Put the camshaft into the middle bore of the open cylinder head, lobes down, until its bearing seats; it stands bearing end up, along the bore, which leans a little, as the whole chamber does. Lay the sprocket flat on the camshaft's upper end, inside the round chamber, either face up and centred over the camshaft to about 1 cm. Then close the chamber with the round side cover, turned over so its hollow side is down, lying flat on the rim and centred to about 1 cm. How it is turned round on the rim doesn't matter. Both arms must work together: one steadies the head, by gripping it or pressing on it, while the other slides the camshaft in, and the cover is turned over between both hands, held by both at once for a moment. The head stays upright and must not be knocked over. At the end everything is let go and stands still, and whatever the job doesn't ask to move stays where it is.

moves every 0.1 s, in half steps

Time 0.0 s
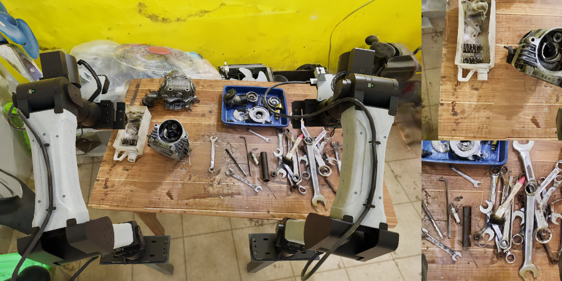C557 R566631351500588547600500500098 L429631351500588548600499501098

R502520523500502500460
R502538546499506502460
R503552560497508501460
R503558563494510501474
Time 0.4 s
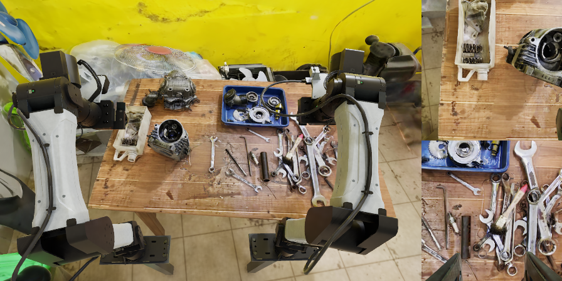C557 R566636357500588547600500500047 L429631351500588548600499501098

R504556561494512501486
R507554561496514502500
R507556561496514502500
R507556561497514501500
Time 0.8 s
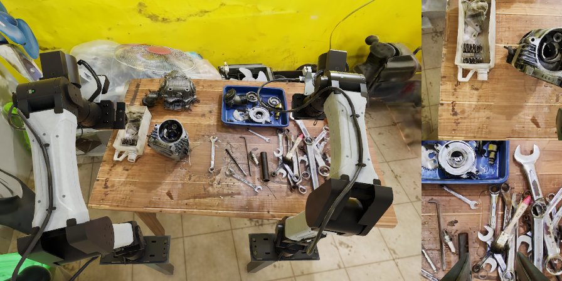C557 R567647370501589545600501495033 L429631351500588548600499501098

R504556561497514501500
R504556561497514501500
R504556561494514501500
R504558561494514501500
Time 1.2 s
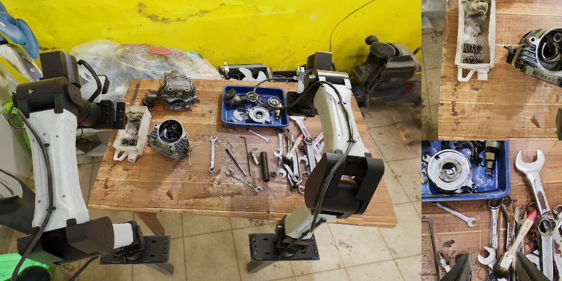C557 R567657380503591542600501490033 L429631351500588548600499501098

R507554565497514501500
R506546570500512500500
R508540571503512499500
R506534577506512499500
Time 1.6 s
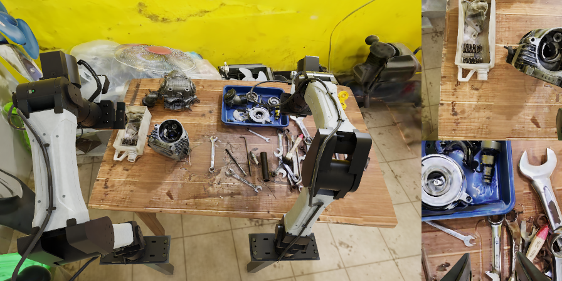C557 R568670389504593538599502486033 L429631351500588548600499501098

R505532579507512500500
R504532578507512500500
R505538571506510499500
R504542569506508499500
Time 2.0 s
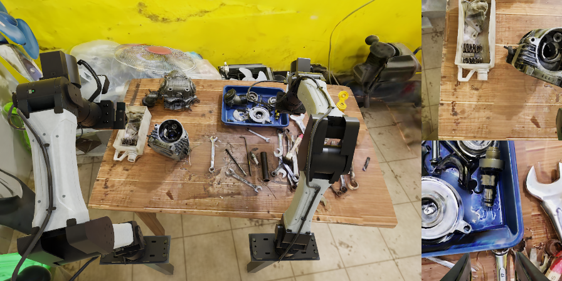C557 R569680399505593537598502482033 L429631351500588548600499501098

R503540563507506497500
R502522550508506498500
R501514543508504498500
R501508543508504498500
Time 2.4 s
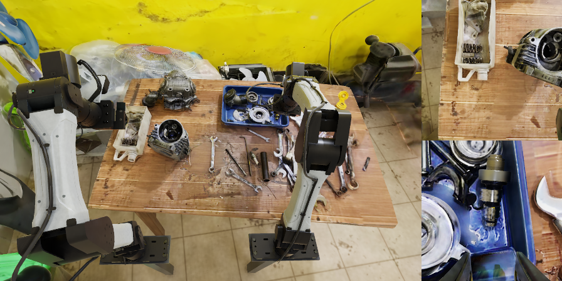C557 R569688404505593537598502481033 L429631351500588548600499501098

R501512543508504498500
R502512539508504498500
R501506536508504498500
R502500532506504499500
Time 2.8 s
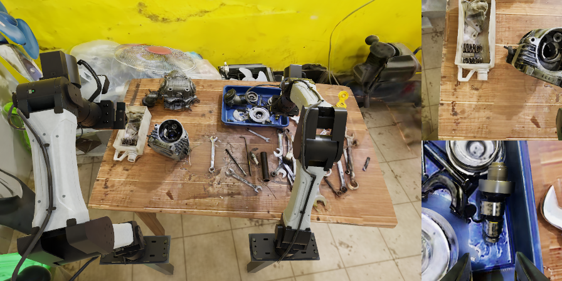C557 R569692407506593537598502481033 L429631351500588548600499501098

R500498531506502499500
R500498531508502498500
R500498531508502498500
R500498531507502497500
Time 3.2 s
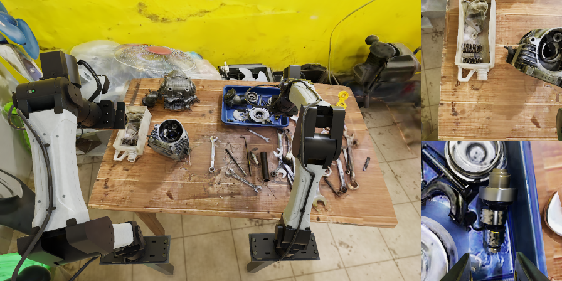C557 R569694409506593537598502481033 L429631351500588548600499501098

R499498525
R501492524506502499500
R501484524508504498500
R501482524508504498500
R502482523508504498500
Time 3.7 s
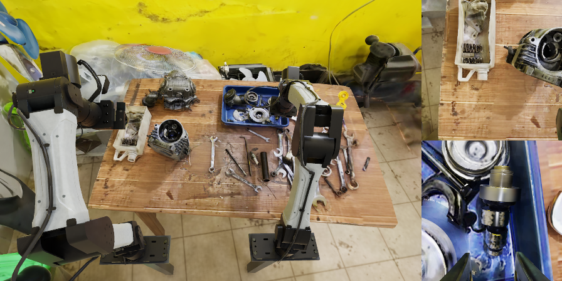C557 R569696409506593537598502481033 L429631351500588548600499501098

R502482523508502498500
R501486517506502499500
R500492512
R500498504
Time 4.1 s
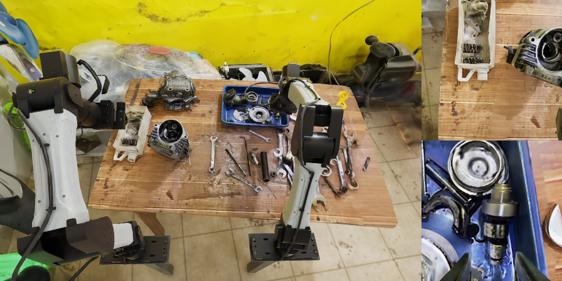C557 R569693412507592540598502480033 L429631351500588548600499501098

hold
hold
hold
R505518508498500499500
R507530516499502497500
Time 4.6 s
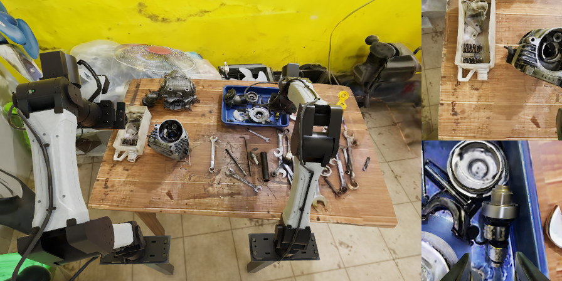C557 R569695413507592540598501479033 L429631351500588548600499501098

R510536518
R508532514
R506520513499502497500
R507514511
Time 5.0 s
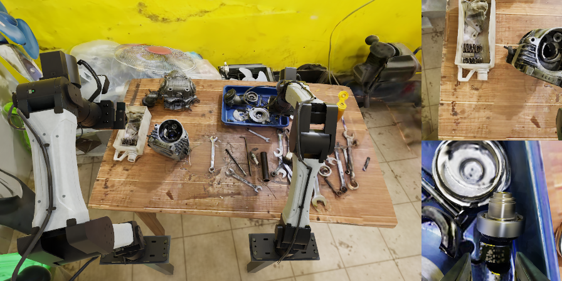C557 R570700414508592538598500479033 L429631351500588548600499501098

R505510510
R504512509
R502512508
R502514508
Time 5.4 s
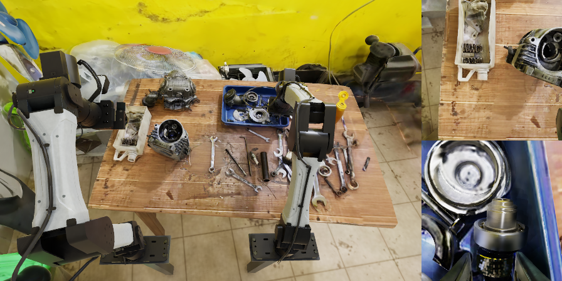C557 R570703416509592538598499478033 L429631351500588548600499501098

R502512508
R501508506
R501502506
R502496504
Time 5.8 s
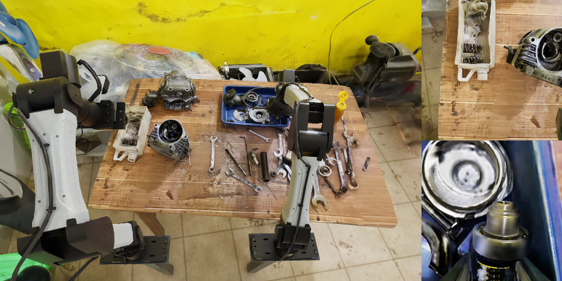C557 R570705416509592538598499478033 L429631351500588548600499501098

R501498503
hold
hold
hold
hold
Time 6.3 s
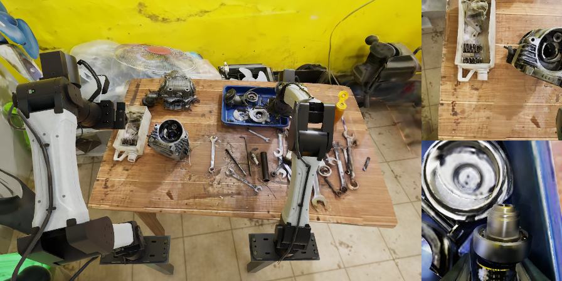C557 R570704416509592538598499478033 L429631351500588548600499501098

R500500500500500500467
R500500500500500500467
R500500500500500500476
R500500500500500500476
R500500500500500500476
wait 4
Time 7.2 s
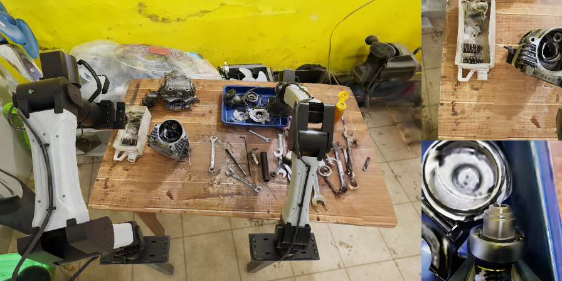C557 R570704416510592538598499478025 L429631351500588548600499501098

R500480500 L522502521499498490460
R502460501 L544504544500496481460
R502444504 L557504559500496474467
R503426514507500500490 L565498566502492471484
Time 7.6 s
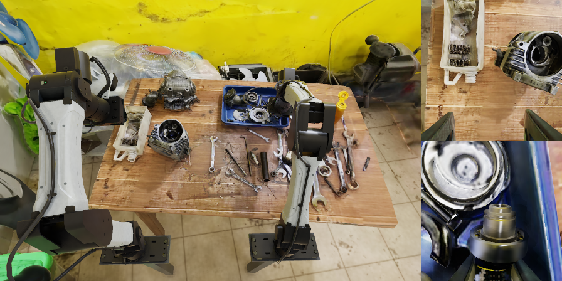C557 R570702415509593535598498478025 L434634356506589544600493501048

R504416517510498499490 L569492567504490467493
R505412515510498499490 L571490563504490467500
R496416518516494501490 L574492563502490466500
R486418522522488502490 L577494562501490465500
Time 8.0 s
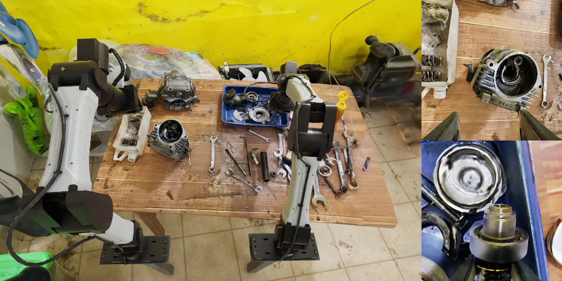C557 R570698416509593535598498478025 L444635366517588544598479504044

R480422521524484503490 L578496560498492466500
R468422518528478504490 L579498558495492466500
R458432511528472504490 L582498558495492466500
R450444504526470504490 L581498555495492466500
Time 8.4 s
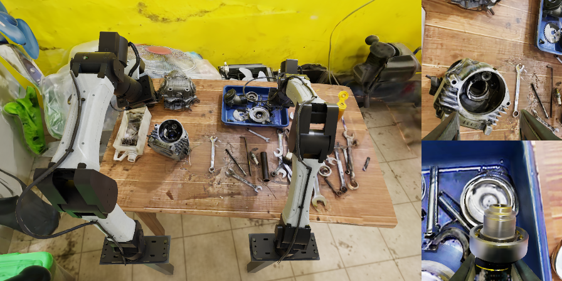C557 R567693420506588547599501486025 L456638375528587541594466508044

R446454500524468503490 L584498550492492467500
R446454500527466502490 L585500548492492467500
R450450497527468502490 L585500548491492469500
R448444496527468502490 L586504544488492469500
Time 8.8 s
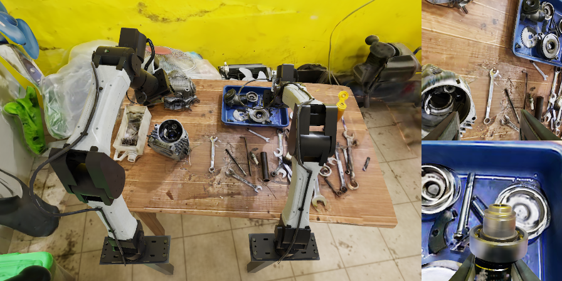C557 R561693422498582557600503499025 L468640382538585537588455514044

R448442496527466502490 L587504545487494468500
R448442496528466501490 L587504542486494470500
R448444493528466501490 L591506540486494470500
R447444491528466501490 L593508536485494472500
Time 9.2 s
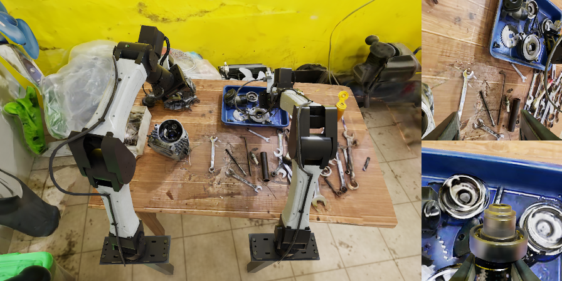C557 R555690423490575565599502512025 L480644388547583531582446520044

R447444491528468501490 L592508534485496472500
R446442488529466499490 L592510534482496472500
R446442485529466499490 L593510532480496471500
R447442483529466499490 L591512528479496473500
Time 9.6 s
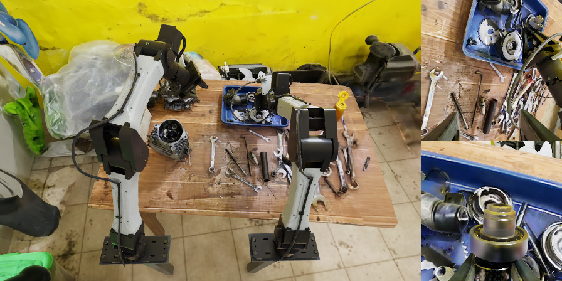C557 R548688423482567572597500525025 L493647394555580525575440526044

R441438482533464497490 L564506514484496481500
R435436479537460497490 L537498504490498486500
R431434474541458495490 L519488500496498491500
R430434468541456495490 L515486502500500493500
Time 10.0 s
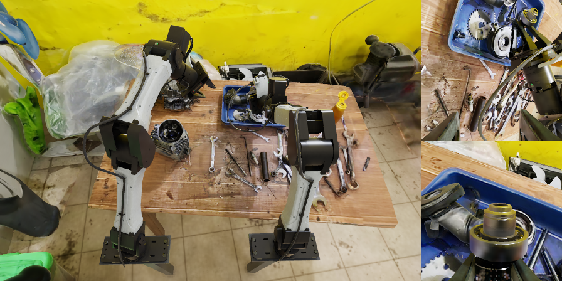C557 R540685422471554579592492539025 L498649395558578521572438531044

R431434464540458492490 L513490501500500493500
R430434461540458492490 L512490503500500493500
R432434458543458491490 L511494502
R433434456543458491490 L508496503
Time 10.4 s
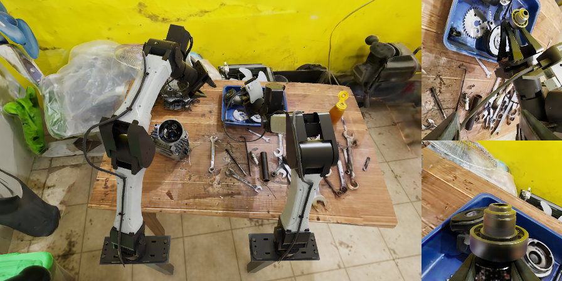C557 R532680420460541582584481550025 L499647395560577521571437532044

R435436450542458489490 L506500501
R436438448542460489490 L505502503
R436436444545460488490 L503504502
R440436441545462488490 L501502503
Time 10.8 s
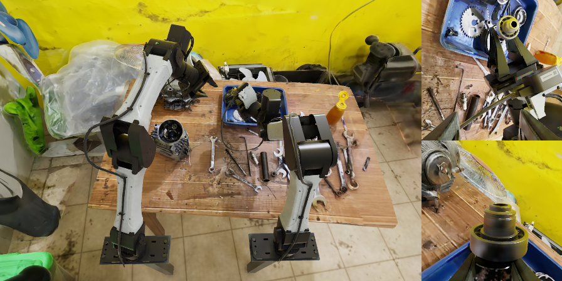C557 R523675414446524581572464559025 L500647395561577521570436531044

R445442440542464489490
R450444443540468489490 L498500499
R459450449534472491490
R470458460523480493490
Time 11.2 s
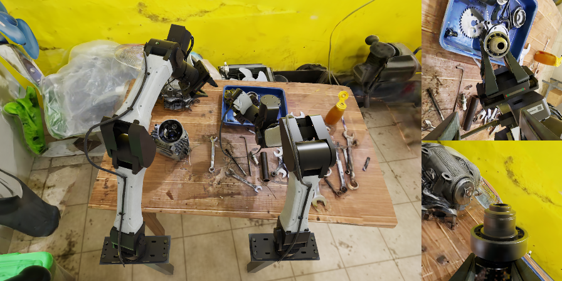C557 R516671409437514576563452561025 L500647395561576521570436531044

R476458464522482495490
R479456466522484495490
R477458465522484495490
R478462463520486494490
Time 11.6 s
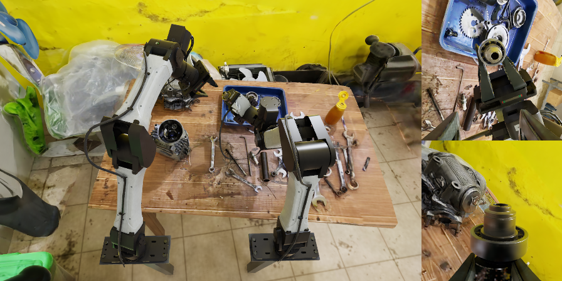C557 R514670406433510574559446560025 L500647395561576521570436531044

R480460464521486497490
R481460467521486497490
R482460468519486495490
R486468473514490497490
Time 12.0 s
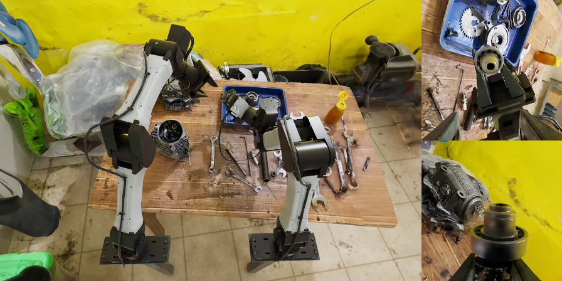C557 R512668404430506572556442559025 L500647395561577521570436531044

R490470475511492497490
R492468479511492497490
R494468480510494499490
R494468480510494499490
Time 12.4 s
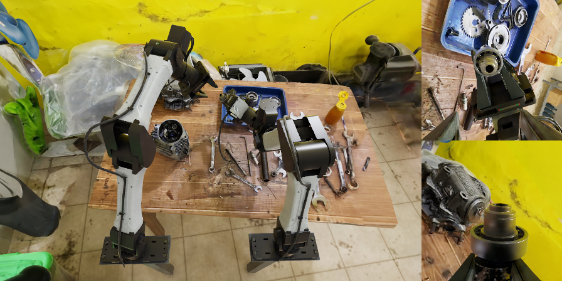C557 R511668404430506571555441559025 L500648395561577521570436532044

R494468480510494499490
R495472485510494499490
R495482490506496499490
R497496493
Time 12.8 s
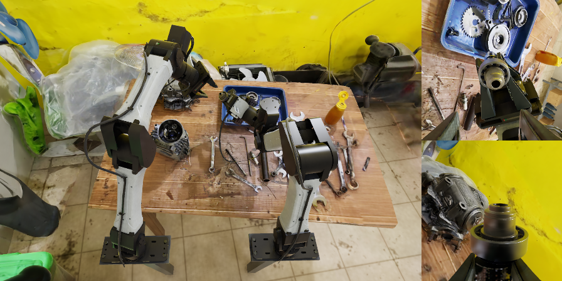C557 R511664402428503569553438558025 L500648395561577521570436532044

hold
R501504498
R502504501
hold
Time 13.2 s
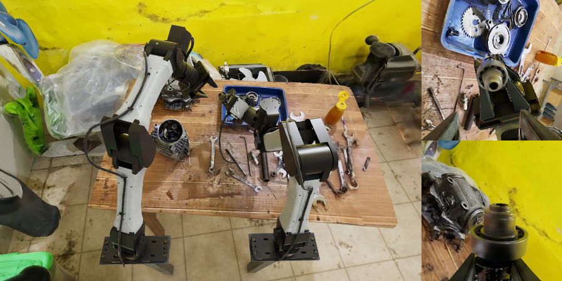C557 R511664401428503569553438558025 L500648395561577521570436532044

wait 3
L515512507499502502500
L527526510498502503500
L535534515497502505500
L535542519497502505500
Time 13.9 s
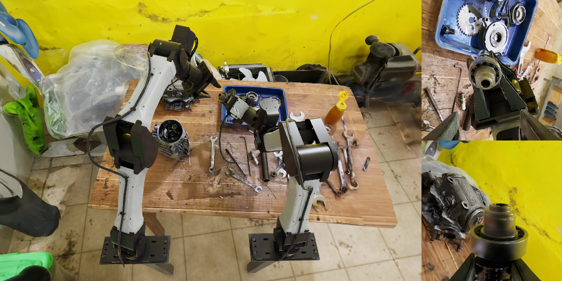C557 R511664401428504569553439559025 L502648394561577520571436530044

L528550522494500506500
L521548523494498506500
L518540521
L514530518
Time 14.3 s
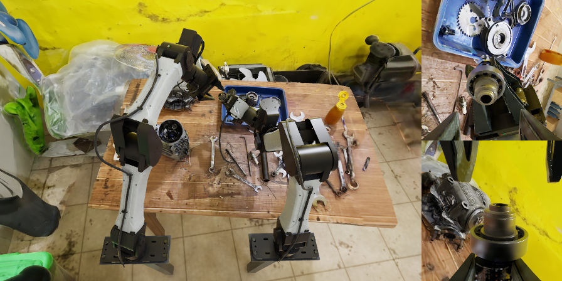C557 R511665401428504569553439559025 L506652396559578519572438531044

L514530516
L516534517
L517540515
L518546513493500503500
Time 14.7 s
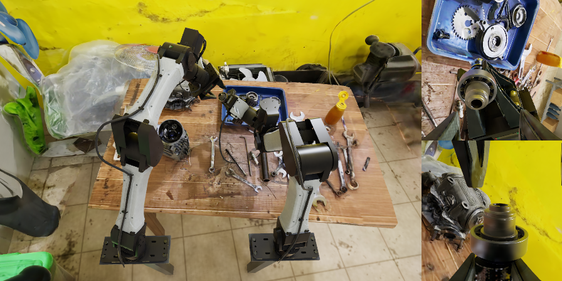C557 R511664401428504569553439559025 L507652397560577521572437529044

L513548510491500504500
L508548510491500504500
L506542509493500503500
L506536509493500503500
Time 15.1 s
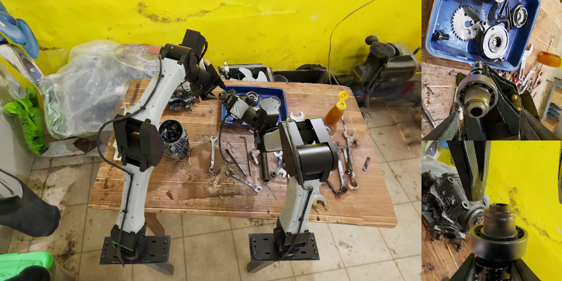C557 R511664401428504569553439559025 L508653398560577520572437529044

L506536506493498503500
L504534505493498503500
L504532505493500503500
L502526504493500503500
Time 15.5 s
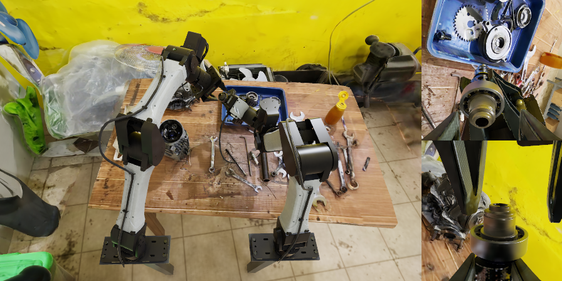C557 R511664401428504569553439559025 L508657398559578519572438531044

L501516503
hold
L502484501
L502484501
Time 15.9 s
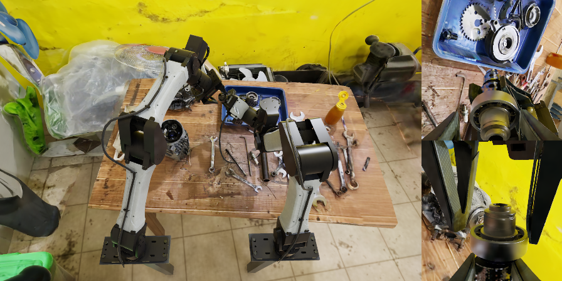C557 R511665401428504569553439559025 L509659398558579517573440533044

L500486500
L500488500
L500490500
L500490500
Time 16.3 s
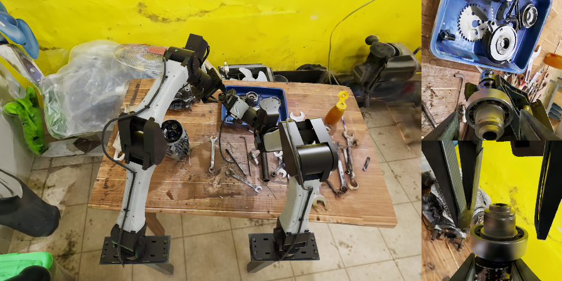C557 R511665401428504569553439559025 L509658398559579518573439532044

L498494499
hold
hold
L498500499500500500460
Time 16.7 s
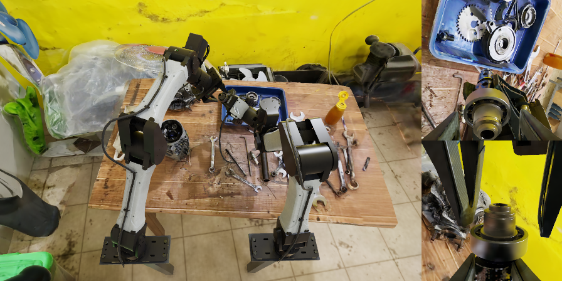C557 R511665401428504569553439559025 L509658399559579518572439532032

L498500499500500500460
L498500499500500500480
L499500497500500500484
L501500498500500500484
L499500497500500500484
hold
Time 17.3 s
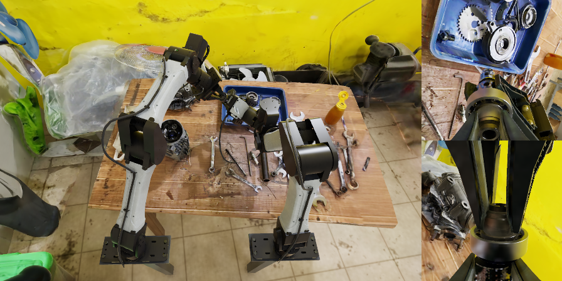C557 R511665401428504569553439559025 L509658398559579518573439532017

hold
hold
hold
R500498500502500501518
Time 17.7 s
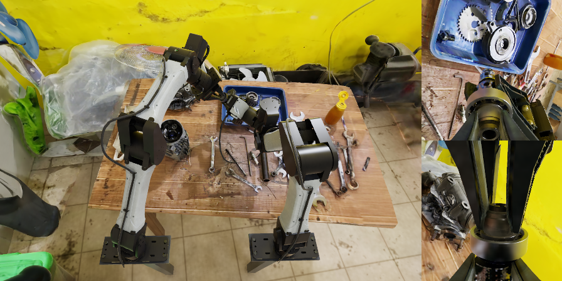C557 R511664401428504569553438558026 L509658398559579518572439532017

R500498500502500501518
R500500500500500500515
R500512500 L502492501
R500512500 L502492501
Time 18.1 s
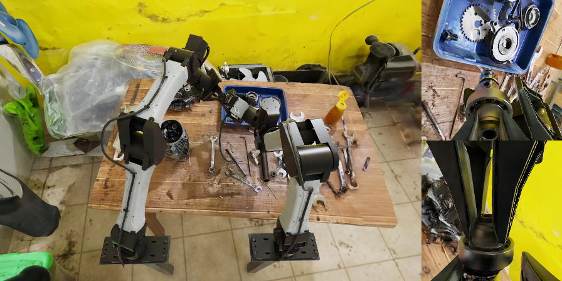C557 R511663401428502569553437557042 L508659398558580518573440533017

R500510500 L502492501
R513510487 L483470494
R525508471 L463450487502500501490
R526508466 L461440487
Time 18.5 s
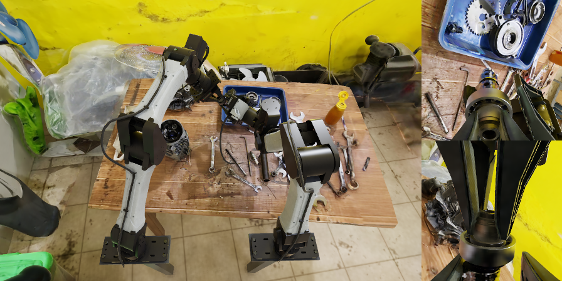C557 R510662398425502566551438559042 L507657395557581514574442534017

R527512465493504500500 L447438483512502507490
R522520462487506499500 L427446481517500515490
R515522465487504499500 L429454482516500517490
R499524464485502498500 L427468474516502524490
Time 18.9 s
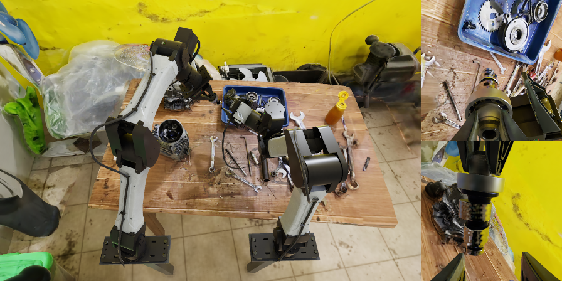C557 R511661394425503566551438560042 L499651391552584517577445533017

R483532459482500498500 L425488465514504530490
R479532459482500498500 L429500463512502531490
R471530456480500497500 L423498464512502533490
R471532456478500498500 L417496463513504536490
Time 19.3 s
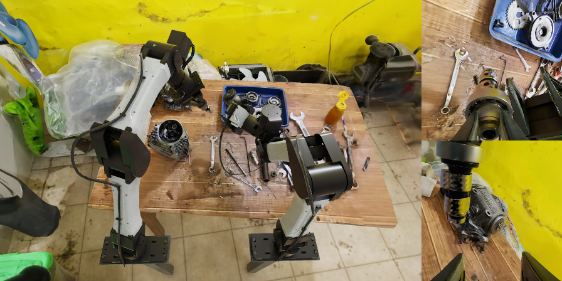C557 R508662388424508565550442565042 L490650384541589519584455529017

R474530458480500497500 L421496468511504535490
R474532458480500497500 L417498463510504537490
R472534454480500497500 L414502461509504539490
R473534457480500497500 L419504464506504536490
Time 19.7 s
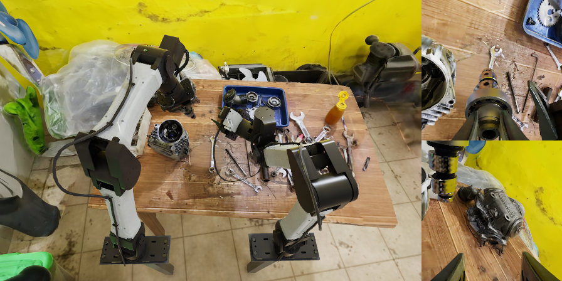C557 R501662381423514562547447571042 L479649375524595522592471525017

R473534457480500497500 L416502462507504538490
R472536454478502498500 L414506461506506539490
R477536457480502497500 L422506466506506536490
R474534455479502496500 L429518477503504533490
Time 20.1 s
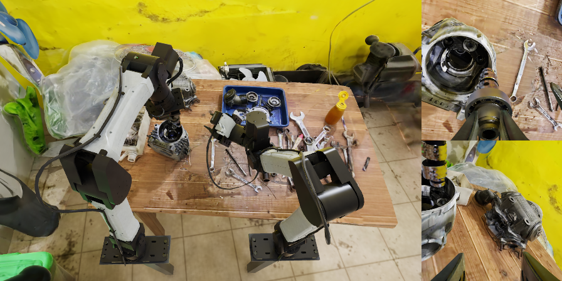C557 R495663375421518559545453576042 L469649367510597523596485522017

R468538449474500496500 L437536484503504530490
R461538441474500496500 L450560502501502524490
R461536441474500496500 L464572516501502517490
R463538442473500495500 L474552515500500512490
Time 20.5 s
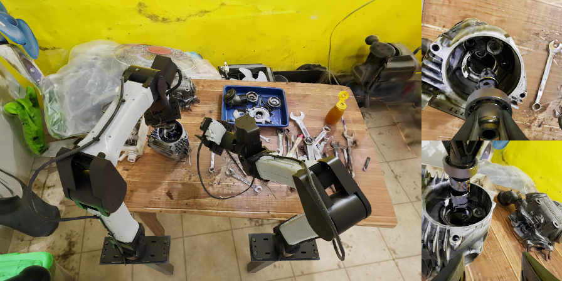C557 R487664365419526553542461582042 L464658367503597523598492520017

R464540445473500495500 L477526507499500509490
R466536448475502494500 L481508507502500508490
R472534454479502496500 L482506510503498507490
R479528466483504497500 L481506507503498507490
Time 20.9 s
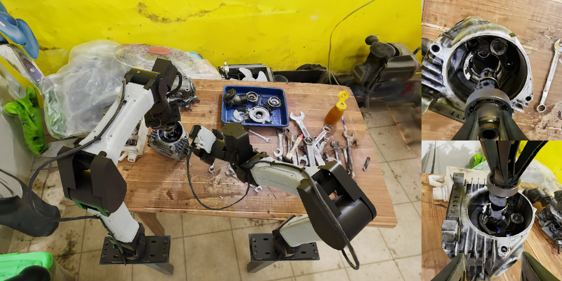C557 R480666357418532548539469587042 L464660367502597523598494519017

R492528479486504496500 L481506507501498506490
R494530482487504494500 L485504505501498506490
R493526481489504495500 L491502504
R491522480490502496500 L496502502
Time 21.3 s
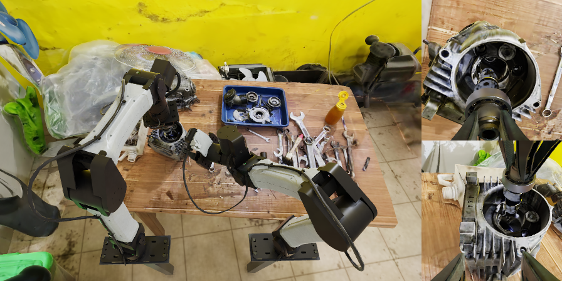C557 R478667354419535546539473588042 L462660368499597524598496520017

R492520483490502496500
R492520486490502496500
R492518486492502497500
R491514488492502497500
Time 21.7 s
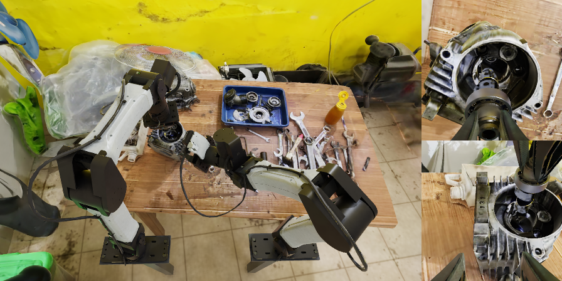C557 R476668351419537545538476589042 L462660368499597524598496520017

R495514490495502497500
R497512493
R499510497
R500510500
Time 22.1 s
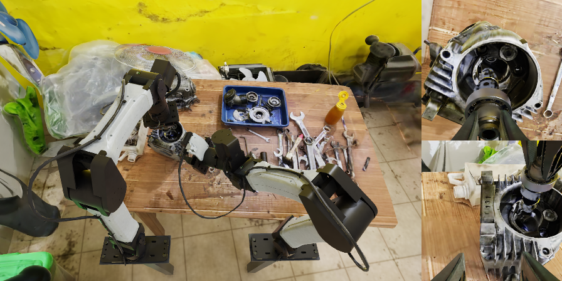C557 R475669350419538545538477589042 L462660368499597524598496520017

R500510500
R500510500
R500510500
R501510498
R501510498
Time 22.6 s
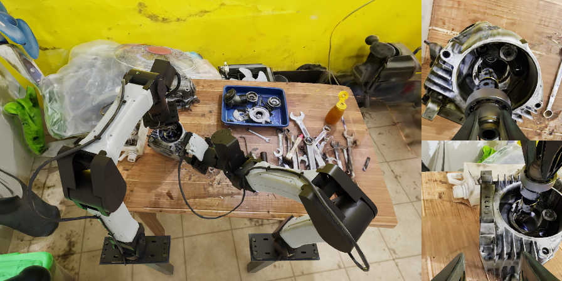C557 R475669350419538545539476589042 L462660368499597524598496520017

R501510498
R503510499
R501508498
R501508498
R501508498
R485514505
R470516510
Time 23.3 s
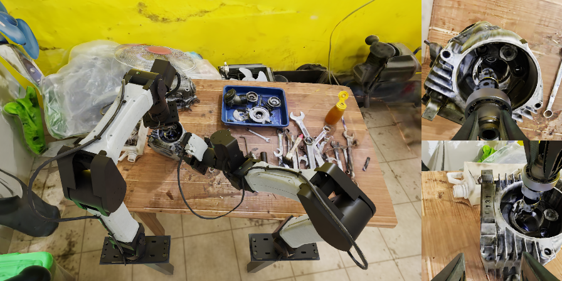C557 R474671350420539545538477589042 L462660368499597524598496520017

R465514514
R465496518502500501500
R467482522
R470484519504500505500
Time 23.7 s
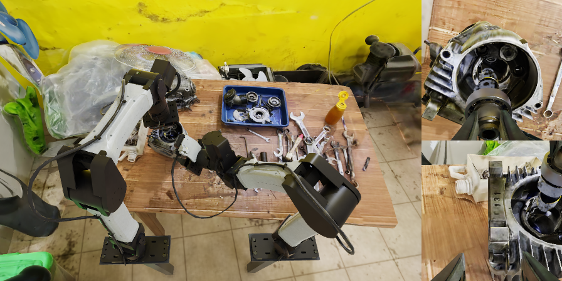C557 R470675351420541544537478590042 L462660368499597524598496520017

R473486516
R476488516
R477486519
R477486519
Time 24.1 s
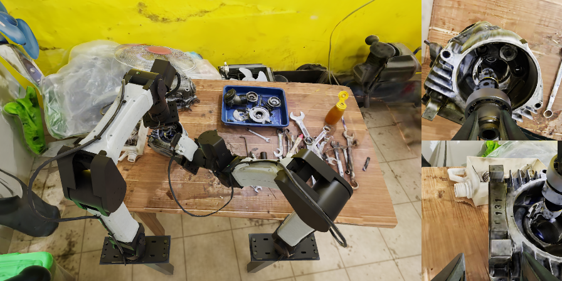C557 R467675352420541544537478590042 L462660368499597524598496520017

R481488516
R485488512
R489488510
R492490509
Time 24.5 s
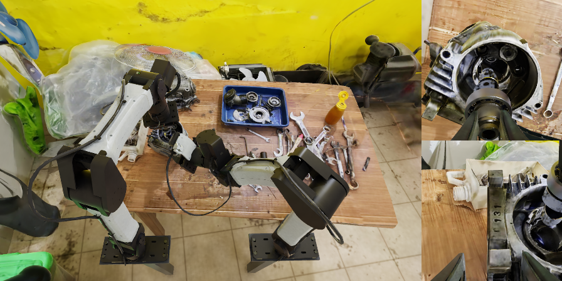C557 R466675353419540544537477590042 L462660368499597524598496520017

R492490509
R492490509
R494490506
R495490504
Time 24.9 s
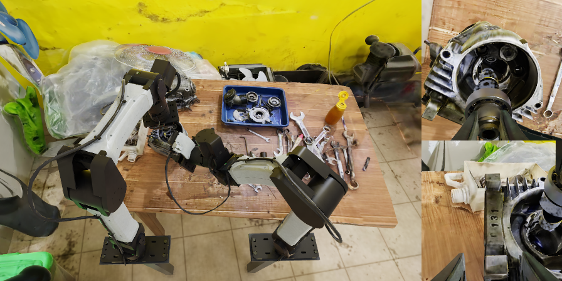C557 R465674354420540544538477590042 L462660368499597524598496520017

R496494502
R497496501
hold
R500500500500500500494
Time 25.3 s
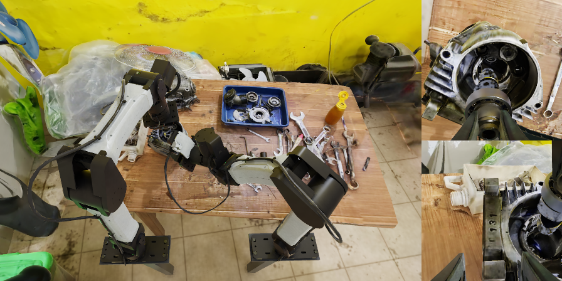C557 R465674354419539544538477590041 L462660368499597524598496520017

R501500498500500500494
R500500500500500500488
R500500500500500500488
R501500498500500500488
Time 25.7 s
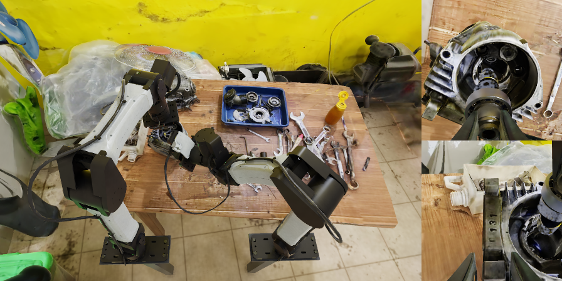C557 R465674354419539544538477590026 L462660368499597524598496520017

R501500498500500500488
R500500500500500500488
R500500500500500500491
R501500498500498500491
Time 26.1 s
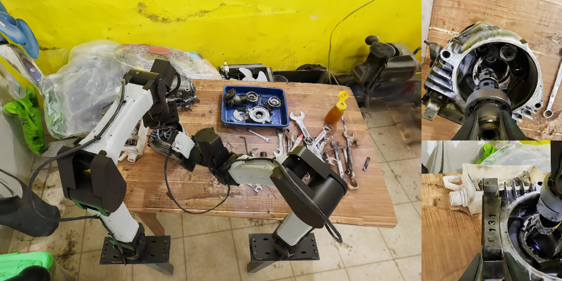C557 R465674354420539545538477589016 L462660368499597524598496520017

R501500498500498500495
R501500498500498500495
R501500498500500500494
R501500498500500500504
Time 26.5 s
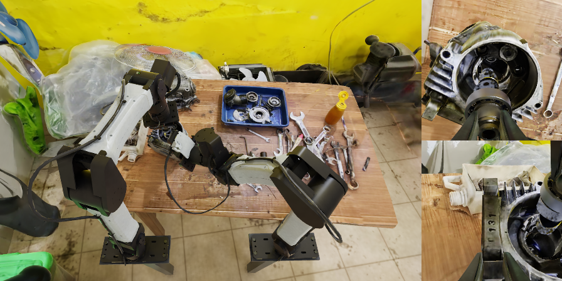C557 R465674355420539545538477589016 L462660368499597524598496520017

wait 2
L502512504496500500490
L505524510492500502490
L506532513490500501490
L508542517487500502490
L508542517490500501490
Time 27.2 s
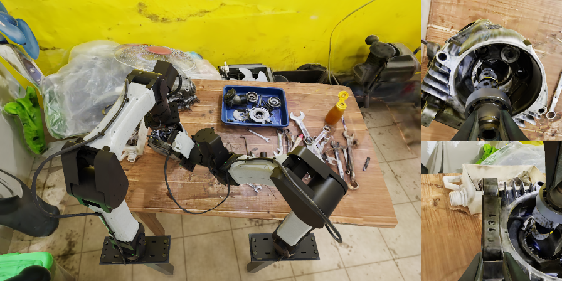C557 R465674355420539545538477589016 L462663368498598521598497520017

L508536517
L504528512
L503532507493500500490
L504538505492500502490
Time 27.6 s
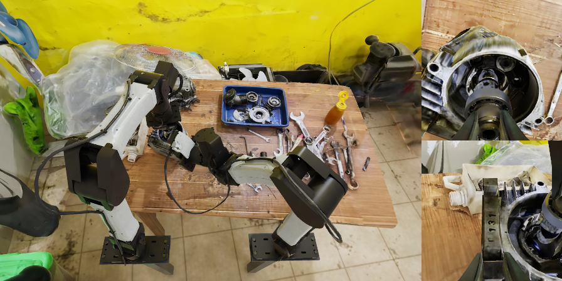C557 R465674355420539545538477589016 L463665370499598522598496520017

L504538505492500502490
L503540507492500502490
L503538507492500502490
L504536505492500502490
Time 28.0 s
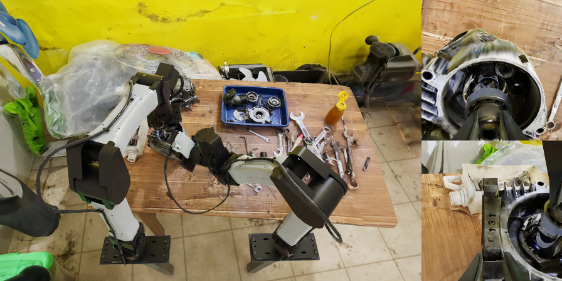C557 R465674355420539545538477589016 L463667371499598522598496520017

L503532502492500502490
L503528502492500502490
L502526501492500502490
L502526501492500502490
L502524501493500500490
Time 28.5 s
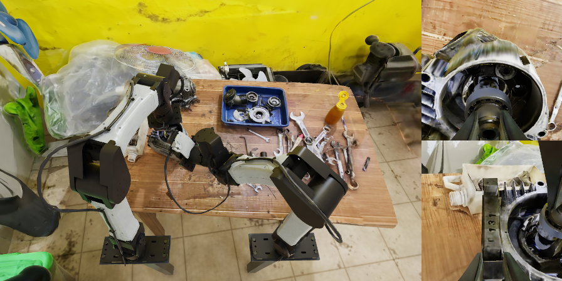C557 R465674355420539545538477589016 L463668371499598521598497520017

L503524502493500500490
L502520501494500501490
L502520501494500501490
L503518499494500501490
L503518499494500501490
L502518501
L502518501
L502518501
L502518501
L502518501
L502518501
L502518501
L502510497
L501502494
L501494491
L500486488
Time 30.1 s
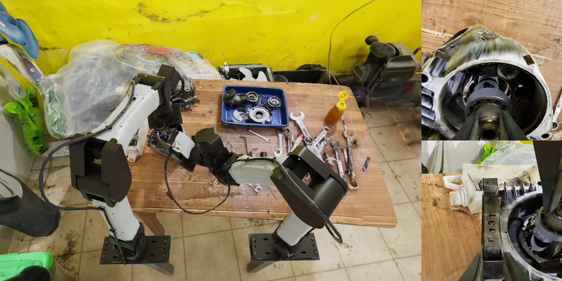C557 R465674354420539545538477589016 L463670371499598518598498520017

L501480494
L501468498
L502468501507500497490
L502468501507500497490
L500468500506500499490
L500468500506500499490
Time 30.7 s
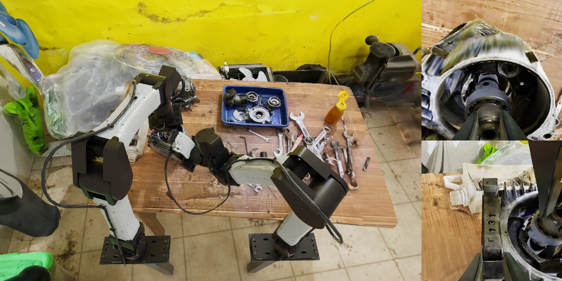C557 R465674354420539545538477589016 L463670370499599516598498520017

L501472503507500500490
L502478501506500499490
L500482500
L501484503
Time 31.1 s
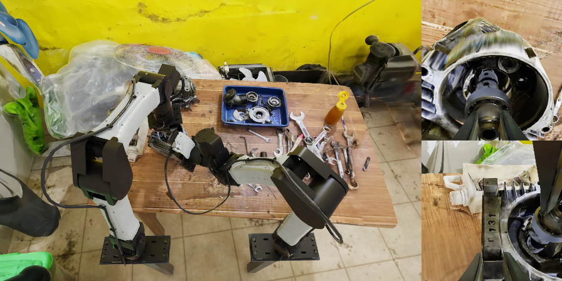C557 R465674354420539545538477589016 L463669370499599516598498520017

L501484503506500499490
L501488503
L501492503
hold
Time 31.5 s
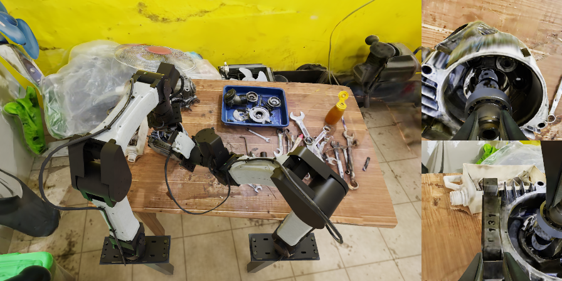C557 R465674354420539545538477589016 L463667370499598518598497520017

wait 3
L500508500
L500514500501498498490
L500514500
L499520497
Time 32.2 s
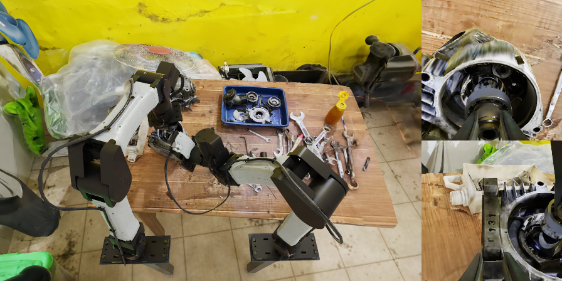C557 R465674354420539545538477589016 L464666371500598520598496520017

L498528492
L500534493494496501490
L499536494494496501490
L499532494494498501490
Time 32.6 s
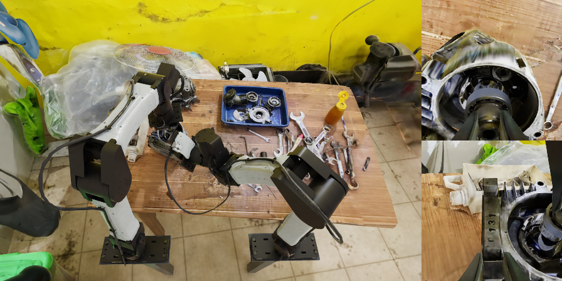C557 R465674354420539545538477589016 L464668372500598521598495521017

L497528493494498501490
L497526493494498501490
L498526492494498501490
L498526492494498501490
L498526492494500501490
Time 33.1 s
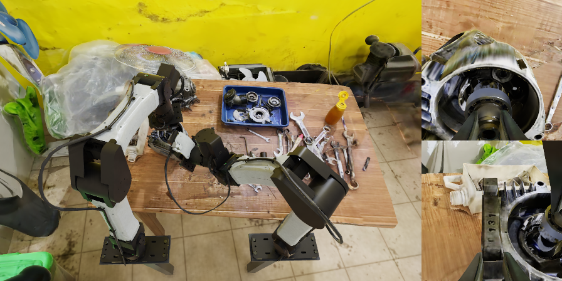C557 R465674354420539545538477589016 L464668372500598521598495521017

L497524493494500501490
L497522493492500502490
L497522493492500502490
L499522494492500502490
L499522494492500502490
L499520494492500502490
L499520494492500502490
L499520494492500502490
L499520494493500503490
L499520494494500501490
L499520494492500502490
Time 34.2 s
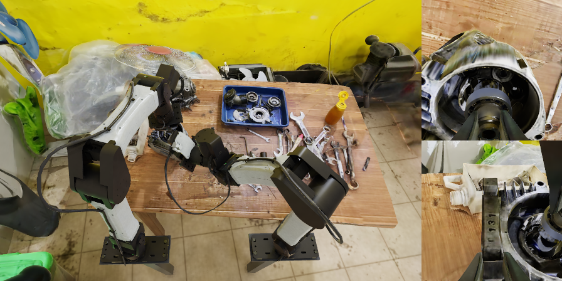C557 R465674354420539545539477589016 L464668372501598522598495521017

L499520494492500502490
L499520494492500502490
L499520494492500502490
L498512492492500502490
L497504489493500503490
L496496488493500503490
L494488487493500503490
L495488490
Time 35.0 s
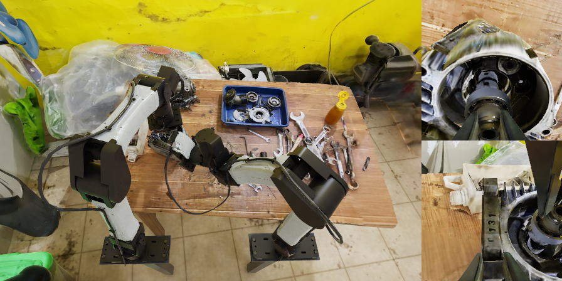C557 R465674354420539545538477589016 L463670370499598518598497521017

L498480503
L500476504
L500476504
L500474504
L500474504
L500476504
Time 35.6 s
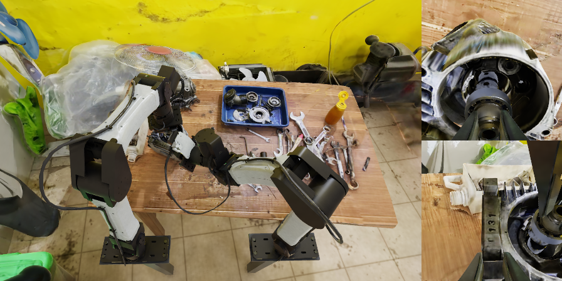C557 R465674354420539545538477589016 L463669370499599517598497521017

L500480504
L500484504
L500484507507500500490
L501486506507500500490
L500486507506500499490
L499488506
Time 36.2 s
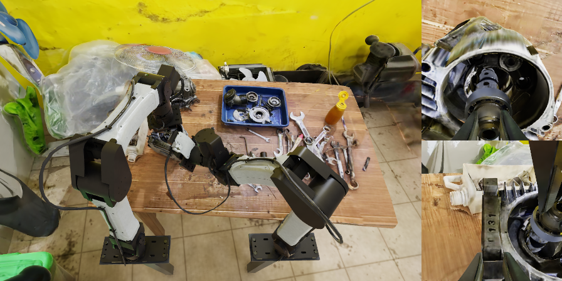C557 R465674354420539545539477589016 L463668369499599517598497521017

L500488504
L500494500
L500494500
L500494500
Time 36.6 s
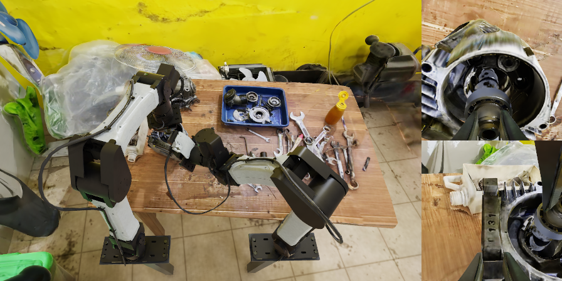C557 R465674354420539545539477589016 L463668370499598518598497521017

hold
hold
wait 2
L501508503
L501514506
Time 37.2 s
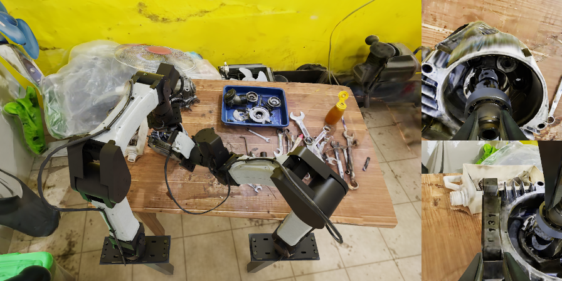C557 R465674354420539545539477589016 L463667370500598519598496521017

L501518503
L500524500
L499530497
L499536497493500503490
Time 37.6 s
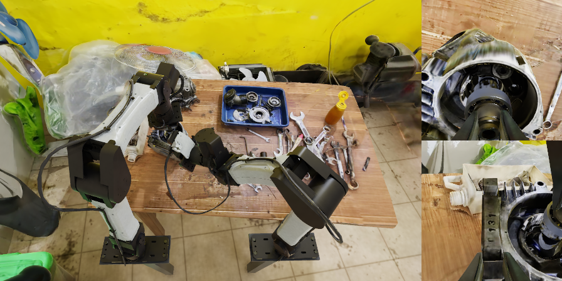C557 R465674354420539545539477589016 L464667372500598521598495521017

L499534497493500503490
L498530496493500503490
L499528494493500503490
L499528494493500503490
L499528494493500503490
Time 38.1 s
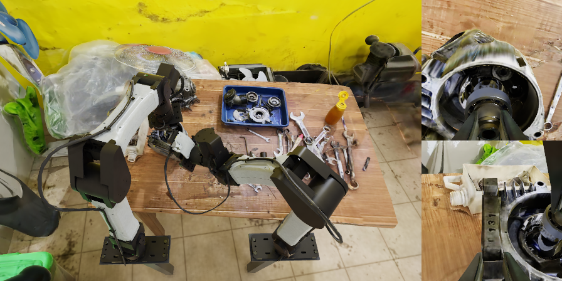C557 R465674354420539545539477589016 L464668372500598521598495521017

L499528494493500503490
L499524494493500503490
L497522493493500503490
L497522493493500503490
L497520493493500503490
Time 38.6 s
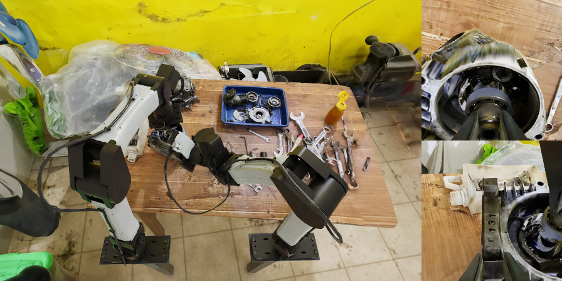C557 R465674354420539545539477589016 L464668372500598522598495521017

L496520495493500503490
L496520495493500503490
L498520496493500503490
L499520494493500503490
L499520494493500503490
L496520495493500503490
L496520495493500503490
L495512492493500503490
L495504490493502503490
L496496488493502503490
L495488485493502503490
L496488488494502501490
L499486497
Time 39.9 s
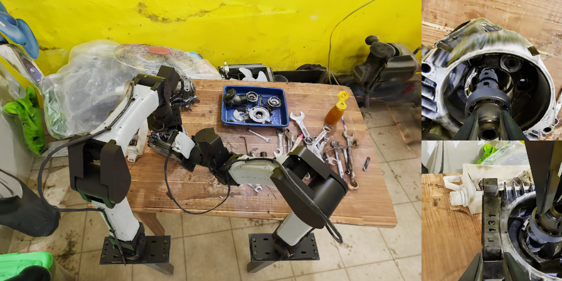C557 R465674354420539545539477589016 L463669369499598518598497521017

L502482504
L502482504
L502482504
L503482507
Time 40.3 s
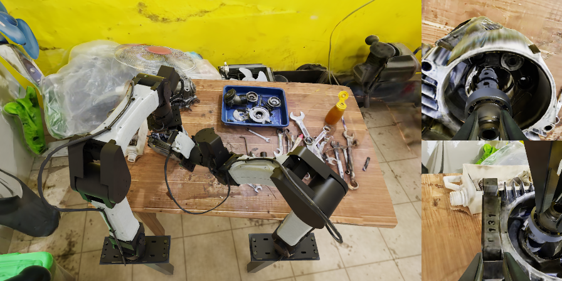C557 R465674354420539545539477589016 L463669369498598517598498521017

L503484507
L503488507
L502494504
L502496501
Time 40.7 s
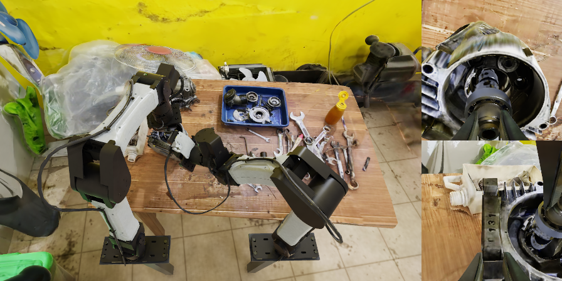C557 R465674354420539545539477589016 L463667370499598519598497520017

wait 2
L501504503
L502510504
L502516504500498500490
L504520505
L502526504
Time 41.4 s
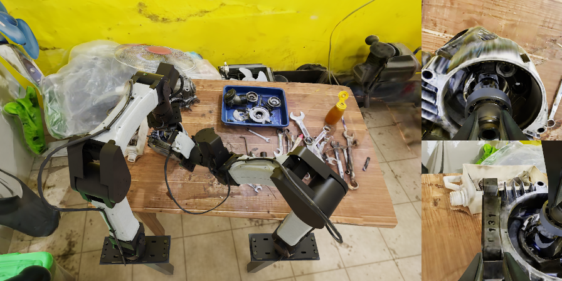C557 R465674354420539545539477589016 L463667371499598520598496521017

L503530502
L502528497
L501526494
L500524493
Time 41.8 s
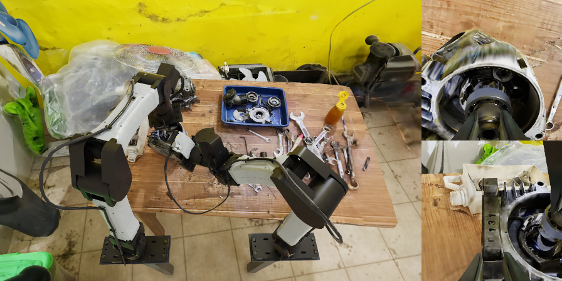C557 R465674354420539545539477589016 L464668372500598520598496520017

L500522493
L500522493
L500522493
L500522493
L498520492
L497520493494498501490
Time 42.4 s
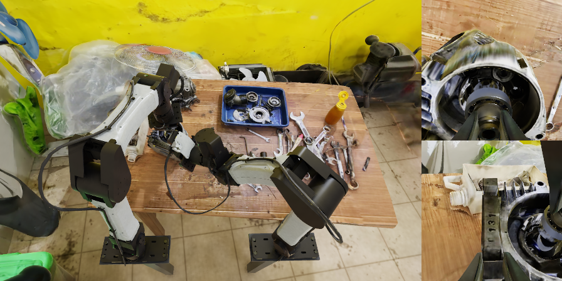C557 R465674354420539545539477589016 L464668372500598521598495520017

L497520493494498501490
L499520494494498501490
L500520493493498503490
L500520493493498503490
L499520494493498503490
L496520495493498503490
L496520495493498503490
L497520493493498503490
L496510491494498501490
L496502488494498501490
L497494486494498501490
L498486485494500501490
L497486486
L499484494
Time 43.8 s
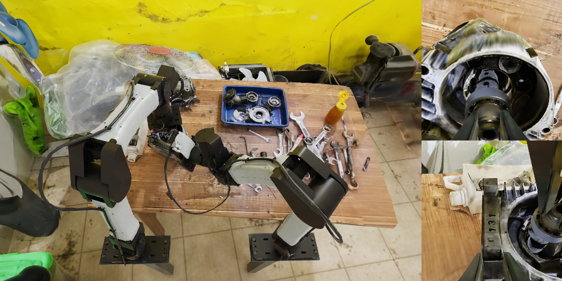C557 R465674354420539545539477589016 L463669370499598517598497521017

L501482503
L502482501
L502482501
L502482501
L501482503
L501482503
L501482506
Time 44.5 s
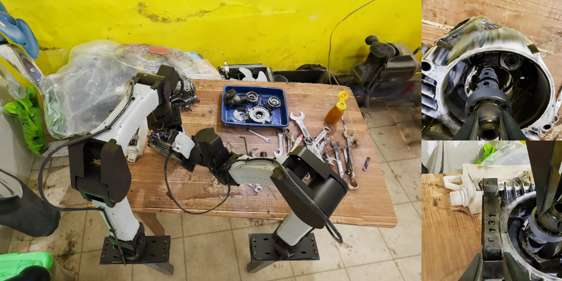C557 R465674354420539545539477589016 L463669369499599516598497521017

L503484507
L501488506
L501492503
L502494501
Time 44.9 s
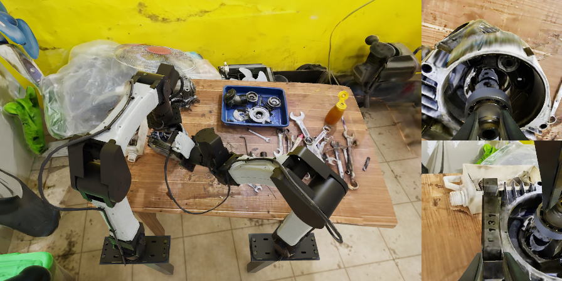C557 R465674354420539545539477589016 L463668370499598518598497521017

L502494501
L500494500
L500496500
L500496500
L500496500
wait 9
L500506500
L498510499
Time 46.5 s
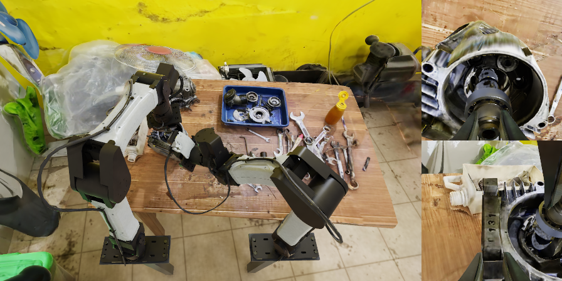C557 R465674354420539545539477589016 L463667370500598519598496521017

L499512497
L499516494
L498522492
L498526492
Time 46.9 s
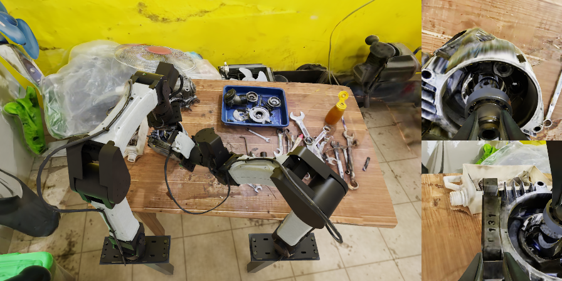C557 R465674354420539545539477589016 L463667371500598521598495521017

L497526489494500501490
L498524492494500501490
L498524492492500502490
L500524493492500502490
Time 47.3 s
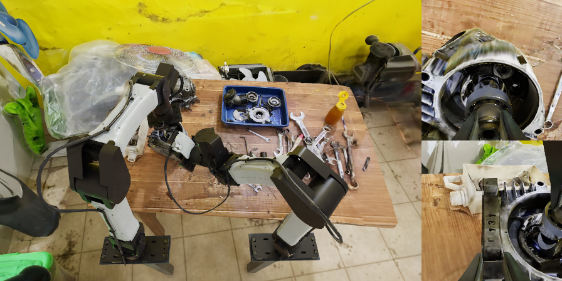C557 R465674354420539545539477589016 L463667371500598521598495521017

L500528496493500500490
L501530498493500500490
L500530496493500500490
L500530496492500502490
L500532496492500502490
L500530496492500502490
L500530496492500502490
L500528496492500502490
L499526494492500502490
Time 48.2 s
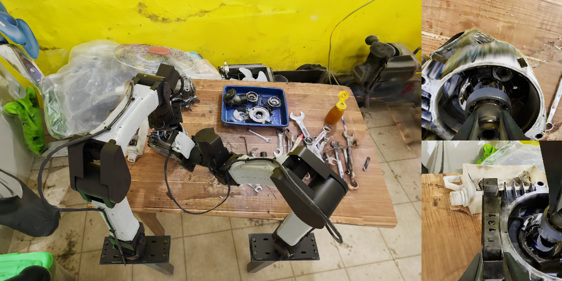C557 R465674354420539545539477589016 L464668372501598521598495521017

L499520494494500501490
L499520494494500501490
L499520494494500501490
L499520494494500501490
L499518494494500501490
L499520494494500501490
L499518494494500501490
L499518494494500501490
L499518494494500501490
L499520494494500501490
L498520492494500501490
L499520490493500500490
L498520487493500500490
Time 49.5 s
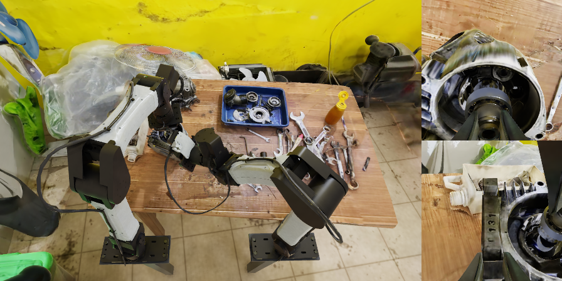C557 R465674354420539545539477589016 L464669372501598522598495521017

L500520486493500500490
L498522485492500502490
L497522482492500502490
L496522483492500502490
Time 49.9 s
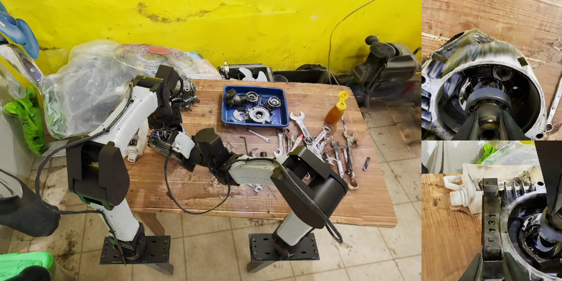C557 R465674354420539545539477589016 L464669371501597523598494521017

L496522483490500501490
L496522483489500503490
L496520483489500503490
L498520485489500503490
L496520483489500503490
L498520485490500501490
L498520485490500501490
L498520485489500503490
L498520485489500503490
L498520485490500501490
L495520485490500501490
L497520486492500502490
L500520486490500501490
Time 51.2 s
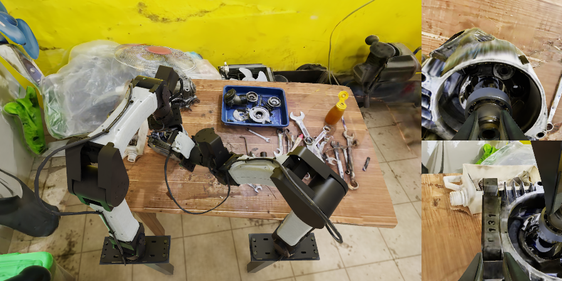C557 R465674354420539545539477589016 L463670370501598521598495521017

L498520487492500502490
hold
L502486497
L502486497
L501486498
L501486498
L501486498
L501486498
L501486498
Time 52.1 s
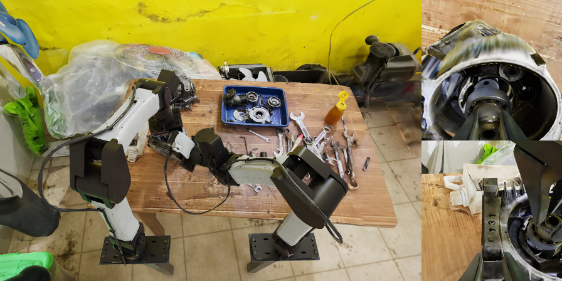C557 R465674354420539545538477589016 L463673370500598519598496521017

L500488500
L500492500
L501496503
L501496503
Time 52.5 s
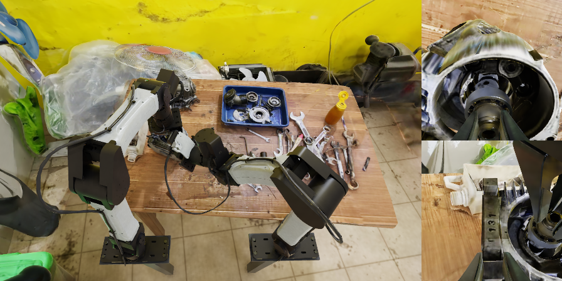C557 R465674354419539545538477589016 L463672370500598519598496521017

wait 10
L503504507
L506506509498502499490
L505510510
L504516512
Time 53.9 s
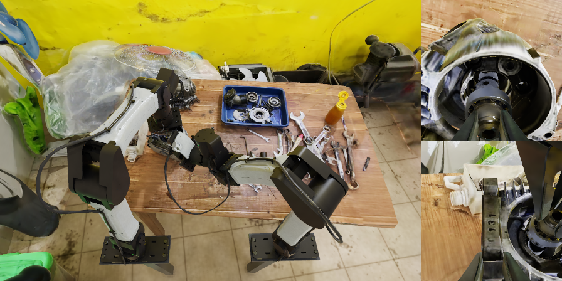C557 R465674354419539545538477589016 L463671369500598519598495521017

L503524507
L502526504494500501490
L502530501494500501490
L502534501492500502490
L501536503492500502490
L501540506494500501490
L502544508
L502550508497500501490
L499552509
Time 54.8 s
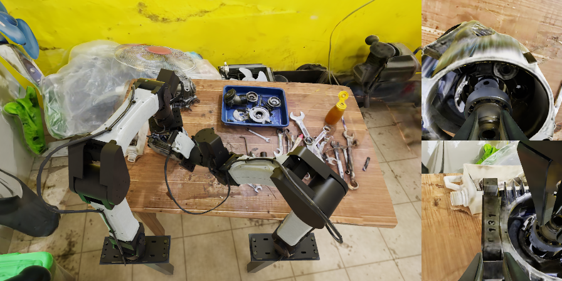C557 R465674354419539545538477589016 L464672370502598520598494521017

L497552508495500504490
L497548508497500505490
L497546505495500504490
L495542504494500506490
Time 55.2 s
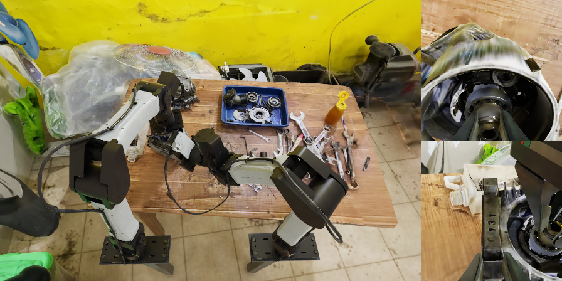C557 R465674354419539545538477589016 L464674371502598521598493521017

L495538504494500506490
L496536502494500506490
L495536504494500506490
L495536504495500504490
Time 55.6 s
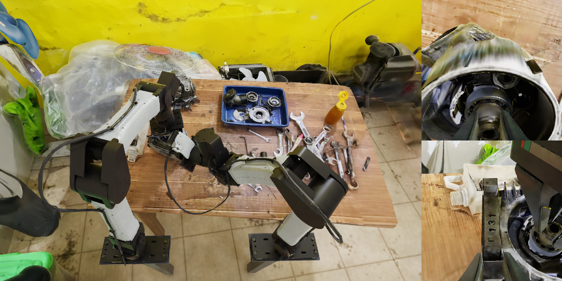C557 R465674354419539545538477589016 L464675371502598521598494521017

L494532501495500504490
L497532501495500504490
L498532499495500504490
L497532501495500504490
L496532500495500504490
L496532500495500504490
L496532500495500504490
L496532500493500503490
L496532500492500505490
L497532501492500505490
L496524500494500506490
L494516499494500506490
L492512497494500506490
L492510497494498506490
L492510497494500506490
L492512497496500507490
L494514499496500507490
L491516499496498507490
L491516499496498507490
L493520500494500506490
L492522502494500506490
L493526503494500506490
L495530504494500506490
L496534507494500506490
L496534507494500506490
L496534507494500506490
L494534506494500506490
L494534506494500506490
L497534505494500506490
L497534505494500506490
L497534505494500506490
L494534506494500506490
L494534506494500506490
L494534506494500506490
L497534505494500506490
L497534505494500506490
L495534504494500506490
L492526502494498506490
L492516497494498506490
L492512497496500507490
L492508495496500507490
L489510495496498507490
L488510497496498507490
L489512495495498508490
L489514495496500510490
L489514495496498510490
L486514496495498508490
L486514496495498508490
L486514496496498510490
L487514494496498510490
L487514494495498508490
L486514496495498508490
L486514496496498510490
L487514494496498510490
L487514494495498508490
L486514496495498508490
L486514496496498510490
L488512497497498508490
L489508495496498507490
L490502494494498506490
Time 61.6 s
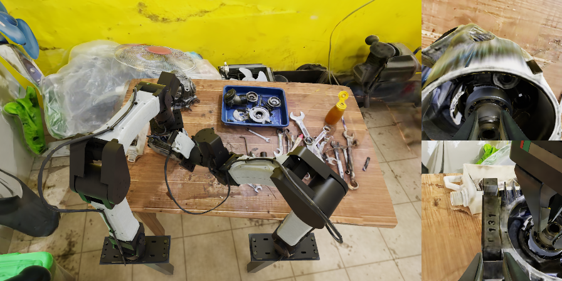C557 R465674354419539545538477589016 L464675371502598521598494521017

L492496495492498505490
L497488498493500503490
L500480496
L500478496
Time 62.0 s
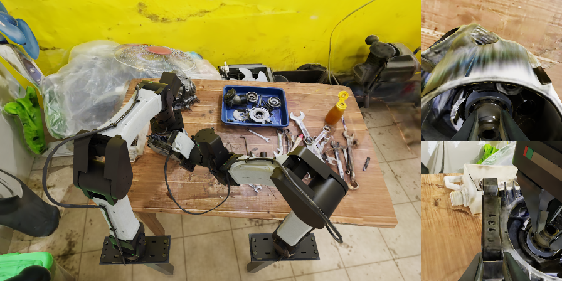C557 R465674354419539545538477589016 L464676371500598518598496521017

L499480494
L499480494
L499480494
L499480494
L500482496
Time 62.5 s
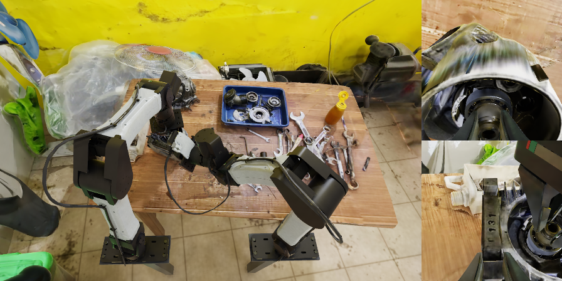C557 R465674354419539544538477590016 L463675371500599517598497521017

L499486497
L499488497
L501490498
L501492498
L501492498
L501492498
L501492498
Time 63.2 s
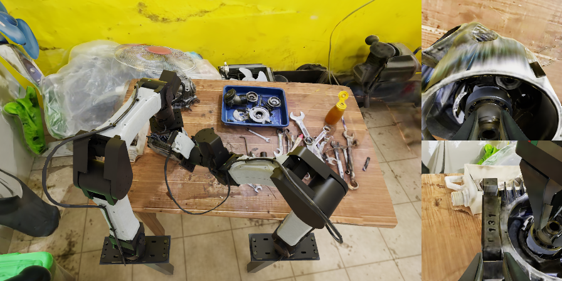C557 R465674354419539544538477590016 L463675371499599517598497521017

L500494500
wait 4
L500504500
L498506496502498501490
L498510496
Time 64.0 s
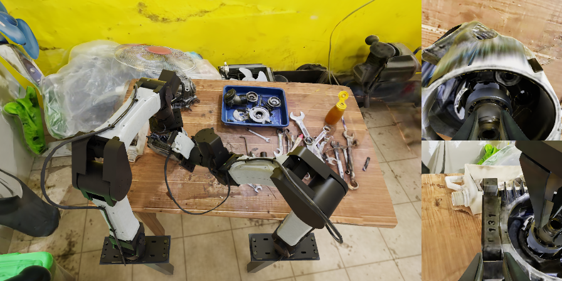C557 R465674354419539544538477590016 L463674370500598518598496521017

L497514498
L495522497
L496526500
L497530501
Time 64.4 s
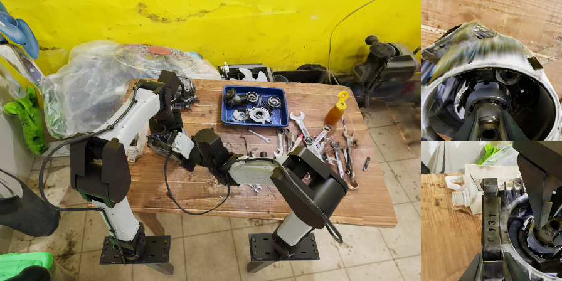C557 R465674354419539544538477590016 L463674370500598519598496521017

L496532502
L497534505499498502490
L500538507
L500534507
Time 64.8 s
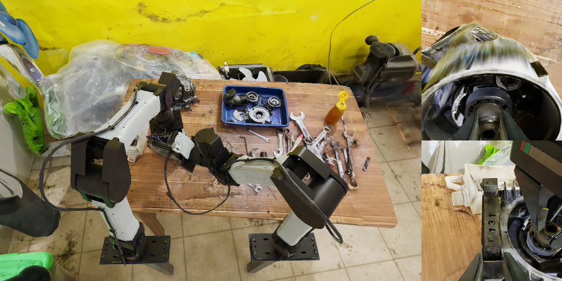C557 R465674354419539544538477590016 L463676371500598519598496521017

L500530504
L500528504
L500528504
L500528504
L500528504
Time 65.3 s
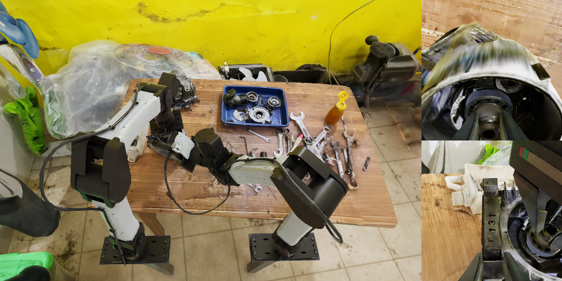C557 R465674354419539544538477590016 L463677371500598520598495521017

L498524503
L498518503
L497512501
L498506499
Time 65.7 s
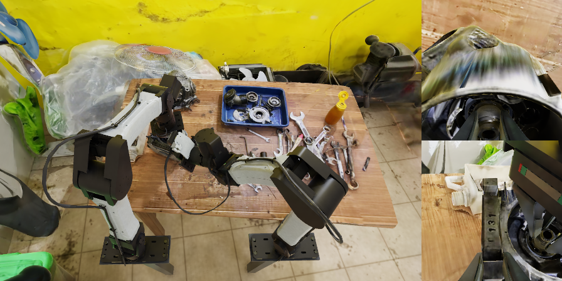C557 R465674354419539544538477590016 L463679372500598519598496522017

L499504497
L499504497
L499504497
hold
L499504497
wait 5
R500500500500500500527 L499502497500500500516
R500500500500500500527 L498502499500500500516
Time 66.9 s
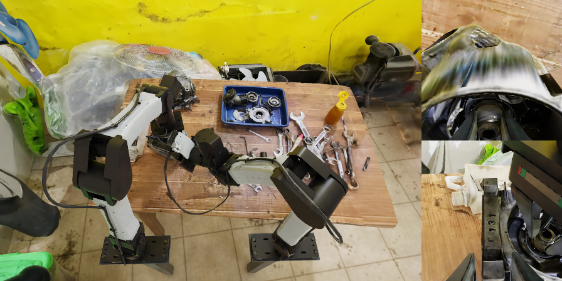C557 R465674354419539544538477590035 L463679372499598519597496522022

R500500500500500500515 L500502500500500500513
L501500498499502502506
L501500498499502502506
L499500497500500500506
L498500499500500500506
L499500497500500500506
R519488493 L500482496500502500506
R538476484 L500462493500500500506
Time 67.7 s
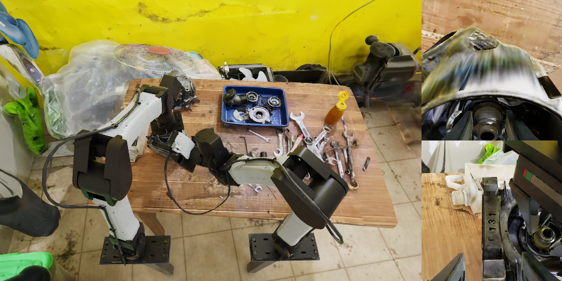C557 R466674353420540544538477590042 L463679371499598519597497522025

R555474494496506495500 L502432497500500500506
R563472516494510494500 L506406499503500499505
R543482517498508496500 L512414526517500496500
R537486535496510495500 L517418537520498491500
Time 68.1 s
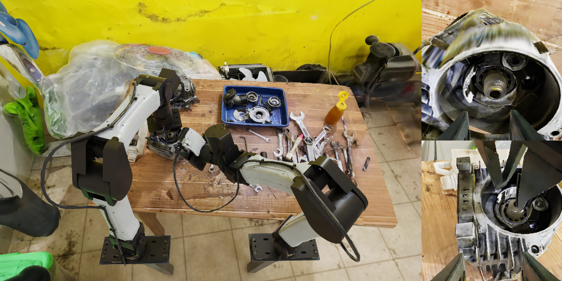C557 R474672355424545547543479588042 L462672367497599512597500523031

R540490549491512492500 L518422528514498492500
R544482562493516493500 L522420530514496490500
R539474569494516494500 L528438534511492483500
R542486569491516492500 L530456535508488476500
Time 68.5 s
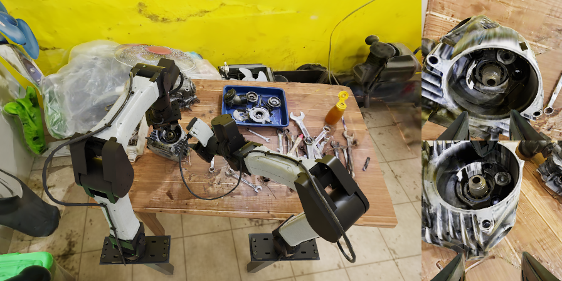C557 R484674363434555551551484584042 L463664368498599512597499526031

R546494571490518489500 L533466534505486473500
R550494571490518489500 L533472534503482469500
R553492570490518489500 L531474538501480468500
R556492573490520489500 L531476538501478468500
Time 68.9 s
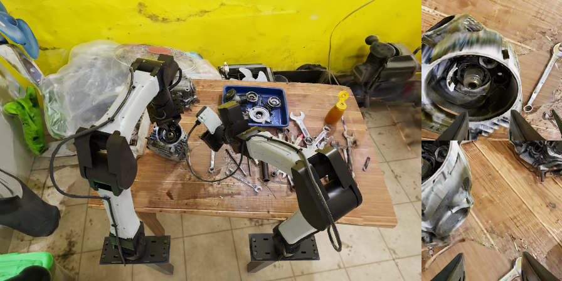C557 R493676373445565552560489579042 L466664371508599507593490534031

R560494570490520489500 L533476537502478466500
R563494570487520490500 L533474537501478465500
R564496568487520490500 L531472538501478465500
R565494566489520491500 L531474538499478467500
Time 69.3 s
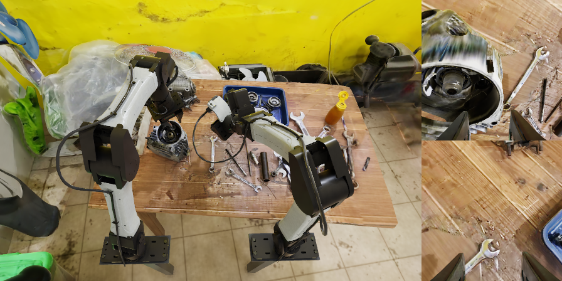C557 R504677382456574550569493572042 L469665374519598503587481546031

R568496566489520491500 L531474538498478466500
R570496562487520490500 L531472538498478466500
R572498561487520490500 L531470538498478466500
R574498560487520490500 L531470538498478466500
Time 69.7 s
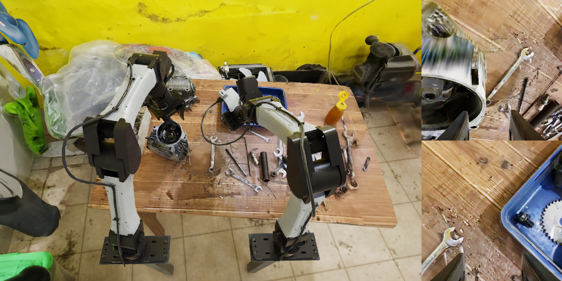C557 R516679390467582547578496563042 L472666377531595499578475557031

R575498558486520492500 L531470538498478466500
R577498555486520492500 L528470538497478467500
R579498551485520493500 L526468537495478466500
R578500549485520493500 L525468539497478467500
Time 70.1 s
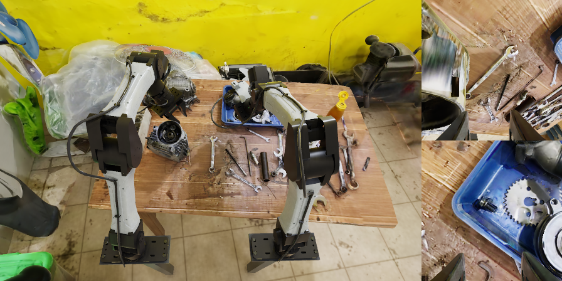C557 R528680397476588540585499553042 L474667380542591496568471567031

R579506551485518493500 L525468539496478465500
R579512551485518493500 L525466539496478465500
R572514547489516495500 L525466539495480466500
R562528548493510496500 L523466538495480466500
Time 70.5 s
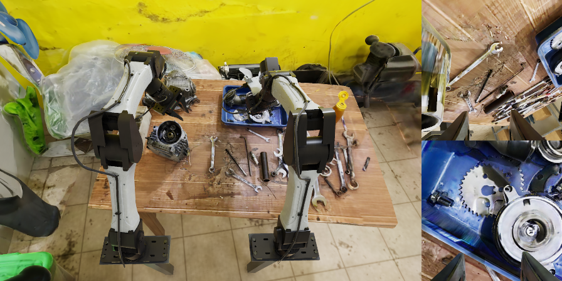C557 R541683404483593534590501544042 L476667384553585495556469577031

R554540550497506498500 L523466538495480466500
R549548549497504498500 L522464537494480468500
R534534533 L521462541492478464500
R520512522 L524462545489474460500
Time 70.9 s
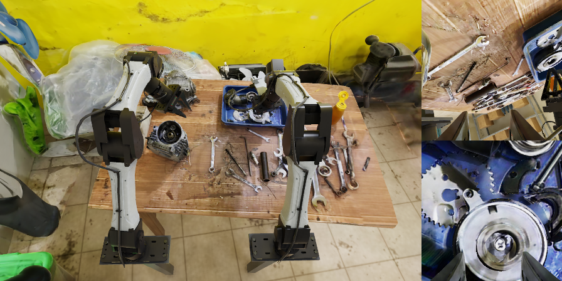C557 R547691409485594531592502540042 L478667388563577494544470585031

R508494514 L522462549485472456500
R505490515 L520462548484472454500
R504492512 L518458547484474454500
R504492512 L518456547482474453500
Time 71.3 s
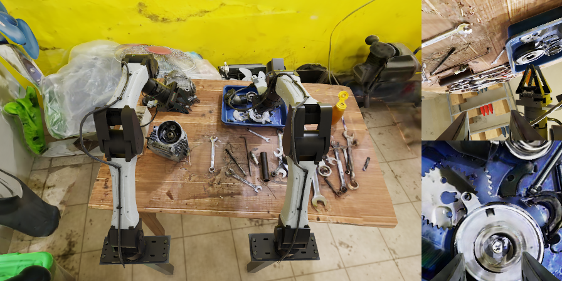C557 R548690410485594532592501540042 L479668393576564495526477594031

R505496508 L515454537492482464500
R505502503 L514454535491484466500
R503504502 L511454535492484467500
L508458536493484465500
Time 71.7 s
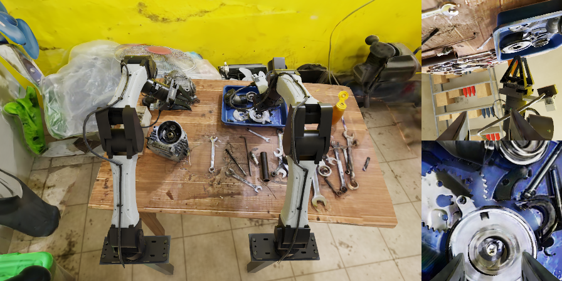C557 R548690411485593533591500541042 L481667396583555495517483597031

L505460534492484467500
L504458535494484468500
L503458537494486468500
L503460533496488472500
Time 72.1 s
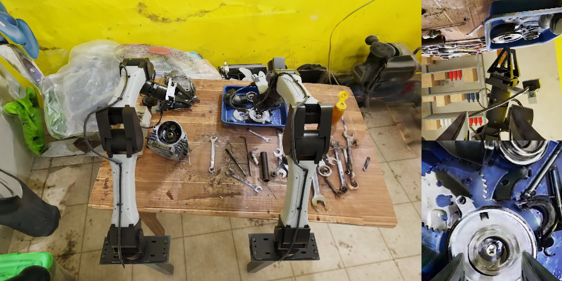C557 R548690411485593532591500541042 L481666399589545498507491599031

L503462525502492478500
L503462518506494483500
L502464515508496486500
L502466513507498488500
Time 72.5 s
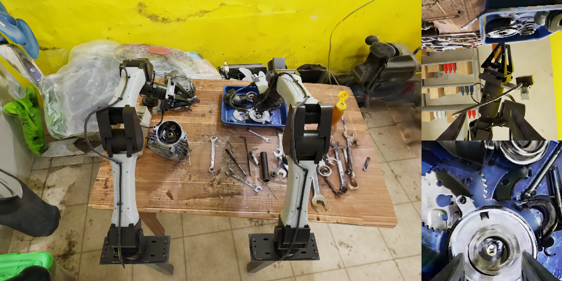C557 R548690411485593532591500541042 L481666401591541499504494600031

L501466510509498489500
L500468512510498492500
L500476507508500495500
L500480504507500497500
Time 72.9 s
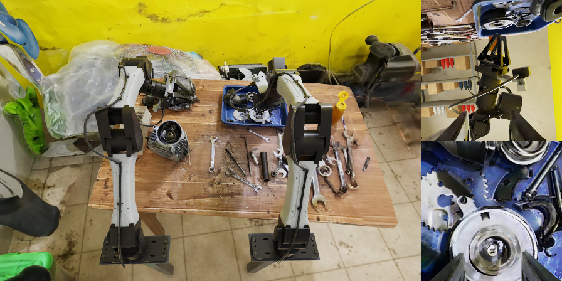C557 R548690411485593532591500541042 L481663402593537501502492600031

L501488503
hold
hold
hold
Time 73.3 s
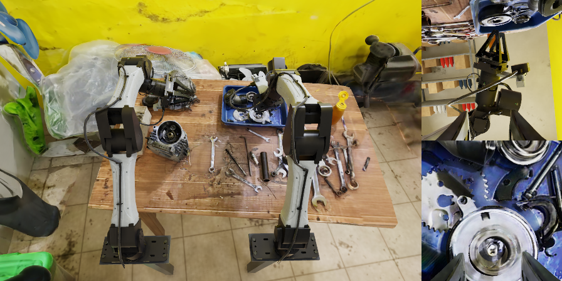C557 R548690411485593532591500541042 L481662402593536501502491600031

R500510500500500500540
R501516498500502500540
R501522498500504500535
R501524494497504501517
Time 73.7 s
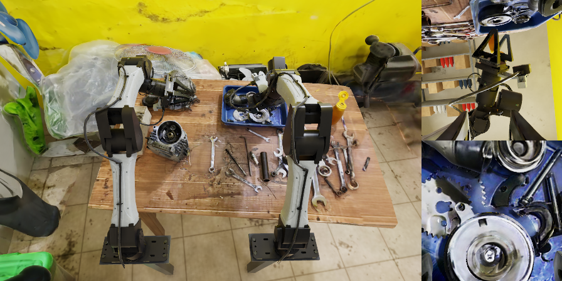C557 R548689413485592535591499541094 L481662402593536501502491600031

R502534485493504500508
R502538485493504500500
R503544483493506500500
R503544483493506500500
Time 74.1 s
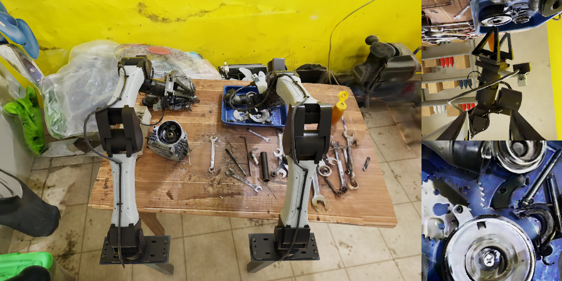C557 R548691413485592536591499541098 L481662402593536501502491600031

R504540482491506499500
R503532483491506499500
R503528483493504500500
R502526485493504500500
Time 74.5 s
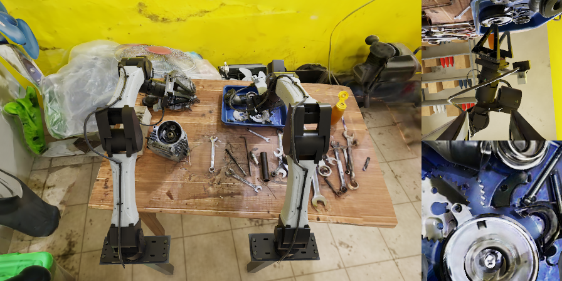C557 R548692413485592535592500540098 L481662402593536501502491600031

R502526485493504500500
R502526485494504499500
R503522488494504499500
R503512492
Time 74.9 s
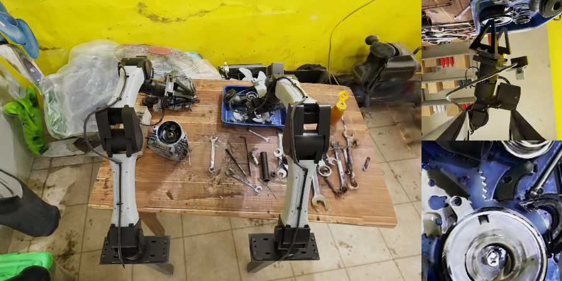C557 R548695411485593533592501539098 L481662402593536501502491600031

R504504498
R504502498
R504502498
R501502498500512500500
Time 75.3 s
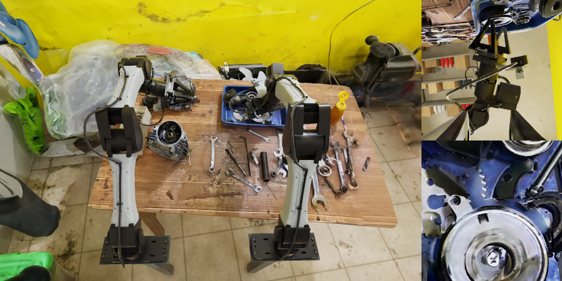C557 R548696411485593532593501538098 L481662402593536501502491600031

R501504498500524500500
R501500498500536500500
R502492501503540499500
R497486505503530499500
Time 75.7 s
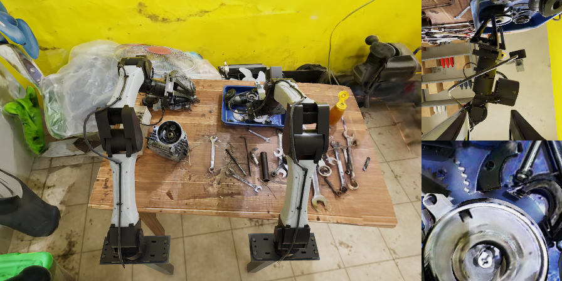C557 R550699410491594532598502522098 L481662402593536501502491600031

R492480505506518499500
R493476507506508499500
R492476505506502499500
R492474505506500499500
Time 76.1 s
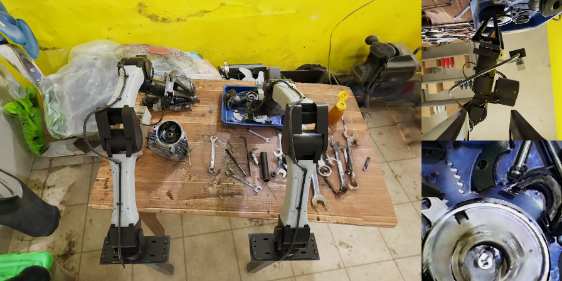C557 R550699410493594532599501516098 L481662402593536501502491600031

R491474506507498500500
R491476506507498500500
R494476506507498500500
R497478505
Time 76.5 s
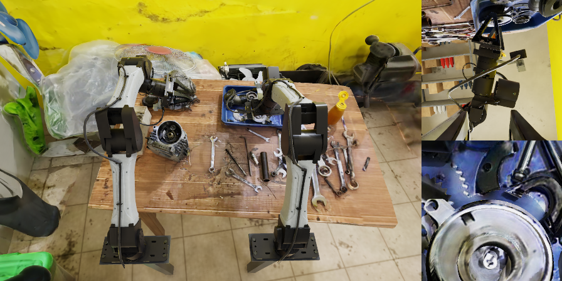C557 R549698410494594533599501516098 L481662402593536501502491600031

R500482504
R500492500
hold
R501504498
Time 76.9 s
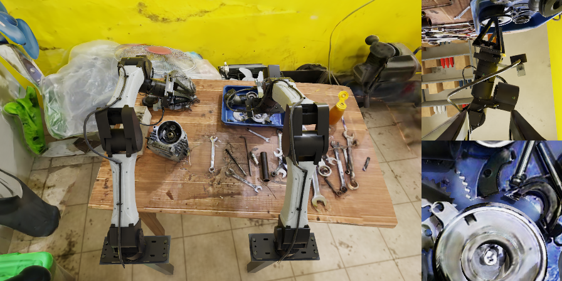C557 R549696411494593535599500516098 L481662402593536501502491600031

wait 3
R497502501498494499500
R493502503498488499500
R493502503500488500500
R493502503499492502500
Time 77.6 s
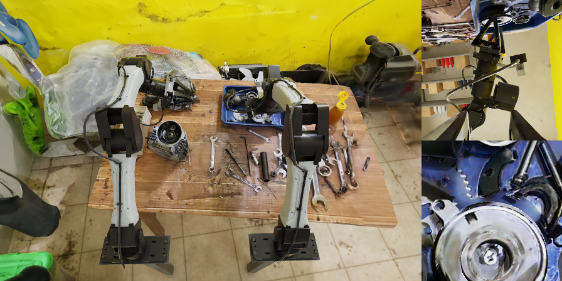C557 R549696410494594535598499519098 L481662402593536501502491600031

R495502504499494502500
R495502504
R495502504
R495502504
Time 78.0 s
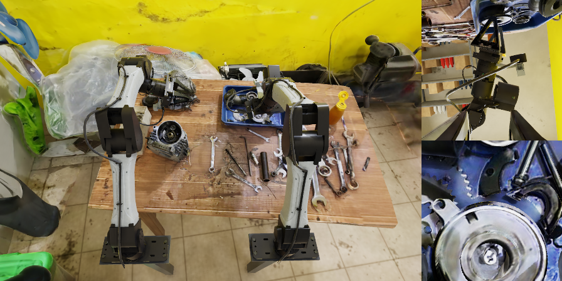C557 R549696410494594535598499520098 L481662402593536501502491600031

R495502504
R496500507
R497502508
R499504506
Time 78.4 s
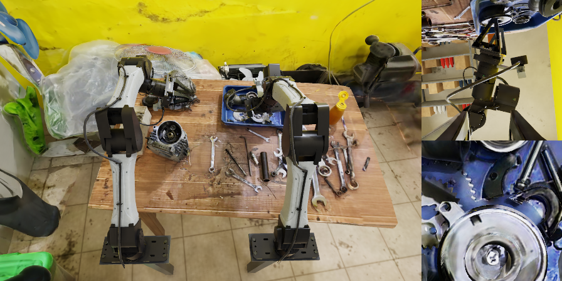C557 R549695411492593536598500521098 L481662402593536501502491600031

R500510500
R501512498
R501510498
R501506498
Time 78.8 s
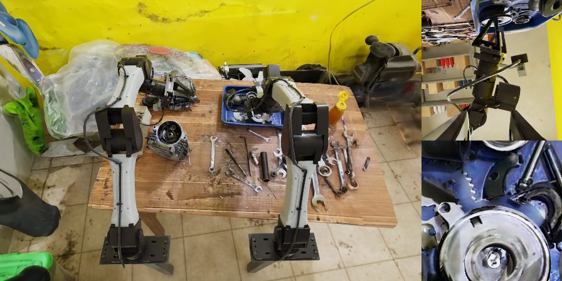C557 R549696411492593535598500522098 L481662402593536501502491600031

hold
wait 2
R500506500
R501514498
R501520498
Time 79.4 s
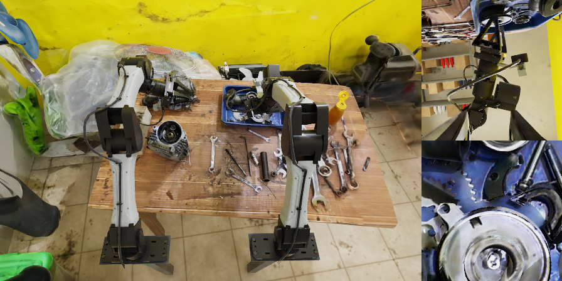C557 R549696412492593535598500522098 L481662402593536501502491600031

R500526496
R499536490
R500540486
R502540482493500500500
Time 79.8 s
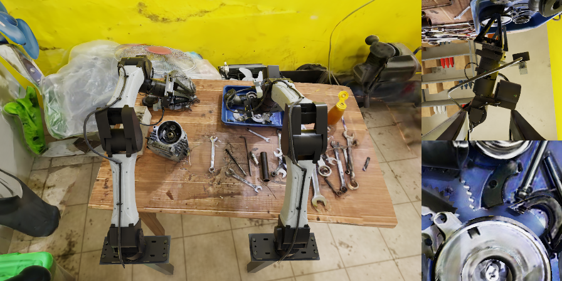C557 R549698413492593537598500522098 L481662402593536501502491600031

R502540482493500500500
R501540484
R500540486
R499538483494500499500
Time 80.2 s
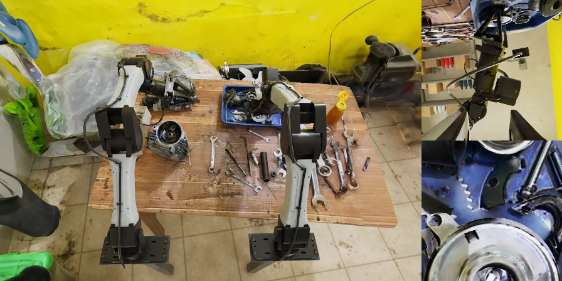C557 R548700413492593537598500522098 L481662402593536501502491600031

R499532483494500499500
R502526482
R502524485
R502522485
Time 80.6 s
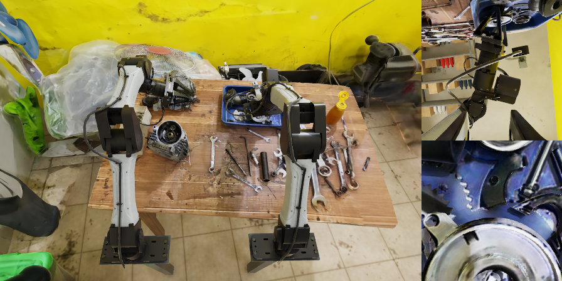C557 R548702413492593536598500522098 L481662402593536501502491600031

R502522485
R501518487
R503512492
R502506497
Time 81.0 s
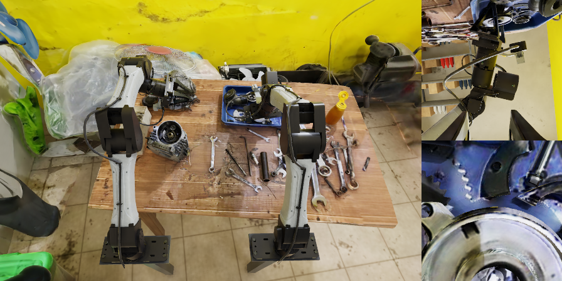C557 R549704411492594534598500522098 L481662402593536501502491600031

hold
hold
R500500500500500500460
R500500500500500500460
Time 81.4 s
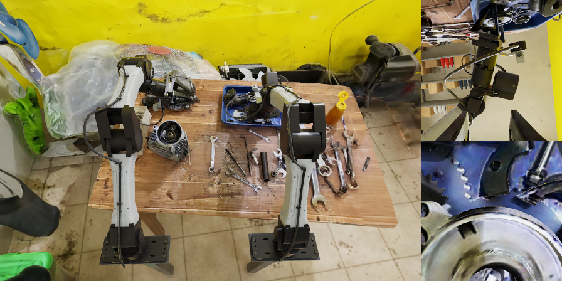C557 R549704411492594534598500522088 L481662402593536501502491600031

R500500500500500500460
R500500500500500500460
R500500500500500500460
hold
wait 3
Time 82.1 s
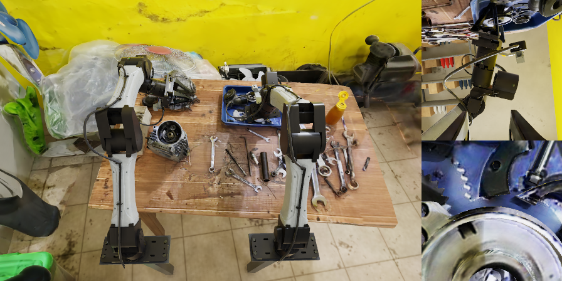C557 R549704411492594534598500522088 L481662402593536501502491600031

R500470500 L500500500500500500540
R501440503 L500500500500500500540
R499412509 L500500500500500500540
R498386522511502502490 L500500500498500499528
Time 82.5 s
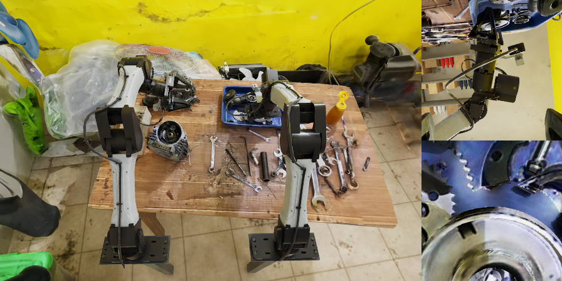C557 R549701408492596528598501522088 L481662402593536501502491600088

R486392534521506511490 L500500500500500500516
R476398546532510520490
R461404551539516531490
R450410547540518539490
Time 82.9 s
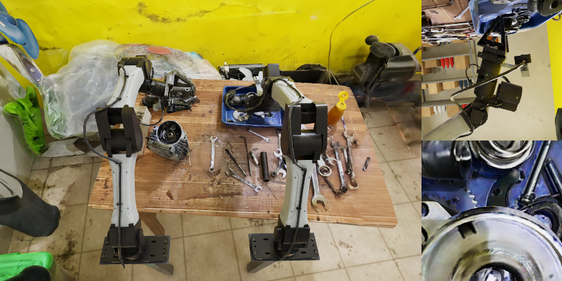C557 R547695415488591540598506517088 L481662402593536501502491600097

R442422532534518547490
R436432524529516551490
R433432517528514553490
R433426517527512555490
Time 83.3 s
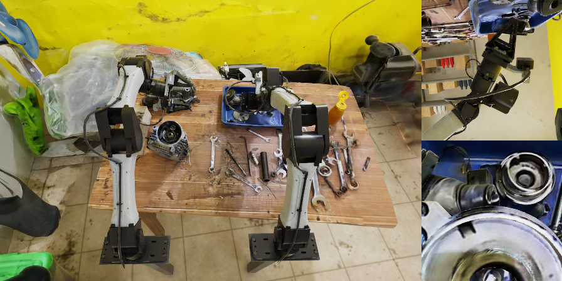C557 R539694420474579556597524511088 L481662402593536501502491600097

R432418514526510556490
R432414512525506558490
R433412506522502559490
R432410500521498560490
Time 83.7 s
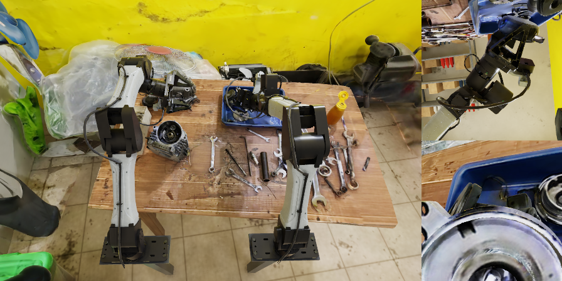C557 R531690423459562567588545511088 L481662402593536501502491600097

R432408496520494559490
R431406490518490558490
R430404485517486560490
R430404480515482559490
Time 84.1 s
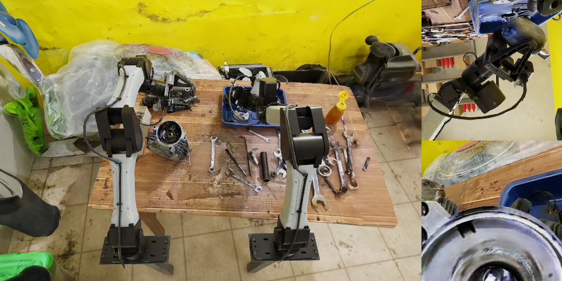C557 R524684424446544572575563518088 L481662402593536501502491600097

R431410471512478557490
R432416465510474556490
R433426456505470553490
R436438451502466550490
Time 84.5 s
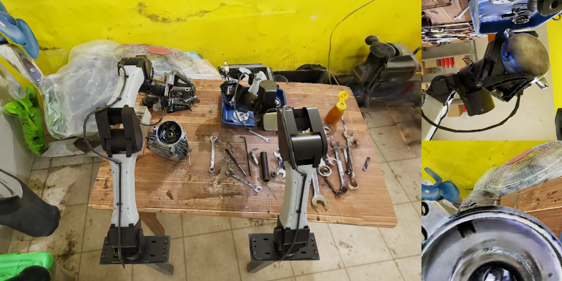C557 R514671421429515569551578535088 L481662402593536501502491600097

R436452444497460547490
R438464440493456542490
R441472435488454538490
R447474437488456530490
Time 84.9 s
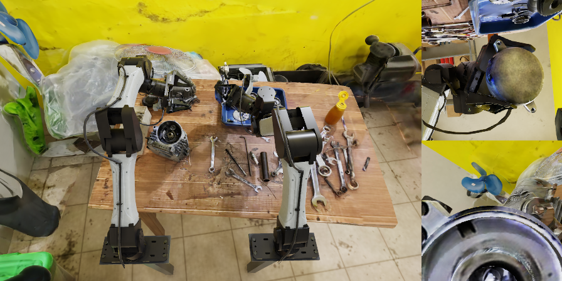C557 R505665413417495555526585547088 L481662402593536501502491600097

R457478445488462523490
R461484457489470517490
R463488468491478511490
R468490476493482507490
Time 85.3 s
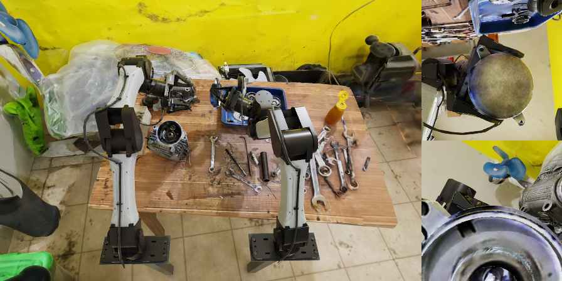C557 R499663407410490543512588547088 L481662402593536501502491600097

R472488480496486507490
R476488485499488506490
R480486487497490505490
R479484489500492504490
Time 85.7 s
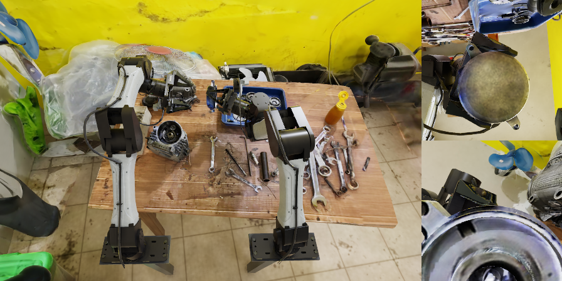C557 R496664405409488539508589546088 L481662402593536501502491600097

R479480489502492504490
R484482492502492504490
R489484495501494503490
R494484499
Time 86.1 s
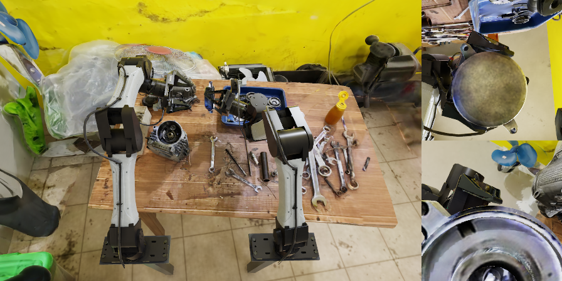C557 R494664403408488537506589545088 L481662402593536501502491600097

R494480501
R494480501
R494480501
R494480501
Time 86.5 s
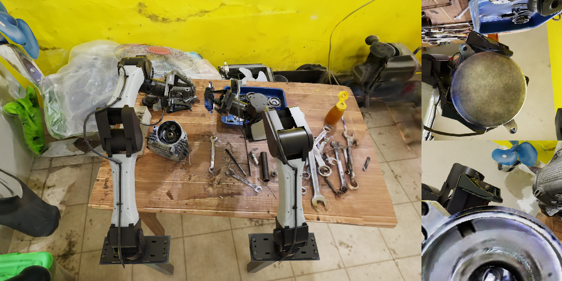C557 R494664403408488536505589544088 L481662402593536501502491600097

R496480502
R496482502
R499484502
R500490500
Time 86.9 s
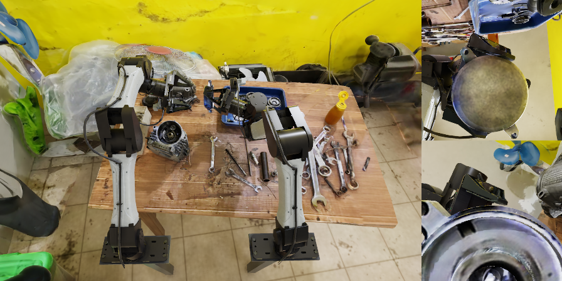C557 R494662403407487535505589545088 L481662402593536501502491600097

R500492500
R500492500
R500492500
R500494500
R500494500
R500494500
R500494500
R500494500
R500494500
R500496500
R500496500
R500496500
R501496498
R501496498
R500496500 L528504501
R500496500 L549508500
L549504493491500499500
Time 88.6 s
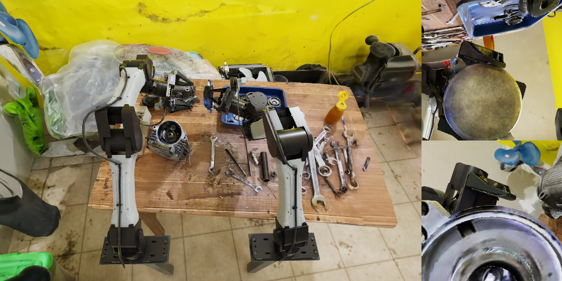C557 R494662404407487535505589546088 L483664404593536504502485599097

L559498485486500500500
L553498491488500500500
L546498491487498502500
L540498489487498502500
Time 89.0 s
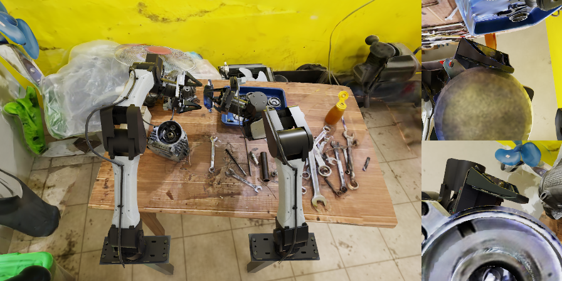C557 R494661403407487535505589546088 L491664404593536503502486599097

L535498489487498502500
L530496490490498501500
L527496491490498501500
L528496489492500502500
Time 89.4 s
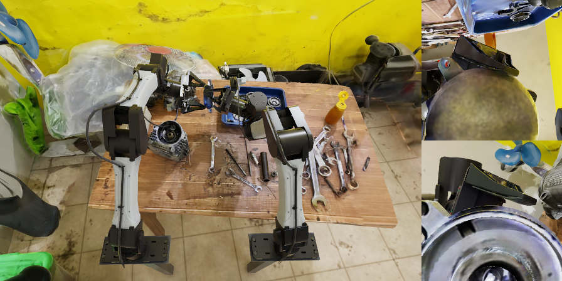C557 R494661403407487535505589546088 L494664404593536503501488599097

L528496489493500500500
L527496491
L520496491493500500500
L515496491494500501500
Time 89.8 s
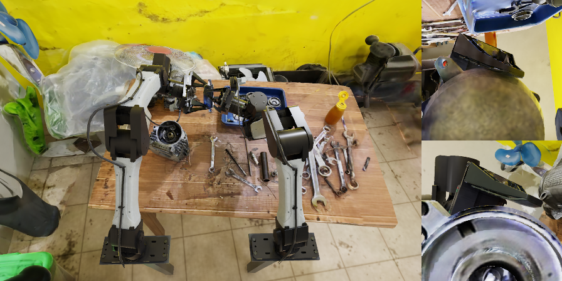C557 R494661403407487535505589546088 L496664403593536503501489599097

L512496491
L511496493
L512496491
L512496491
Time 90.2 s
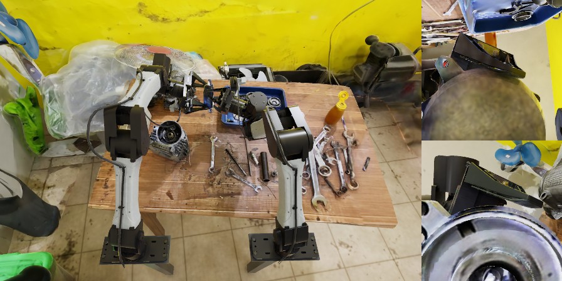C557 R494661403407487535505589546088 L497664403593536503501490599097

L511496493
L507498497
hold
hold
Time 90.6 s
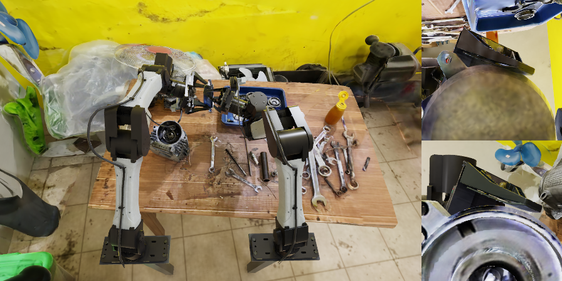C557 R494661403407487535505589546088 L498663402593537502502491600097

hold
L498502499500500500460
L498502499500500500460
L498500499498500499460
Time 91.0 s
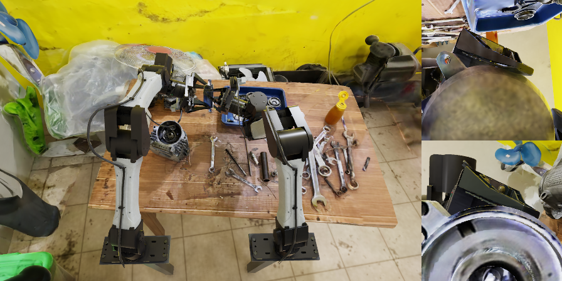C557 R494661403407487535505589546088 L498663402593537502502490600088

L500500500498500499460
L500500500498500499460
hold
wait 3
R502500501500502500514
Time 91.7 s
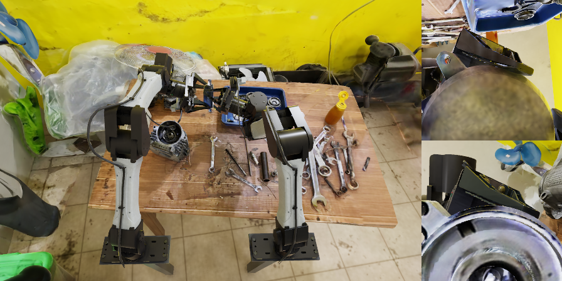C557 R494661403407487535505589546088 L498663402593537502501490600088

R502500501500502500511
R500500500500500500510
hold
R501506498
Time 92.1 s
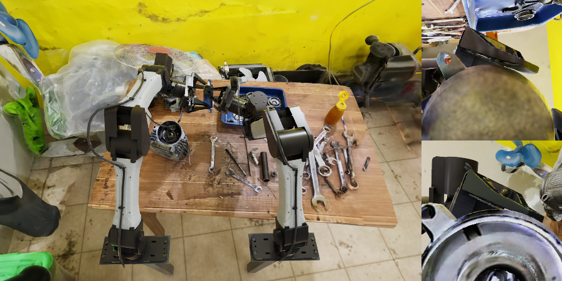C557 R494661404408486535505588547098 L498663402593537502501491600088

R501506498
R522506502498502499500 L483502501502500501490
R543506503 L466502502
R552510516496510495500 L460500508514502508490
R555516529492518490500 L449498522527502514490
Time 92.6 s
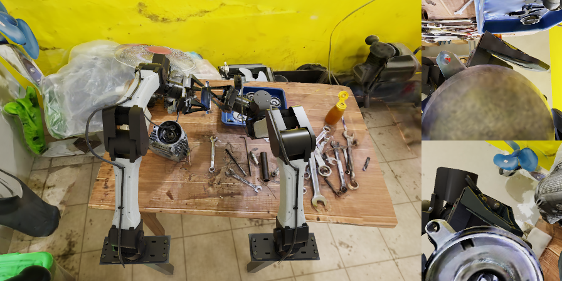C557 R498661406408488538507589545098 L494663400592539501502495600088

R543524541490526482500 L449506529536502525490
R539532555493536477500 L450512530540502530490
R535526557499538471500 L449520529541502537490
R536518560505538465500 L445514527540502541490
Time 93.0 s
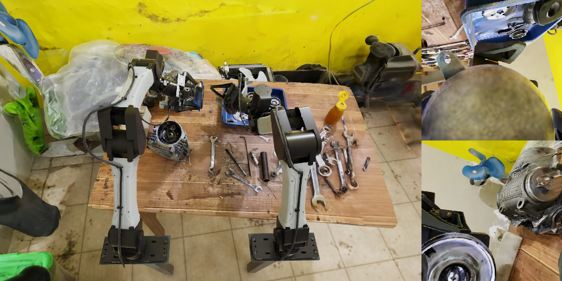C557 R502668412415506552523593528098 L488665403586551506504481598088

R536510555508536460500 L443502528543502545490
R537508551509532456500 L439490530544504546490
R537510542508528453500 L436480526544504546490
R536512537506524452500 L433472529546504547490
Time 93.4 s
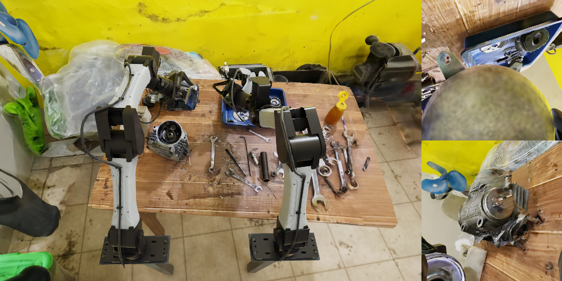C557 R508673419427527563547587517098 L481668405574566513511469595088

R536514529503518450500 L429470527545506549490
R535514524501514449500 L427466527544506551490
R532510517502508447500 L425464526541506551490
R531506515502504447500 L421462524540506553490
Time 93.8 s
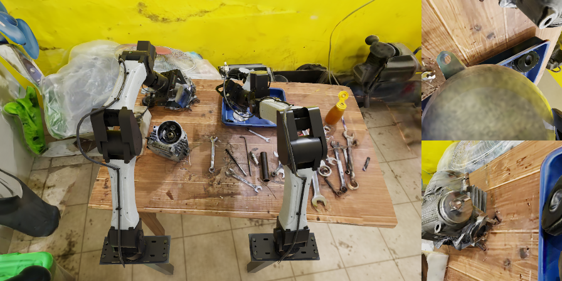C557 R513679420441550564568573505098 L472667407559578521522459589088

R532506508499500448500 L420460523540506553490
R532504506499498448500 L417458524537508554490
R534504502497496448500 L414456522535508557490
R533506499495492447500 L413458523532506558490
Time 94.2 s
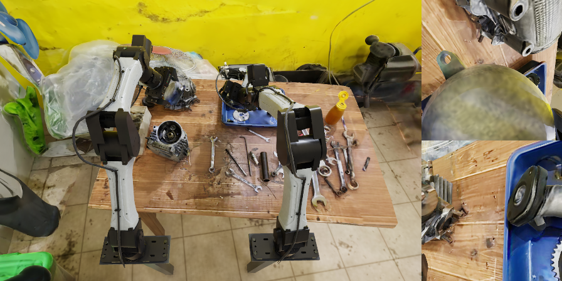C557 R518680419456569558585553501098 L463665409541586530535455582088

R534510495494490449500 L410454520531506559490
R535516493491488450500 L408448519530506558490
R536526487486486451500 L405442516529506560490
R536530487483484452500 L403440515528506562490
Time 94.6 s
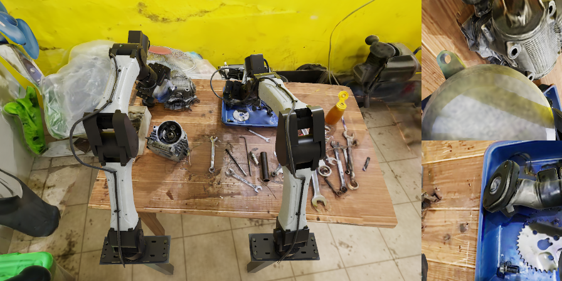C557 R523677415471581551595532502098 L453663411522591537548458577088

R536538484480480452500 L403436513525506562490
R535544482477478453500 L402434510522504563490
R533550485477478457500 L400432509521504565490
R530554493481480462500 L402432505518502563490
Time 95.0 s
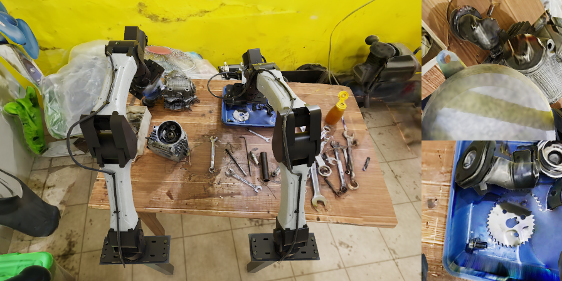C557 R529678411486591539599511509098 L443659412500591542561467572088

R522554499485486472500 L420436504515500552490
R516564505488490481500 L431440504514500542490
R509566508491492488500 L442444502513500536490
R506570509491494492500 L447444502510498532490
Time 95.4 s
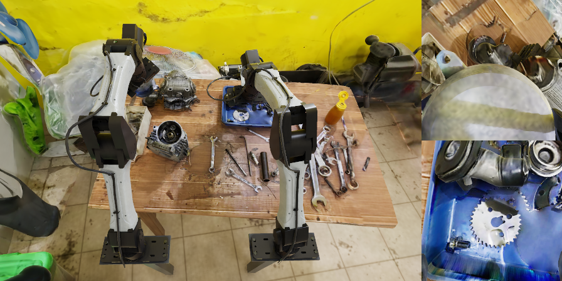C557 R531682412493593536599503513098 L436656412487589544567475570088

R506568506490496494500 L451446503513498529490
R506568501489496495500 L456450503512498526490
R506564501490498496500 L458458502510498525490
R506562501490498496500 L460460501510498522490
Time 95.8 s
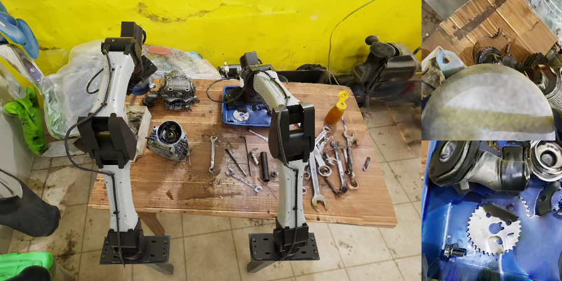C557 R531685413493593537599501514098 L434654412482587545569479569088

R507566497489498495500 L460460501510498522490
R508572495487498494500 L461460499508498521490
R508568495486498496500 L463466498507496519490
R507562493488498497500 L467468501507496516490
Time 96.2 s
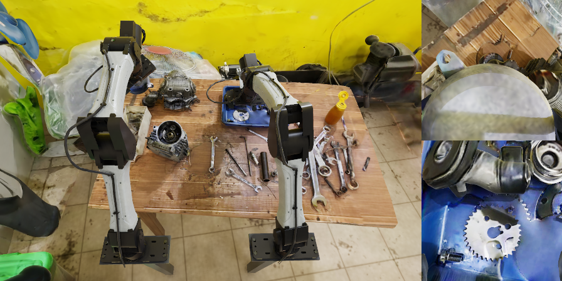C557 R531687414494593536599501515098 L432653412479586546570481569088

R505556492488498497500 L469468500507496516490
R504550490489498498500 L471468501508498514490
R504550490489498498500 L472468499508498514490
R504552490489498498500 L472470499508498514490
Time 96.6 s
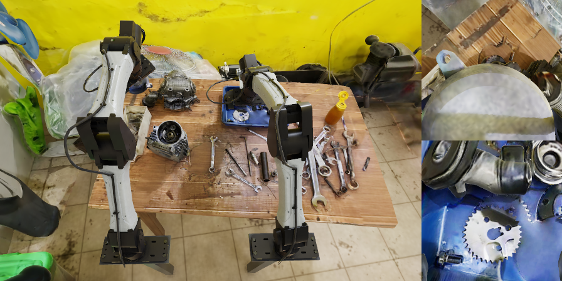C557 R531688414494593536599500515098 L431652412477585546570482569088

R505548489489498498500 L477472500507496511490
R505538489489498498500 L485480498505498508490
R503518495 L493494500
R502504497
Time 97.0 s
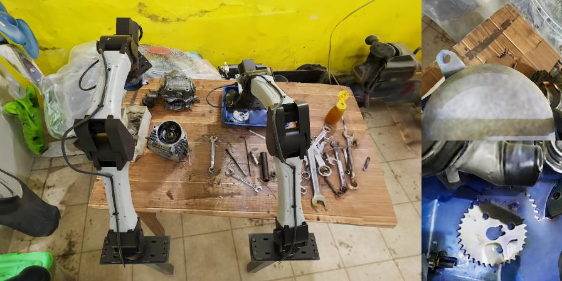C557 R531694413495595532599500516098 L429648412473583549570483569088

hold
R502496501 L501504498
R503496499 L501504498
R502496501
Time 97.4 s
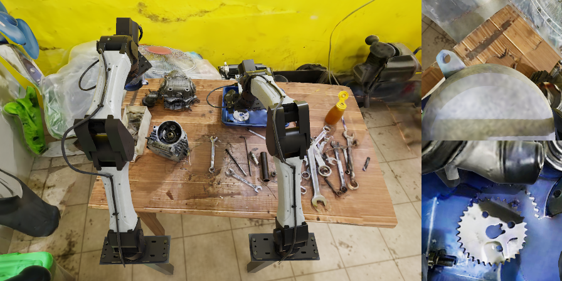C557 R532694413495595531599500516098 L429648412472583549570483569088

R501496503
R501496503
R499496502
R499496502
R501496503
R499514506502502501486
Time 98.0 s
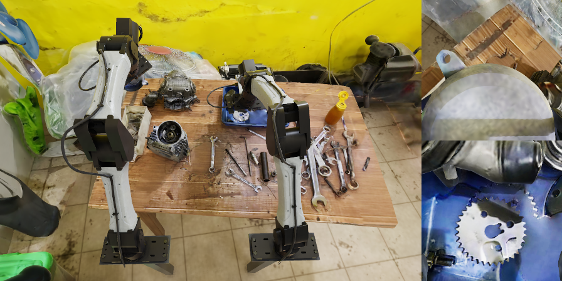C557 R532694413495595531599500516095 L428649412472583549570483569088

R499530509502502501486
R499534509500502500493
R501548498
R502550497
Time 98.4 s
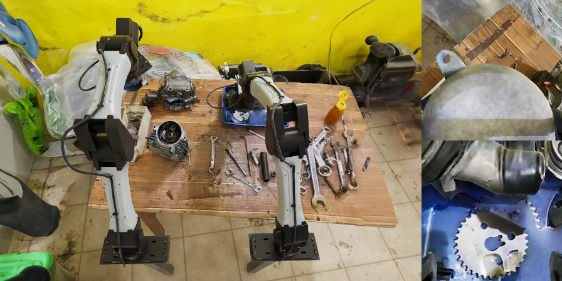C557 R531697415495594533599500516085 L428649412472583549570483569088

R500546496
R500538496
R501536494
R500536496
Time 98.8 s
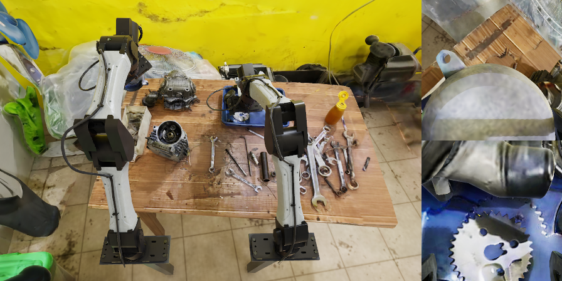C557 R531700416495594533599500516085 L429649412473583549570483569088

R501536494
R500534493
R501534491
R501534491
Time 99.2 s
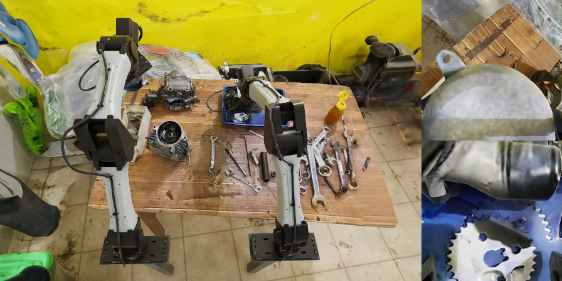C557 R531702416495594533599500516085 L429649412473583549570483569088

R501532491
R501528491
R501524491
R501520491
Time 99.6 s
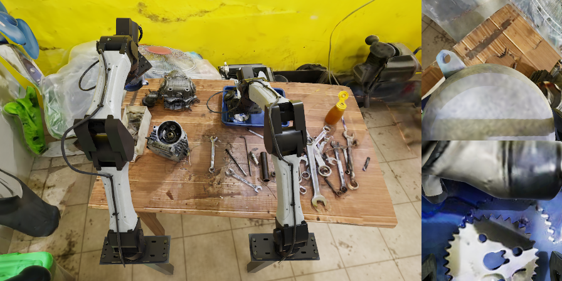C557 R531704416495594533599500516085 L429649412473583549570483569088

R501520491
R501520491
R501516494
R500510496
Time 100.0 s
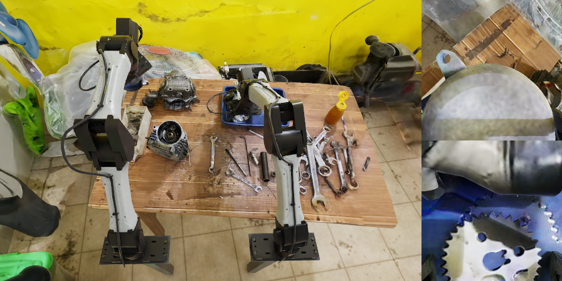C557 R531705415495595532599500516085 L429649412473583549570483569088

R499508497
R500508496
R500508496
R499508497
R500508496
R500508496
R500508496
R500508496
R500508496
R500508496
R500508496498500499494
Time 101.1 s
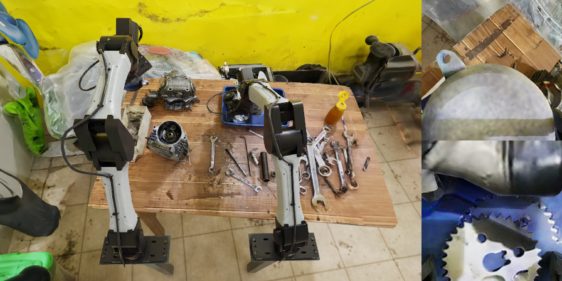C557 R531705415495594532599500515083 L429649412473583549570483569088

R500508496498500499494
R500508496498500499488
R501508494497500501488
R500508493497500501488
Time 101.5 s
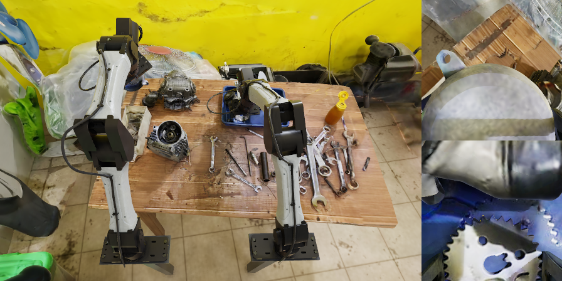C557 R531705416495594533599500515073 L429649412473583549570483569088

R500508493496500500488
R503508492497500498494
R501506494497500498494
R500508493496500500494
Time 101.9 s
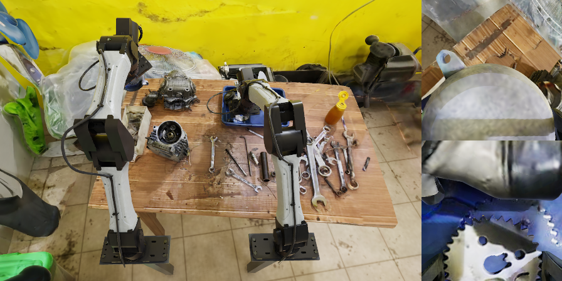C557 R531705416495594533599500515073 L429649412473583549570483569088

R500506493497500501504
R500506496
R500506496
R501506494
R501506494
R501506494
R501506494
R501506494
R501506494
R501506494
R501506494
R501506494
R502474497
R503444499
R502412508
R498382529511500502500
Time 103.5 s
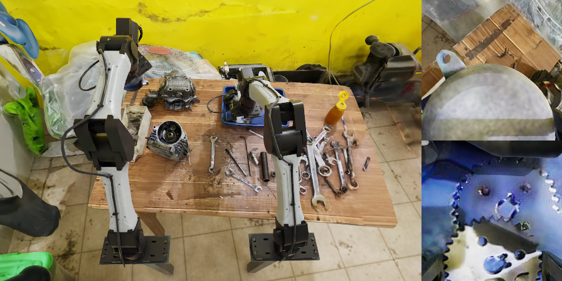C557 R532704409497598521599500515073 L429649412473583549570483569088

R473364533524494503500
R452352524531488503500
R435358502531482503500
R439358511535484505500
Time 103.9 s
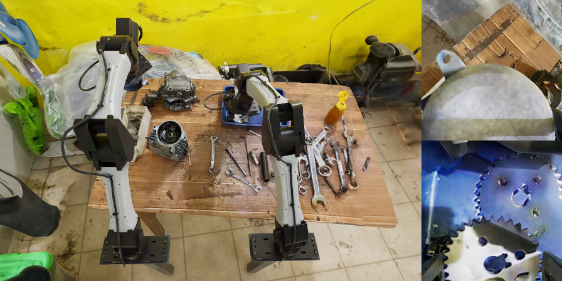C557 R528697408496598520598500519073 L429649412473583549570483569088

R437358503537482504500
R439370493534482502500
R452386494529486502500
R443382493531484503500
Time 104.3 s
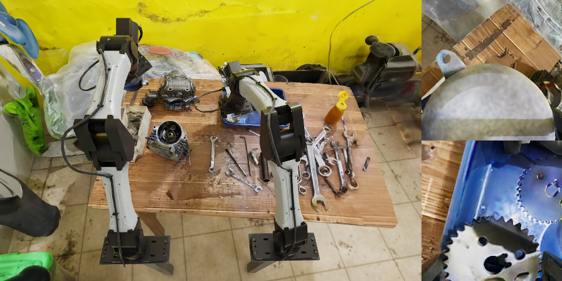C557 R520691403494597524597499526073 L429649412473583549570483569088

R437378487531482503500
R430372480534478502500
R443378490533482504500
R443378490533482504500
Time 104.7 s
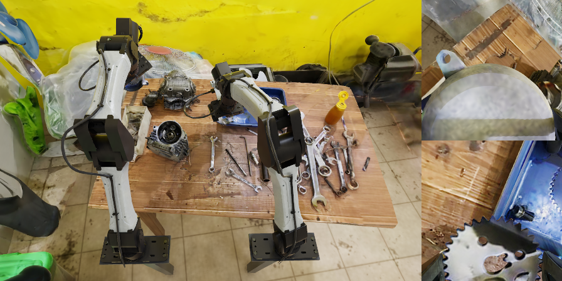C557 R510685397493596527594497535073 L429649412473583549570483569088

R440378486533482504500
R435376479533480504500
R444382484530482505500
R445380482530480505500
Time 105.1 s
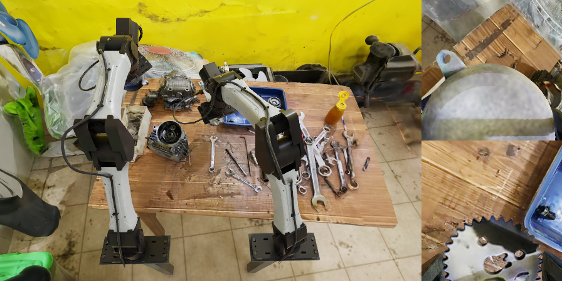C557 R501680392491595530590495543073 L429649412473583549570483569088

R444380477530478505500
R437374473532474506500
R446378481531478507500
R445378478531476507500
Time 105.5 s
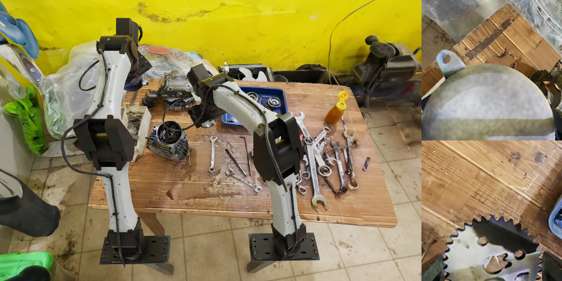C557 R493675386488594532585493552073 L429649412473583549570483569088

R442376476534476507500
R435368472535474508500
R443372479534478509500
R443370479533478511500
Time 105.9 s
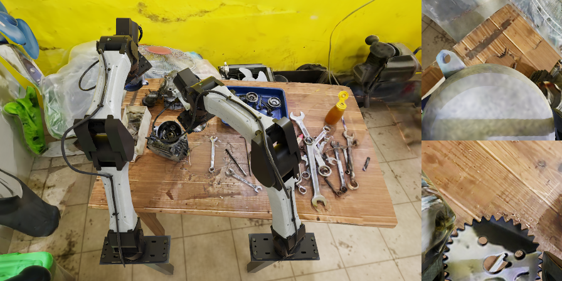C557 R485672380487593533579490561073 L429649412473583549570483569088

R437368477533476511500
R434364478535476512500
R444370489534482517500
R431392478528482520500
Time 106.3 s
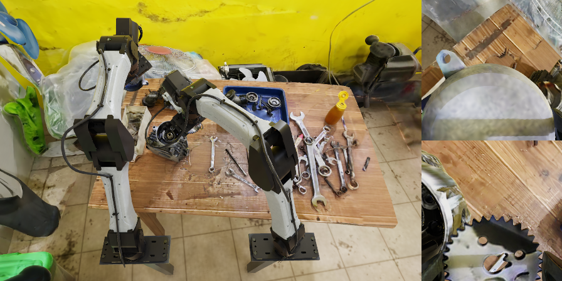C557 R480669376489592537573482567073 L429649412473583549570483569088

R425408472524484522500
R428416476524486522500
R451418488522492521500
R465430492519496519500
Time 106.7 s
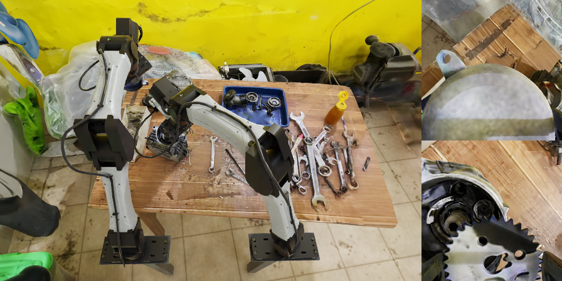C557 R471668371483591539568483571073 L429649412473583549570483569088

R469436493518498516500
R468438492517498515500
R466434493518498516500
R471438498517498515500
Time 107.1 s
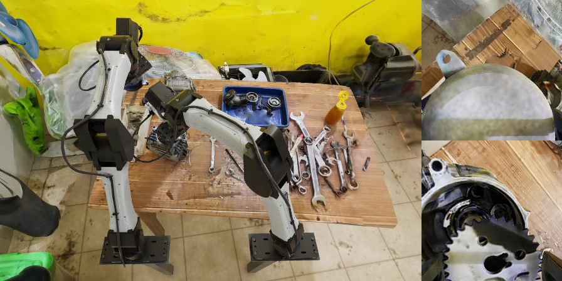C557 R467669369481590539567483572073 L429649412473583549570483569088

R475440499518500513500
R477442500518500513500
R475446499516500512500
R477444500516500512500
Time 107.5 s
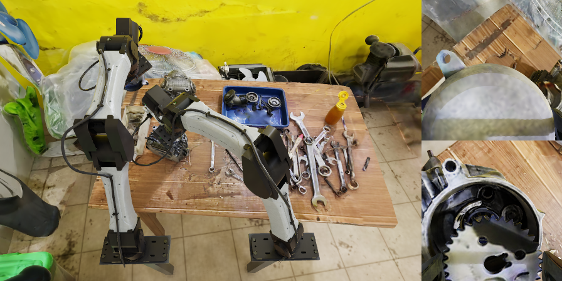C557 R466670368481590539567483572073 L429649412473583549570483569088

R479440503516500512500
R481440507516500512500
R485440509516500512500
R485440509516500512500
R485440509515500514500
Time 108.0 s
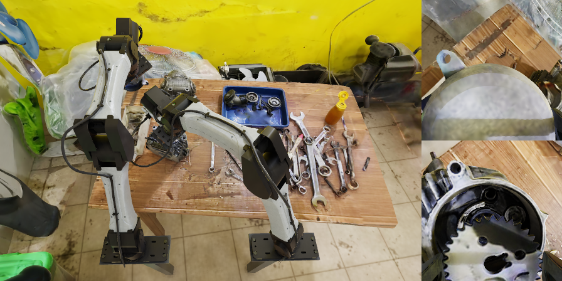C557 R465670368481589540567482572073 L429649412473583549570483569088

R486442508513500513500
R488444504513500510500
R491446504511500509500
R492448505510500511500
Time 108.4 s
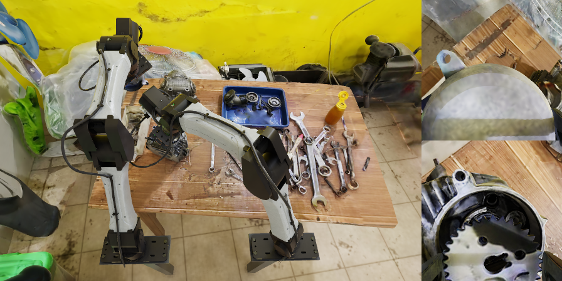C557 R464668368480588542567481572073 L429649412473583549570483569088

R494454506508500510500
R497468505505500508500
R497488505
hold
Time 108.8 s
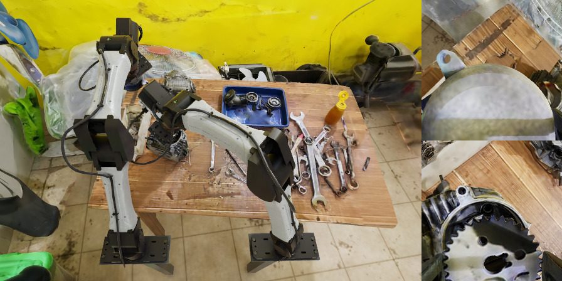C557 R463662368476586545568481571073 L429649412473583549570483569088

R499506502
R500506500
R500506500
R498508499
R498506499
R498506499
R498506499
R498506499
R498506499
R494518501
R491528504
R491538504
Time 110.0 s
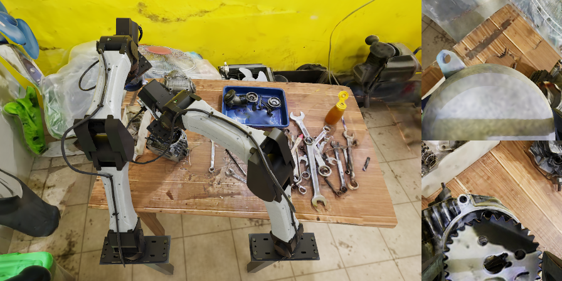C557 R461661369473584547568482571073 L429649412473583549570483569088

R498542499496498495500
R504552498494498491500
R508558495492500490500
R506562494492500490500
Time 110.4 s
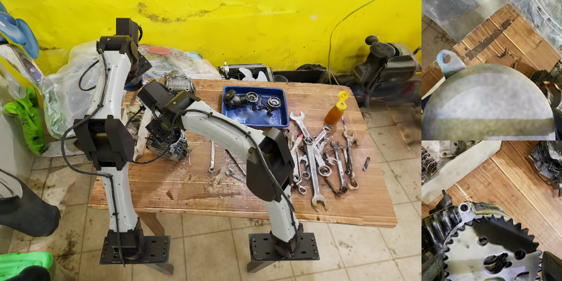C557 R460662370472583548569482570073 L429649412473583549570483569088

R506558494492500490500
R509560494492502490500
R509560496492504490500
R512558496492504490500
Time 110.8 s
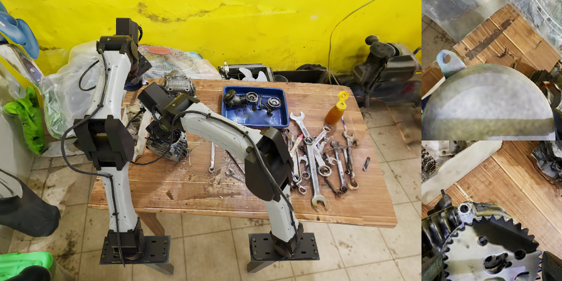C557 R460664371472583548569482570073 L429649412473583549570483569088

R512552496492504490500
R511546493493502489500
R511544493493502489500
R513544494495502490500
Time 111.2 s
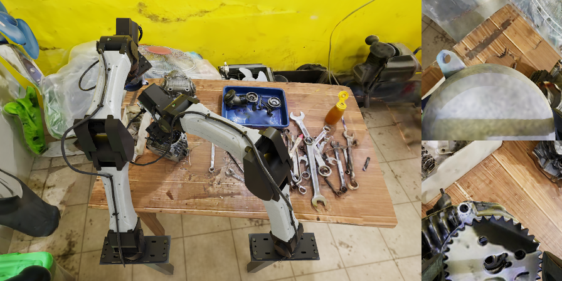C557 R460666371473584548569483570073 L429649412473583549570483569088

R512542496494502491500
R512536496494502491500
R507522497497502493500
R506510499
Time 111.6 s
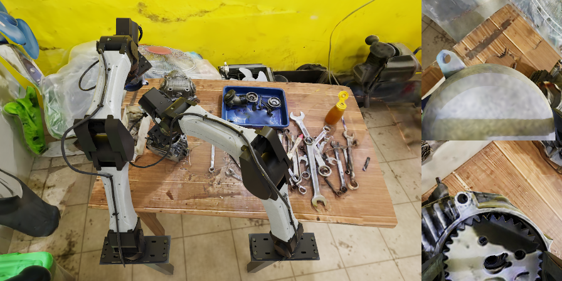C557 R461670370476586546569482570073 L429649412473583549570483569088

R506504499
R504502500
hold
hold
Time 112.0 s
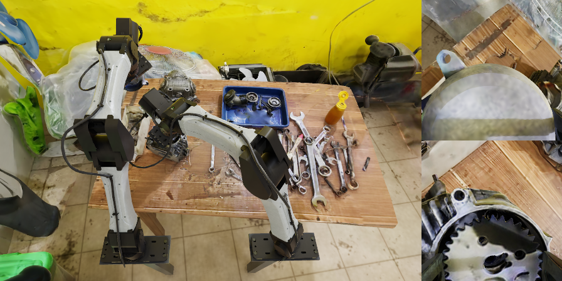C557 R461671370477586546569481570073 L429649412473583549570483569088

hold
hold
R500498500500500500514
R500498500500500500508
hold
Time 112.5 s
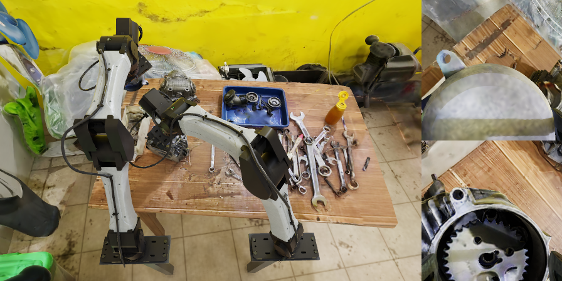C557 R462671370477586546569481570082 L429649412473583549570483569088

hold
hold
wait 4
R497488498
R495478497
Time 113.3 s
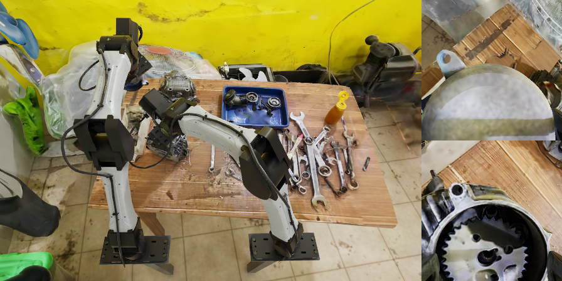C557 R462671369479587545569481570081 L429649412473583549570483569088

R498462496
R499446494503500507500
R507436488505500508500
R513420482506498509500
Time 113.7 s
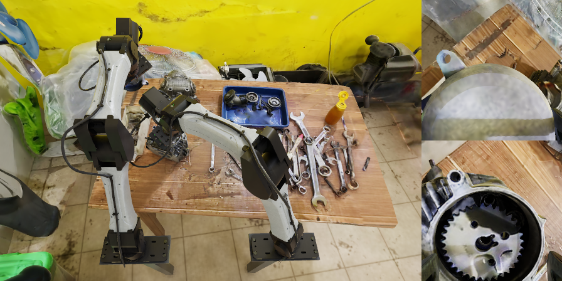C557 R465669368482589542569481570081 L429649412473583549570483569088

R508420486508498510500
R499426494510498514500
R491442499509498512500
R492456497506498509500
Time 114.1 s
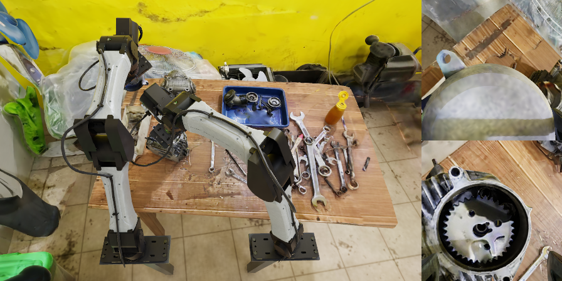C557 R466665367481588543569481570081 L429649412473583549570483569088

R491458499506498509500
R491460499506498509500
R494466499506498509500
R497472498506500506500
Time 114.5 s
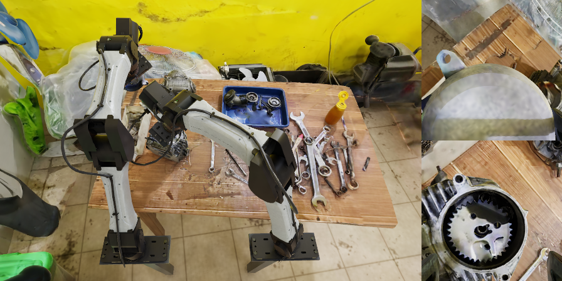C557 R465661366478587545569481570081 L429649412473583549570483569088

R498482499
R497494501
hold
hold
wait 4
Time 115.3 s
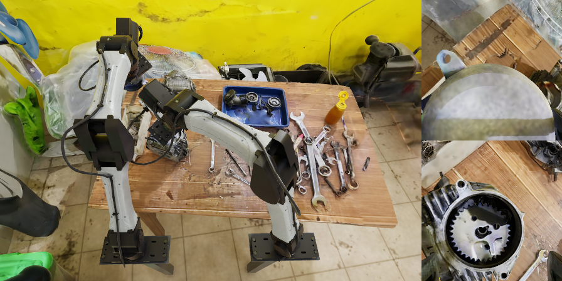C557 R465659366477586546569481570081 L429649412473583549570483569088

hold
R528490501
R556480502
R569472498
R587478500496500500500 L517504480
R590492495492500497500 L533508459
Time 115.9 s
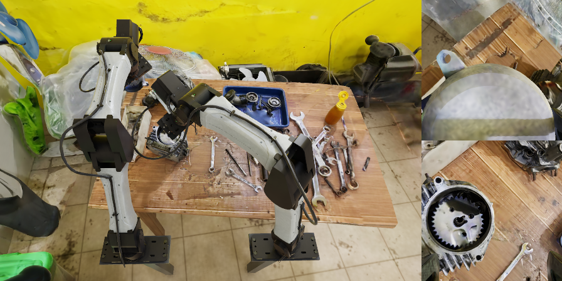C557 R475651368476583550572481566081 L429650411473583548570483569088

R583506491489500495500 L538504446
R582512490488504497500 L549492443
R586516490486508500500 L554492444
R585518489485510502500 L545498446
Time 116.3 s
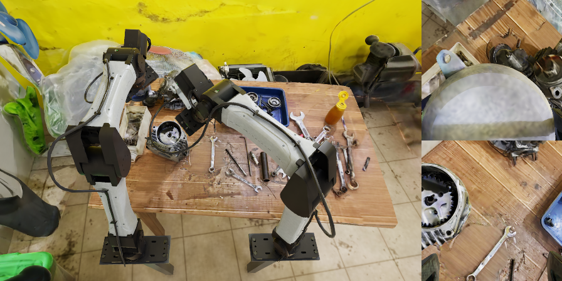C557 R488648368478583551577483562081 L436651401474584548571483568088

R585518489483514504500 L545504446
R586522487482516506500 L544506445
R581524487482518506500 L543506446
R583524488483520508500 L544504447502494501490
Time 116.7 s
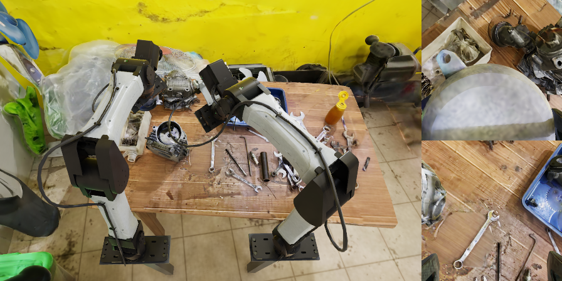C557 R502647369480584550583487554081 L443652392474584548571483568088

R584524486482522510500 L544506445503494502490
R579524486482520510500 L542506448503494502490
R578524485482520510500 L541506445503494502490
R579526486482520510500 L541506445503494502490
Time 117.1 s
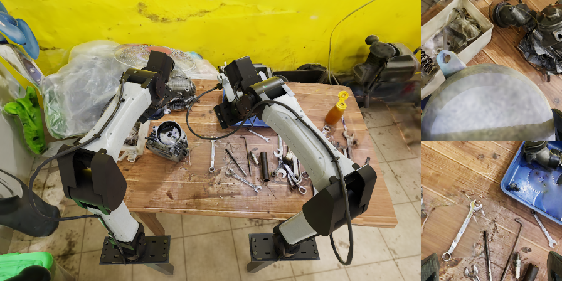C557 R514645369483584551590492543081 L450653383474584548571483568088

R575526485482520510500 L540508447502494501490
R546526486483510508500 L541512445501494503490
R517528484485502505500 L538516446501494503490
R501530484486498503500 L536516449501494503490
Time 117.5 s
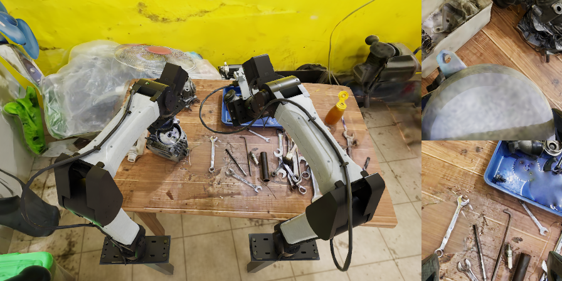C557 R524645369484585550594497535081 L459655374475583549572482567088

R500530486487498502500 L521510466501492503490
R501530487487498502500 L516512475501492503490
R501530487487498502500 L515516476501494506490
R502524489490498501500 L518518476500496504490
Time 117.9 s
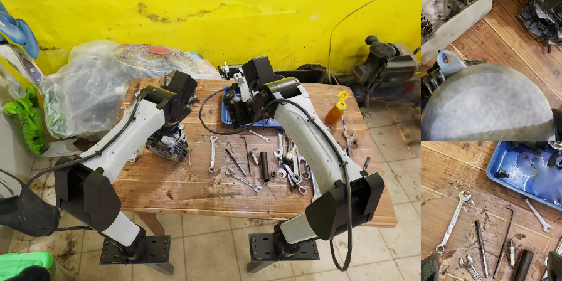C557 R524647368484587547593498536081 L462657369474583549571482568088

R501516494494500501500 L515514479500496504490
R501510498 L512510484502494504490
R500506500 L509510485501496506490
L509510485
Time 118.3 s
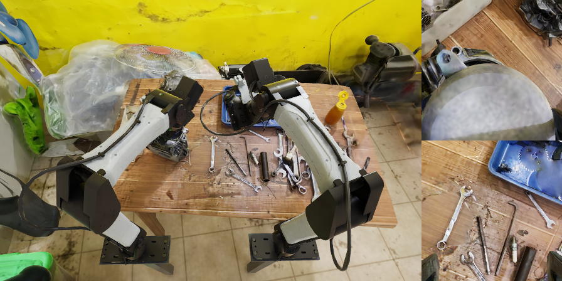C557 R524649367483588545593500536081 L465658367474583549571482569088

L509510485
L508510486
L503508488
L500504493
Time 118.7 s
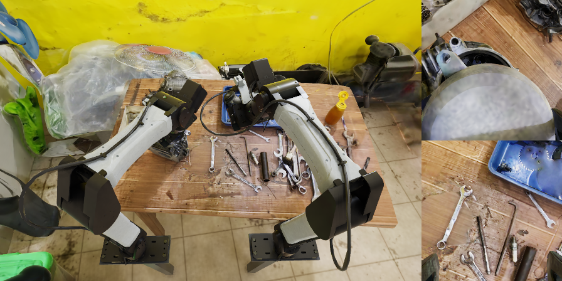C557 R524649367483588545593500536081 L467659366474583549570482569088

L497502493
L499502494
L499502494
L499504494
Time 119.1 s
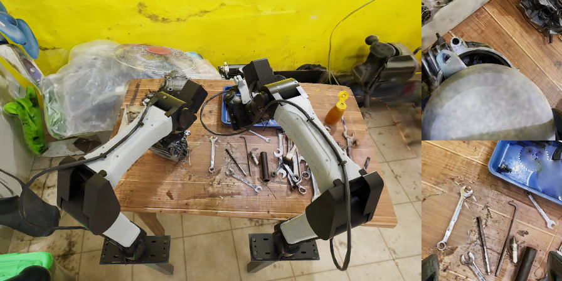C557 R524649367483588545593500536081 L467659366473583549570482569088

L498504496
L498502496
hold
hold
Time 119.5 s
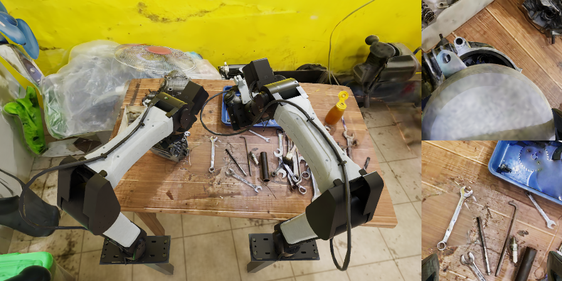C557 R524649367483588545593500536081 L466659365471582549570483569088

hold
hold
L489516507498498499490
L478526512
L472530515499498497490
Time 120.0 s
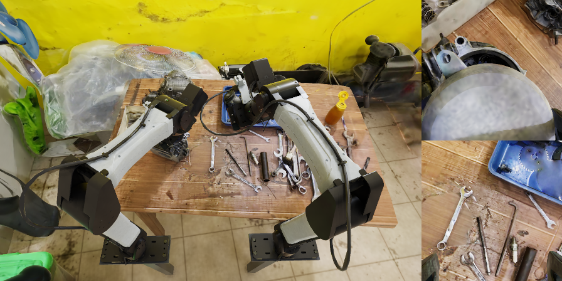C557 R524649367483588545593500536081 L465662366470582549569483570088

L477518511
L486516510
L495514511
L495516511
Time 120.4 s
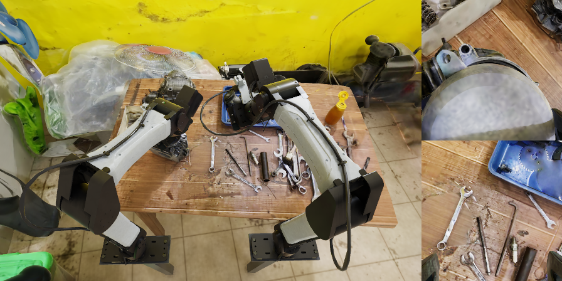C557 R524649367483588545593500536081 L463665367470582549568483571088

L495516508
L496512510499502497490
L499514509
L500516512
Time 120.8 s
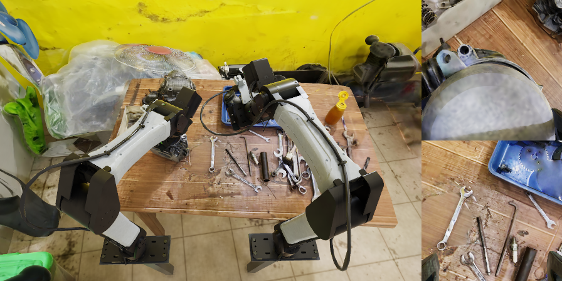C557 R524649367483588545593500536081 L462667368470582549568483571088

L497518512
L498516511
L497514508
L499512506
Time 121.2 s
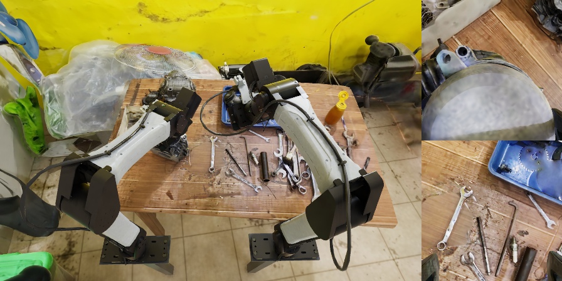C557 R524649367483588545593500536081 L462668368470582550568482571088

L499512506
L500512507
L500512507
L500512504
L501510503
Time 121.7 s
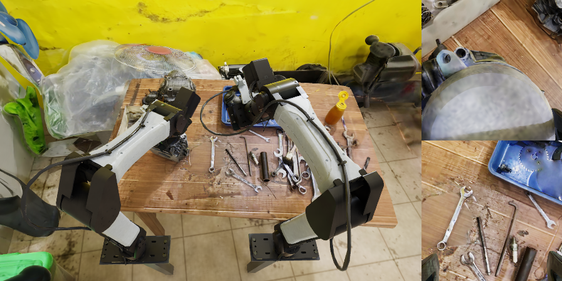C557 R524649367483588545593500536081 L462668369471582549568482571088

L502506501
L502506501
L502506501
L502506501
L502506501
L502504501
L502504501
L502504501
L500504500
L501504498
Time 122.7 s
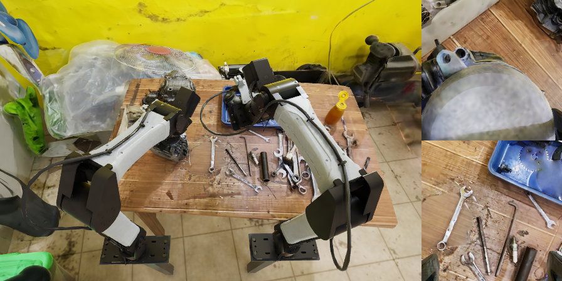C557 R524649367483588545593500536081 L462668369471582549569482570088

L501504498
hold
L501504498497500501514
L501504498497500501511
L501504498497500501509
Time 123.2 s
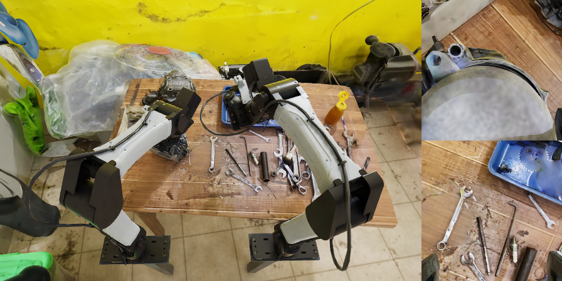C557 R524649367483588545593500536081 L462671370471583547569484571097

L498486499
L498484496
L498484499
L500484500
L500484500
L500480500
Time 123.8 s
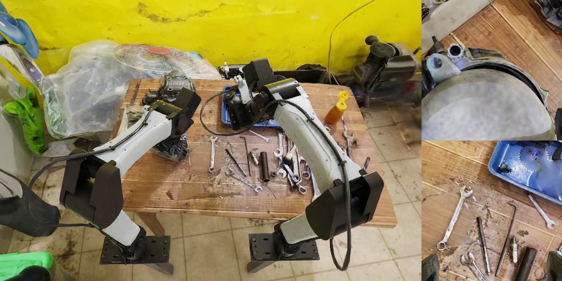C557 R524649367483588545593500536081 L462671369471583547569484570097

L502476501
L503472502
L506466506507498497500
L507460507508498495500
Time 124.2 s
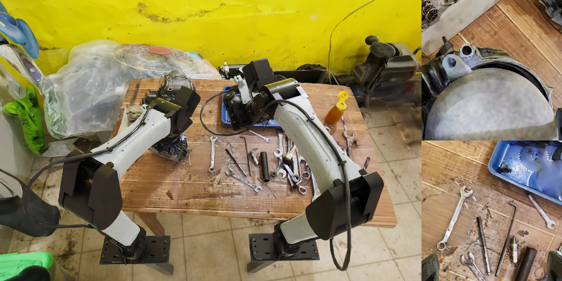C557 R524649367483588545593500536081 L461668368470584545569487571097

L506458506509498496500
L508444498509500496500
L511430490509500496500
L515412483509498496500
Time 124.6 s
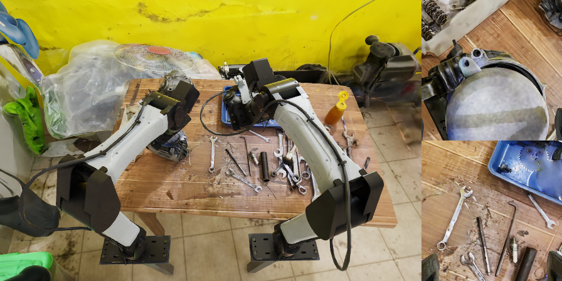C557 R524649367483588545593500536081 L461661365469585544569488571097

L520402479512498496500
L517428492512498496500
L511458505514498497500
L504482509510498499500
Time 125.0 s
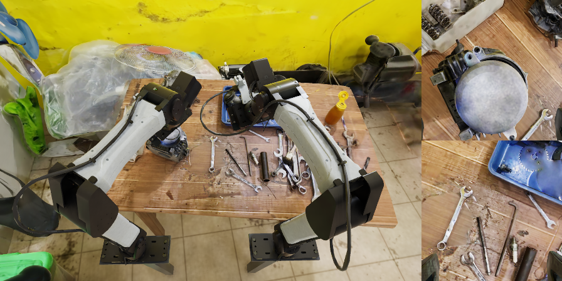C557 R524649367483588545593500536081 L463651362471584545569485571097

L505490508507498500500
L505490508506498501500
L505490508506500501500
L503490507506500501500
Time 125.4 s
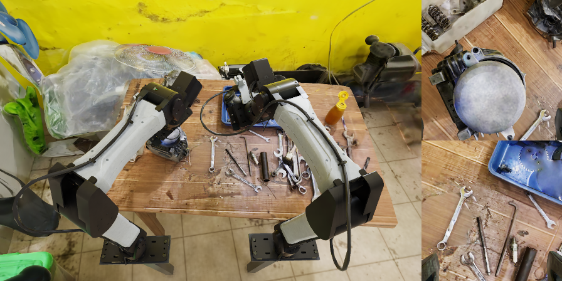C557 R524649367483588545593500536081 L463651362471584546568484571097

L501494506
L501496506
L501496506
hold
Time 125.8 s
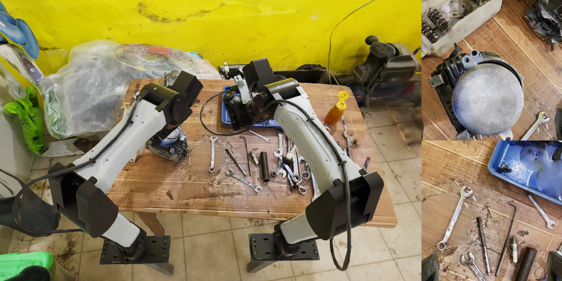C557 R524649367483588545593500536081 L463650363471583548568484571097

hold
hold
hold
hold
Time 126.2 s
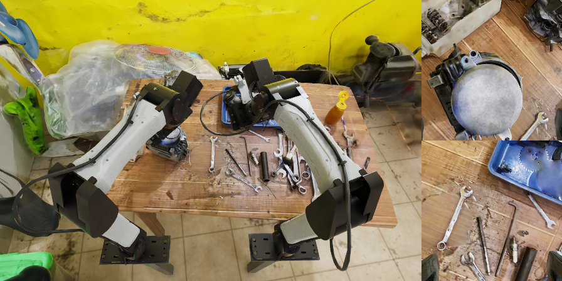C557 R524649367483588545593500536081 L463650363471583548568483571097

hold
hold
hold
hold
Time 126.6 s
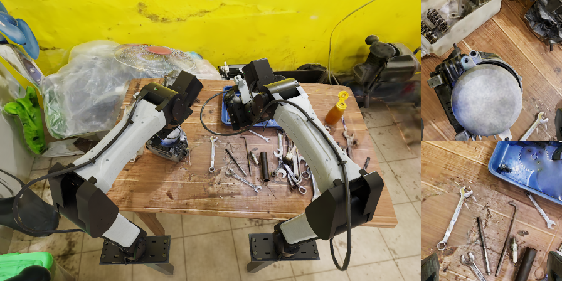C557 R524649367483588545593500536081 L463650363471583548568483571097

hold
hold
hold
hold
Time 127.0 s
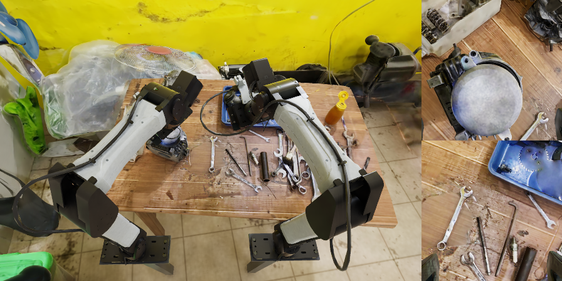C557 R524649367483588545593500536081 L463650363471583548568483571097

done
